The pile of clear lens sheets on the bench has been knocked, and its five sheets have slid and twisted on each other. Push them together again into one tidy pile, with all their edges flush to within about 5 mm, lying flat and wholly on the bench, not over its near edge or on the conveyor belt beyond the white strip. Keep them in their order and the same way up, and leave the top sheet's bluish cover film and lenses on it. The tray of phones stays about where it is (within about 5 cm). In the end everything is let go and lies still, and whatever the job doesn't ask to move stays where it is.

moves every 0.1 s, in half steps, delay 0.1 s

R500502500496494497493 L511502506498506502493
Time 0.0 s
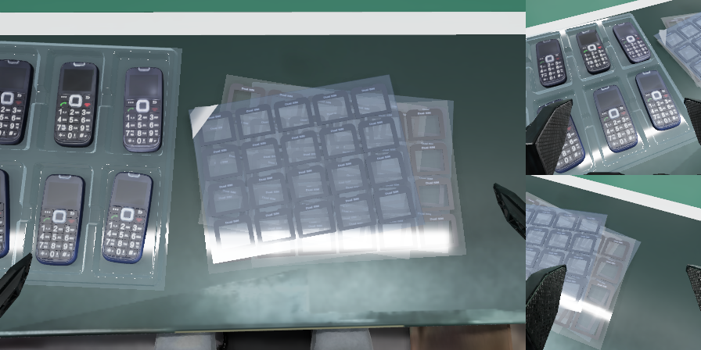C580 R569632275469559574593504536083e572630213 L432634258532558575592498462082e432630194

R500504502494488497493 L521504509494512503493
R500506502491484495500 L531506512491516505500
R498506502490482497500 L533506512491516505500
R498504502492484497500 L531506510492514503500e479476507
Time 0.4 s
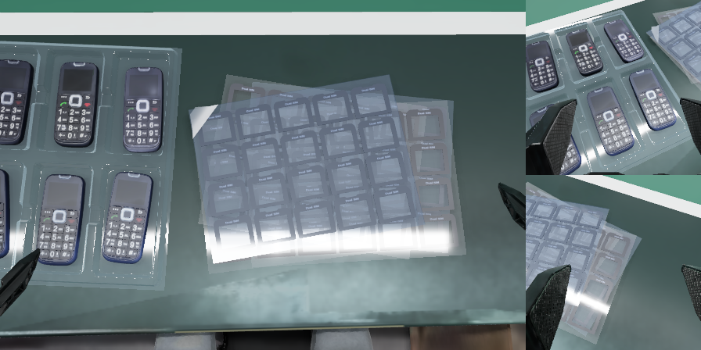C580 R570633275466563570591503541076e573628213 L436634260536561570590499455076e430629196

R498506502492484497493e517472490 L529508510491514505493e479474507
R497506504493482495493e520466488 L533510510492516503493
R497508504493480495500 L531510512492516503500
R497508506494482497500 L531510512491516505500
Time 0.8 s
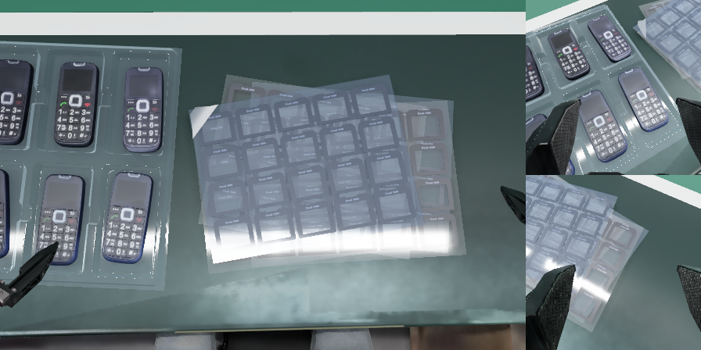C580 R569635275461568562586504550070e576623212 L441635262540566564585499448070e427626198

R500508502495486495500 L527510510491514505500
R500508502495484495493 L525512509493514505493
R498508502495482495493e512468498 L527514510493516507493
R499508504495482493500e514464498 L529514512493516507500e483476520
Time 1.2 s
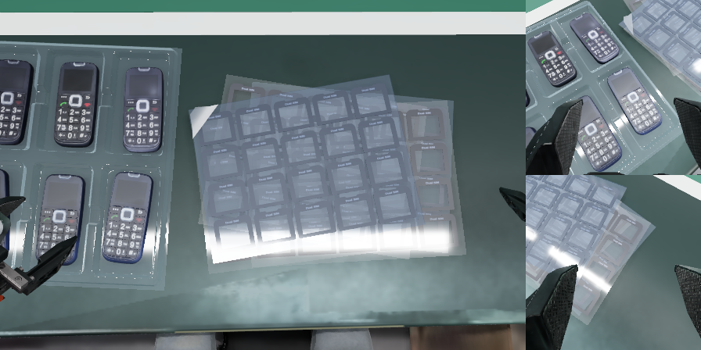C580 R570637275458572555582504558065e578620213 L446637264544570556580498440065e424624203

R497508504495482495500 L529514512491516507500e483474522
R497506506496486497500 L525512507494514503500
R499508506497486496493 L523512511496514503492
R499508506497484494493 L525514511495516505492
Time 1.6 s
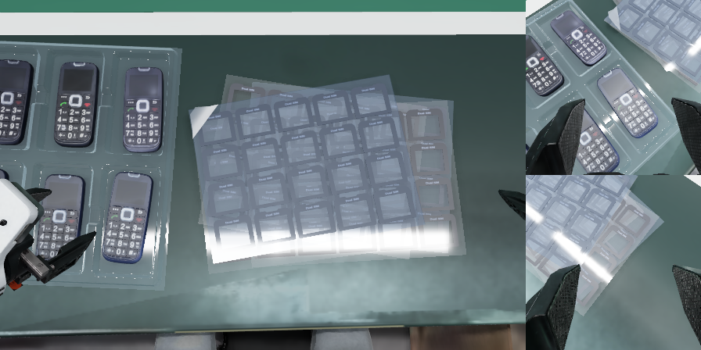C580 R569640275455576547576504565061e580615213 L451640265546574548574498432062e422620207

R501510504495482491500e507472509 L526514514493516507500
R501510504495482491500e509468509 L527516512493516507500
R499506504497484496500 L519516509493512507500e491474523
R499510506498486498493 L519516509493512507493e491472521
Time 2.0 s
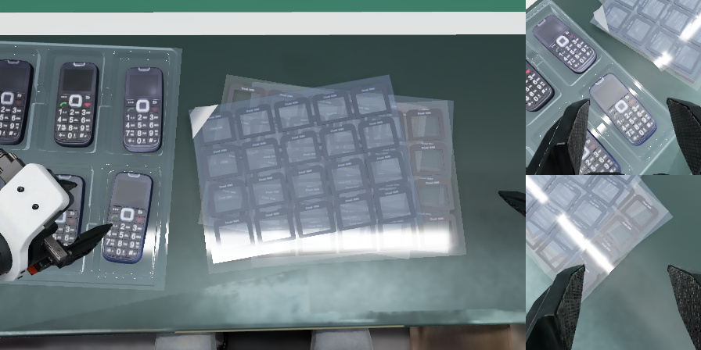C580 R570643275455580539568504573057e581611215 L455642268547578541566499425056e421618213

R499510506499484494493 L523514511495516505493
R501512506497482492500 L526516514495518505500
R503512504495482489500e502476516 L525518511495516507500
R503508504497486492500e502474512 L519514509495512505500
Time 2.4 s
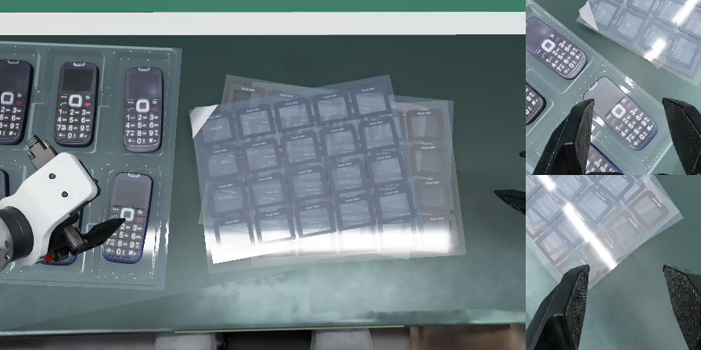C580 R569646276454583532561504579050e581610217 L459645269547582533559499419050e420614218

R499510504499486494493 L517518506495512507493
R497512508499484496493 L519518511495514507493
R501512508499482492500 L521520513497516510500
R503518504497482490500 L519524513496516512500
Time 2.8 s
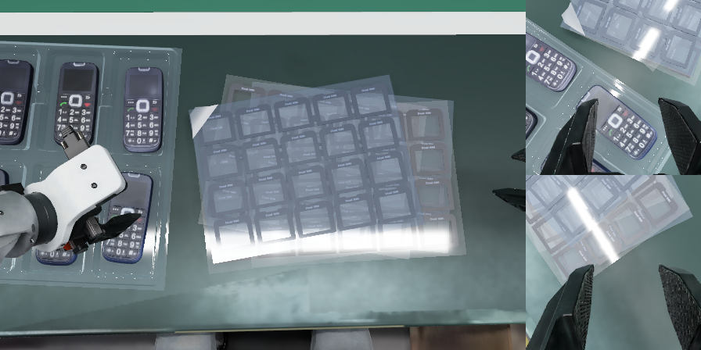C580 R569648276455586525553503585044e581608220 L464648270548584525551497414043e420613224

R504514503497488492500 L509518511499512510500
R503512504499488492492e498488514 L511518511499512510493
R501514506499484492492e498488516 L515518512499514510492
R501518506499482492500 L518520516499518510500
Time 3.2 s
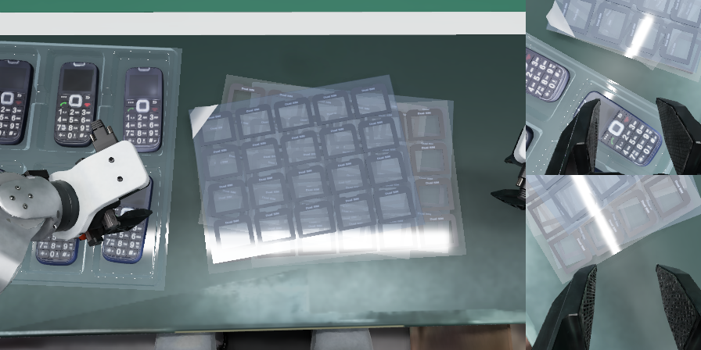C580 R569652276458589518545503589038e580608222 L467652272545587519543498410039e422612230

R499518506499482492500 L514524514496516512500
R503512504499488492500 L508516513501512510500
R503512506499488492493 L508516513501512510493
R503516508501484490493 L512516516503514510493
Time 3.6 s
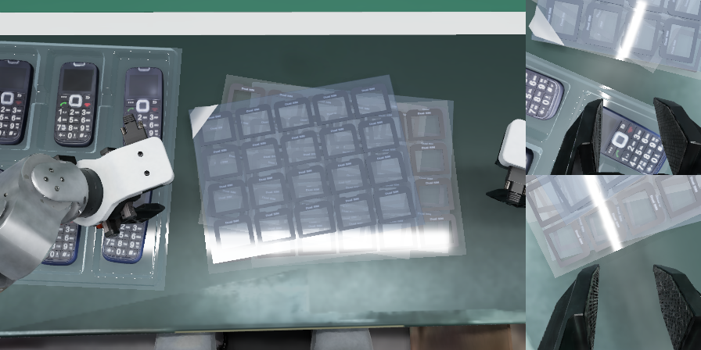C580 R569656276461591512536503593034e580608225 L470656273541590512534497406034e424613236

R501518508501482490500 L516518518503518510500
R503518506499482490500e496496518 L514520516503518510500
R503510506501488492500e498490514 L508512515503512508500
R503512504501488492493 L508510515505512509493
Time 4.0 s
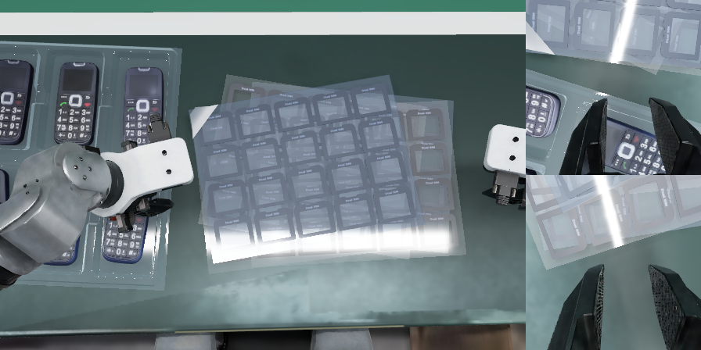C580 R569660276465594506526503597030e579610228 L472660273537593506525496403030e427614240

R501512506501490494493 L508508517505512509493
R501510510503488492500 L510510517505514509500
R501510508503488492500 L508508517505512507500
R501508510503488492500 L508508517505512507500
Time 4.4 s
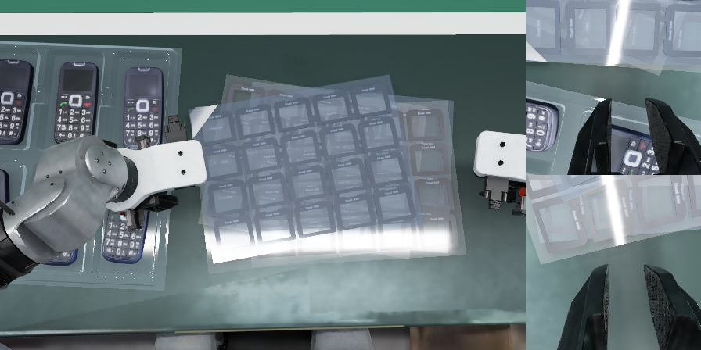C580 R569664275469595502519504598023e578610229 L474663274533594502518496402023e429615243

R500506512505490495500 L508504517507510505500
R502504512505492495500 L508502517507510505500
R503502510504494497493e499490510 L508500517507508505493
R500502512504494497493e499490510 L508498517507508505493
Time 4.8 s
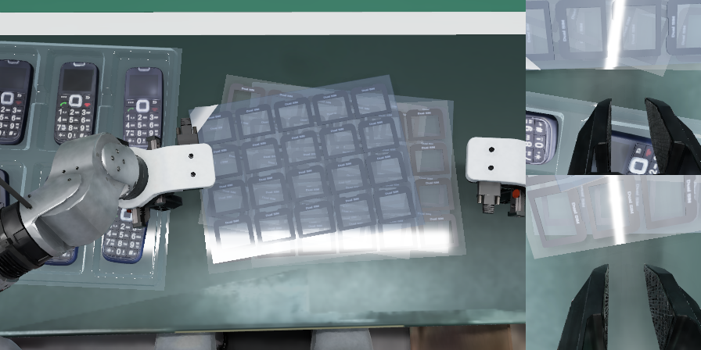C580 R569667276473596500512503599021e578611231 L475666274530595500512496401022e431615245

R499504508502494498500 L506498517508508503500
R497504508502494498500 L504498517508508503500
R499502510504494497500 L506498517508508503500
R500500512504494497500 L506496517508508503500
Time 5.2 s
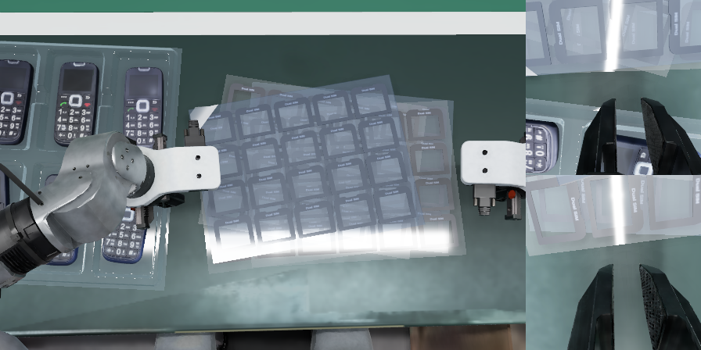C580 R569669275474597498509504600017e577611232 L475668274528596499509496400017e432616246

R498500514504494497500 L506496519508508503500
R498500512504496497500 L506496519508508503500
R501500510504496497500 L508496517508508503500
R500500512504494499500 L508496517508506503500
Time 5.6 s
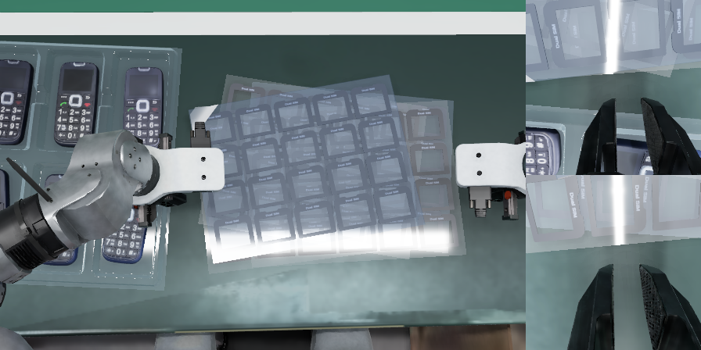C580 R569670275477597498505504600017e577611232 L476670275525597497505496400017e433616247

R498500512504494499500 L508496517508506501500
R500500512504494497500 L506496519508506501500
R500500512504496497500 L506496519508508503500
R498496512506496499500 L506494517508506501500
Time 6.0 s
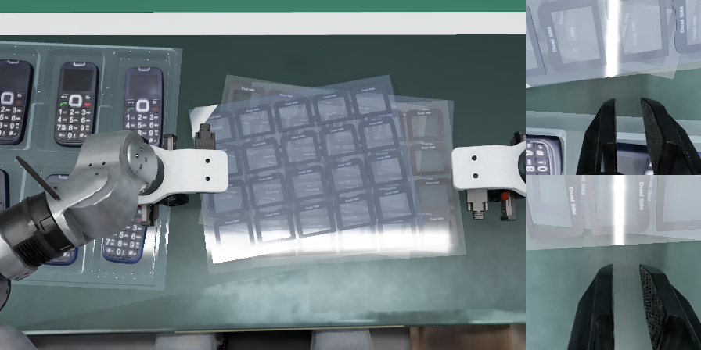C580 R570672275479598497502504600017e576612233 L476671275524597497502496400017e434616248

R498492512e501488506 L506490517508504501500
R500490512e501488506 L506488517508502499500
R497492510 L504488517506502499500
R497492510 L504486517506502499500
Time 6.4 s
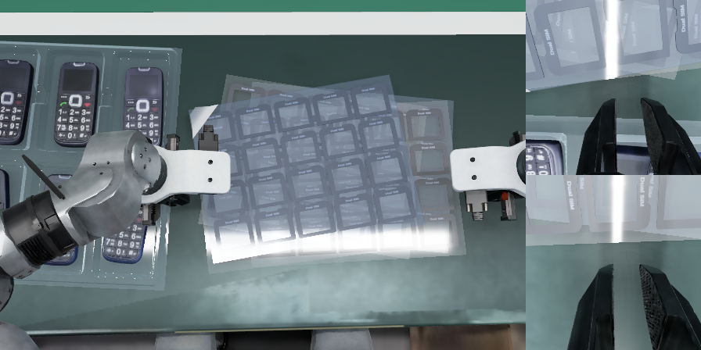C580 R570672276480598497500503600017e576611233 L476672275523597496500496400017e435617248

R498492512 L506486517506502499500
R499494508 L504490515506500499500
R501496506 L503492508
L501496506
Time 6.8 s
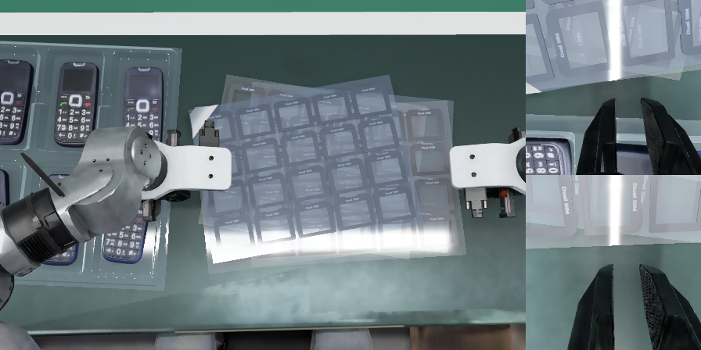C580 R569671277479598499500501600017e576611234 L477671276523597498500498400017e435616249

hold
hold
hold
hold
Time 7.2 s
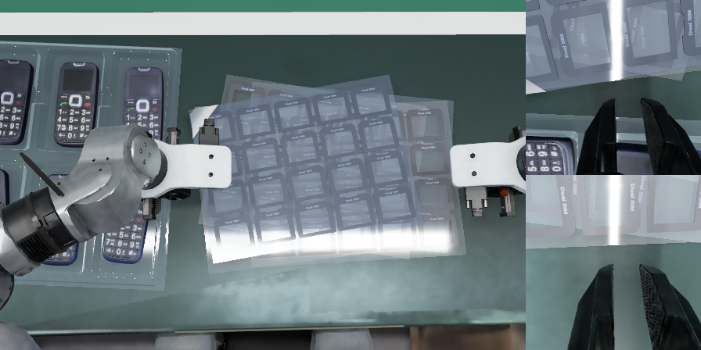C580 R569671277479598499500501600017e576611234 L477670277524597499500499400017e435616249

R502506498 L500506500
R502514498 L500512500
R504518499 L500518498
R504520497 L499520496
R504518497 L499520496
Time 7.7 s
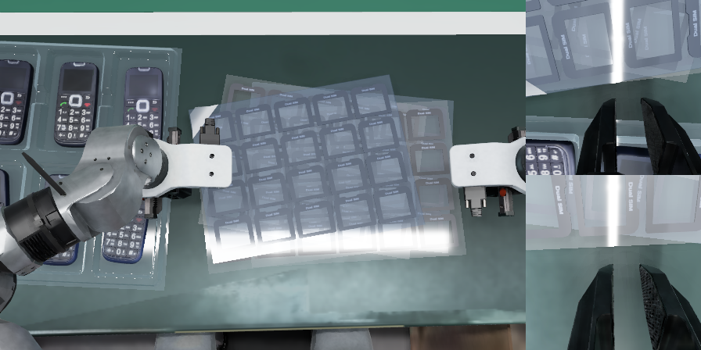C580 R570673277479598500500500600017e576612234 L477672277524597499500499400017e435617249

R503514496 L499514496
R503512496 L499514496
R501514496 L499514494
R501514496 L499516494
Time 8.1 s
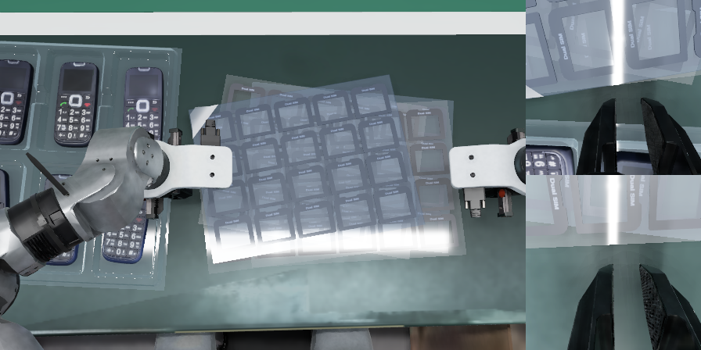C580 R570675277479598500500500600017e575613235 L477673277524597499500499400017e435618249

R501514496 L499516494
R501514496 L499516494
R501514496 L499514494
R501514496 L499514496
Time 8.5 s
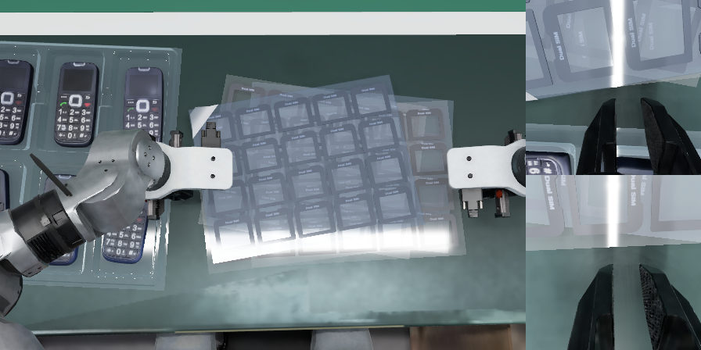C580 R570676277479598500500500600017e575614235 L477675277524597499500499400017e436619248

R501512496 L499514496
R501512496 L497514494
R501512496 L497514494
R501514496 L499514494
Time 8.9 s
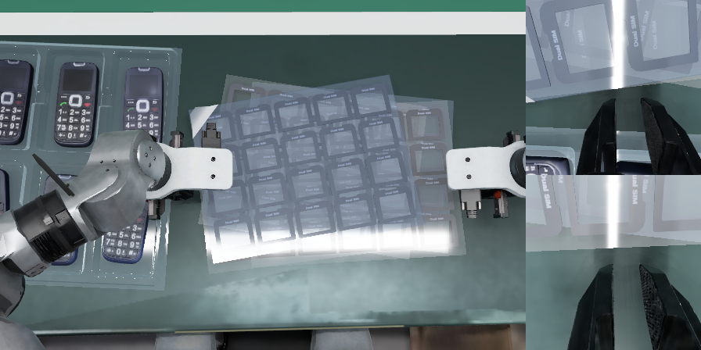C580 R570677277479598500500500600017e575614235 L477677278524597499500499400017e436619248

R499516496 L499514494
R499520496 L499516494
R499520496 L499516492
R499518496 L499516490
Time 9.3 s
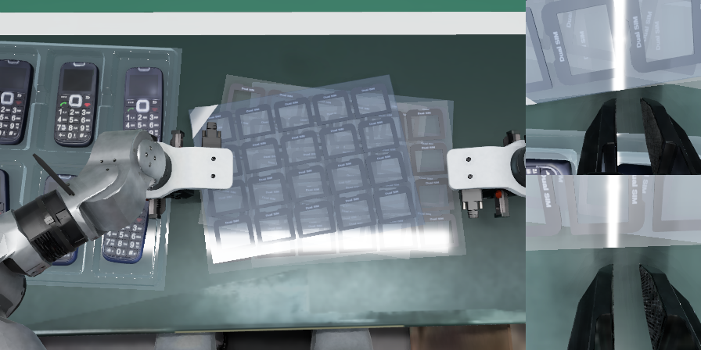C580 R570677278478598500499500600017e574615236 L477677278525597500500500400016e436620248

R497518494 L498516488
R497518492 L498516488
R497518492 L498516488
R499518492 L498516488
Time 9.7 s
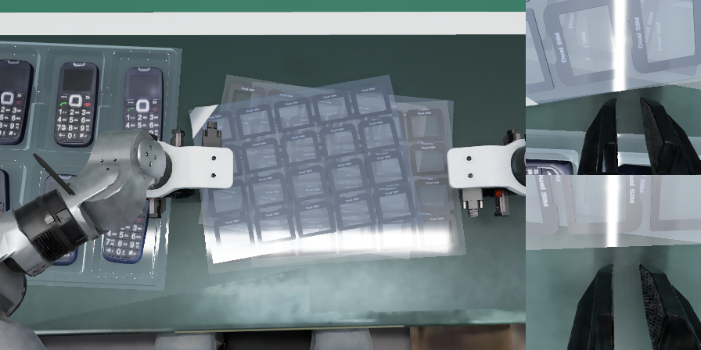C580 R570677278478598500499500600017e574615236 L477677278525597500499500400016e436620248

R499518492 L498516488
R499518492 L498516488
R497518492 L498516488
R497518492 L498516488
R499520492 L498516488
R499520492 L498516488
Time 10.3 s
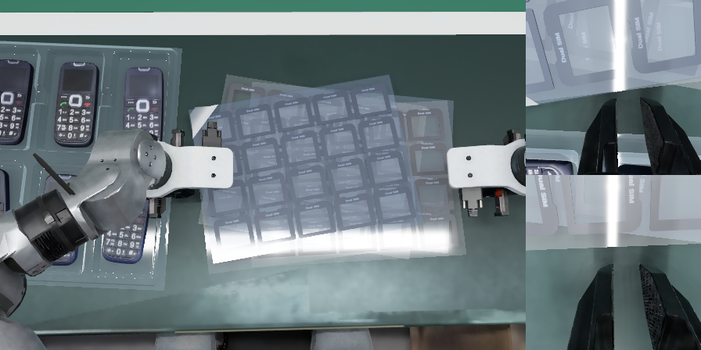C580 R570677278478598500500500600017e574615236 L477677278525597500499500400016e436620248

R499518492 L498516488
R493510493498502502500 L502508488
R487502492 L506502487496500499500
R483504492497502506500 L508504487
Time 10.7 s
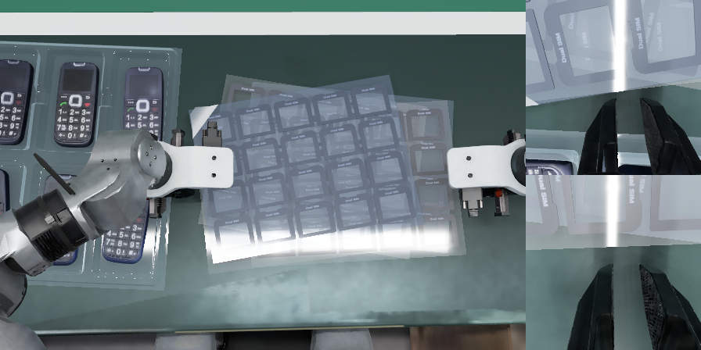C580 R570677278479598500500500600017e574615236 L477677278524597500500500400016e436620248

R481504491497500508500 L512504487497502496500
R481504493497500510500 L513504490
R480504495497500510500 L515504490497500494500
R480504495497500510500 L517504490497500494500
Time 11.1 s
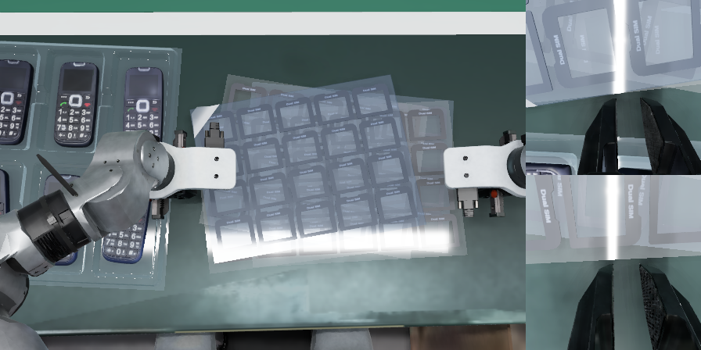C580 R568677278476597500501500600017e574615235 L478677278525597500500500400016e437620248

R480504495499500508500 L517504490497500494500
R476504495499498510500 L520504488497502494500
R476504495499498510500 L520504488495502493500
R478504497499498510500 L520504488495502493500
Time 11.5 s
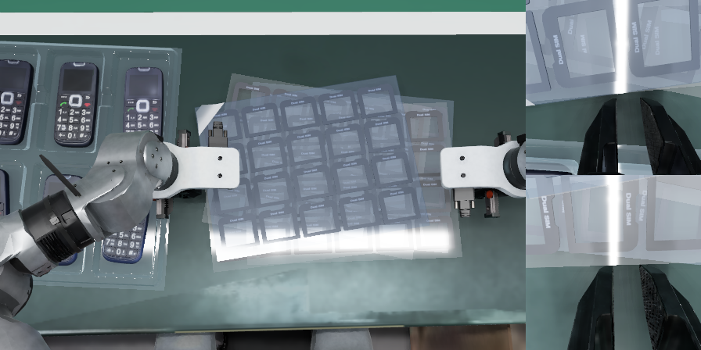C580 R566677277472596499501501600016e574615235 L480677278527596501501501400016e437621248

R478504497499500510500 L520504488495502493500
R476504497499498510500 L522504487495502493500
R472504494499498510500 L522504487495502491500
R471506494498498512500 L520504486495502491500
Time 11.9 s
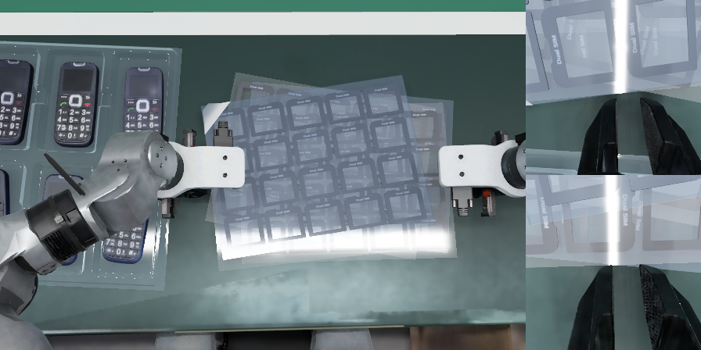C580 R565677278469595500502500600016e574616235 L482677278529596501500501400016e438622249

R469506494498496512500 L520504486495502493500
R471508494498496512500 L522504487495502493500
R469508494498496512500 L522504487495502493500
R477508493497498508500 L516504488495502493500
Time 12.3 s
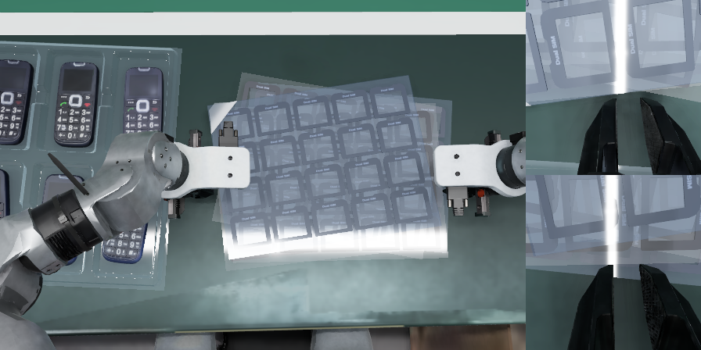C580 R561677278464593500501500600016e574616235 L484677278531595501500501400016e439622249

R481508491495500505500 L514504488497502496500
R483508492495498505511 L514502488497502496512
R483508492496498503511 L512504487496502497512
R485508490496498503518 L512504487496502497518
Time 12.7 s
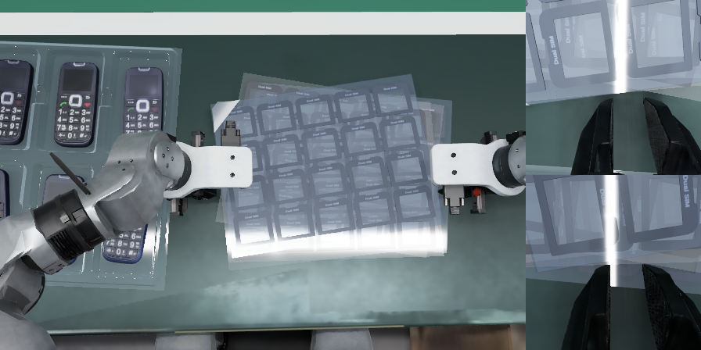C580 R560677278463593501502500600023e574616235 L485677278532595501501501400023e439623249

R485508490496498503513 L514504488496502497512
R485508490496496503518 L512504487496504497517
R487508490496496503512 L512502487497504496513
R487508490496492503514 L511502479497500496515
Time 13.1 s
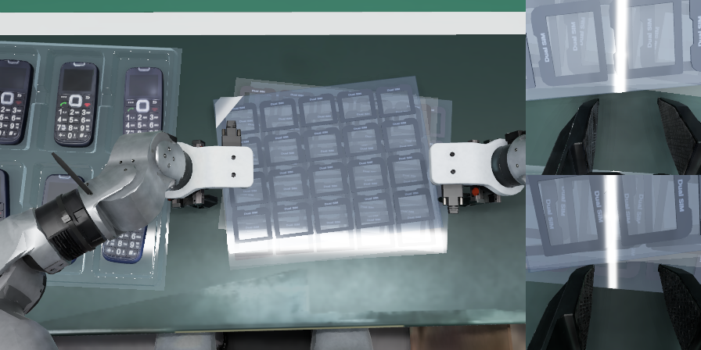C580 R560677278463593501502500600046e574617236 L485677278532595501501501400045e439623249

R489506491496490503509 L512502471497496496510
R489506491496488501513 L510502467496494497513
R491506493496486501509 L511502463494494497509
R491506495496486501513 L509502463494492497513
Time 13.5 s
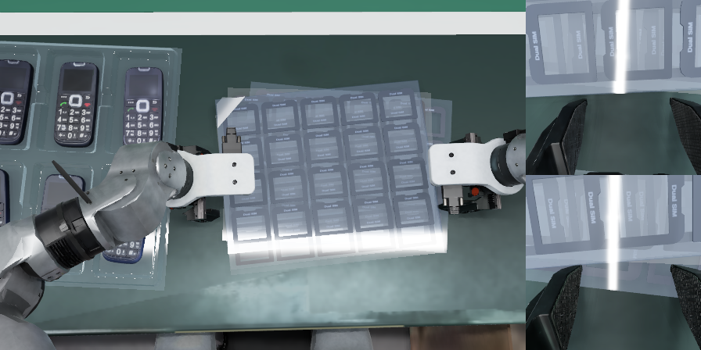C580 R560677278462593498499501600062e573617236 L486677276532595503504502400062e439624248

R490506497498486502510 L509502465496492497510
R490506497498486502513 L509502465496492497513
R492506497498488502509 L508502467496492497509
R492506497498488502505 L508502467496492497505
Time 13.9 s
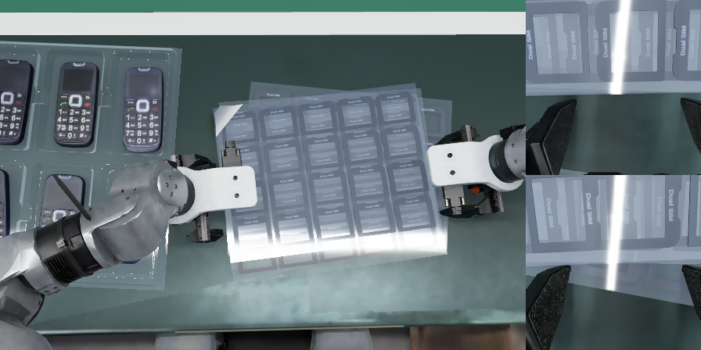C580 R559677278462592495492502600078e572617238 L486677272532595505510502401078e438626245

R493506495498488500500 L509502465496492497500
R493506495498488500500 L509502465496492499500
R493506495498486500500 L509502465494494499500
R493506495496486501500 L509504465494494499500
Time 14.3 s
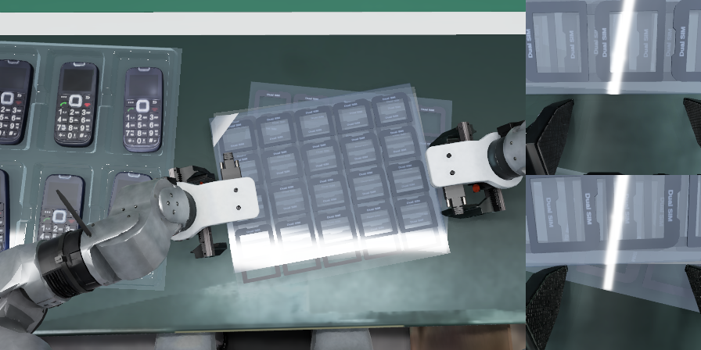C580 R559677279463593494487502599081e571618240 L487677268532595507517502401081e438628243

R493506495496486501500 L511502463496494497500
R504506497496490501500 L498500471
R515504496498494500500 L485500474
R517492496e499488510 L486488482
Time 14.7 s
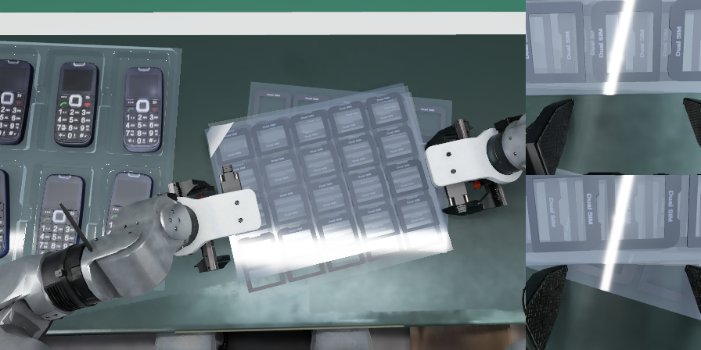C580 R559677279462592491481502598081e569618242 L487677264532594508521502402081e438631241

R515480496 L490478487
R508476497 L496476487
R499484494500506498500 L496484501496506501500
R498490488501512496500 L496492512494512503500
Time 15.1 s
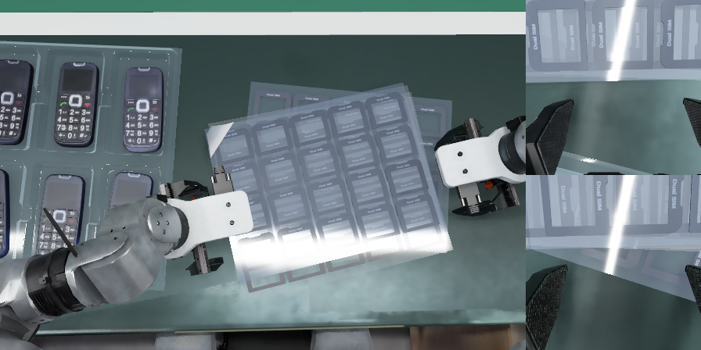C580 R561674278463592490480503598081e570615242 L485673264533594509520502402081e436629241

R496494483501516494500 L495500520493516505500
R491494493503510496500 L495506507491512505500
R493494493503510496500 L495506507494510503500
R495496489502510498500 L494504515494510503500
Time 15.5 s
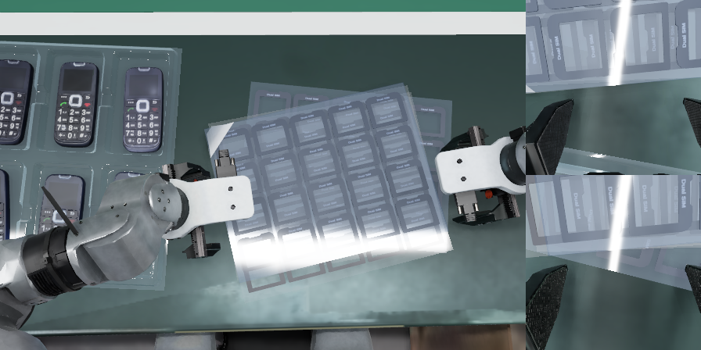C580 R561673276466594493487503599081e575612237 L485672268532595505513501401081e436624245

R500496484503512496500 L493502523496512503500
R496494487504512497500 L493502525495512505500
R497494490503512496500 L491504523497510506500
R495494489503510496494 L493502525497510506494
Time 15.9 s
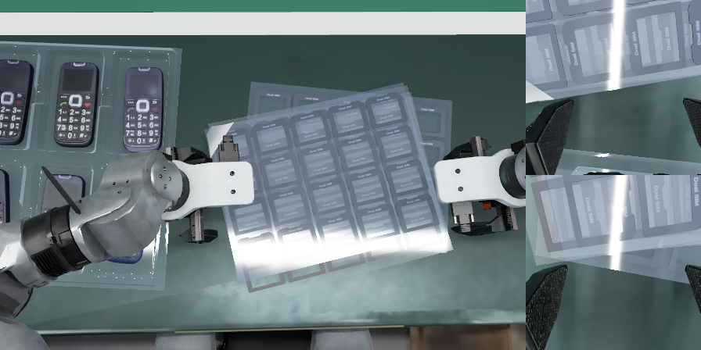C580 R561673273468595496494502600081e577610233 L485671273531595501506499400081e437621248

R498494488503510496494 L494502528497510504494
R500494486503510496500 L494502531497510504500
R498496488503510496500 L492502529497508504500
R499496490503510496500 L492502527499508504500
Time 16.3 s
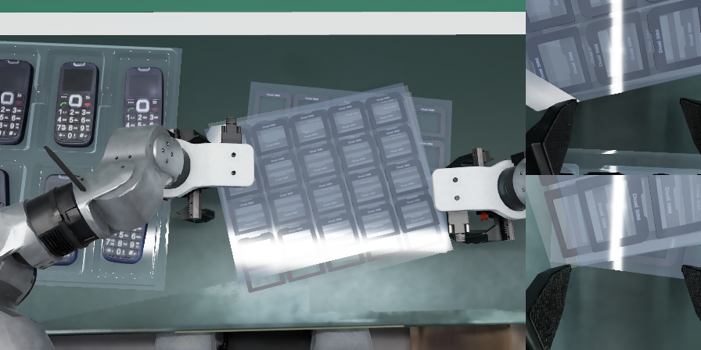C580 R561672270470595498499502600076e579607230 L485671278529596499500499400076e439618251

R499496490503510496500 L493502525499506504500
R501496494502508498500 L494502517499504504500
R501496494502506498500 L494500515499504504500
R501496494502506498500 L494500517500504502500
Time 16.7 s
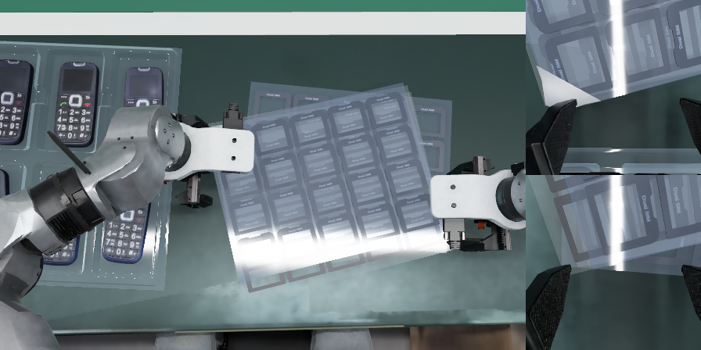C580 R560672268471596500504501600076e580605227 L484671282528596497496498400076e441617253

R503496492502506498500 L495500520500504502500
R501498494502506498500 L493500519500504502500
R503498494501506496500 L494498517
R503498494 L494498515499504504500
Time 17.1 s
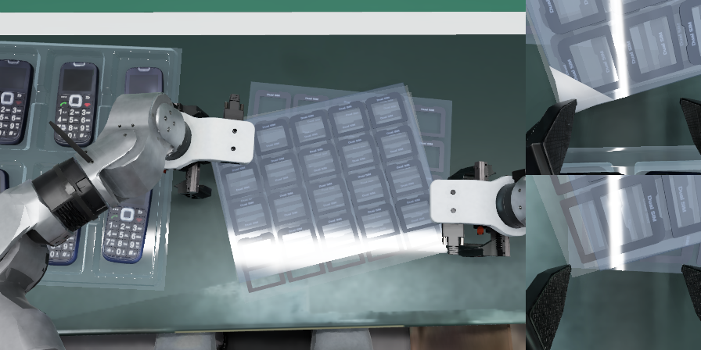C580 R560671266472596501507501600076e580603226 L484671285527596496493498400076e442617254

R505498495 L496498514
R505498495502504498500 L494500513
R504498497 L494500511500502502500
R503498496500504498500 L494498511
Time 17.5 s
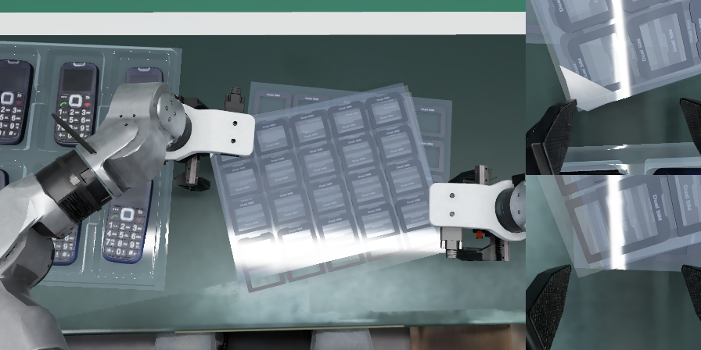C580 R560671265473596502508500600076e580602226 L484671287526596495492497400076e444616255

R503498496 L496498512502504502500
R504498497501504496500 L494498511
R505498495 L494498511
R503498494502504498500 L494498511
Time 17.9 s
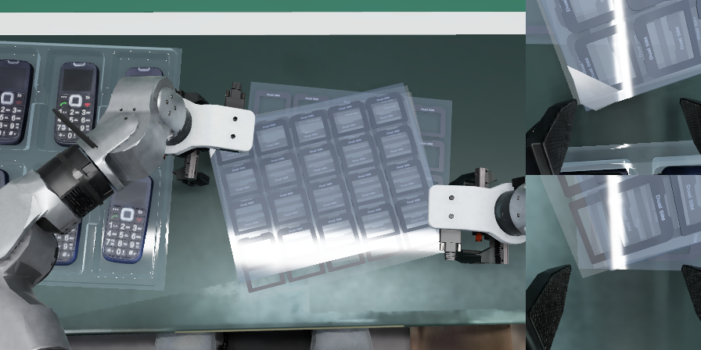C580 R560671264474596502510500600076e580602225 L484671288526596495490498401076e445616256

R503498496 L496498512500502502500
R503500496500504498500 L496498514
R504500497 L494498513500502502500
R505500495501504496500 L494498511
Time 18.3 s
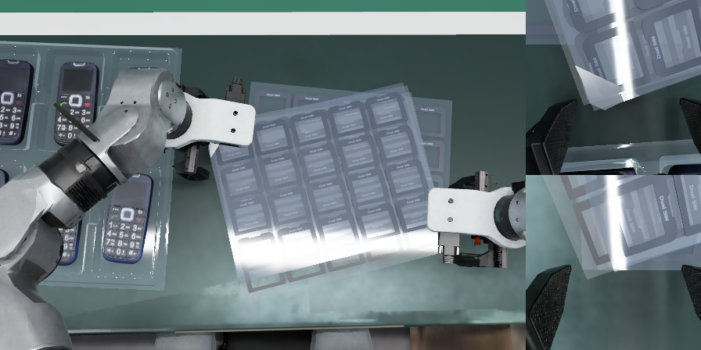C580 R560671264474596503511500599076e580601224 L484671290526596495489498401076e446616257

R506500497 L495498507
R504498499 L495498505
R506500501 L496498503
R504500501 L496498503
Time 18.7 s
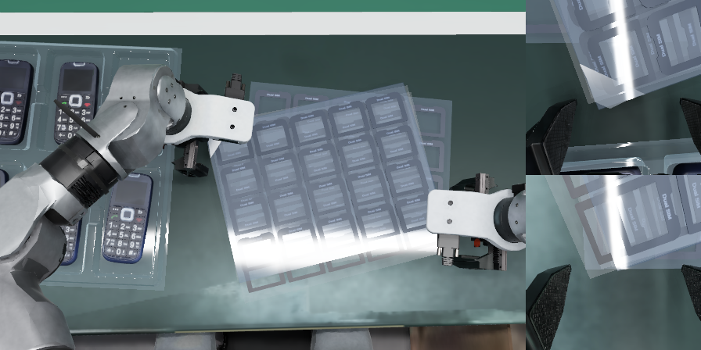C580 R560671263475597503512500599076e581600224 L484671291526596494488497401076e447616257

L496498501
hold
hold
hold
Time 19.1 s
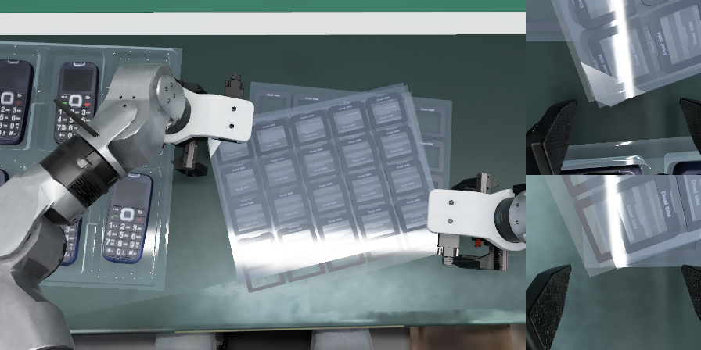C580 R560671263475597504513500599076e581600224 L483671291525597494488497401076e446615257

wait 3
R505498511500498500480 L501498490500498502480
R511498522498496498480 L501498480501496504480
R514496530499494496490 L499498474501494504490
R516496530499492496500 L500500470499494504500
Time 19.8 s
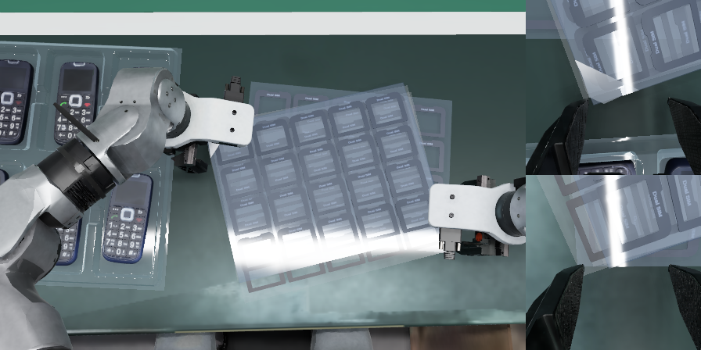C580 R561670266475597503511500599057e580602225 L483670289524597495489498401057e445615257

R517498526499492496500 L502500470500494502500
R517500526499492496481 L504502470500492502481
R516502528499492494481 L502502468500490502481
R516502528499492494490 L502502468500490502490
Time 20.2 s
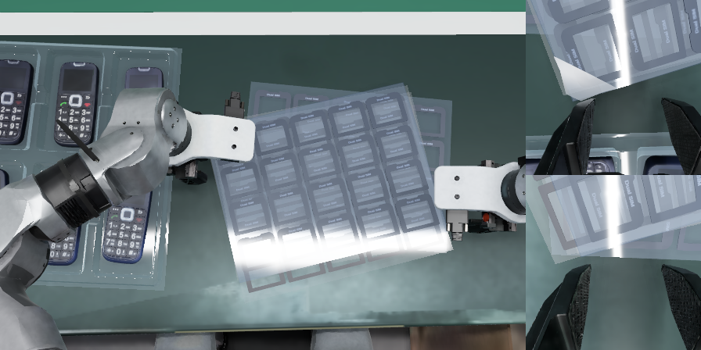C580 R563670271477597502506500600044e579605229 L482670285520598497493499400044e443615255

R516502528499492494500 L502502466498490502500
R512502518499494496500 L503504476498494502500
R512504518499494496483 L503506478498494502483
R512504520499492496483 L501508476498492502483
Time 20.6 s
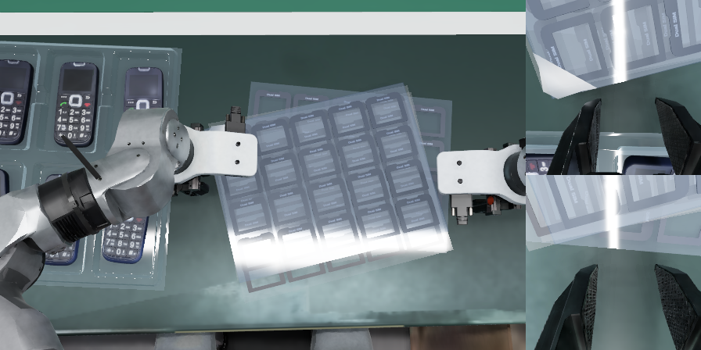C580 R565670275480598501502500600034e578607232 L482669280518598499498499400035e442616254

R511504526499490496492 L502510472497490504491
R511504522499492494500 L503508474497492504500
R508502515499494496500 L503506480498494502500
R508504513499494496494 L502508482498494502493
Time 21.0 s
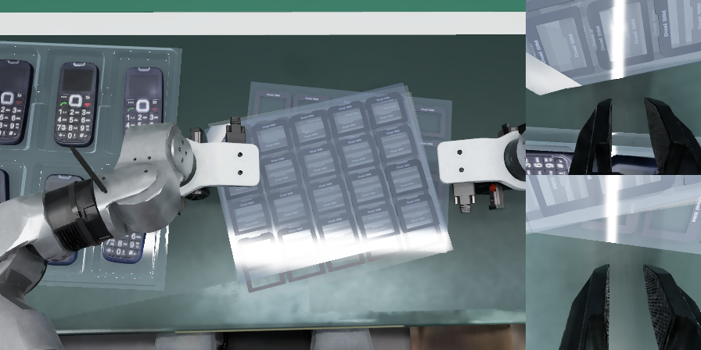C580 R567671279482598499498500600022e576609236 L482670277515599500502500400023e442617254

R506506515499492496494 L503510480498492502493
R506506515501490494500 L503512480497490504500
R506506513501490494500 L502512482497492504500
R503506508501494496500 L502514488498494502500
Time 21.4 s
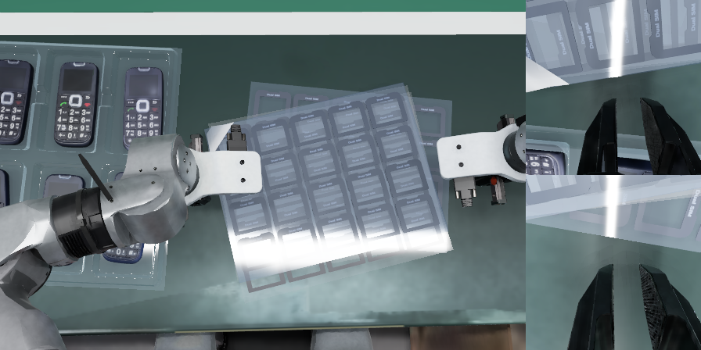C580 R568673281485599498494501600017e574611238 L482671275513599501507500400016e442619253

R499508506 L501516490
R499508504 L503516492
R497510504 L503514494
R497508504 L503514496
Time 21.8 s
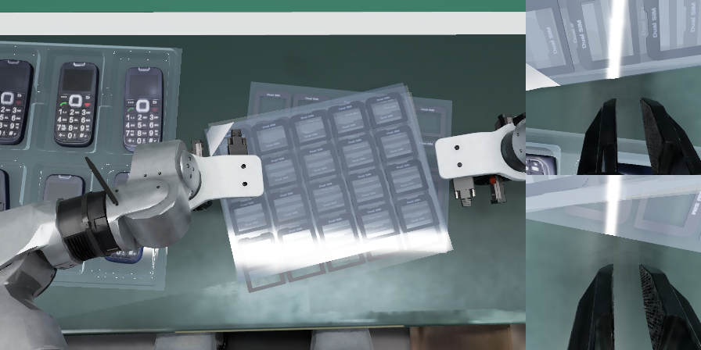C580 R569674281486599498492501600017e573612239 L482673274512599500509499400016e443620253

R498508502 L503512496
R498508502 L503512496
R498508502 L501514494
R498510502 L501516494
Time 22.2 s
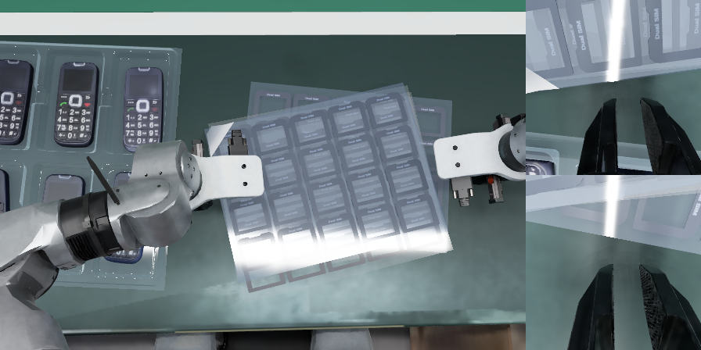C580 R569675282486599498492501600017e573612240 L482674274513599500509499400016e443621253

R498510500 L501516496
R498508500 L500512498
R498508500 L501512496
R498510502 L501514496
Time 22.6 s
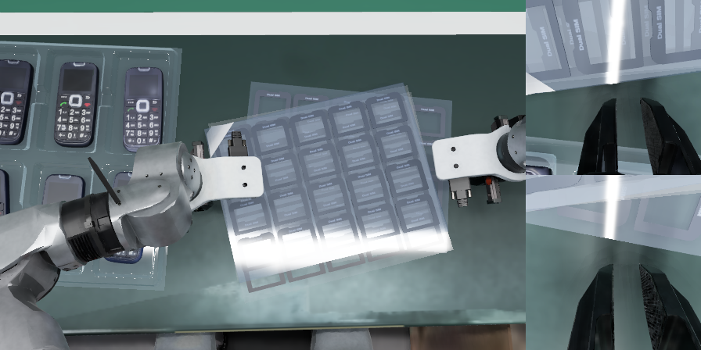C580 R569677281486599498492501600017e572613240 L482676274513599500509499400016e443622252

R498510502 L503516496
R498508500 L503514496
R498506500 L501510494
R498506500 L501508494
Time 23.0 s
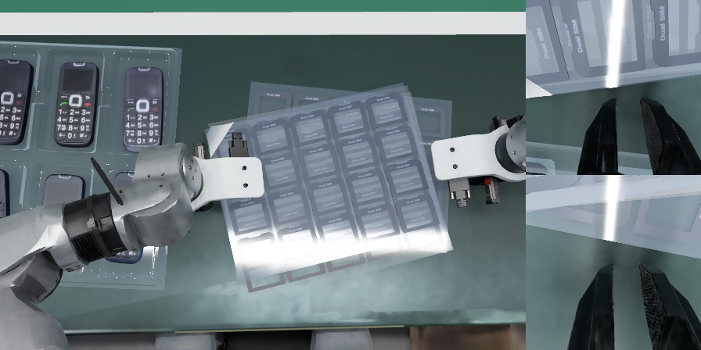C580 R569677282486599498492501600017e572614240 L482677274513599500509499400016e444622252

R498506500 L501506494
R498506500 L501506494
R498506500 L501506494
R498506500 L501506494
R498506500 L501506494
R498506500 L501506494
R498506500 L501506494
R498506500 L501506494
R498506500 L501506494
R498506500 L501506494
R498506500 L501506494
R494504499 L503504494
R490502499 L507502495
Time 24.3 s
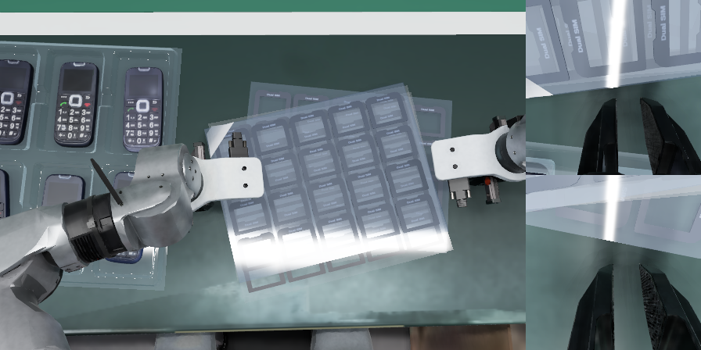C580 R569677282486599498492501600017e572614240 L482677274513599501509499400016e444622252

R488504498 L511504495
R486504498498498500500 L513504496
R484504498 L511504495500502500500
R482504498 L511502495
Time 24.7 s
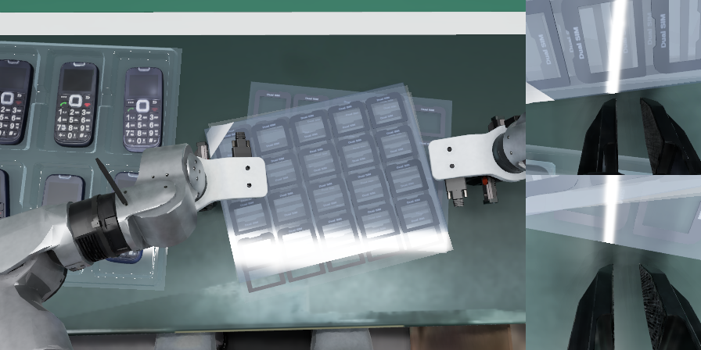C580 R568677282487599498493501600017e572613240 L483677274513599501509500400016e445623253

R480504497 L511502495
R482504498496498501500 L511504495
R484504498 L508504497
R484504498 L510504497
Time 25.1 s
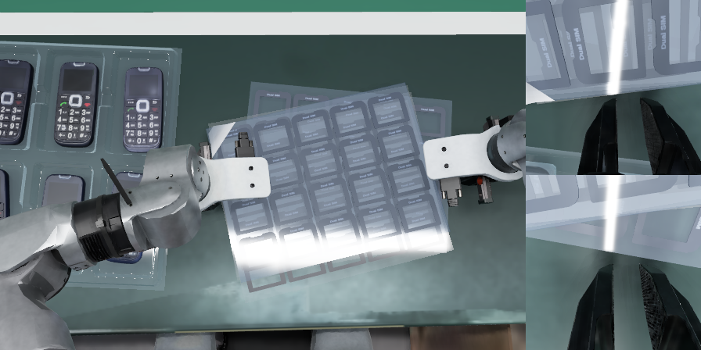C580 R567678282488599498493501600017e572613240 L484677274512599502510501400016e445623253

R480504497 L511502495
R480504497 L509502495
R482504498 L509504495
R480504497 L511504495500502500500
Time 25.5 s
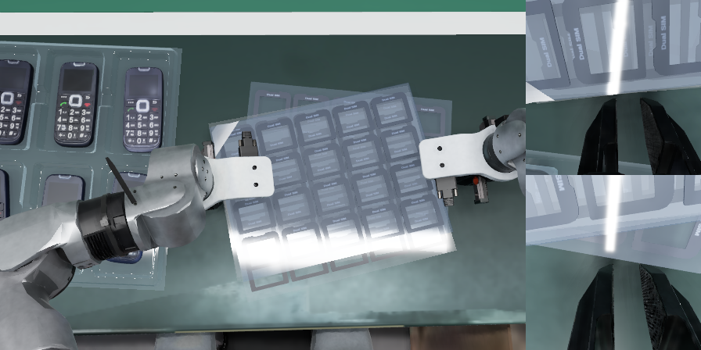C580 R566678281488599497494502600017e572614240 L485677275512599502510501400016e446623253

R480504497498496502500 L511502495
R478504497498494502500 L511502495
R478504497497494504500 L513502496
R476504497497494504500 L513504496
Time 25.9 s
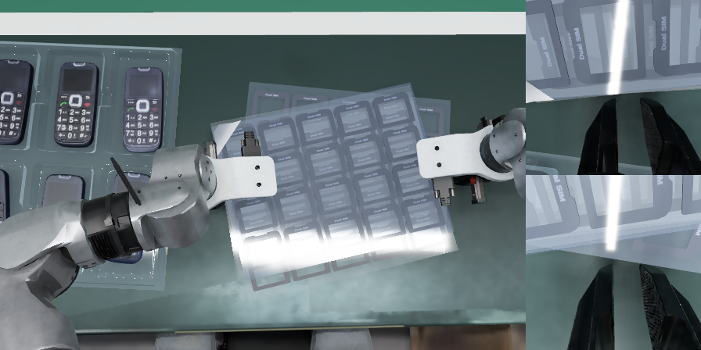C580 R565678281489599497494502600016e572614240 L486677275512599503510502401016e447623254

R478504499497494504505 L509504495498502498506
R478504499497494504505 L507502495498502498506
R480504499497494504512 L507502493498502498513
R480504501499494504510 L507502491498502500510
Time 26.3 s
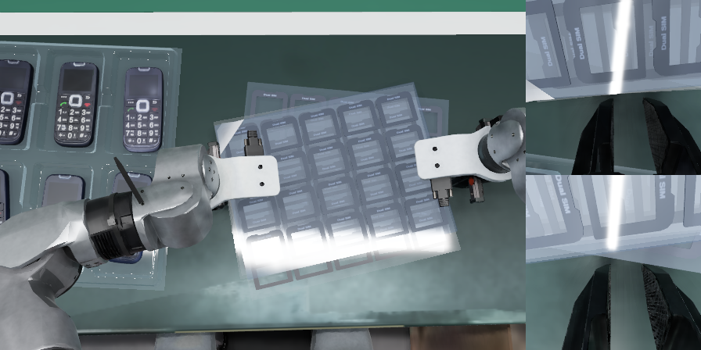C580 R565678281489599496494504600022e572614240 L487677275512599504510503401023e448624254

R477504503499494504516 L507502491496502499516
R480502501499496504512 L507504491496502499512
R484504498499498504515 L507504491496502499515
R486502498499498504511 L505502493496502499510
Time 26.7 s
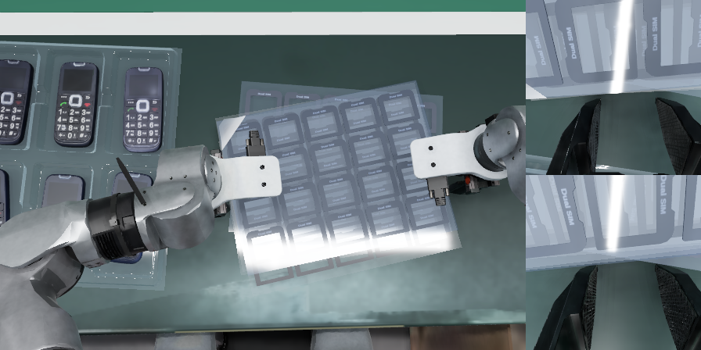C580 R563677281489599496493504600041e572614241 L487677276512599505510504401042e448624254

R488504498499498504506 L505504493496502499506
R490504499 L505504491
R490504499 L505504491
R490502499 L505502491
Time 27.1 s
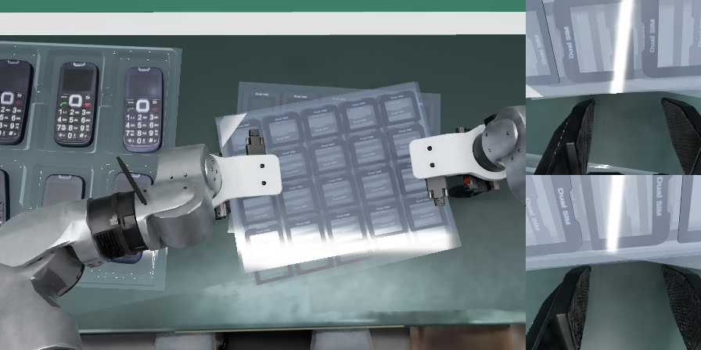C580 R563677281488599496493503600048e572614241 L487677276512599505510504401049e448624254

R490502499 L505502491
R490504499 L505504491
R490504499 L505504491
R490504499 L505502491
R490502499 L505502491
R490502499 L505502491
R490502499 L505502491
R490504499 L505504491
R490504499 L505504491
R488502498500496502509 L506502485496498497509
R488502498499492504509 L509502477496496497509
R488502498499490504513 L510502471496494497513
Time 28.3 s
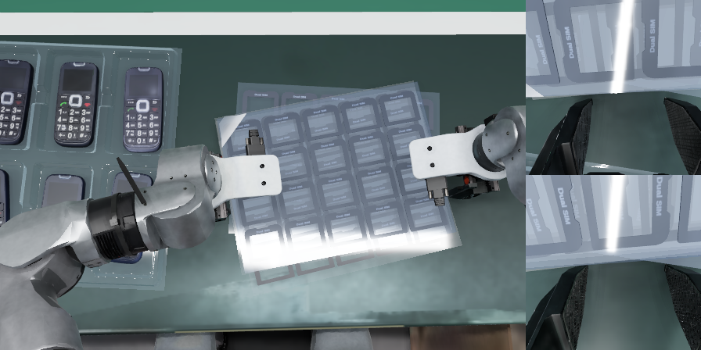C580 R563677281488599496492503600054e572614241 L487677275511599505511504401054e448624254

R488502498497488504510 L512502467496494497510
R488502500497486504513 L514502468496494497514
R500500500500500500510 L500500500500500500510
R500500500500500500505 L500500500500500500505
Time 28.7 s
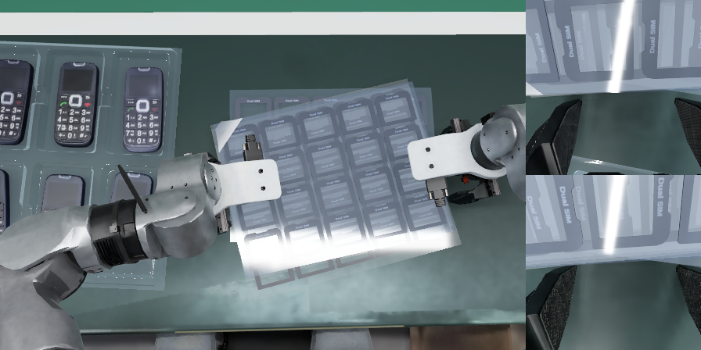C580 R562677282487599495487503599070e571614241 L487677273510599506516504401070e449625253

L500502512
L498500512
L501500508
L501500506
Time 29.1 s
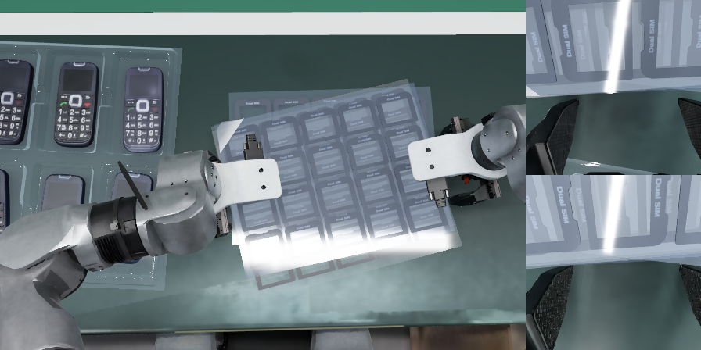C580 R563677282488599496487503599073e572614241 L487677273511599503515501401073e449625253

L501500506
L503500504
R500500500497496504488 L501498504501498496488
R502500500497494506488 L499498506499496492488
R502498498497490506478 L499498506501494492478
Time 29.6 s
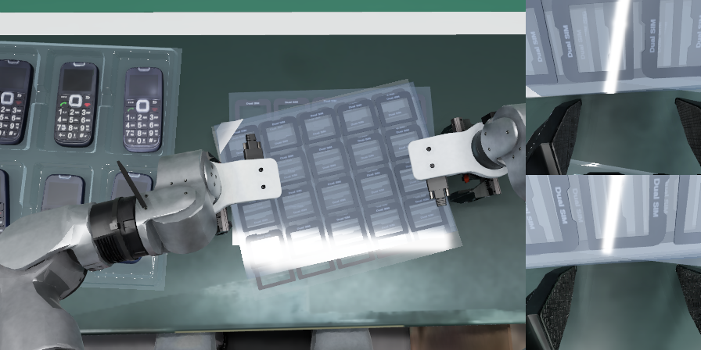C580 R562677282487599496486502599066e571614241 L487677273512599503516501401066e448625253

R501500496496490501484 L501498504501492496483
R501500496498492500477 L501498504500494500476
R500502498498496500484 L504500503500498500483
R496502497498498500491 L508500503502500498492
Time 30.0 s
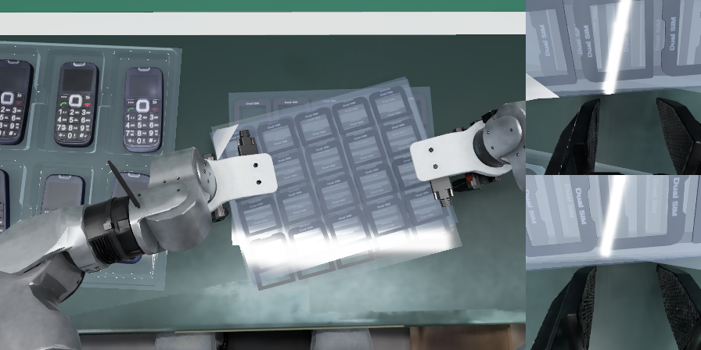C580 R562677282485599494482503598037e571614242 L486677274513599503520501402037e448626252

R492502499 L516496500
R490502497498500500504 L514496500502502498504
R491502495500498500505 L515498496
R491502495500498500508 L515498492501504496508
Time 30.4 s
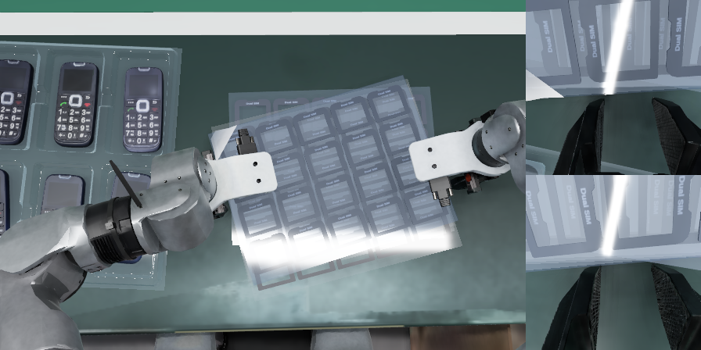C580 R562677282486599494482504598035e571614242 L486677274512599504521502402035e448626252

R491502495500496502506 L515498490501504496506
R490502497500496502509 L514498488499504496509
R490502497500496502507 L512498485498502498507
R490502497500498502509 L512498487498502498509
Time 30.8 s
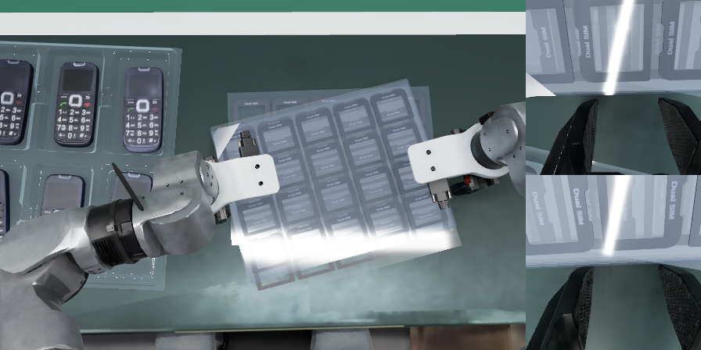C580 R562677281487599493482504598045e571614242 L487677274512599505521503402045e448626252

R493502495500498502506 L510498487498502498506
R493502495500498502508 L512498487499504496509
R493502495500498502506 L512498487499504496507
R491502495500498502509 L511498489499502496509
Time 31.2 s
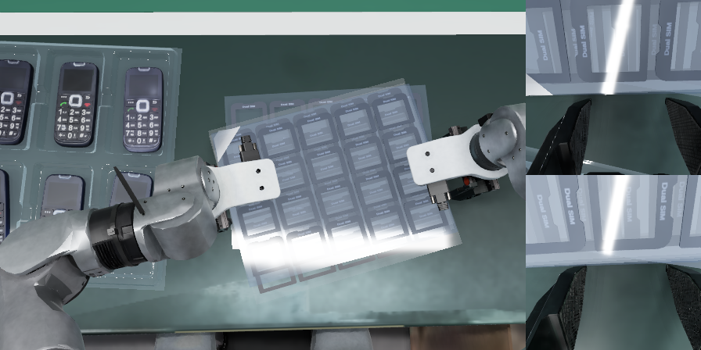C580 R562677281487599494481504598055e571614241 L487677272512599505521502402055e449627252

R491502495499498504507 L511498489501502496506
R491502495499496504509 L511498489500502498509
R491502495499496504507 L511498489500502498507
R491502495499498504509 L512498487498502498509
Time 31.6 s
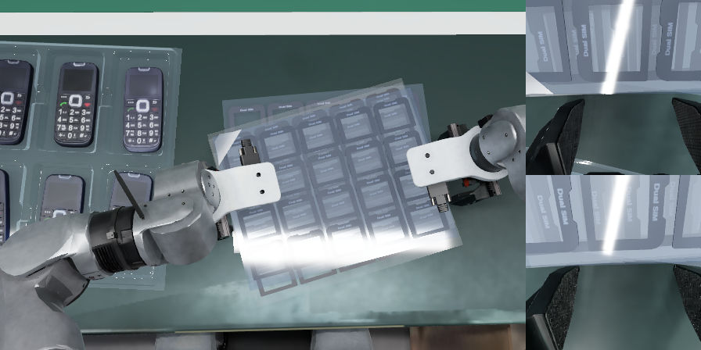C580 R562677280487599493481504598066e572614241 L487677272512599506522503403066e448627252

R489502494500498502507 L512498483497504496507
R489502494500498502509 L513500479496504497509
R489502494499496504506 L513500479496502497507
R488502496499496504506 L513500476494502497507
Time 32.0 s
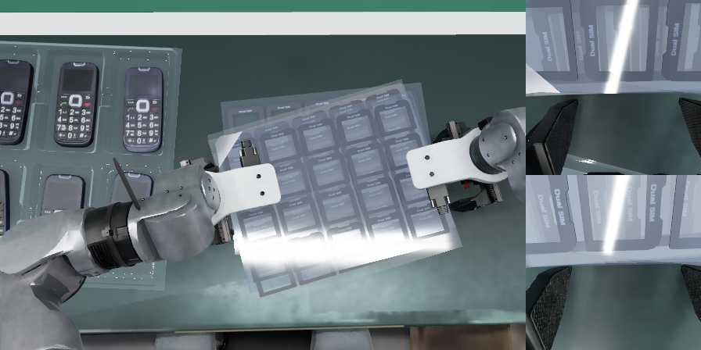C580 R562677280487599494481504598076e572613240 L487677272511599508522506403076e448626252

R486502496 L514500474493502495505
R488502496 L513500476493504493500
R488502498499498508500 L514500482493504491500
R498500500499498508500 L504498482495504493500
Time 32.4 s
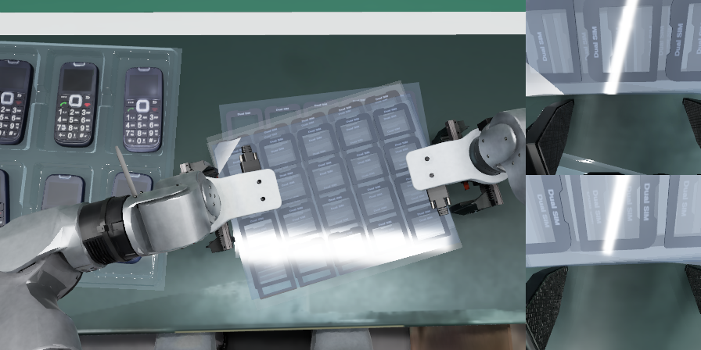C580 R562677280487599494481504598081e572613240 L487677270512599508522505403081e447624253

R508498501499498506500 L494496483495504493500
R510486501499498504500 L496484483495504493500e478478501
R512474502497500504500 L495472495499502494500e481472506
R512468504 L497470496
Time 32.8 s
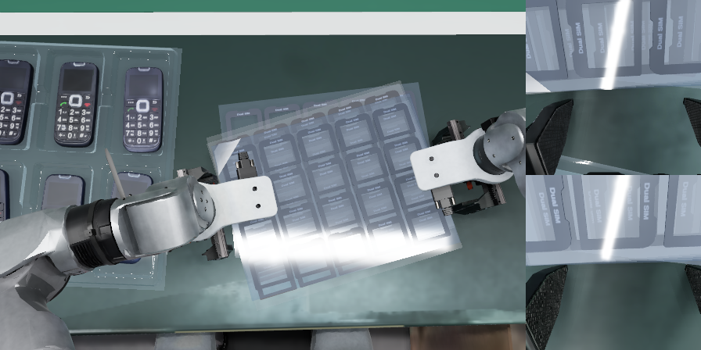C580 R561677279483598493478504598081e572613240 L487676267516599504520501402081e445623253

R516470498502510500500 L499478508501506496500
R516478486504516499500 L497482526502512498500
R510484483504518499500 L496490532500514498500e493442519
R506488483504516499500 L496496534500514500500e498452516
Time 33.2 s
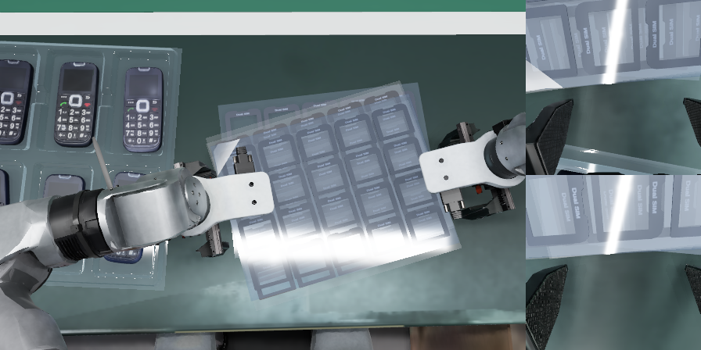C580 R562674277481598492482504598081e574611238 L486672269518598503515501401081e443617254

R508488483504516499500 L496500530498512500500
R511488479504516499500 L496500532498510500500
R509488481504516499500 L492494543502510500500
R509488489502512498500 L494494533504506501500
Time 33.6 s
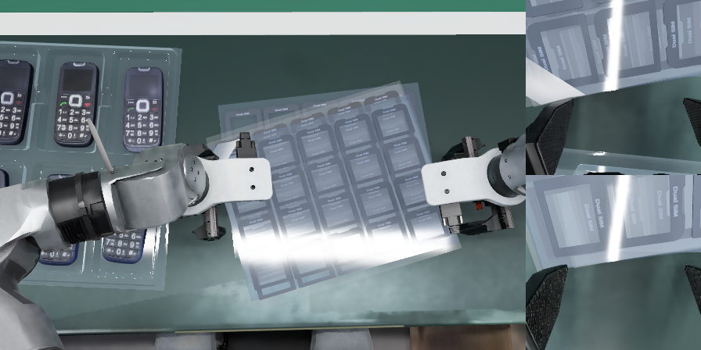C580 R562673272479598495490503599081e577609233 L486672273519598499507498400081e443611257

R509490489502510498500 L494494533504506501500
R512490485503512496500 L495492538504506501500
R515490480503512496500 L496490544504506501500
R512490483504512497500 L497490542504506499500
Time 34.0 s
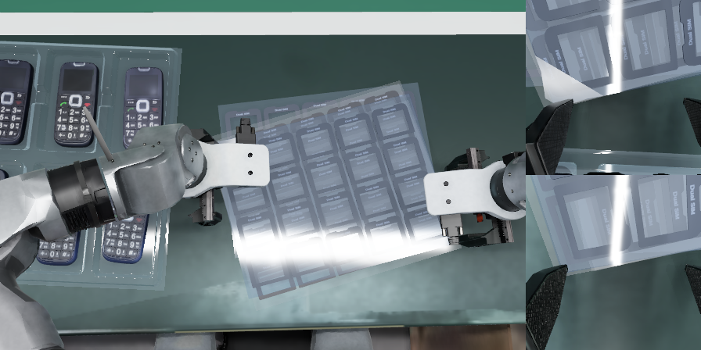C580 R562672269478598496496503600081e579606230 L486672278519598498502497400081e444609258

R512490485504510497500 L495490540504506499500
R512490487503510496500 L495490538504506501500
R511492493503506496500 L496492530
R513492494503506496500 L496490528
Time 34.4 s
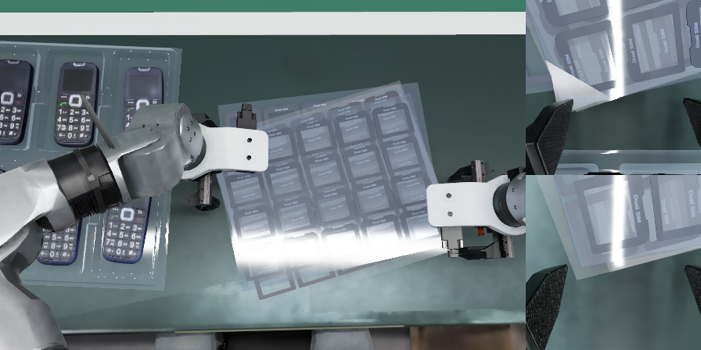C580 R562672266478598499500502600081e580604227 L486672282520598496497496400081e446608259

R513494492503506496500 L496490530506500501500
R515492490501508496500 L496490530506502501500
R513494492501508496500 L496490530506502499500
R515494492501506494500 L496490528
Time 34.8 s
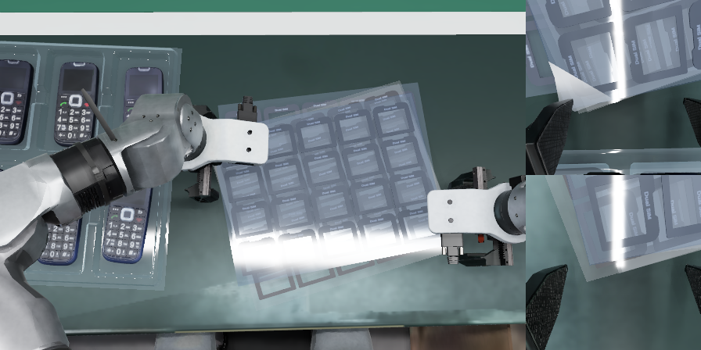C580 R562672264477597499503501600081e580602225 L486671284520598495495496400081e447608259

R515494492503506494500 L496490528506502501500
R515494494503506494500 L497490526
R515494494501506496500 L497490526
R515494496501504496500 L497490526504500501500
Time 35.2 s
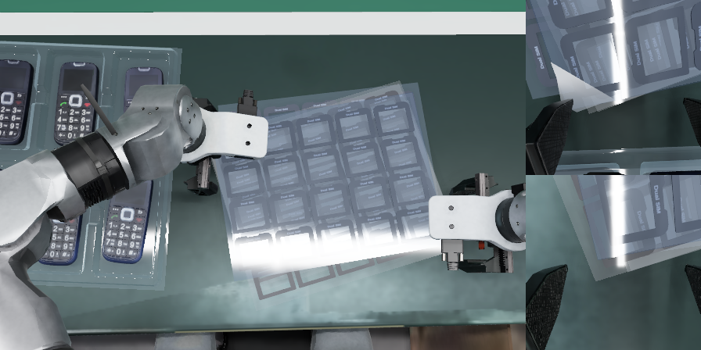C580 R562671262477597501505501600081e580600224 L486671286520598495493496400081e448608260

R515494494501504494500 L497490526
R515494494501504494500 L495490526
R515494494501506494500 L495490524506500501500
R517494494501506494500 L495488524
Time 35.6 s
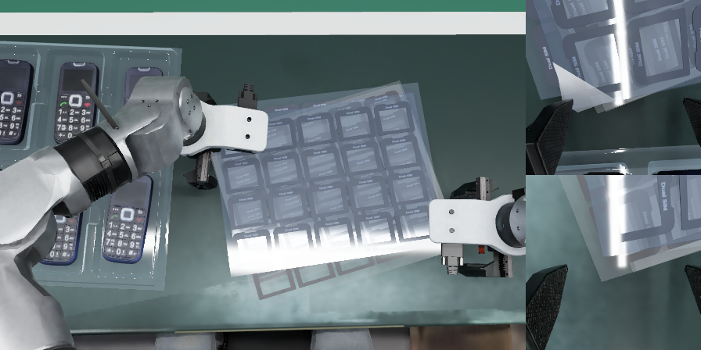C580 R562671261477597501506501600081e581599224 L486671288520598494492496400081e449608260

R515496494501506494500 L497488524506500501500
R515496494501504496500 L497490526504500501500
R515496494501504496500 L497490526
R515494494501504494500 L495488524506500501500
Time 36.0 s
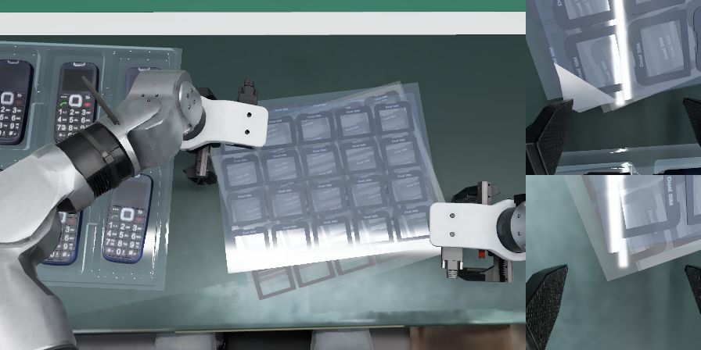C580 R562671260477597502508500600081e581598223 L486671289520598494490495401081e450608260

R514494498501504494500 L495488520506500501500
R514496498501502494500 L496488518
R516498500 L496488518506498501500
R516498500 L496490516506496501500
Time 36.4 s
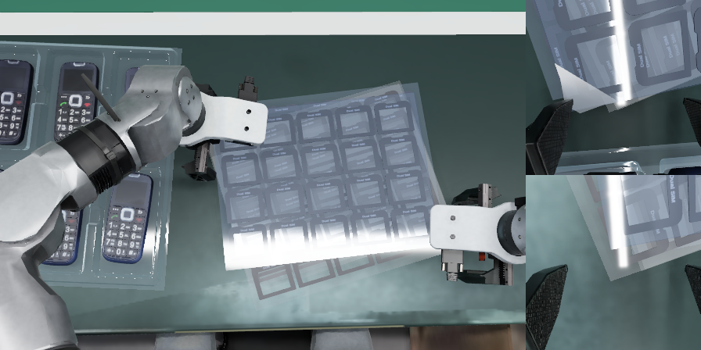C580 R561671259477597502509500600081e581598222 L486671290520598493489495401081e451608261

R516496500499502494500 L496490516506496501500
R514498500 L496492512
R510498499 L499494508
R506498501 L499496506
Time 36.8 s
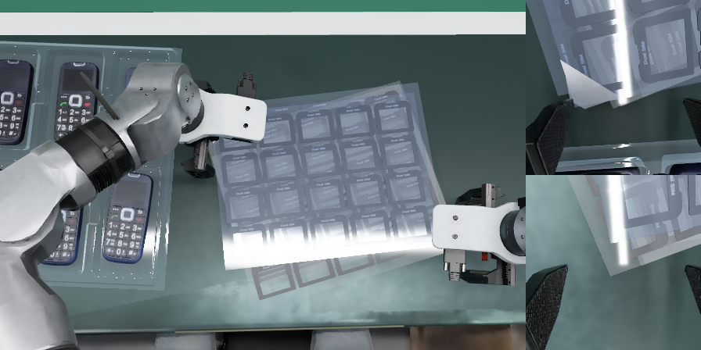C580 R563670259478598502510500600081e581597222 L485670291519598495490497401081e451607261

L499496504
hold
hold
hold
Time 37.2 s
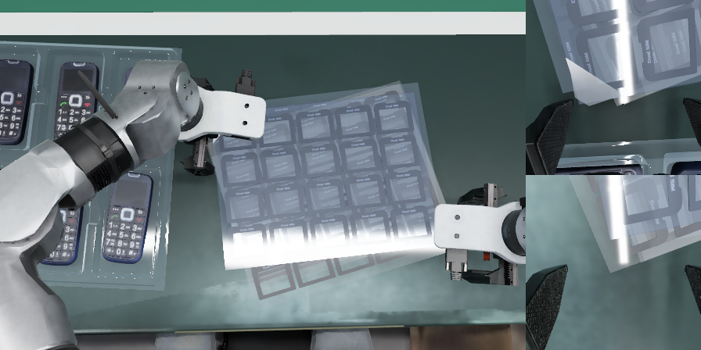C580 R563670259479598502510500600081e581597222 L485670292520598496491498400081e450607261

hold
R499502506501504496500 L500492498
R501502510501506492500 L500482498
R498502512501508492500 L501486510500510502500
R497502510501506494500 L500496518497518506500
R497502508501504494500 L494506528499522510500
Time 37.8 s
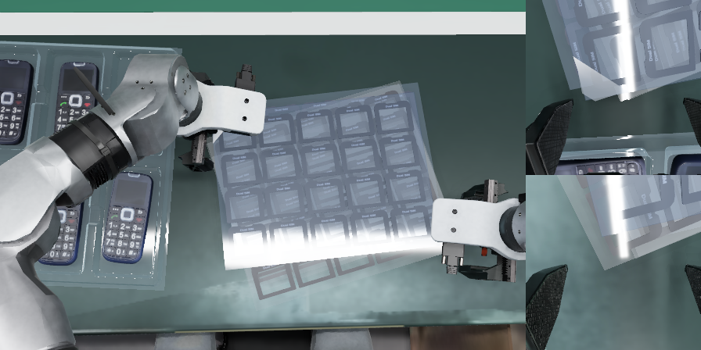C580 R564671261483599503514499599081e581598223 L485668293519598496488498401081e451606261

R497502508501502494500 L489506525501518510500
R495502505501504494500 L489506525503522510500
R497504504501506494500 L489506523502526512500
R497504504501506494500 L491508521502526512500
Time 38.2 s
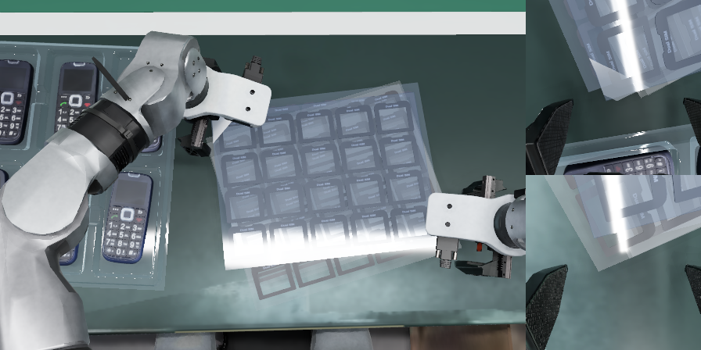C580 R564671262487599503517499599081e581599224 L485668298514599494475498403081e457607262

R497506504 L488512513501514510500
R496510501 L489516505499506506500
R496510501 L490520499
R498510502 L492522497
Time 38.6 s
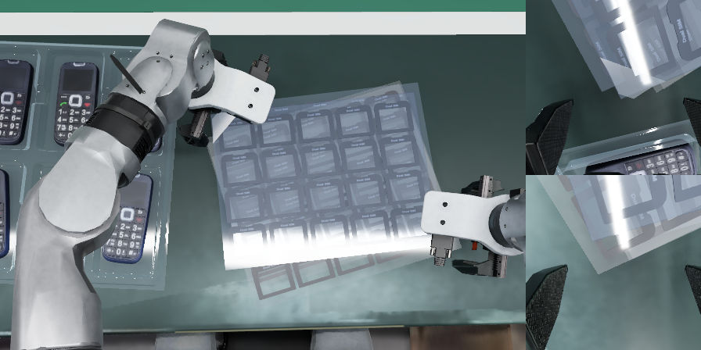C580 R564672262489599504519498598081e580600225 L485670300510599495467498406081e462609263

R498510500 L492520497
R500506500 L492514497
R498508500 L492514497
R498508500 L495516495
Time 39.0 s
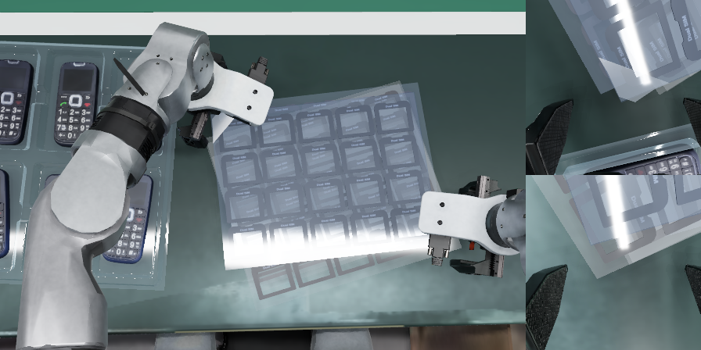C580 R563673262489599504519498598081e580601225 L485672301510599494467498406081e464611263

R498510498 L495516495
R498510498 L493516495
R498510498 L495516495
R498508498 L495514495
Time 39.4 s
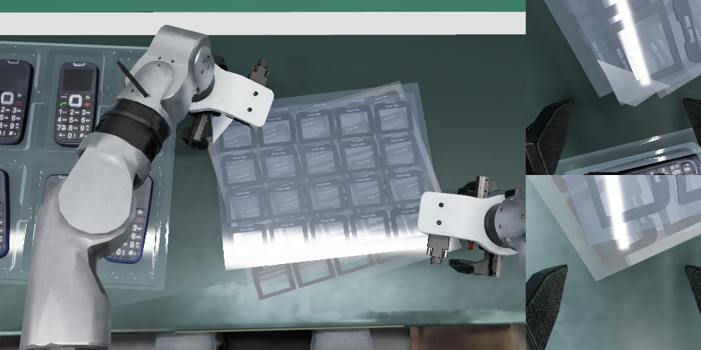C580 R563674262489599504519498598081e580602225 L485673300510599494467497406081e465612262

R498510498 L494514497
R496512497 L492516497
R496512497 L492516497
R498510498 L490512497
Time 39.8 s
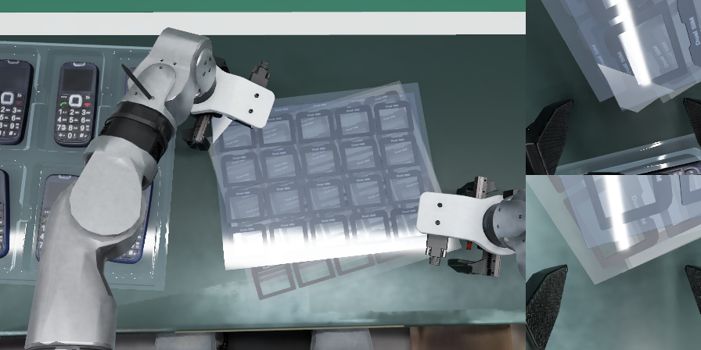C580 R564676262489599504519498598081e580603225 L485675300510599494467498406081e467613262

R498510498 L493512495
R498510498 L493514495
R496512497 L495516495
R496510497 L494512497
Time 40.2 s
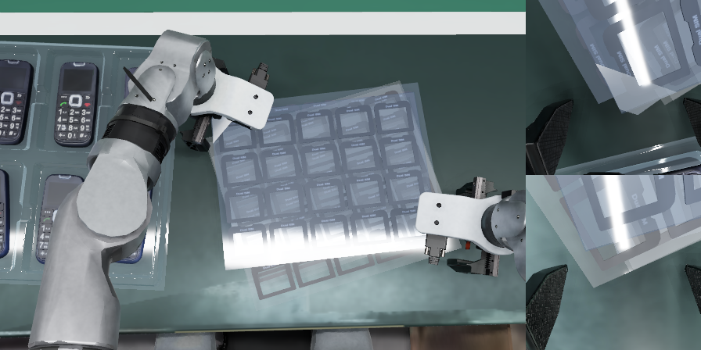C580 R564677262490599504519498598081e580604225 L485676300510599494467498406081e468614262

R498506498 L492508497e494502499
R499504496 L492508497e490502501
R499504496 L493510495e488500500
R499504496 L493508495e488500500
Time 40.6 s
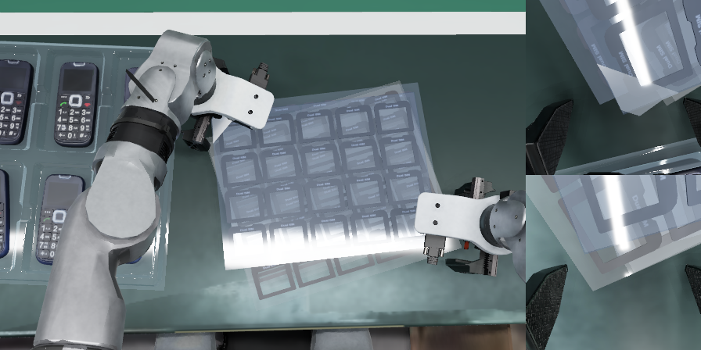C580 R564677262490599504519498598081e580605226 L485676301510599494467498406081e469615261

R498504498 L495508495e486500502
R498504498 L495508495e486498502
R498502498 L497506496e486498502
R498502498 Le486496502
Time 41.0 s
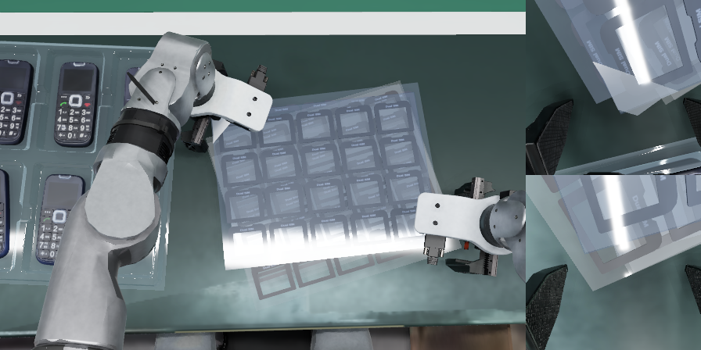C580 R564677262489599504519498598081e580605226 L484677300509599494467497406081e470615261

R499504496 Le486494502
R498502498 Le486494502
R498502498 Le486494502
R499504496 Le486494502
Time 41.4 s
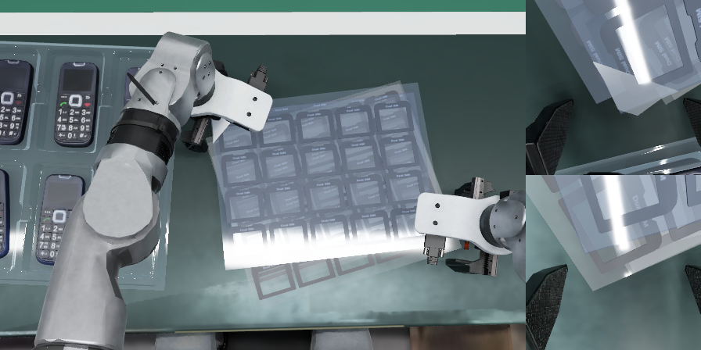C580 R564677262489599504519498598081e580605226 L484677300509599494466497406081e469616261

R498504498 Le486494502
R500502498498494500500 L501502494
R504502501498490500500 L501504492500504500500
R504502503498488500495 L504504488
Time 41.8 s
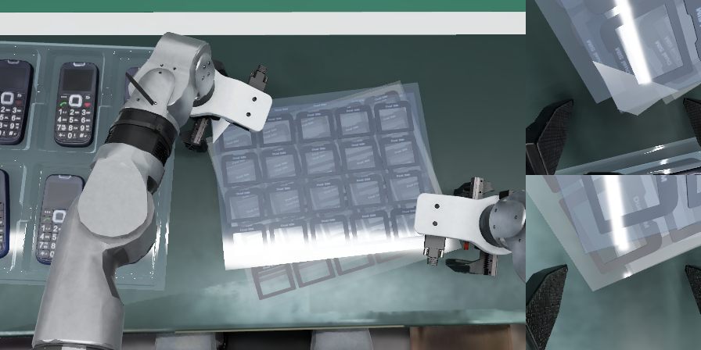C580 R563677262489599504516498599081e580605226 L484677300509599494466498406081e468615261

R508502503500488498495 L504504484500506500500
R509502505500486498494 L504502482498502500493
R511502509503486496500 L507502481496498499493
R513502512503492496495 L507502479496494499493
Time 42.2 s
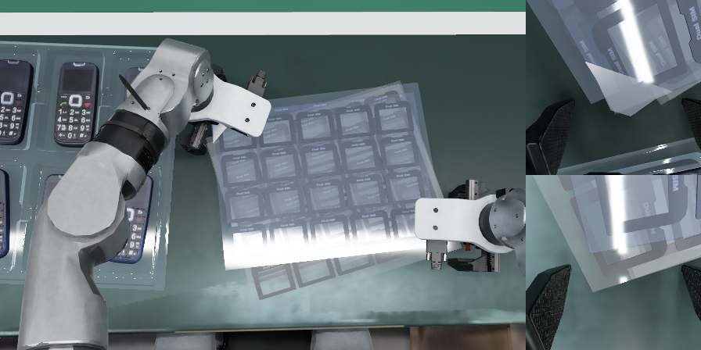C580 R563678262487599501507499600075e580605226 L484677299509600496466499406078e462615261

R507502511 L505502478494492497500
R504502513502504498495 L505502478494492497495
R504502517504506499500 L505502478494490497500
R502502518504506499494 L507502477495490495495
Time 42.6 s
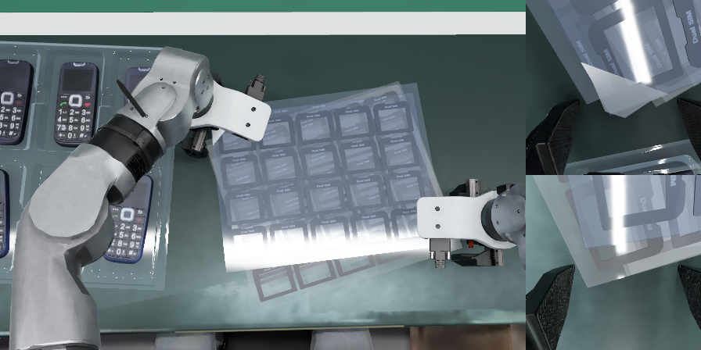C580 R564678263488599500505500600070e580605227 L483677297508600497470500405072e459615261

R500502518504506501495 L507502477495490495500
R498502518504506501494 L507502475493488495494
R496502518504508501500 L509502475493488495495
R496502518504508503495 L509502475493488495495
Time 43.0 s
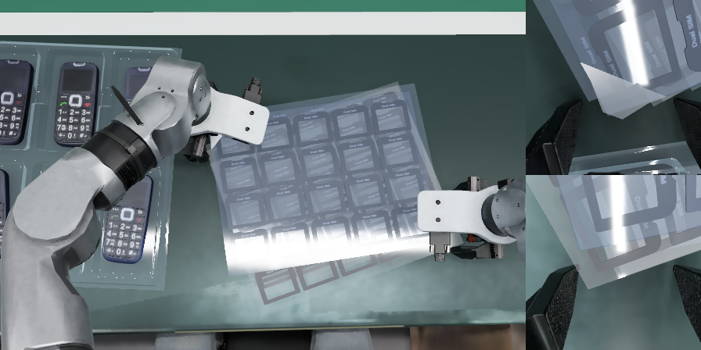C580 R564678265488599500507501600064e579606227 L483677295509600498476500403066e456615260

R494502517504506503500 L509502475493488495500
R494502515504504503500 L509502479493492495500
R494502513504504503500 L511502479493492495500
R492502513504504503500 L509502479493492495500
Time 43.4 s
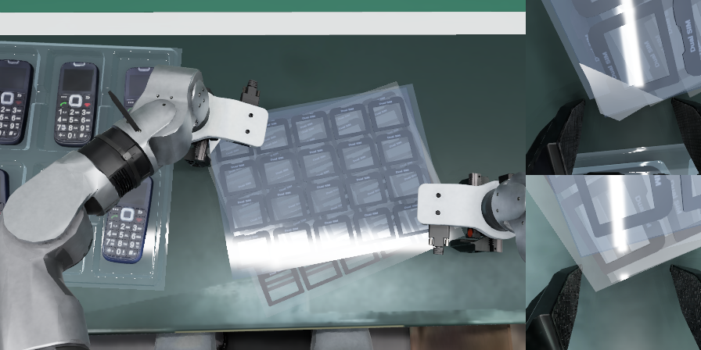C580 R564678266488599501510501599060e579607228 L483677294509600498482500402063e454615260

R492502513504506503500 L509502477493492495500
R492502515504506503493 L511502477493490493494
R492502515504506503493 L511502477493488493494
R492502515504504503500 L511502477493490493500
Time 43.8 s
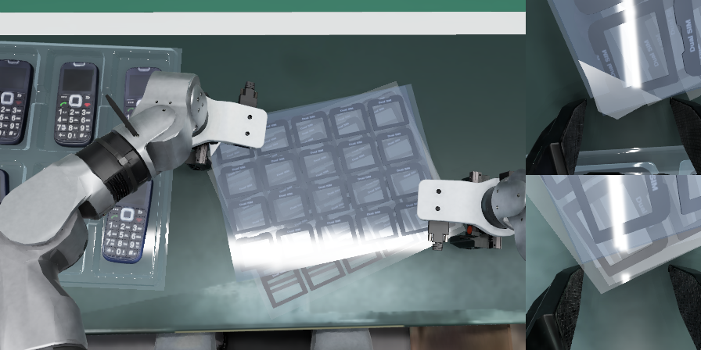C580 R564678267488599501513501599056e579607229 L483677293510599499488500401060e452615259

R490502515504504503500 L509502477493490495500
R490502515503506504500 L509502477493490495500
R490502515503506504500 L511502477493490495500
R490502515505506505494 L511502479493492495495
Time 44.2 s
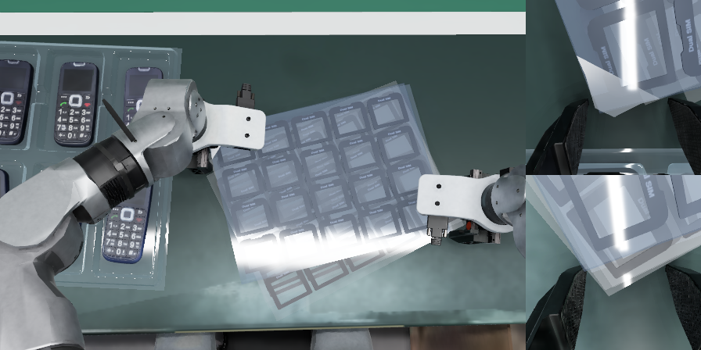C580 R564678268488599501515501599053e579608229 L482677291511599500494501400058e451615259

R488502517504506503494 L511502481493496495495
R488502515504504503500 L510502483493498495500
R488504513 L512502483493500493500
R487502510505500505500 L512502483493500493500
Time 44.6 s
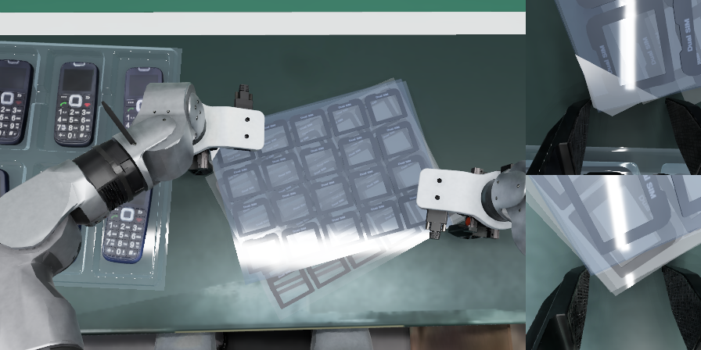C580 R564678269488599501519501598048e578608230 L482677290510599500497501400054e451616259

R487502508505500505500 L512502485493500495500
R489502509505500505500 L514502486493502495500
R489502509 L512502485493502495500
R489504509 L512502485493502495500
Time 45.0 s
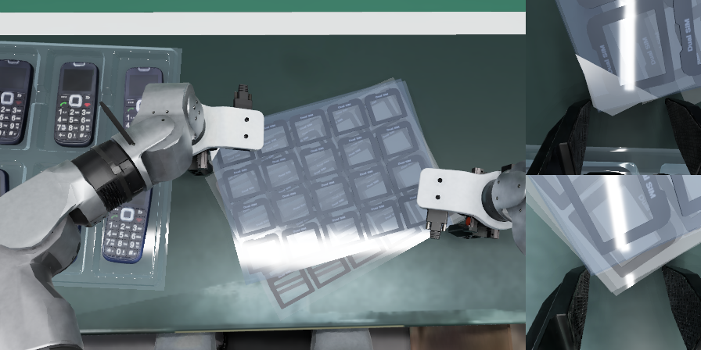C580 R564678269488599502519501598048e578608230 L482677290511599500498500400054e450616259

R489504509 L512502485493502495500
R489504509 L512502485493502495500
R489502509 L512502485493502495500
R489504509 L514502486493502495500
R489504509 L512502485493502495500
R489502509 L512502485493502495500
R494502503504502503504 L503502492493506495500
R498502498504506503500 L494500501493510495500
R503500492504510503500 L487500508495514495500
R501502490500510500506 L481500504496518497500
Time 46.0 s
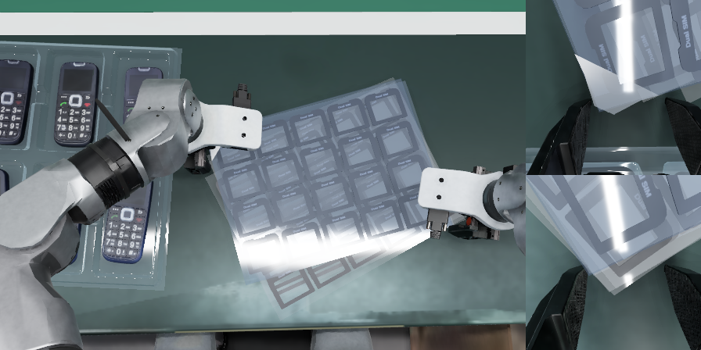C580 R565677269488599504521498598052e579608229 L482677290513599497493498400053e450615259

R499502490498510498506 L476500499500522500500
R495502493497506496508 L480500495501520504514
R493502495497504496506 L487500490501518506514
R492502497496498497505 L499500490501512506520
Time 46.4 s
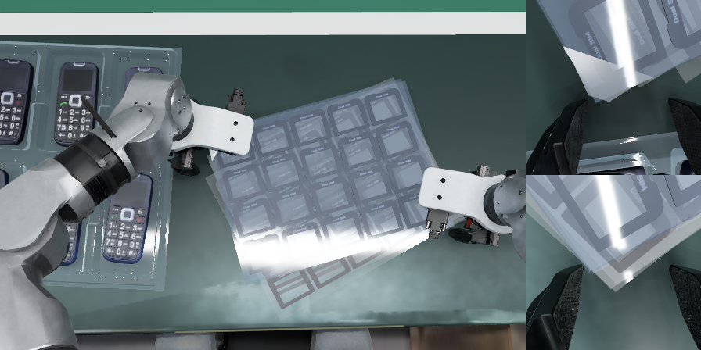C580 R565677269490599507526496596060e579607229 L479677290512599494481496402062e449614258

R490504499496494501500 L508502489503506504514
R490504501498492502500 L513504490504500503510
R490504503498494502500 L519504490502498500505
R490504501 L517504490
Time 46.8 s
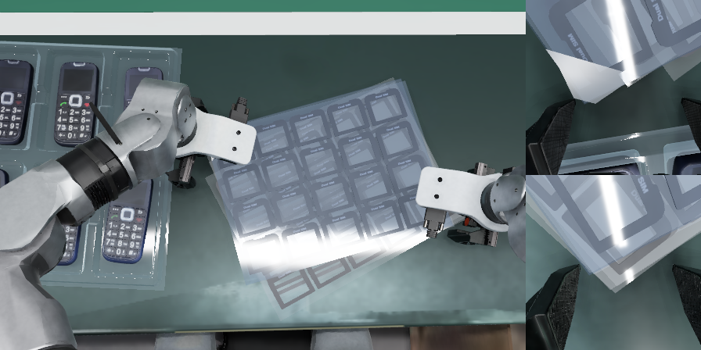C580 R565677269491600505524497597063e579608229 L479677288508600494479496402079e448614258

R490504503497494504500 L517504490500494498500
R489504507499494504500 L524504489501494496500
R489504507500494502500 L520504488499494496500
R489504509502494502500 L521502491497496494491
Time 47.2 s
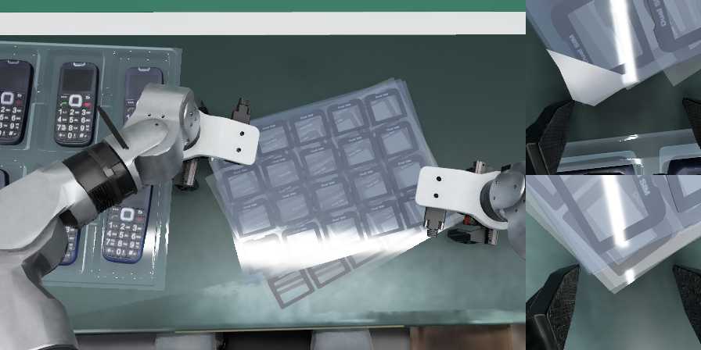C580 R565678269491600503522499598064e578608230 L479677288506600497483498401080e449614258

R487504510501492504500 L523502491497496492491
R486502512503492506494 L523502493495496491487
R486502514503492506494 L523502491493494491491
R486502514503494506491 L521502493493496491488
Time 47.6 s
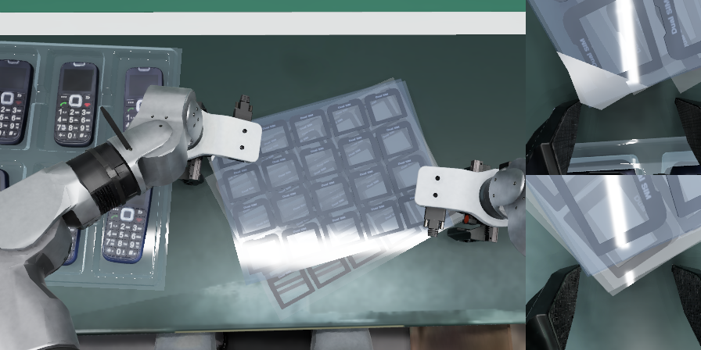C580 R564678270490599502519500598061e578609231 L480677289507600499487500401067e449615258

R488502513503494504494 L521502491493498491491
R491502511503494504492 L521502493493500491488
R489504509503492504493 L523502493493502491492
R489502509505492507491 L523502491491502489491
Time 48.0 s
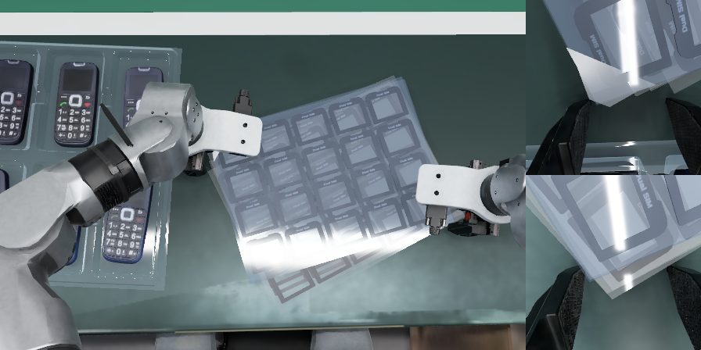C580 R564678271488599501517501599055e578609231 L481677290508600499490500401053e450615259

R489502507505492509492 L525502491494502487494
R487502506505492511491 L526502489492500485495
R485504504504490515492 L528502489492500481500
R487504504503490521488 L526502489493498475493
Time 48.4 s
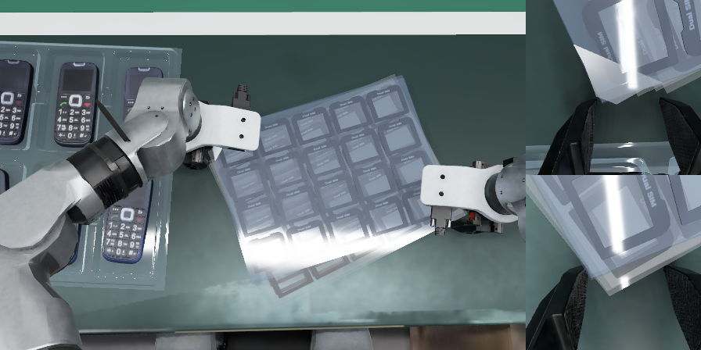C580 R565678271486599502514500599050e578609230 L481677291511599499491500400045e450615258

R490504503505488525489 L524502489494496471494
R488502502506492529487 L524500489492498467492
R488502500506494531489 L522500487493500465494
R488502500505496525487 L520500486491502473492
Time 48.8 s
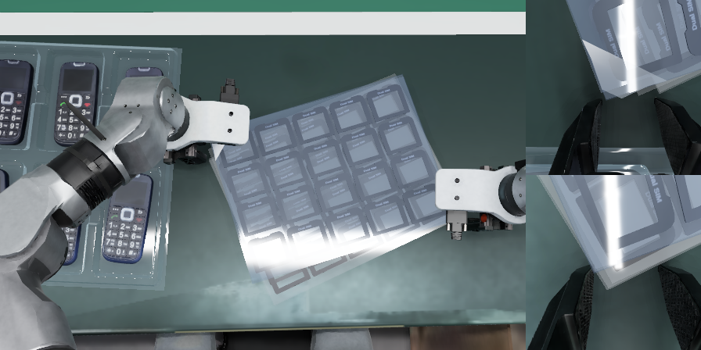C580 R565677270473596502508500600042e578609230 L481677292524597499495500400036e447616257

R488502502504496517489 L520500486492502481494
R490502503503498508492 L520500486492502487500
R488504502501500506494 L520500484493504489500
R487504504501500506494 L520500484493504491500
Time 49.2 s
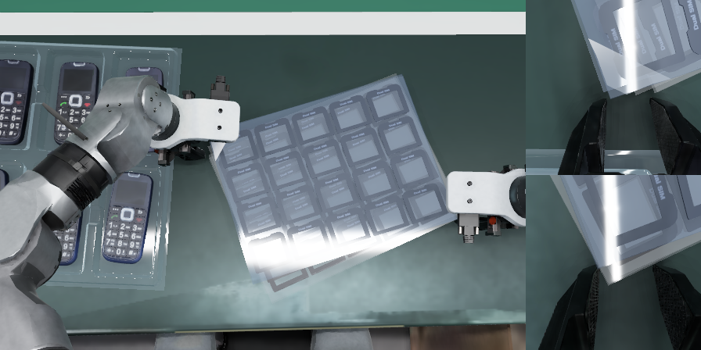C580 R566677270467594503506499600035e578610229 L481677292531595499495500400030e445617256

R487504504501500506494 L520502484493504493500
R487504504501500504505 L520502484493504493500
R487502504 L520500484493502493500
R487504504 L520500484495502493500
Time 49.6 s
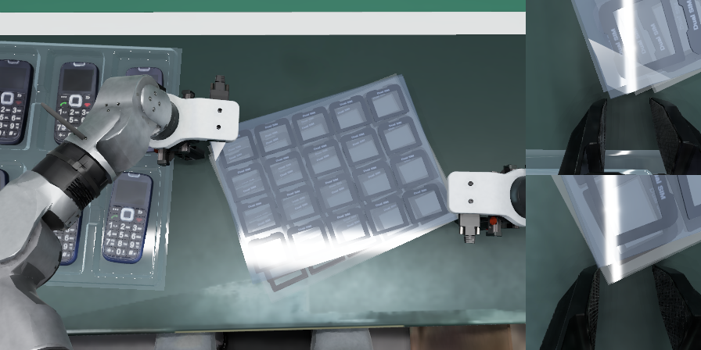C580 R566677270466594503506500600035e578610229 L481677292532595498495500400030e445617256

R487504504 L520500484495502493500
R487504504 L520502484493504493500
R487504504 L520502484493504493500
R487504504 L520500484493504493500
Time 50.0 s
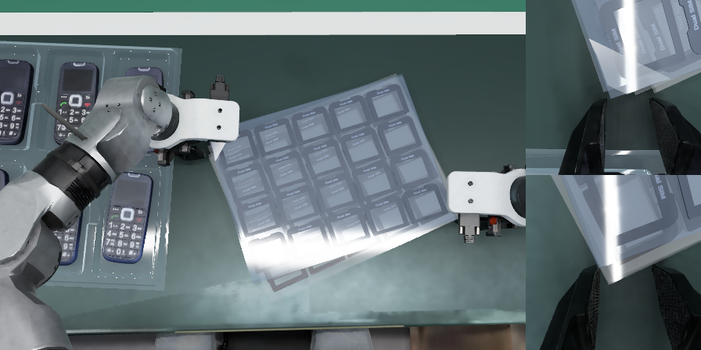C580 R566677270466594503507500600035e578610229 L481677292531595499496500400030e445617256

R487502504 L520502484495504493500
R487502504 L520502484495504493500
R492502501502504502514 L511500489495506493500
R496502497502508502500 L505500495495508495500
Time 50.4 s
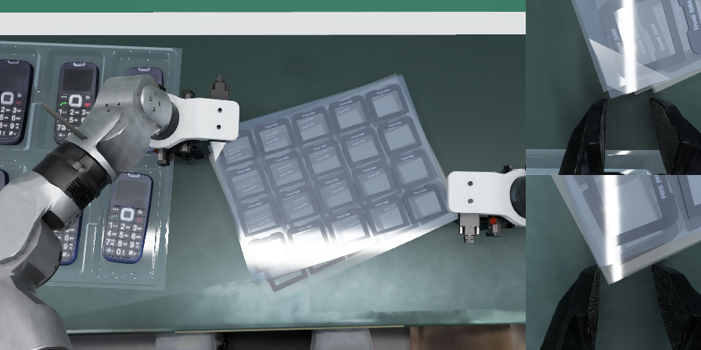C580 R566677270466594503507499600037e578610229 L481677292532595498495500400030e445617256

R499502492500508502496 L500500500495510495500
R504502484496508501489 L494500503496508497500
R508502487498508502494 L493500505498506498500
R507500491498508500500 L491500507498504500500
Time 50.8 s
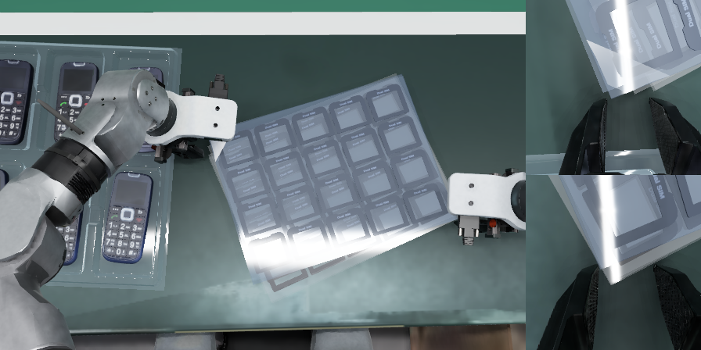C580 R566677270466594506510497599036e579609228 L481677292534594494490497401030e446617256

R507500493497510494507 L496498503501504506512
R505500495496514487507 L498498502502506514512
R501500496496516485511 L502500500504504517521
R494500497496514485508 L506500501504504515516
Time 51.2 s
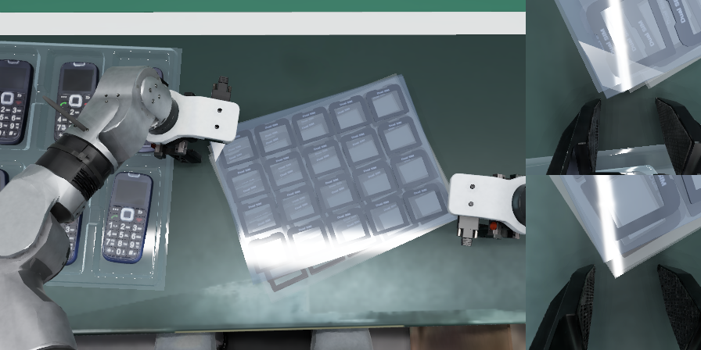C580 R567677269471595507516497599044e579608227 L481677292529595491486495401043e448617257

R492500497496512487505 L508500501506504513508
R492500499497510492500 L510500499505504511500
R492500499497508494509 L512500500503502508515
R492500501497506494509 L512500498503502506515
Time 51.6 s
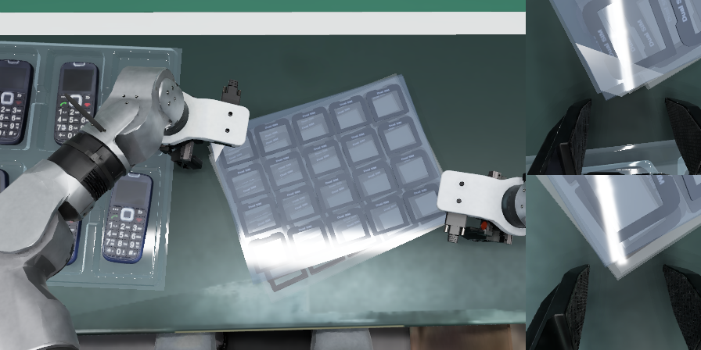C580 R567677269479598508523497597052e580607227 L481677291521597492485496401057e449616258

R490502499497504494505 L514500498503502506509
R490502501497504494500 L515500496503502506500
R490502501497502494500 L513500496503500506500
R488502500497502494507 L517502494503502506514
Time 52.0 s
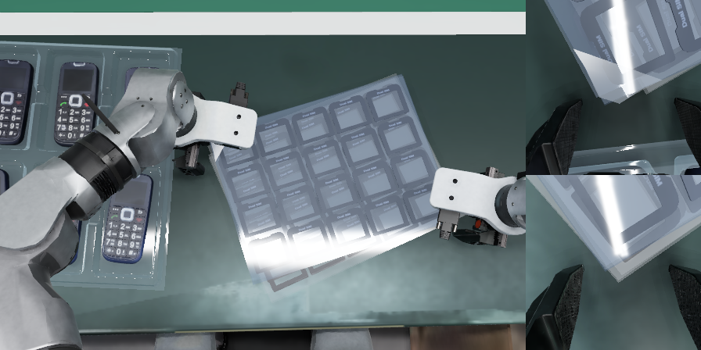C580 R566677269485599506527498596058e579607228 L481677291515599494485496401068e450615259

R486502500499502496507 L517502494501504506514
R486504498497504496500 L517502496501504504508
R486504498497504496500 L515504494501502504500
R486506498497504496500 L515504492501502504500
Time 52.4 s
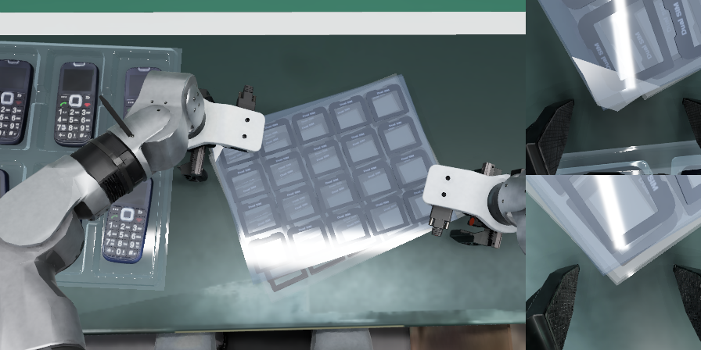C580 R566677269490599506529497596065e579607229 L482677291510599495485497401080e452615259

R486506498 L515504494
R486506498 L515504494
R484506498 L515504494
R484504498 L513504494
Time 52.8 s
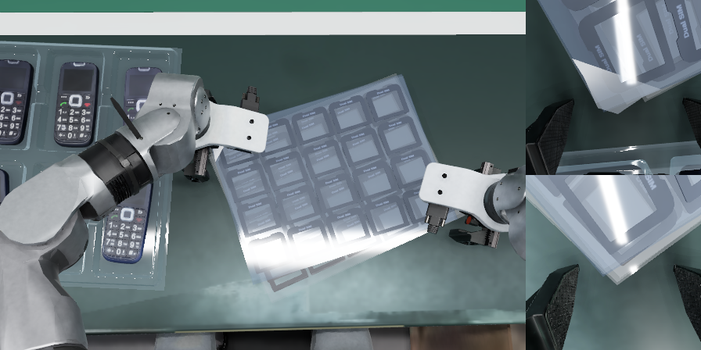C580 R566677269493600505532497595065e579608229 L482677291507600496486497401080e453615260

R484504498 L513502492
R484506498 L513504492
R484506498 L513504492
R484504498 L513504492497504496500
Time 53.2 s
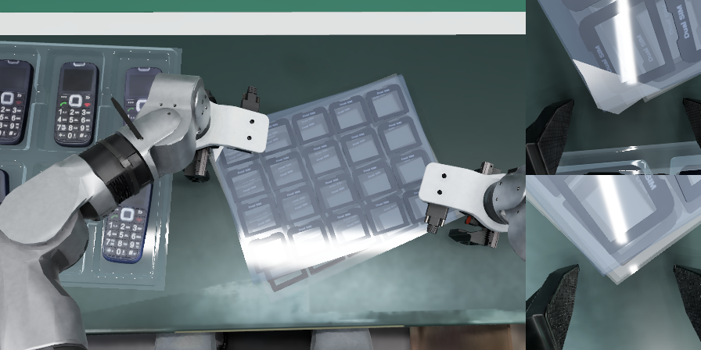C580 R566677269493600505532497595065e579608230 L482677291507600496486498401081e453615260

R484506498499498506500 L513504492497504496500
R484506498499498506500 L513502492497504496500
R486506498 L513504494
R486504498 L513504494
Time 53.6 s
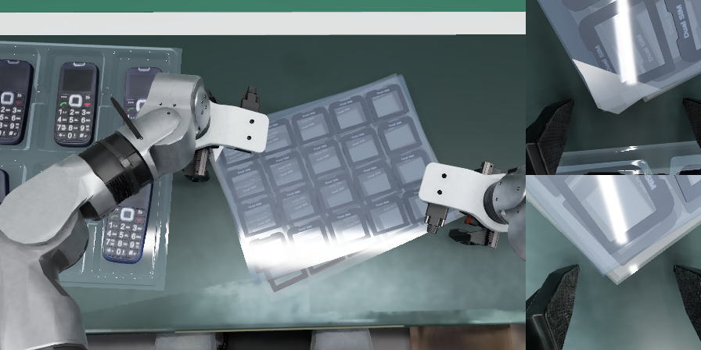C580 R566677269493600505532497595065e579608230 L482677291507600496486497401081e453615260

R486504498 L513504494
R486506498 L513504492
R486506498 L513504492
R486504500499492506500 L515502492499500496500
R486502502499488506500 L517502490499498494500
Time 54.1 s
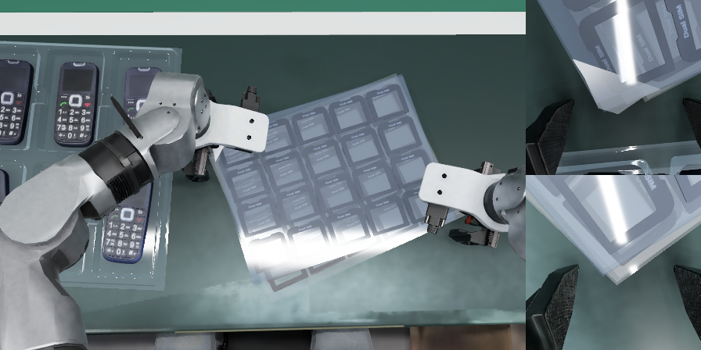C580 R566677269493600505531497595065e579608229 L482677291507600496486497401081e453615260

R486502502499488506500 L520502488499498494493
R486502502499490506500 L522502487497500492493
R487502504499492506500 L518500484495500491490
R487502504499494506500 L517500480493502493493
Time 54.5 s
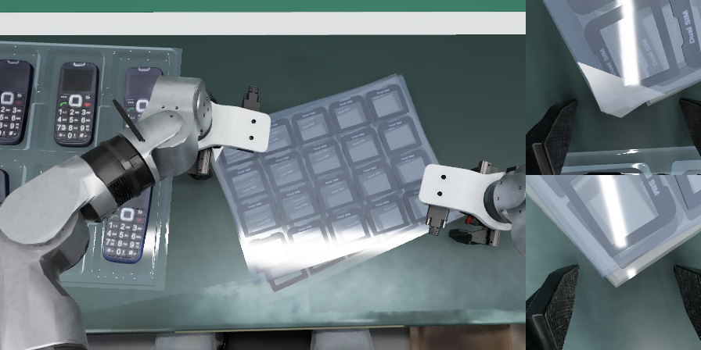C580 R566677269491599505527498596065e579608230 L483677291508600499487500401074e453615259

R487502504499496506500 L517500478493504493491
R489502505501496504500 L513500479495502493493
R489502507501494504493 L511500479495502493490
R491502511501494504492 L511500477493502495493
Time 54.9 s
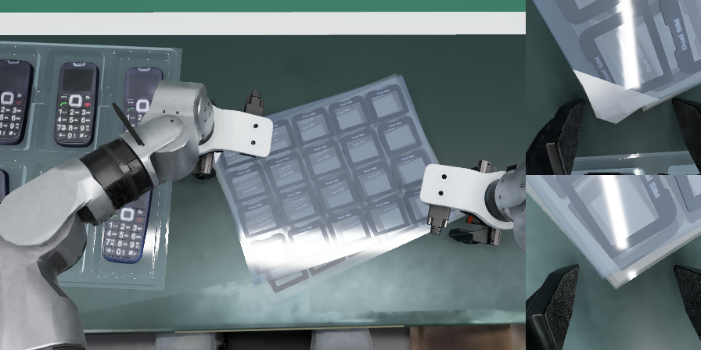C580 R565678269489599503525500597064e578608230 L484677290509600499486500401063e452616259

R492502513501494504491 L511500477493502495490
R494500515504492503494 L511500477493504495493
R496500514504492503492 L511500479493504493490
R498500514504492501494 L511502479493504493493
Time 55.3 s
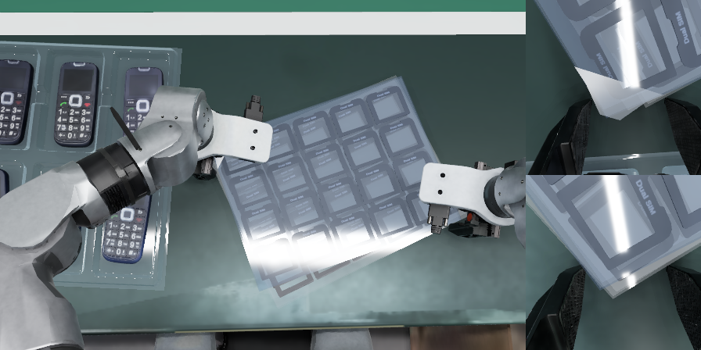C580 R565678270487599502521501598054e578608230 L484677288510600499485500401052e451616259

R498502514504492501491 L511502479493504495490
R498502514504492501493 L511502477493504495492
R496500514505492507491 L513500478491500489493
R494500513506492513493 L515500480490498483500
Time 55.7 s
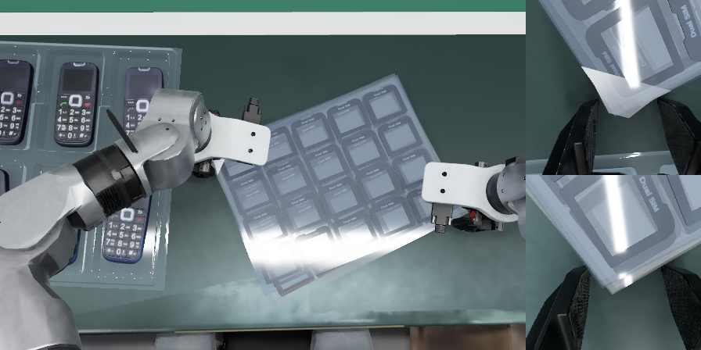C580 R566678271487599502517501598047e578608231 L484677288510599499485500401041e449616258

R494500511507494521491 L516500482489494476494
R493500509507494523492 L516500484489494472495
R493500509507494525491 L516498486490494470495
R493500509507494525493 L516498486490496470500
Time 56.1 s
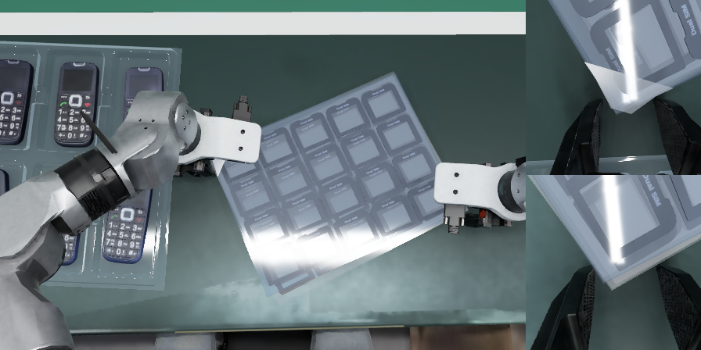C580 R566677272477597503513500599040e578609230 L483677287521598498489500401036e446617256

R491500507505496521494 L516498486491498477500
R491500507504500515495 L516498486492500483500
R489500507503500508500 L516498486493502489500
R489500507503502506500 L516500486493502491500
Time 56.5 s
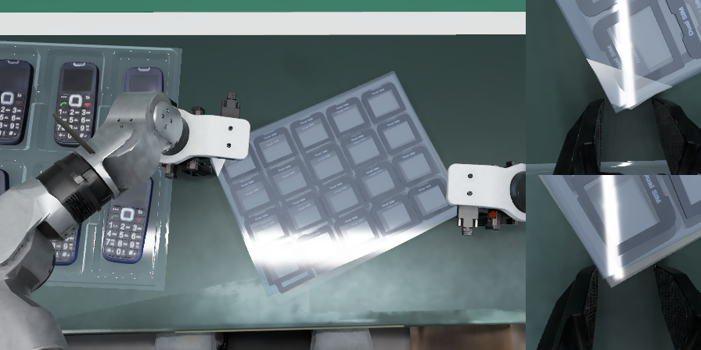C580 R566677272468595503511500599037e578610230 L483677287530595497491500400034e444618255

R489500507503502504506 L516500486493502493500
R489500507 L514500486493502493500
R491502507 L514500486495502493500
R491500507 L516500486495504493500
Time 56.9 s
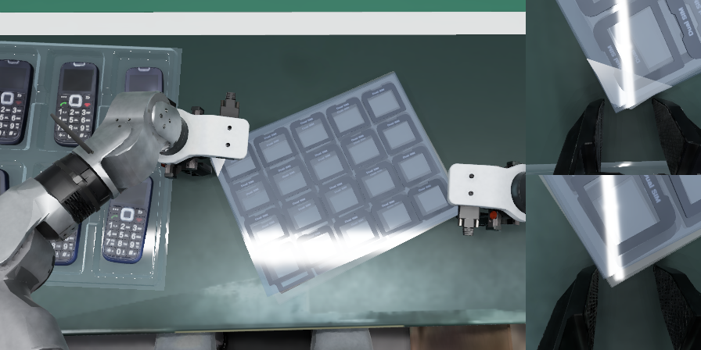C580 R566677272468595504511500599036e578610230 L483677287531595497492500400034e443618254

R491502507 L516500486495504493500
R491500507 L516500486495502495500
R491500507 L514500486495502495500
R491502507 L514500486493502495500
R491502507 L516500486493504493500
R491500507 L514500486493504495500
R491502507 L514498486495502495500
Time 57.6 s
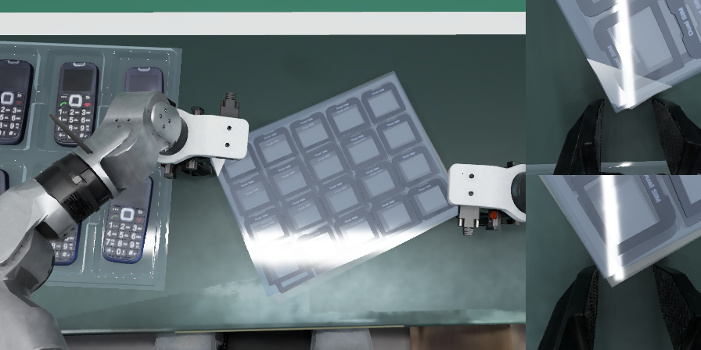C580 R566677272468595504511500599036e578610230 L483677287531595497491500400034e443618254

R491502507 L512500485495502495500
R491500507 L514500486495502495500
R491502507 L516500486495504493500
R491502507 L516500486495504493500
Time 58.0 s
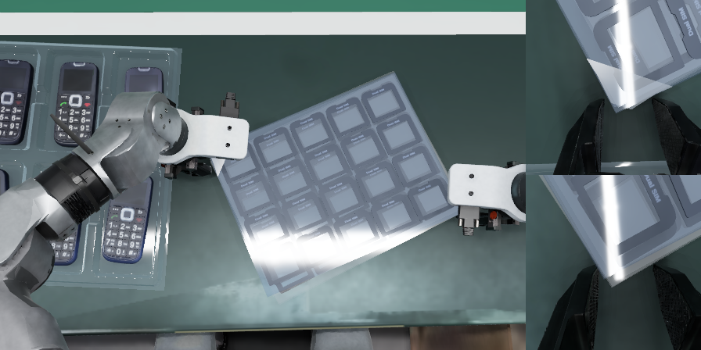C580 R566677272468595504511500599036e578610230 L483677287531595497492500400034e443618254

R493502507504496503505 L514500486495500493500
R493502507504490503500 L514500486495496493500
R493502507501484504504 L512500485493492495495
R493502507501482504500 L512500485493490495495
R493502507502482502490 L510500485493490495495
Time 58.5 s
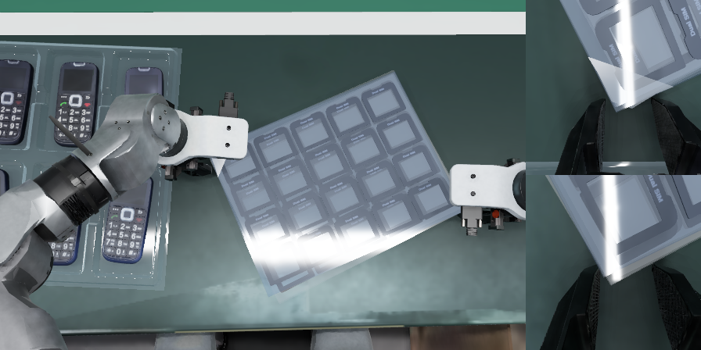C580 R567677272467594502506500600034e577611231 L483677287531595499495500400032e443618254

R493502505502480502494 L510500485495490493500
R493502505502480502495 L510500485495488493500
R493502505501478504500 L510500485493488495500
R492502503501484504500 L510500487493492495500
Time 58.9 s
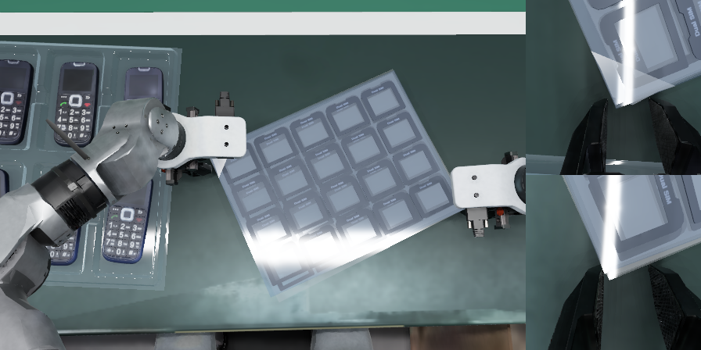C580 R567677272467594499495500600029e576613233 L483677287531595501502501400029e442618253

R492502503502492502500 L512500487493496495500
R490502503 L512500487495500495500
R492502503 L512500487495500495500
R492502503 L512500487495500495500
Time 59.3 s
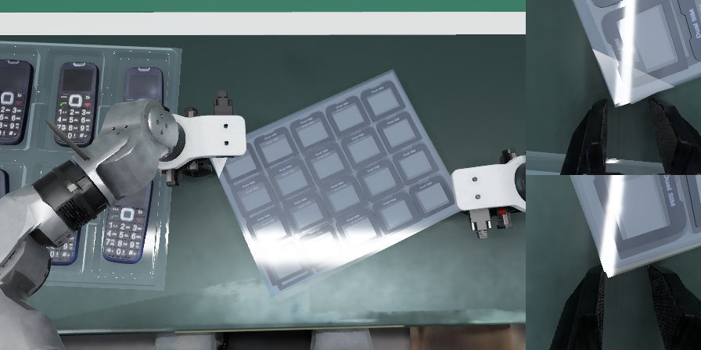C580 R568677273467594498490499600028e576613234 L483677287531595501505500400029e442619253

R492502503 L512500487495500495500
R492502503 L512500487495500495500
R492502503 L512500487495500493500
R492502503 L512500487495502493500
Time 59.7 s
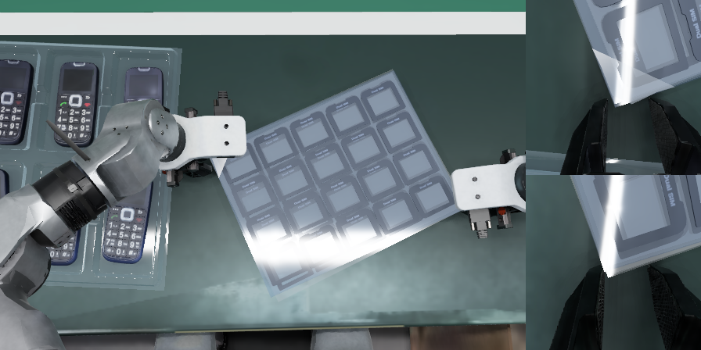C580 R568677273467594498490499600028e576613234 L483677287531595502505500400029e442619253

R492502503 L512500487495502493500
R492502503 L512500487495502495500
R492502503 L512500487495502495500
R492502503 L512500487495502495500
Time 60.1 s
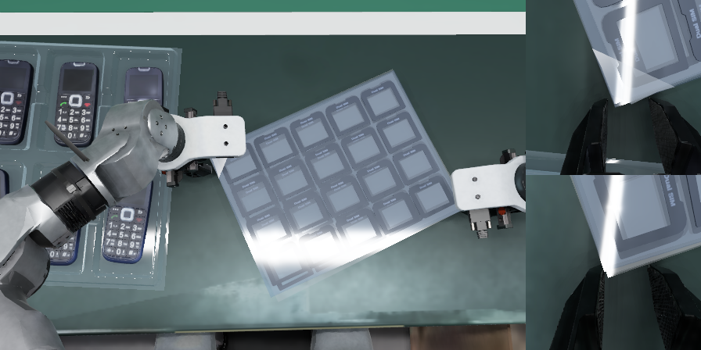C580 R568677273467594498490499600028e576613234 L483677287532595502505500400029e442619253

R496502497500510502505 L505500493494510497500
R501502492500520502505 L500500498494520497500
R506502487498526500500 L496500501496526499500
R506502483496522499500 L496500503498522500500
R497502490496528497513 L500500498499516504515
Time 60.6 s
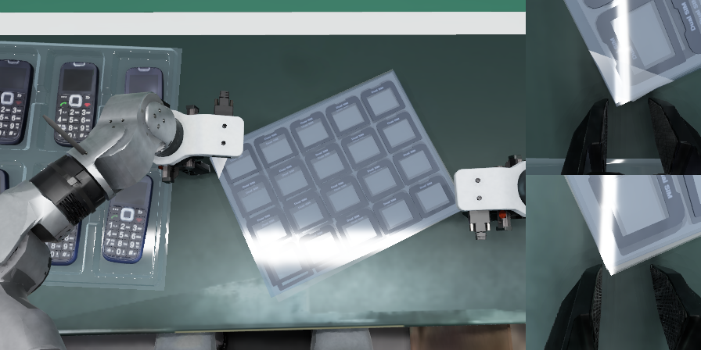C580 R568677272467594503500497600032e577611231 L482677287532595496495498400028e443618254

R490502497497536494513 L506500497501512506515
R486502498495530495507 L508500499503508506509
R482502500496518497513 L510500499503502504513
R481502504498510500512 L513500496504500503512
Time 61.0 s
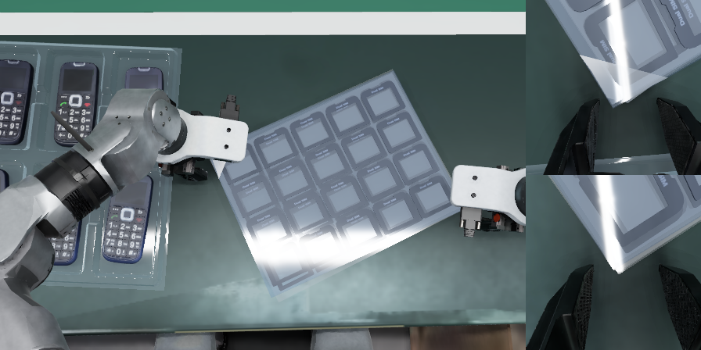C580 R569677271473596507517498598047e579609229 L483677286528596493488496401044e444617255

R480502501496508499506 L515500496504498503507
R484502500496506499500 L512500498
R482502502498500502496 L513500496500496500496
R481502504 L517500494500494498500
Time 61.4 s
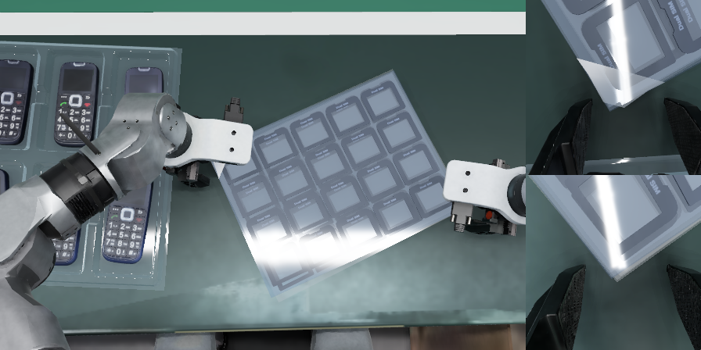C580 R567677272475597507522499598055e579609229 L483677286526597495490497401052e444617255

R481502504 L515500494500494498500
R483502504501494506492 L515500494499494494494
R483502504501492508492 L515500494497492492494
R485500506503486508490 L515500494497490490490
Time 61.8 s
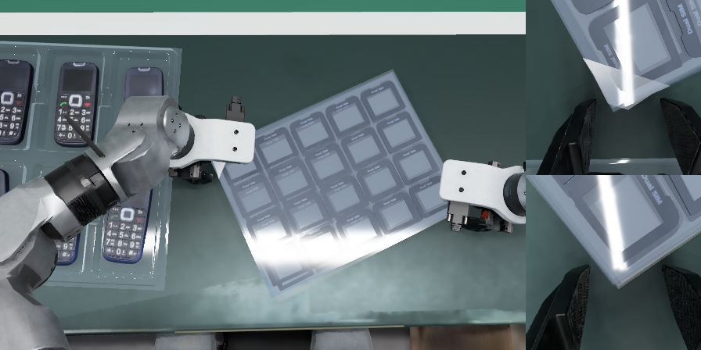C580 R566677272474596505520500598047e578609229 L483677286525597498494500400045e444617255

R489502505503482508493 L513500492496490487493
R491502505503476510490 L509500491494494487490
R494502503503474510493 L507500491494494487493
R496502501501474510492 L507500493494498487490
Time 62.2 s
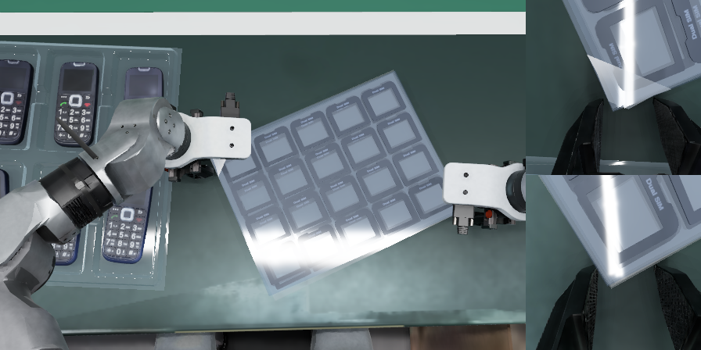C580 R566677272469595503510500600037e578610230 L483677287529596501500501400034e443618254

R496502499501474508493 L507500495496500487493
R498502500499478506491 L505500495495504489491
R498502500499480506493 L505500495495508491494
R496502499499488504495 L507500493495506493500
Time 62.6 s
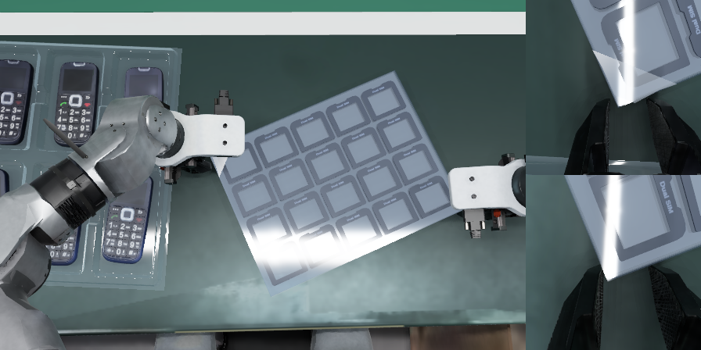C580 R566677272465594499496500600029e576612233 L483677288533594500499501400025e442619253

R494502501501494504500 L507500493495504495500
R494502501 L507500491
R494502501 L507500491
R492502501 L507500491
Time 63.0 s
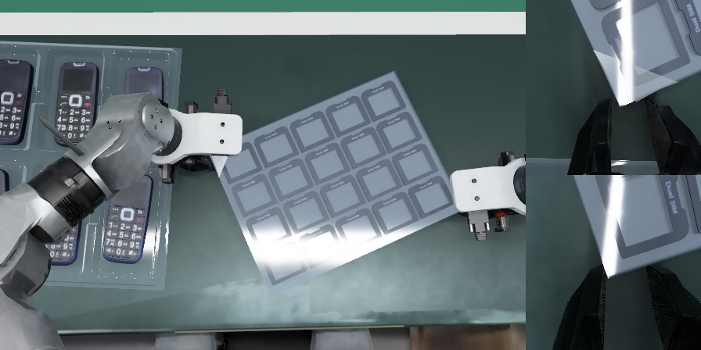C580 R567677272465593498492499600027e576613233 L483677288534594499498500400023e442619253

R494502501 L507500491
R496502501 L507500491
R496502501 L507500491
R494502501 L507500491
R494502501 L507500491
R494502501 L507500491
R494502501 L507500491
R496502501 L507500491
R503502496 L497500496
R511502495 L486500500
R515498494 L482496502
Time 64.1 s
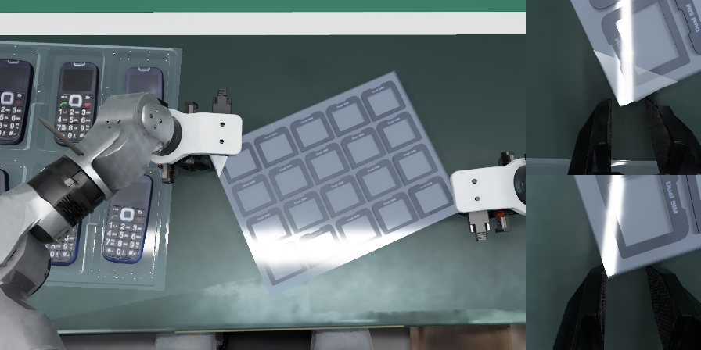C580 R566677272464593498491499600026e576613233 L483677288535594499497500400023e442618253

R519494492 L479492503
R517482492498504498512 L485480506500498502511
R513472494499502496512 L493470507502498502511
R506468501500502498507 L501466510502498502506
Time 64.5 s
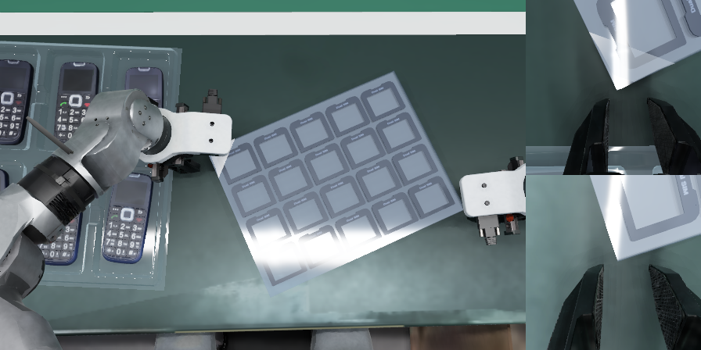C580 R570676270465594497492500600033e576612233 L479677287533594495496496400029e441618253

R497466506502500500526 L509456511504500499530
R499462508502502500525 L509454511504500499529
R499458510502502498513 L509450507504502497516
R497458510 L511448508
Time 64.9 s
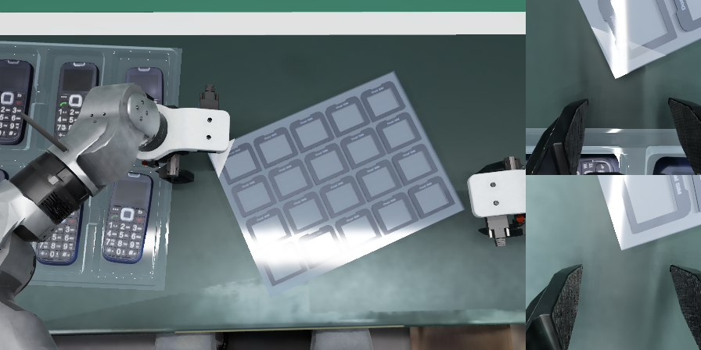C580 R570672270467594497492501600060e578609231 L478672287530595495497496400060e440615253

R494462511 L511454508
R494462511504500501521 L515452508504500497521
R494460513504500501521 L515450506504500497521
R496456514504500499511 L513448506504500497511
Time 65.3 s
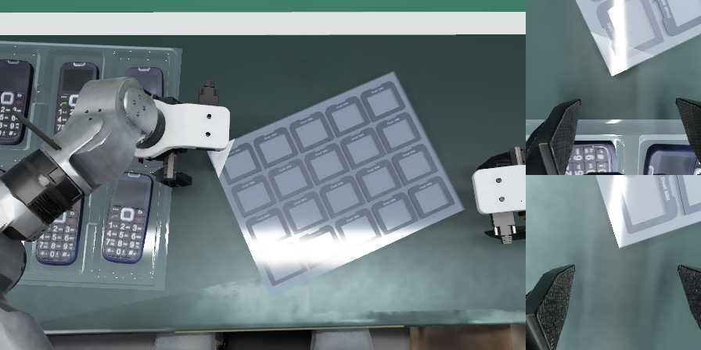C580 R570667270468595497492501600075e579605230 L478667287529596495496496400075e439612254

R496456512 L512450504
R496462512 L514454504504500497500
R495474509 L513466506
R497482510 L511476508505500495500
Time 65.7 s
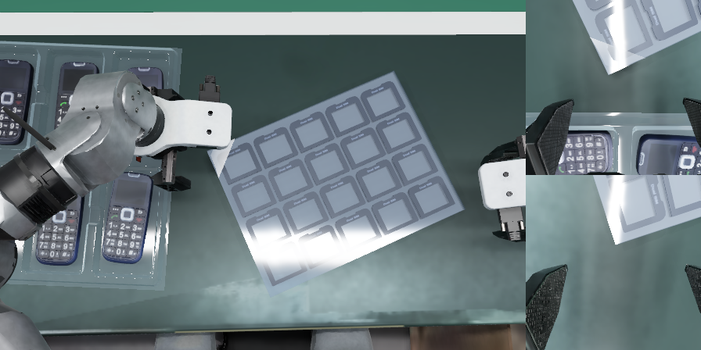C580 R570662271470595497492501600081e579602229 L479662286528596495497496400081e438609254

R499486508 L509480509505500495500
R499488508 L511480511505500495500
R499488510 L511480511505500495500
R499488510 L511480511505500495500
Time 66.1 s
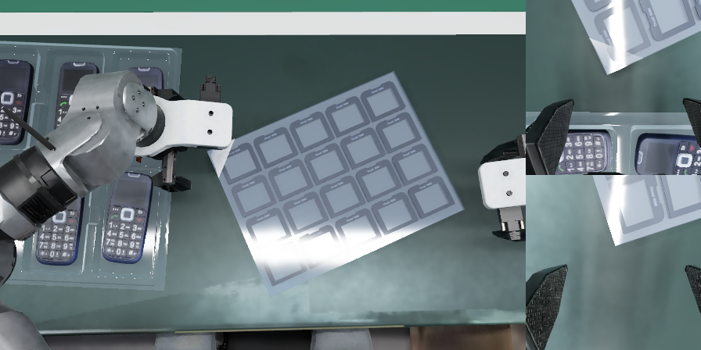C580 R570661271469595497492501600081e579602229 L479661286528596495497496400081e438609254

R499490506 L507486507
R499494504 L505490505
L502494502
hold
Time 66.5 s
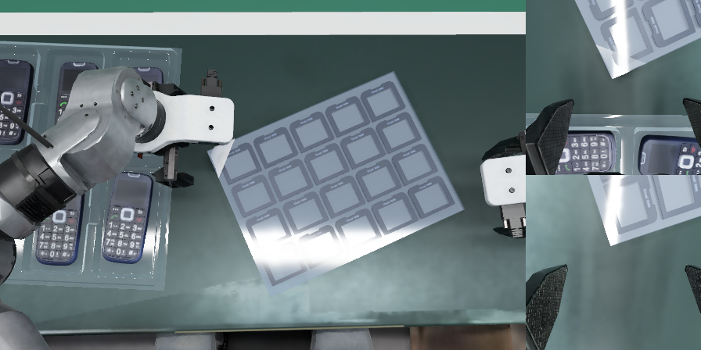C580 R570660272469595498492499600081e579602229 L480659287530595497497498400081e438609254

hold
hold
hold
hold
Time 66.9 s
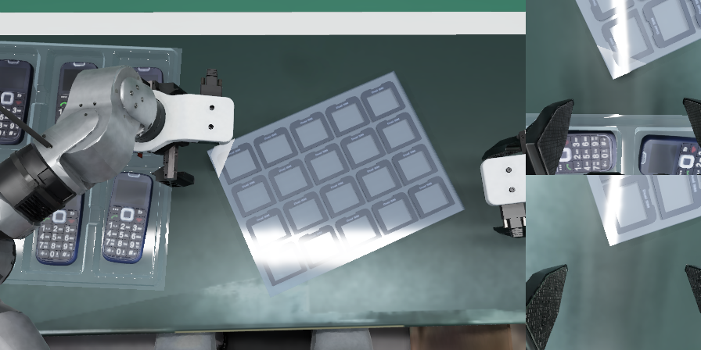C580 R569660272469595498492499600081e579602229 L480659287530595497497498400081e438608254

hold
hold
hold
hold
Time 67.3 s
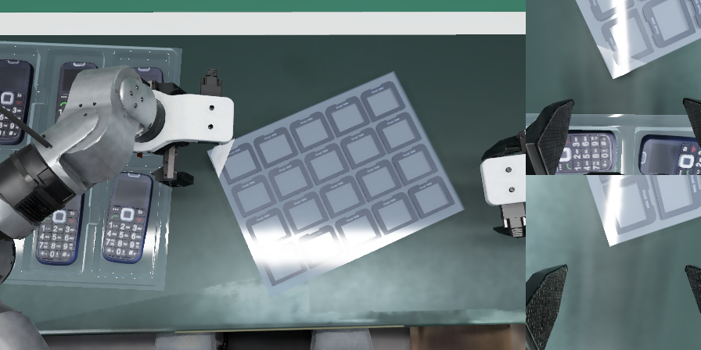C580 R569660272469595498492499600081e579602229 L480659287530595497497498400081e438608254

hold
hold
hold
hold
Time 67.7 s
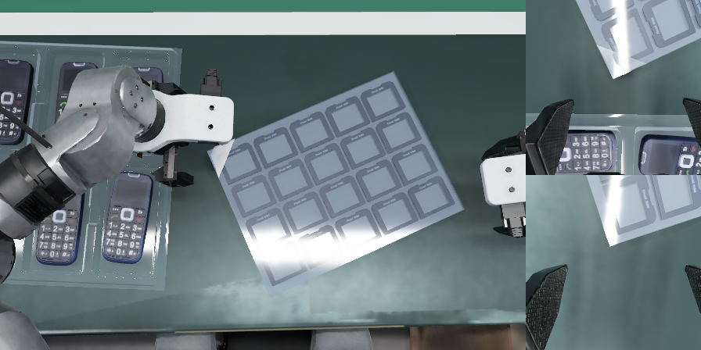C580 R569660272469595498492499600081e579602229 L480659287530595497497498400081e438608254

done
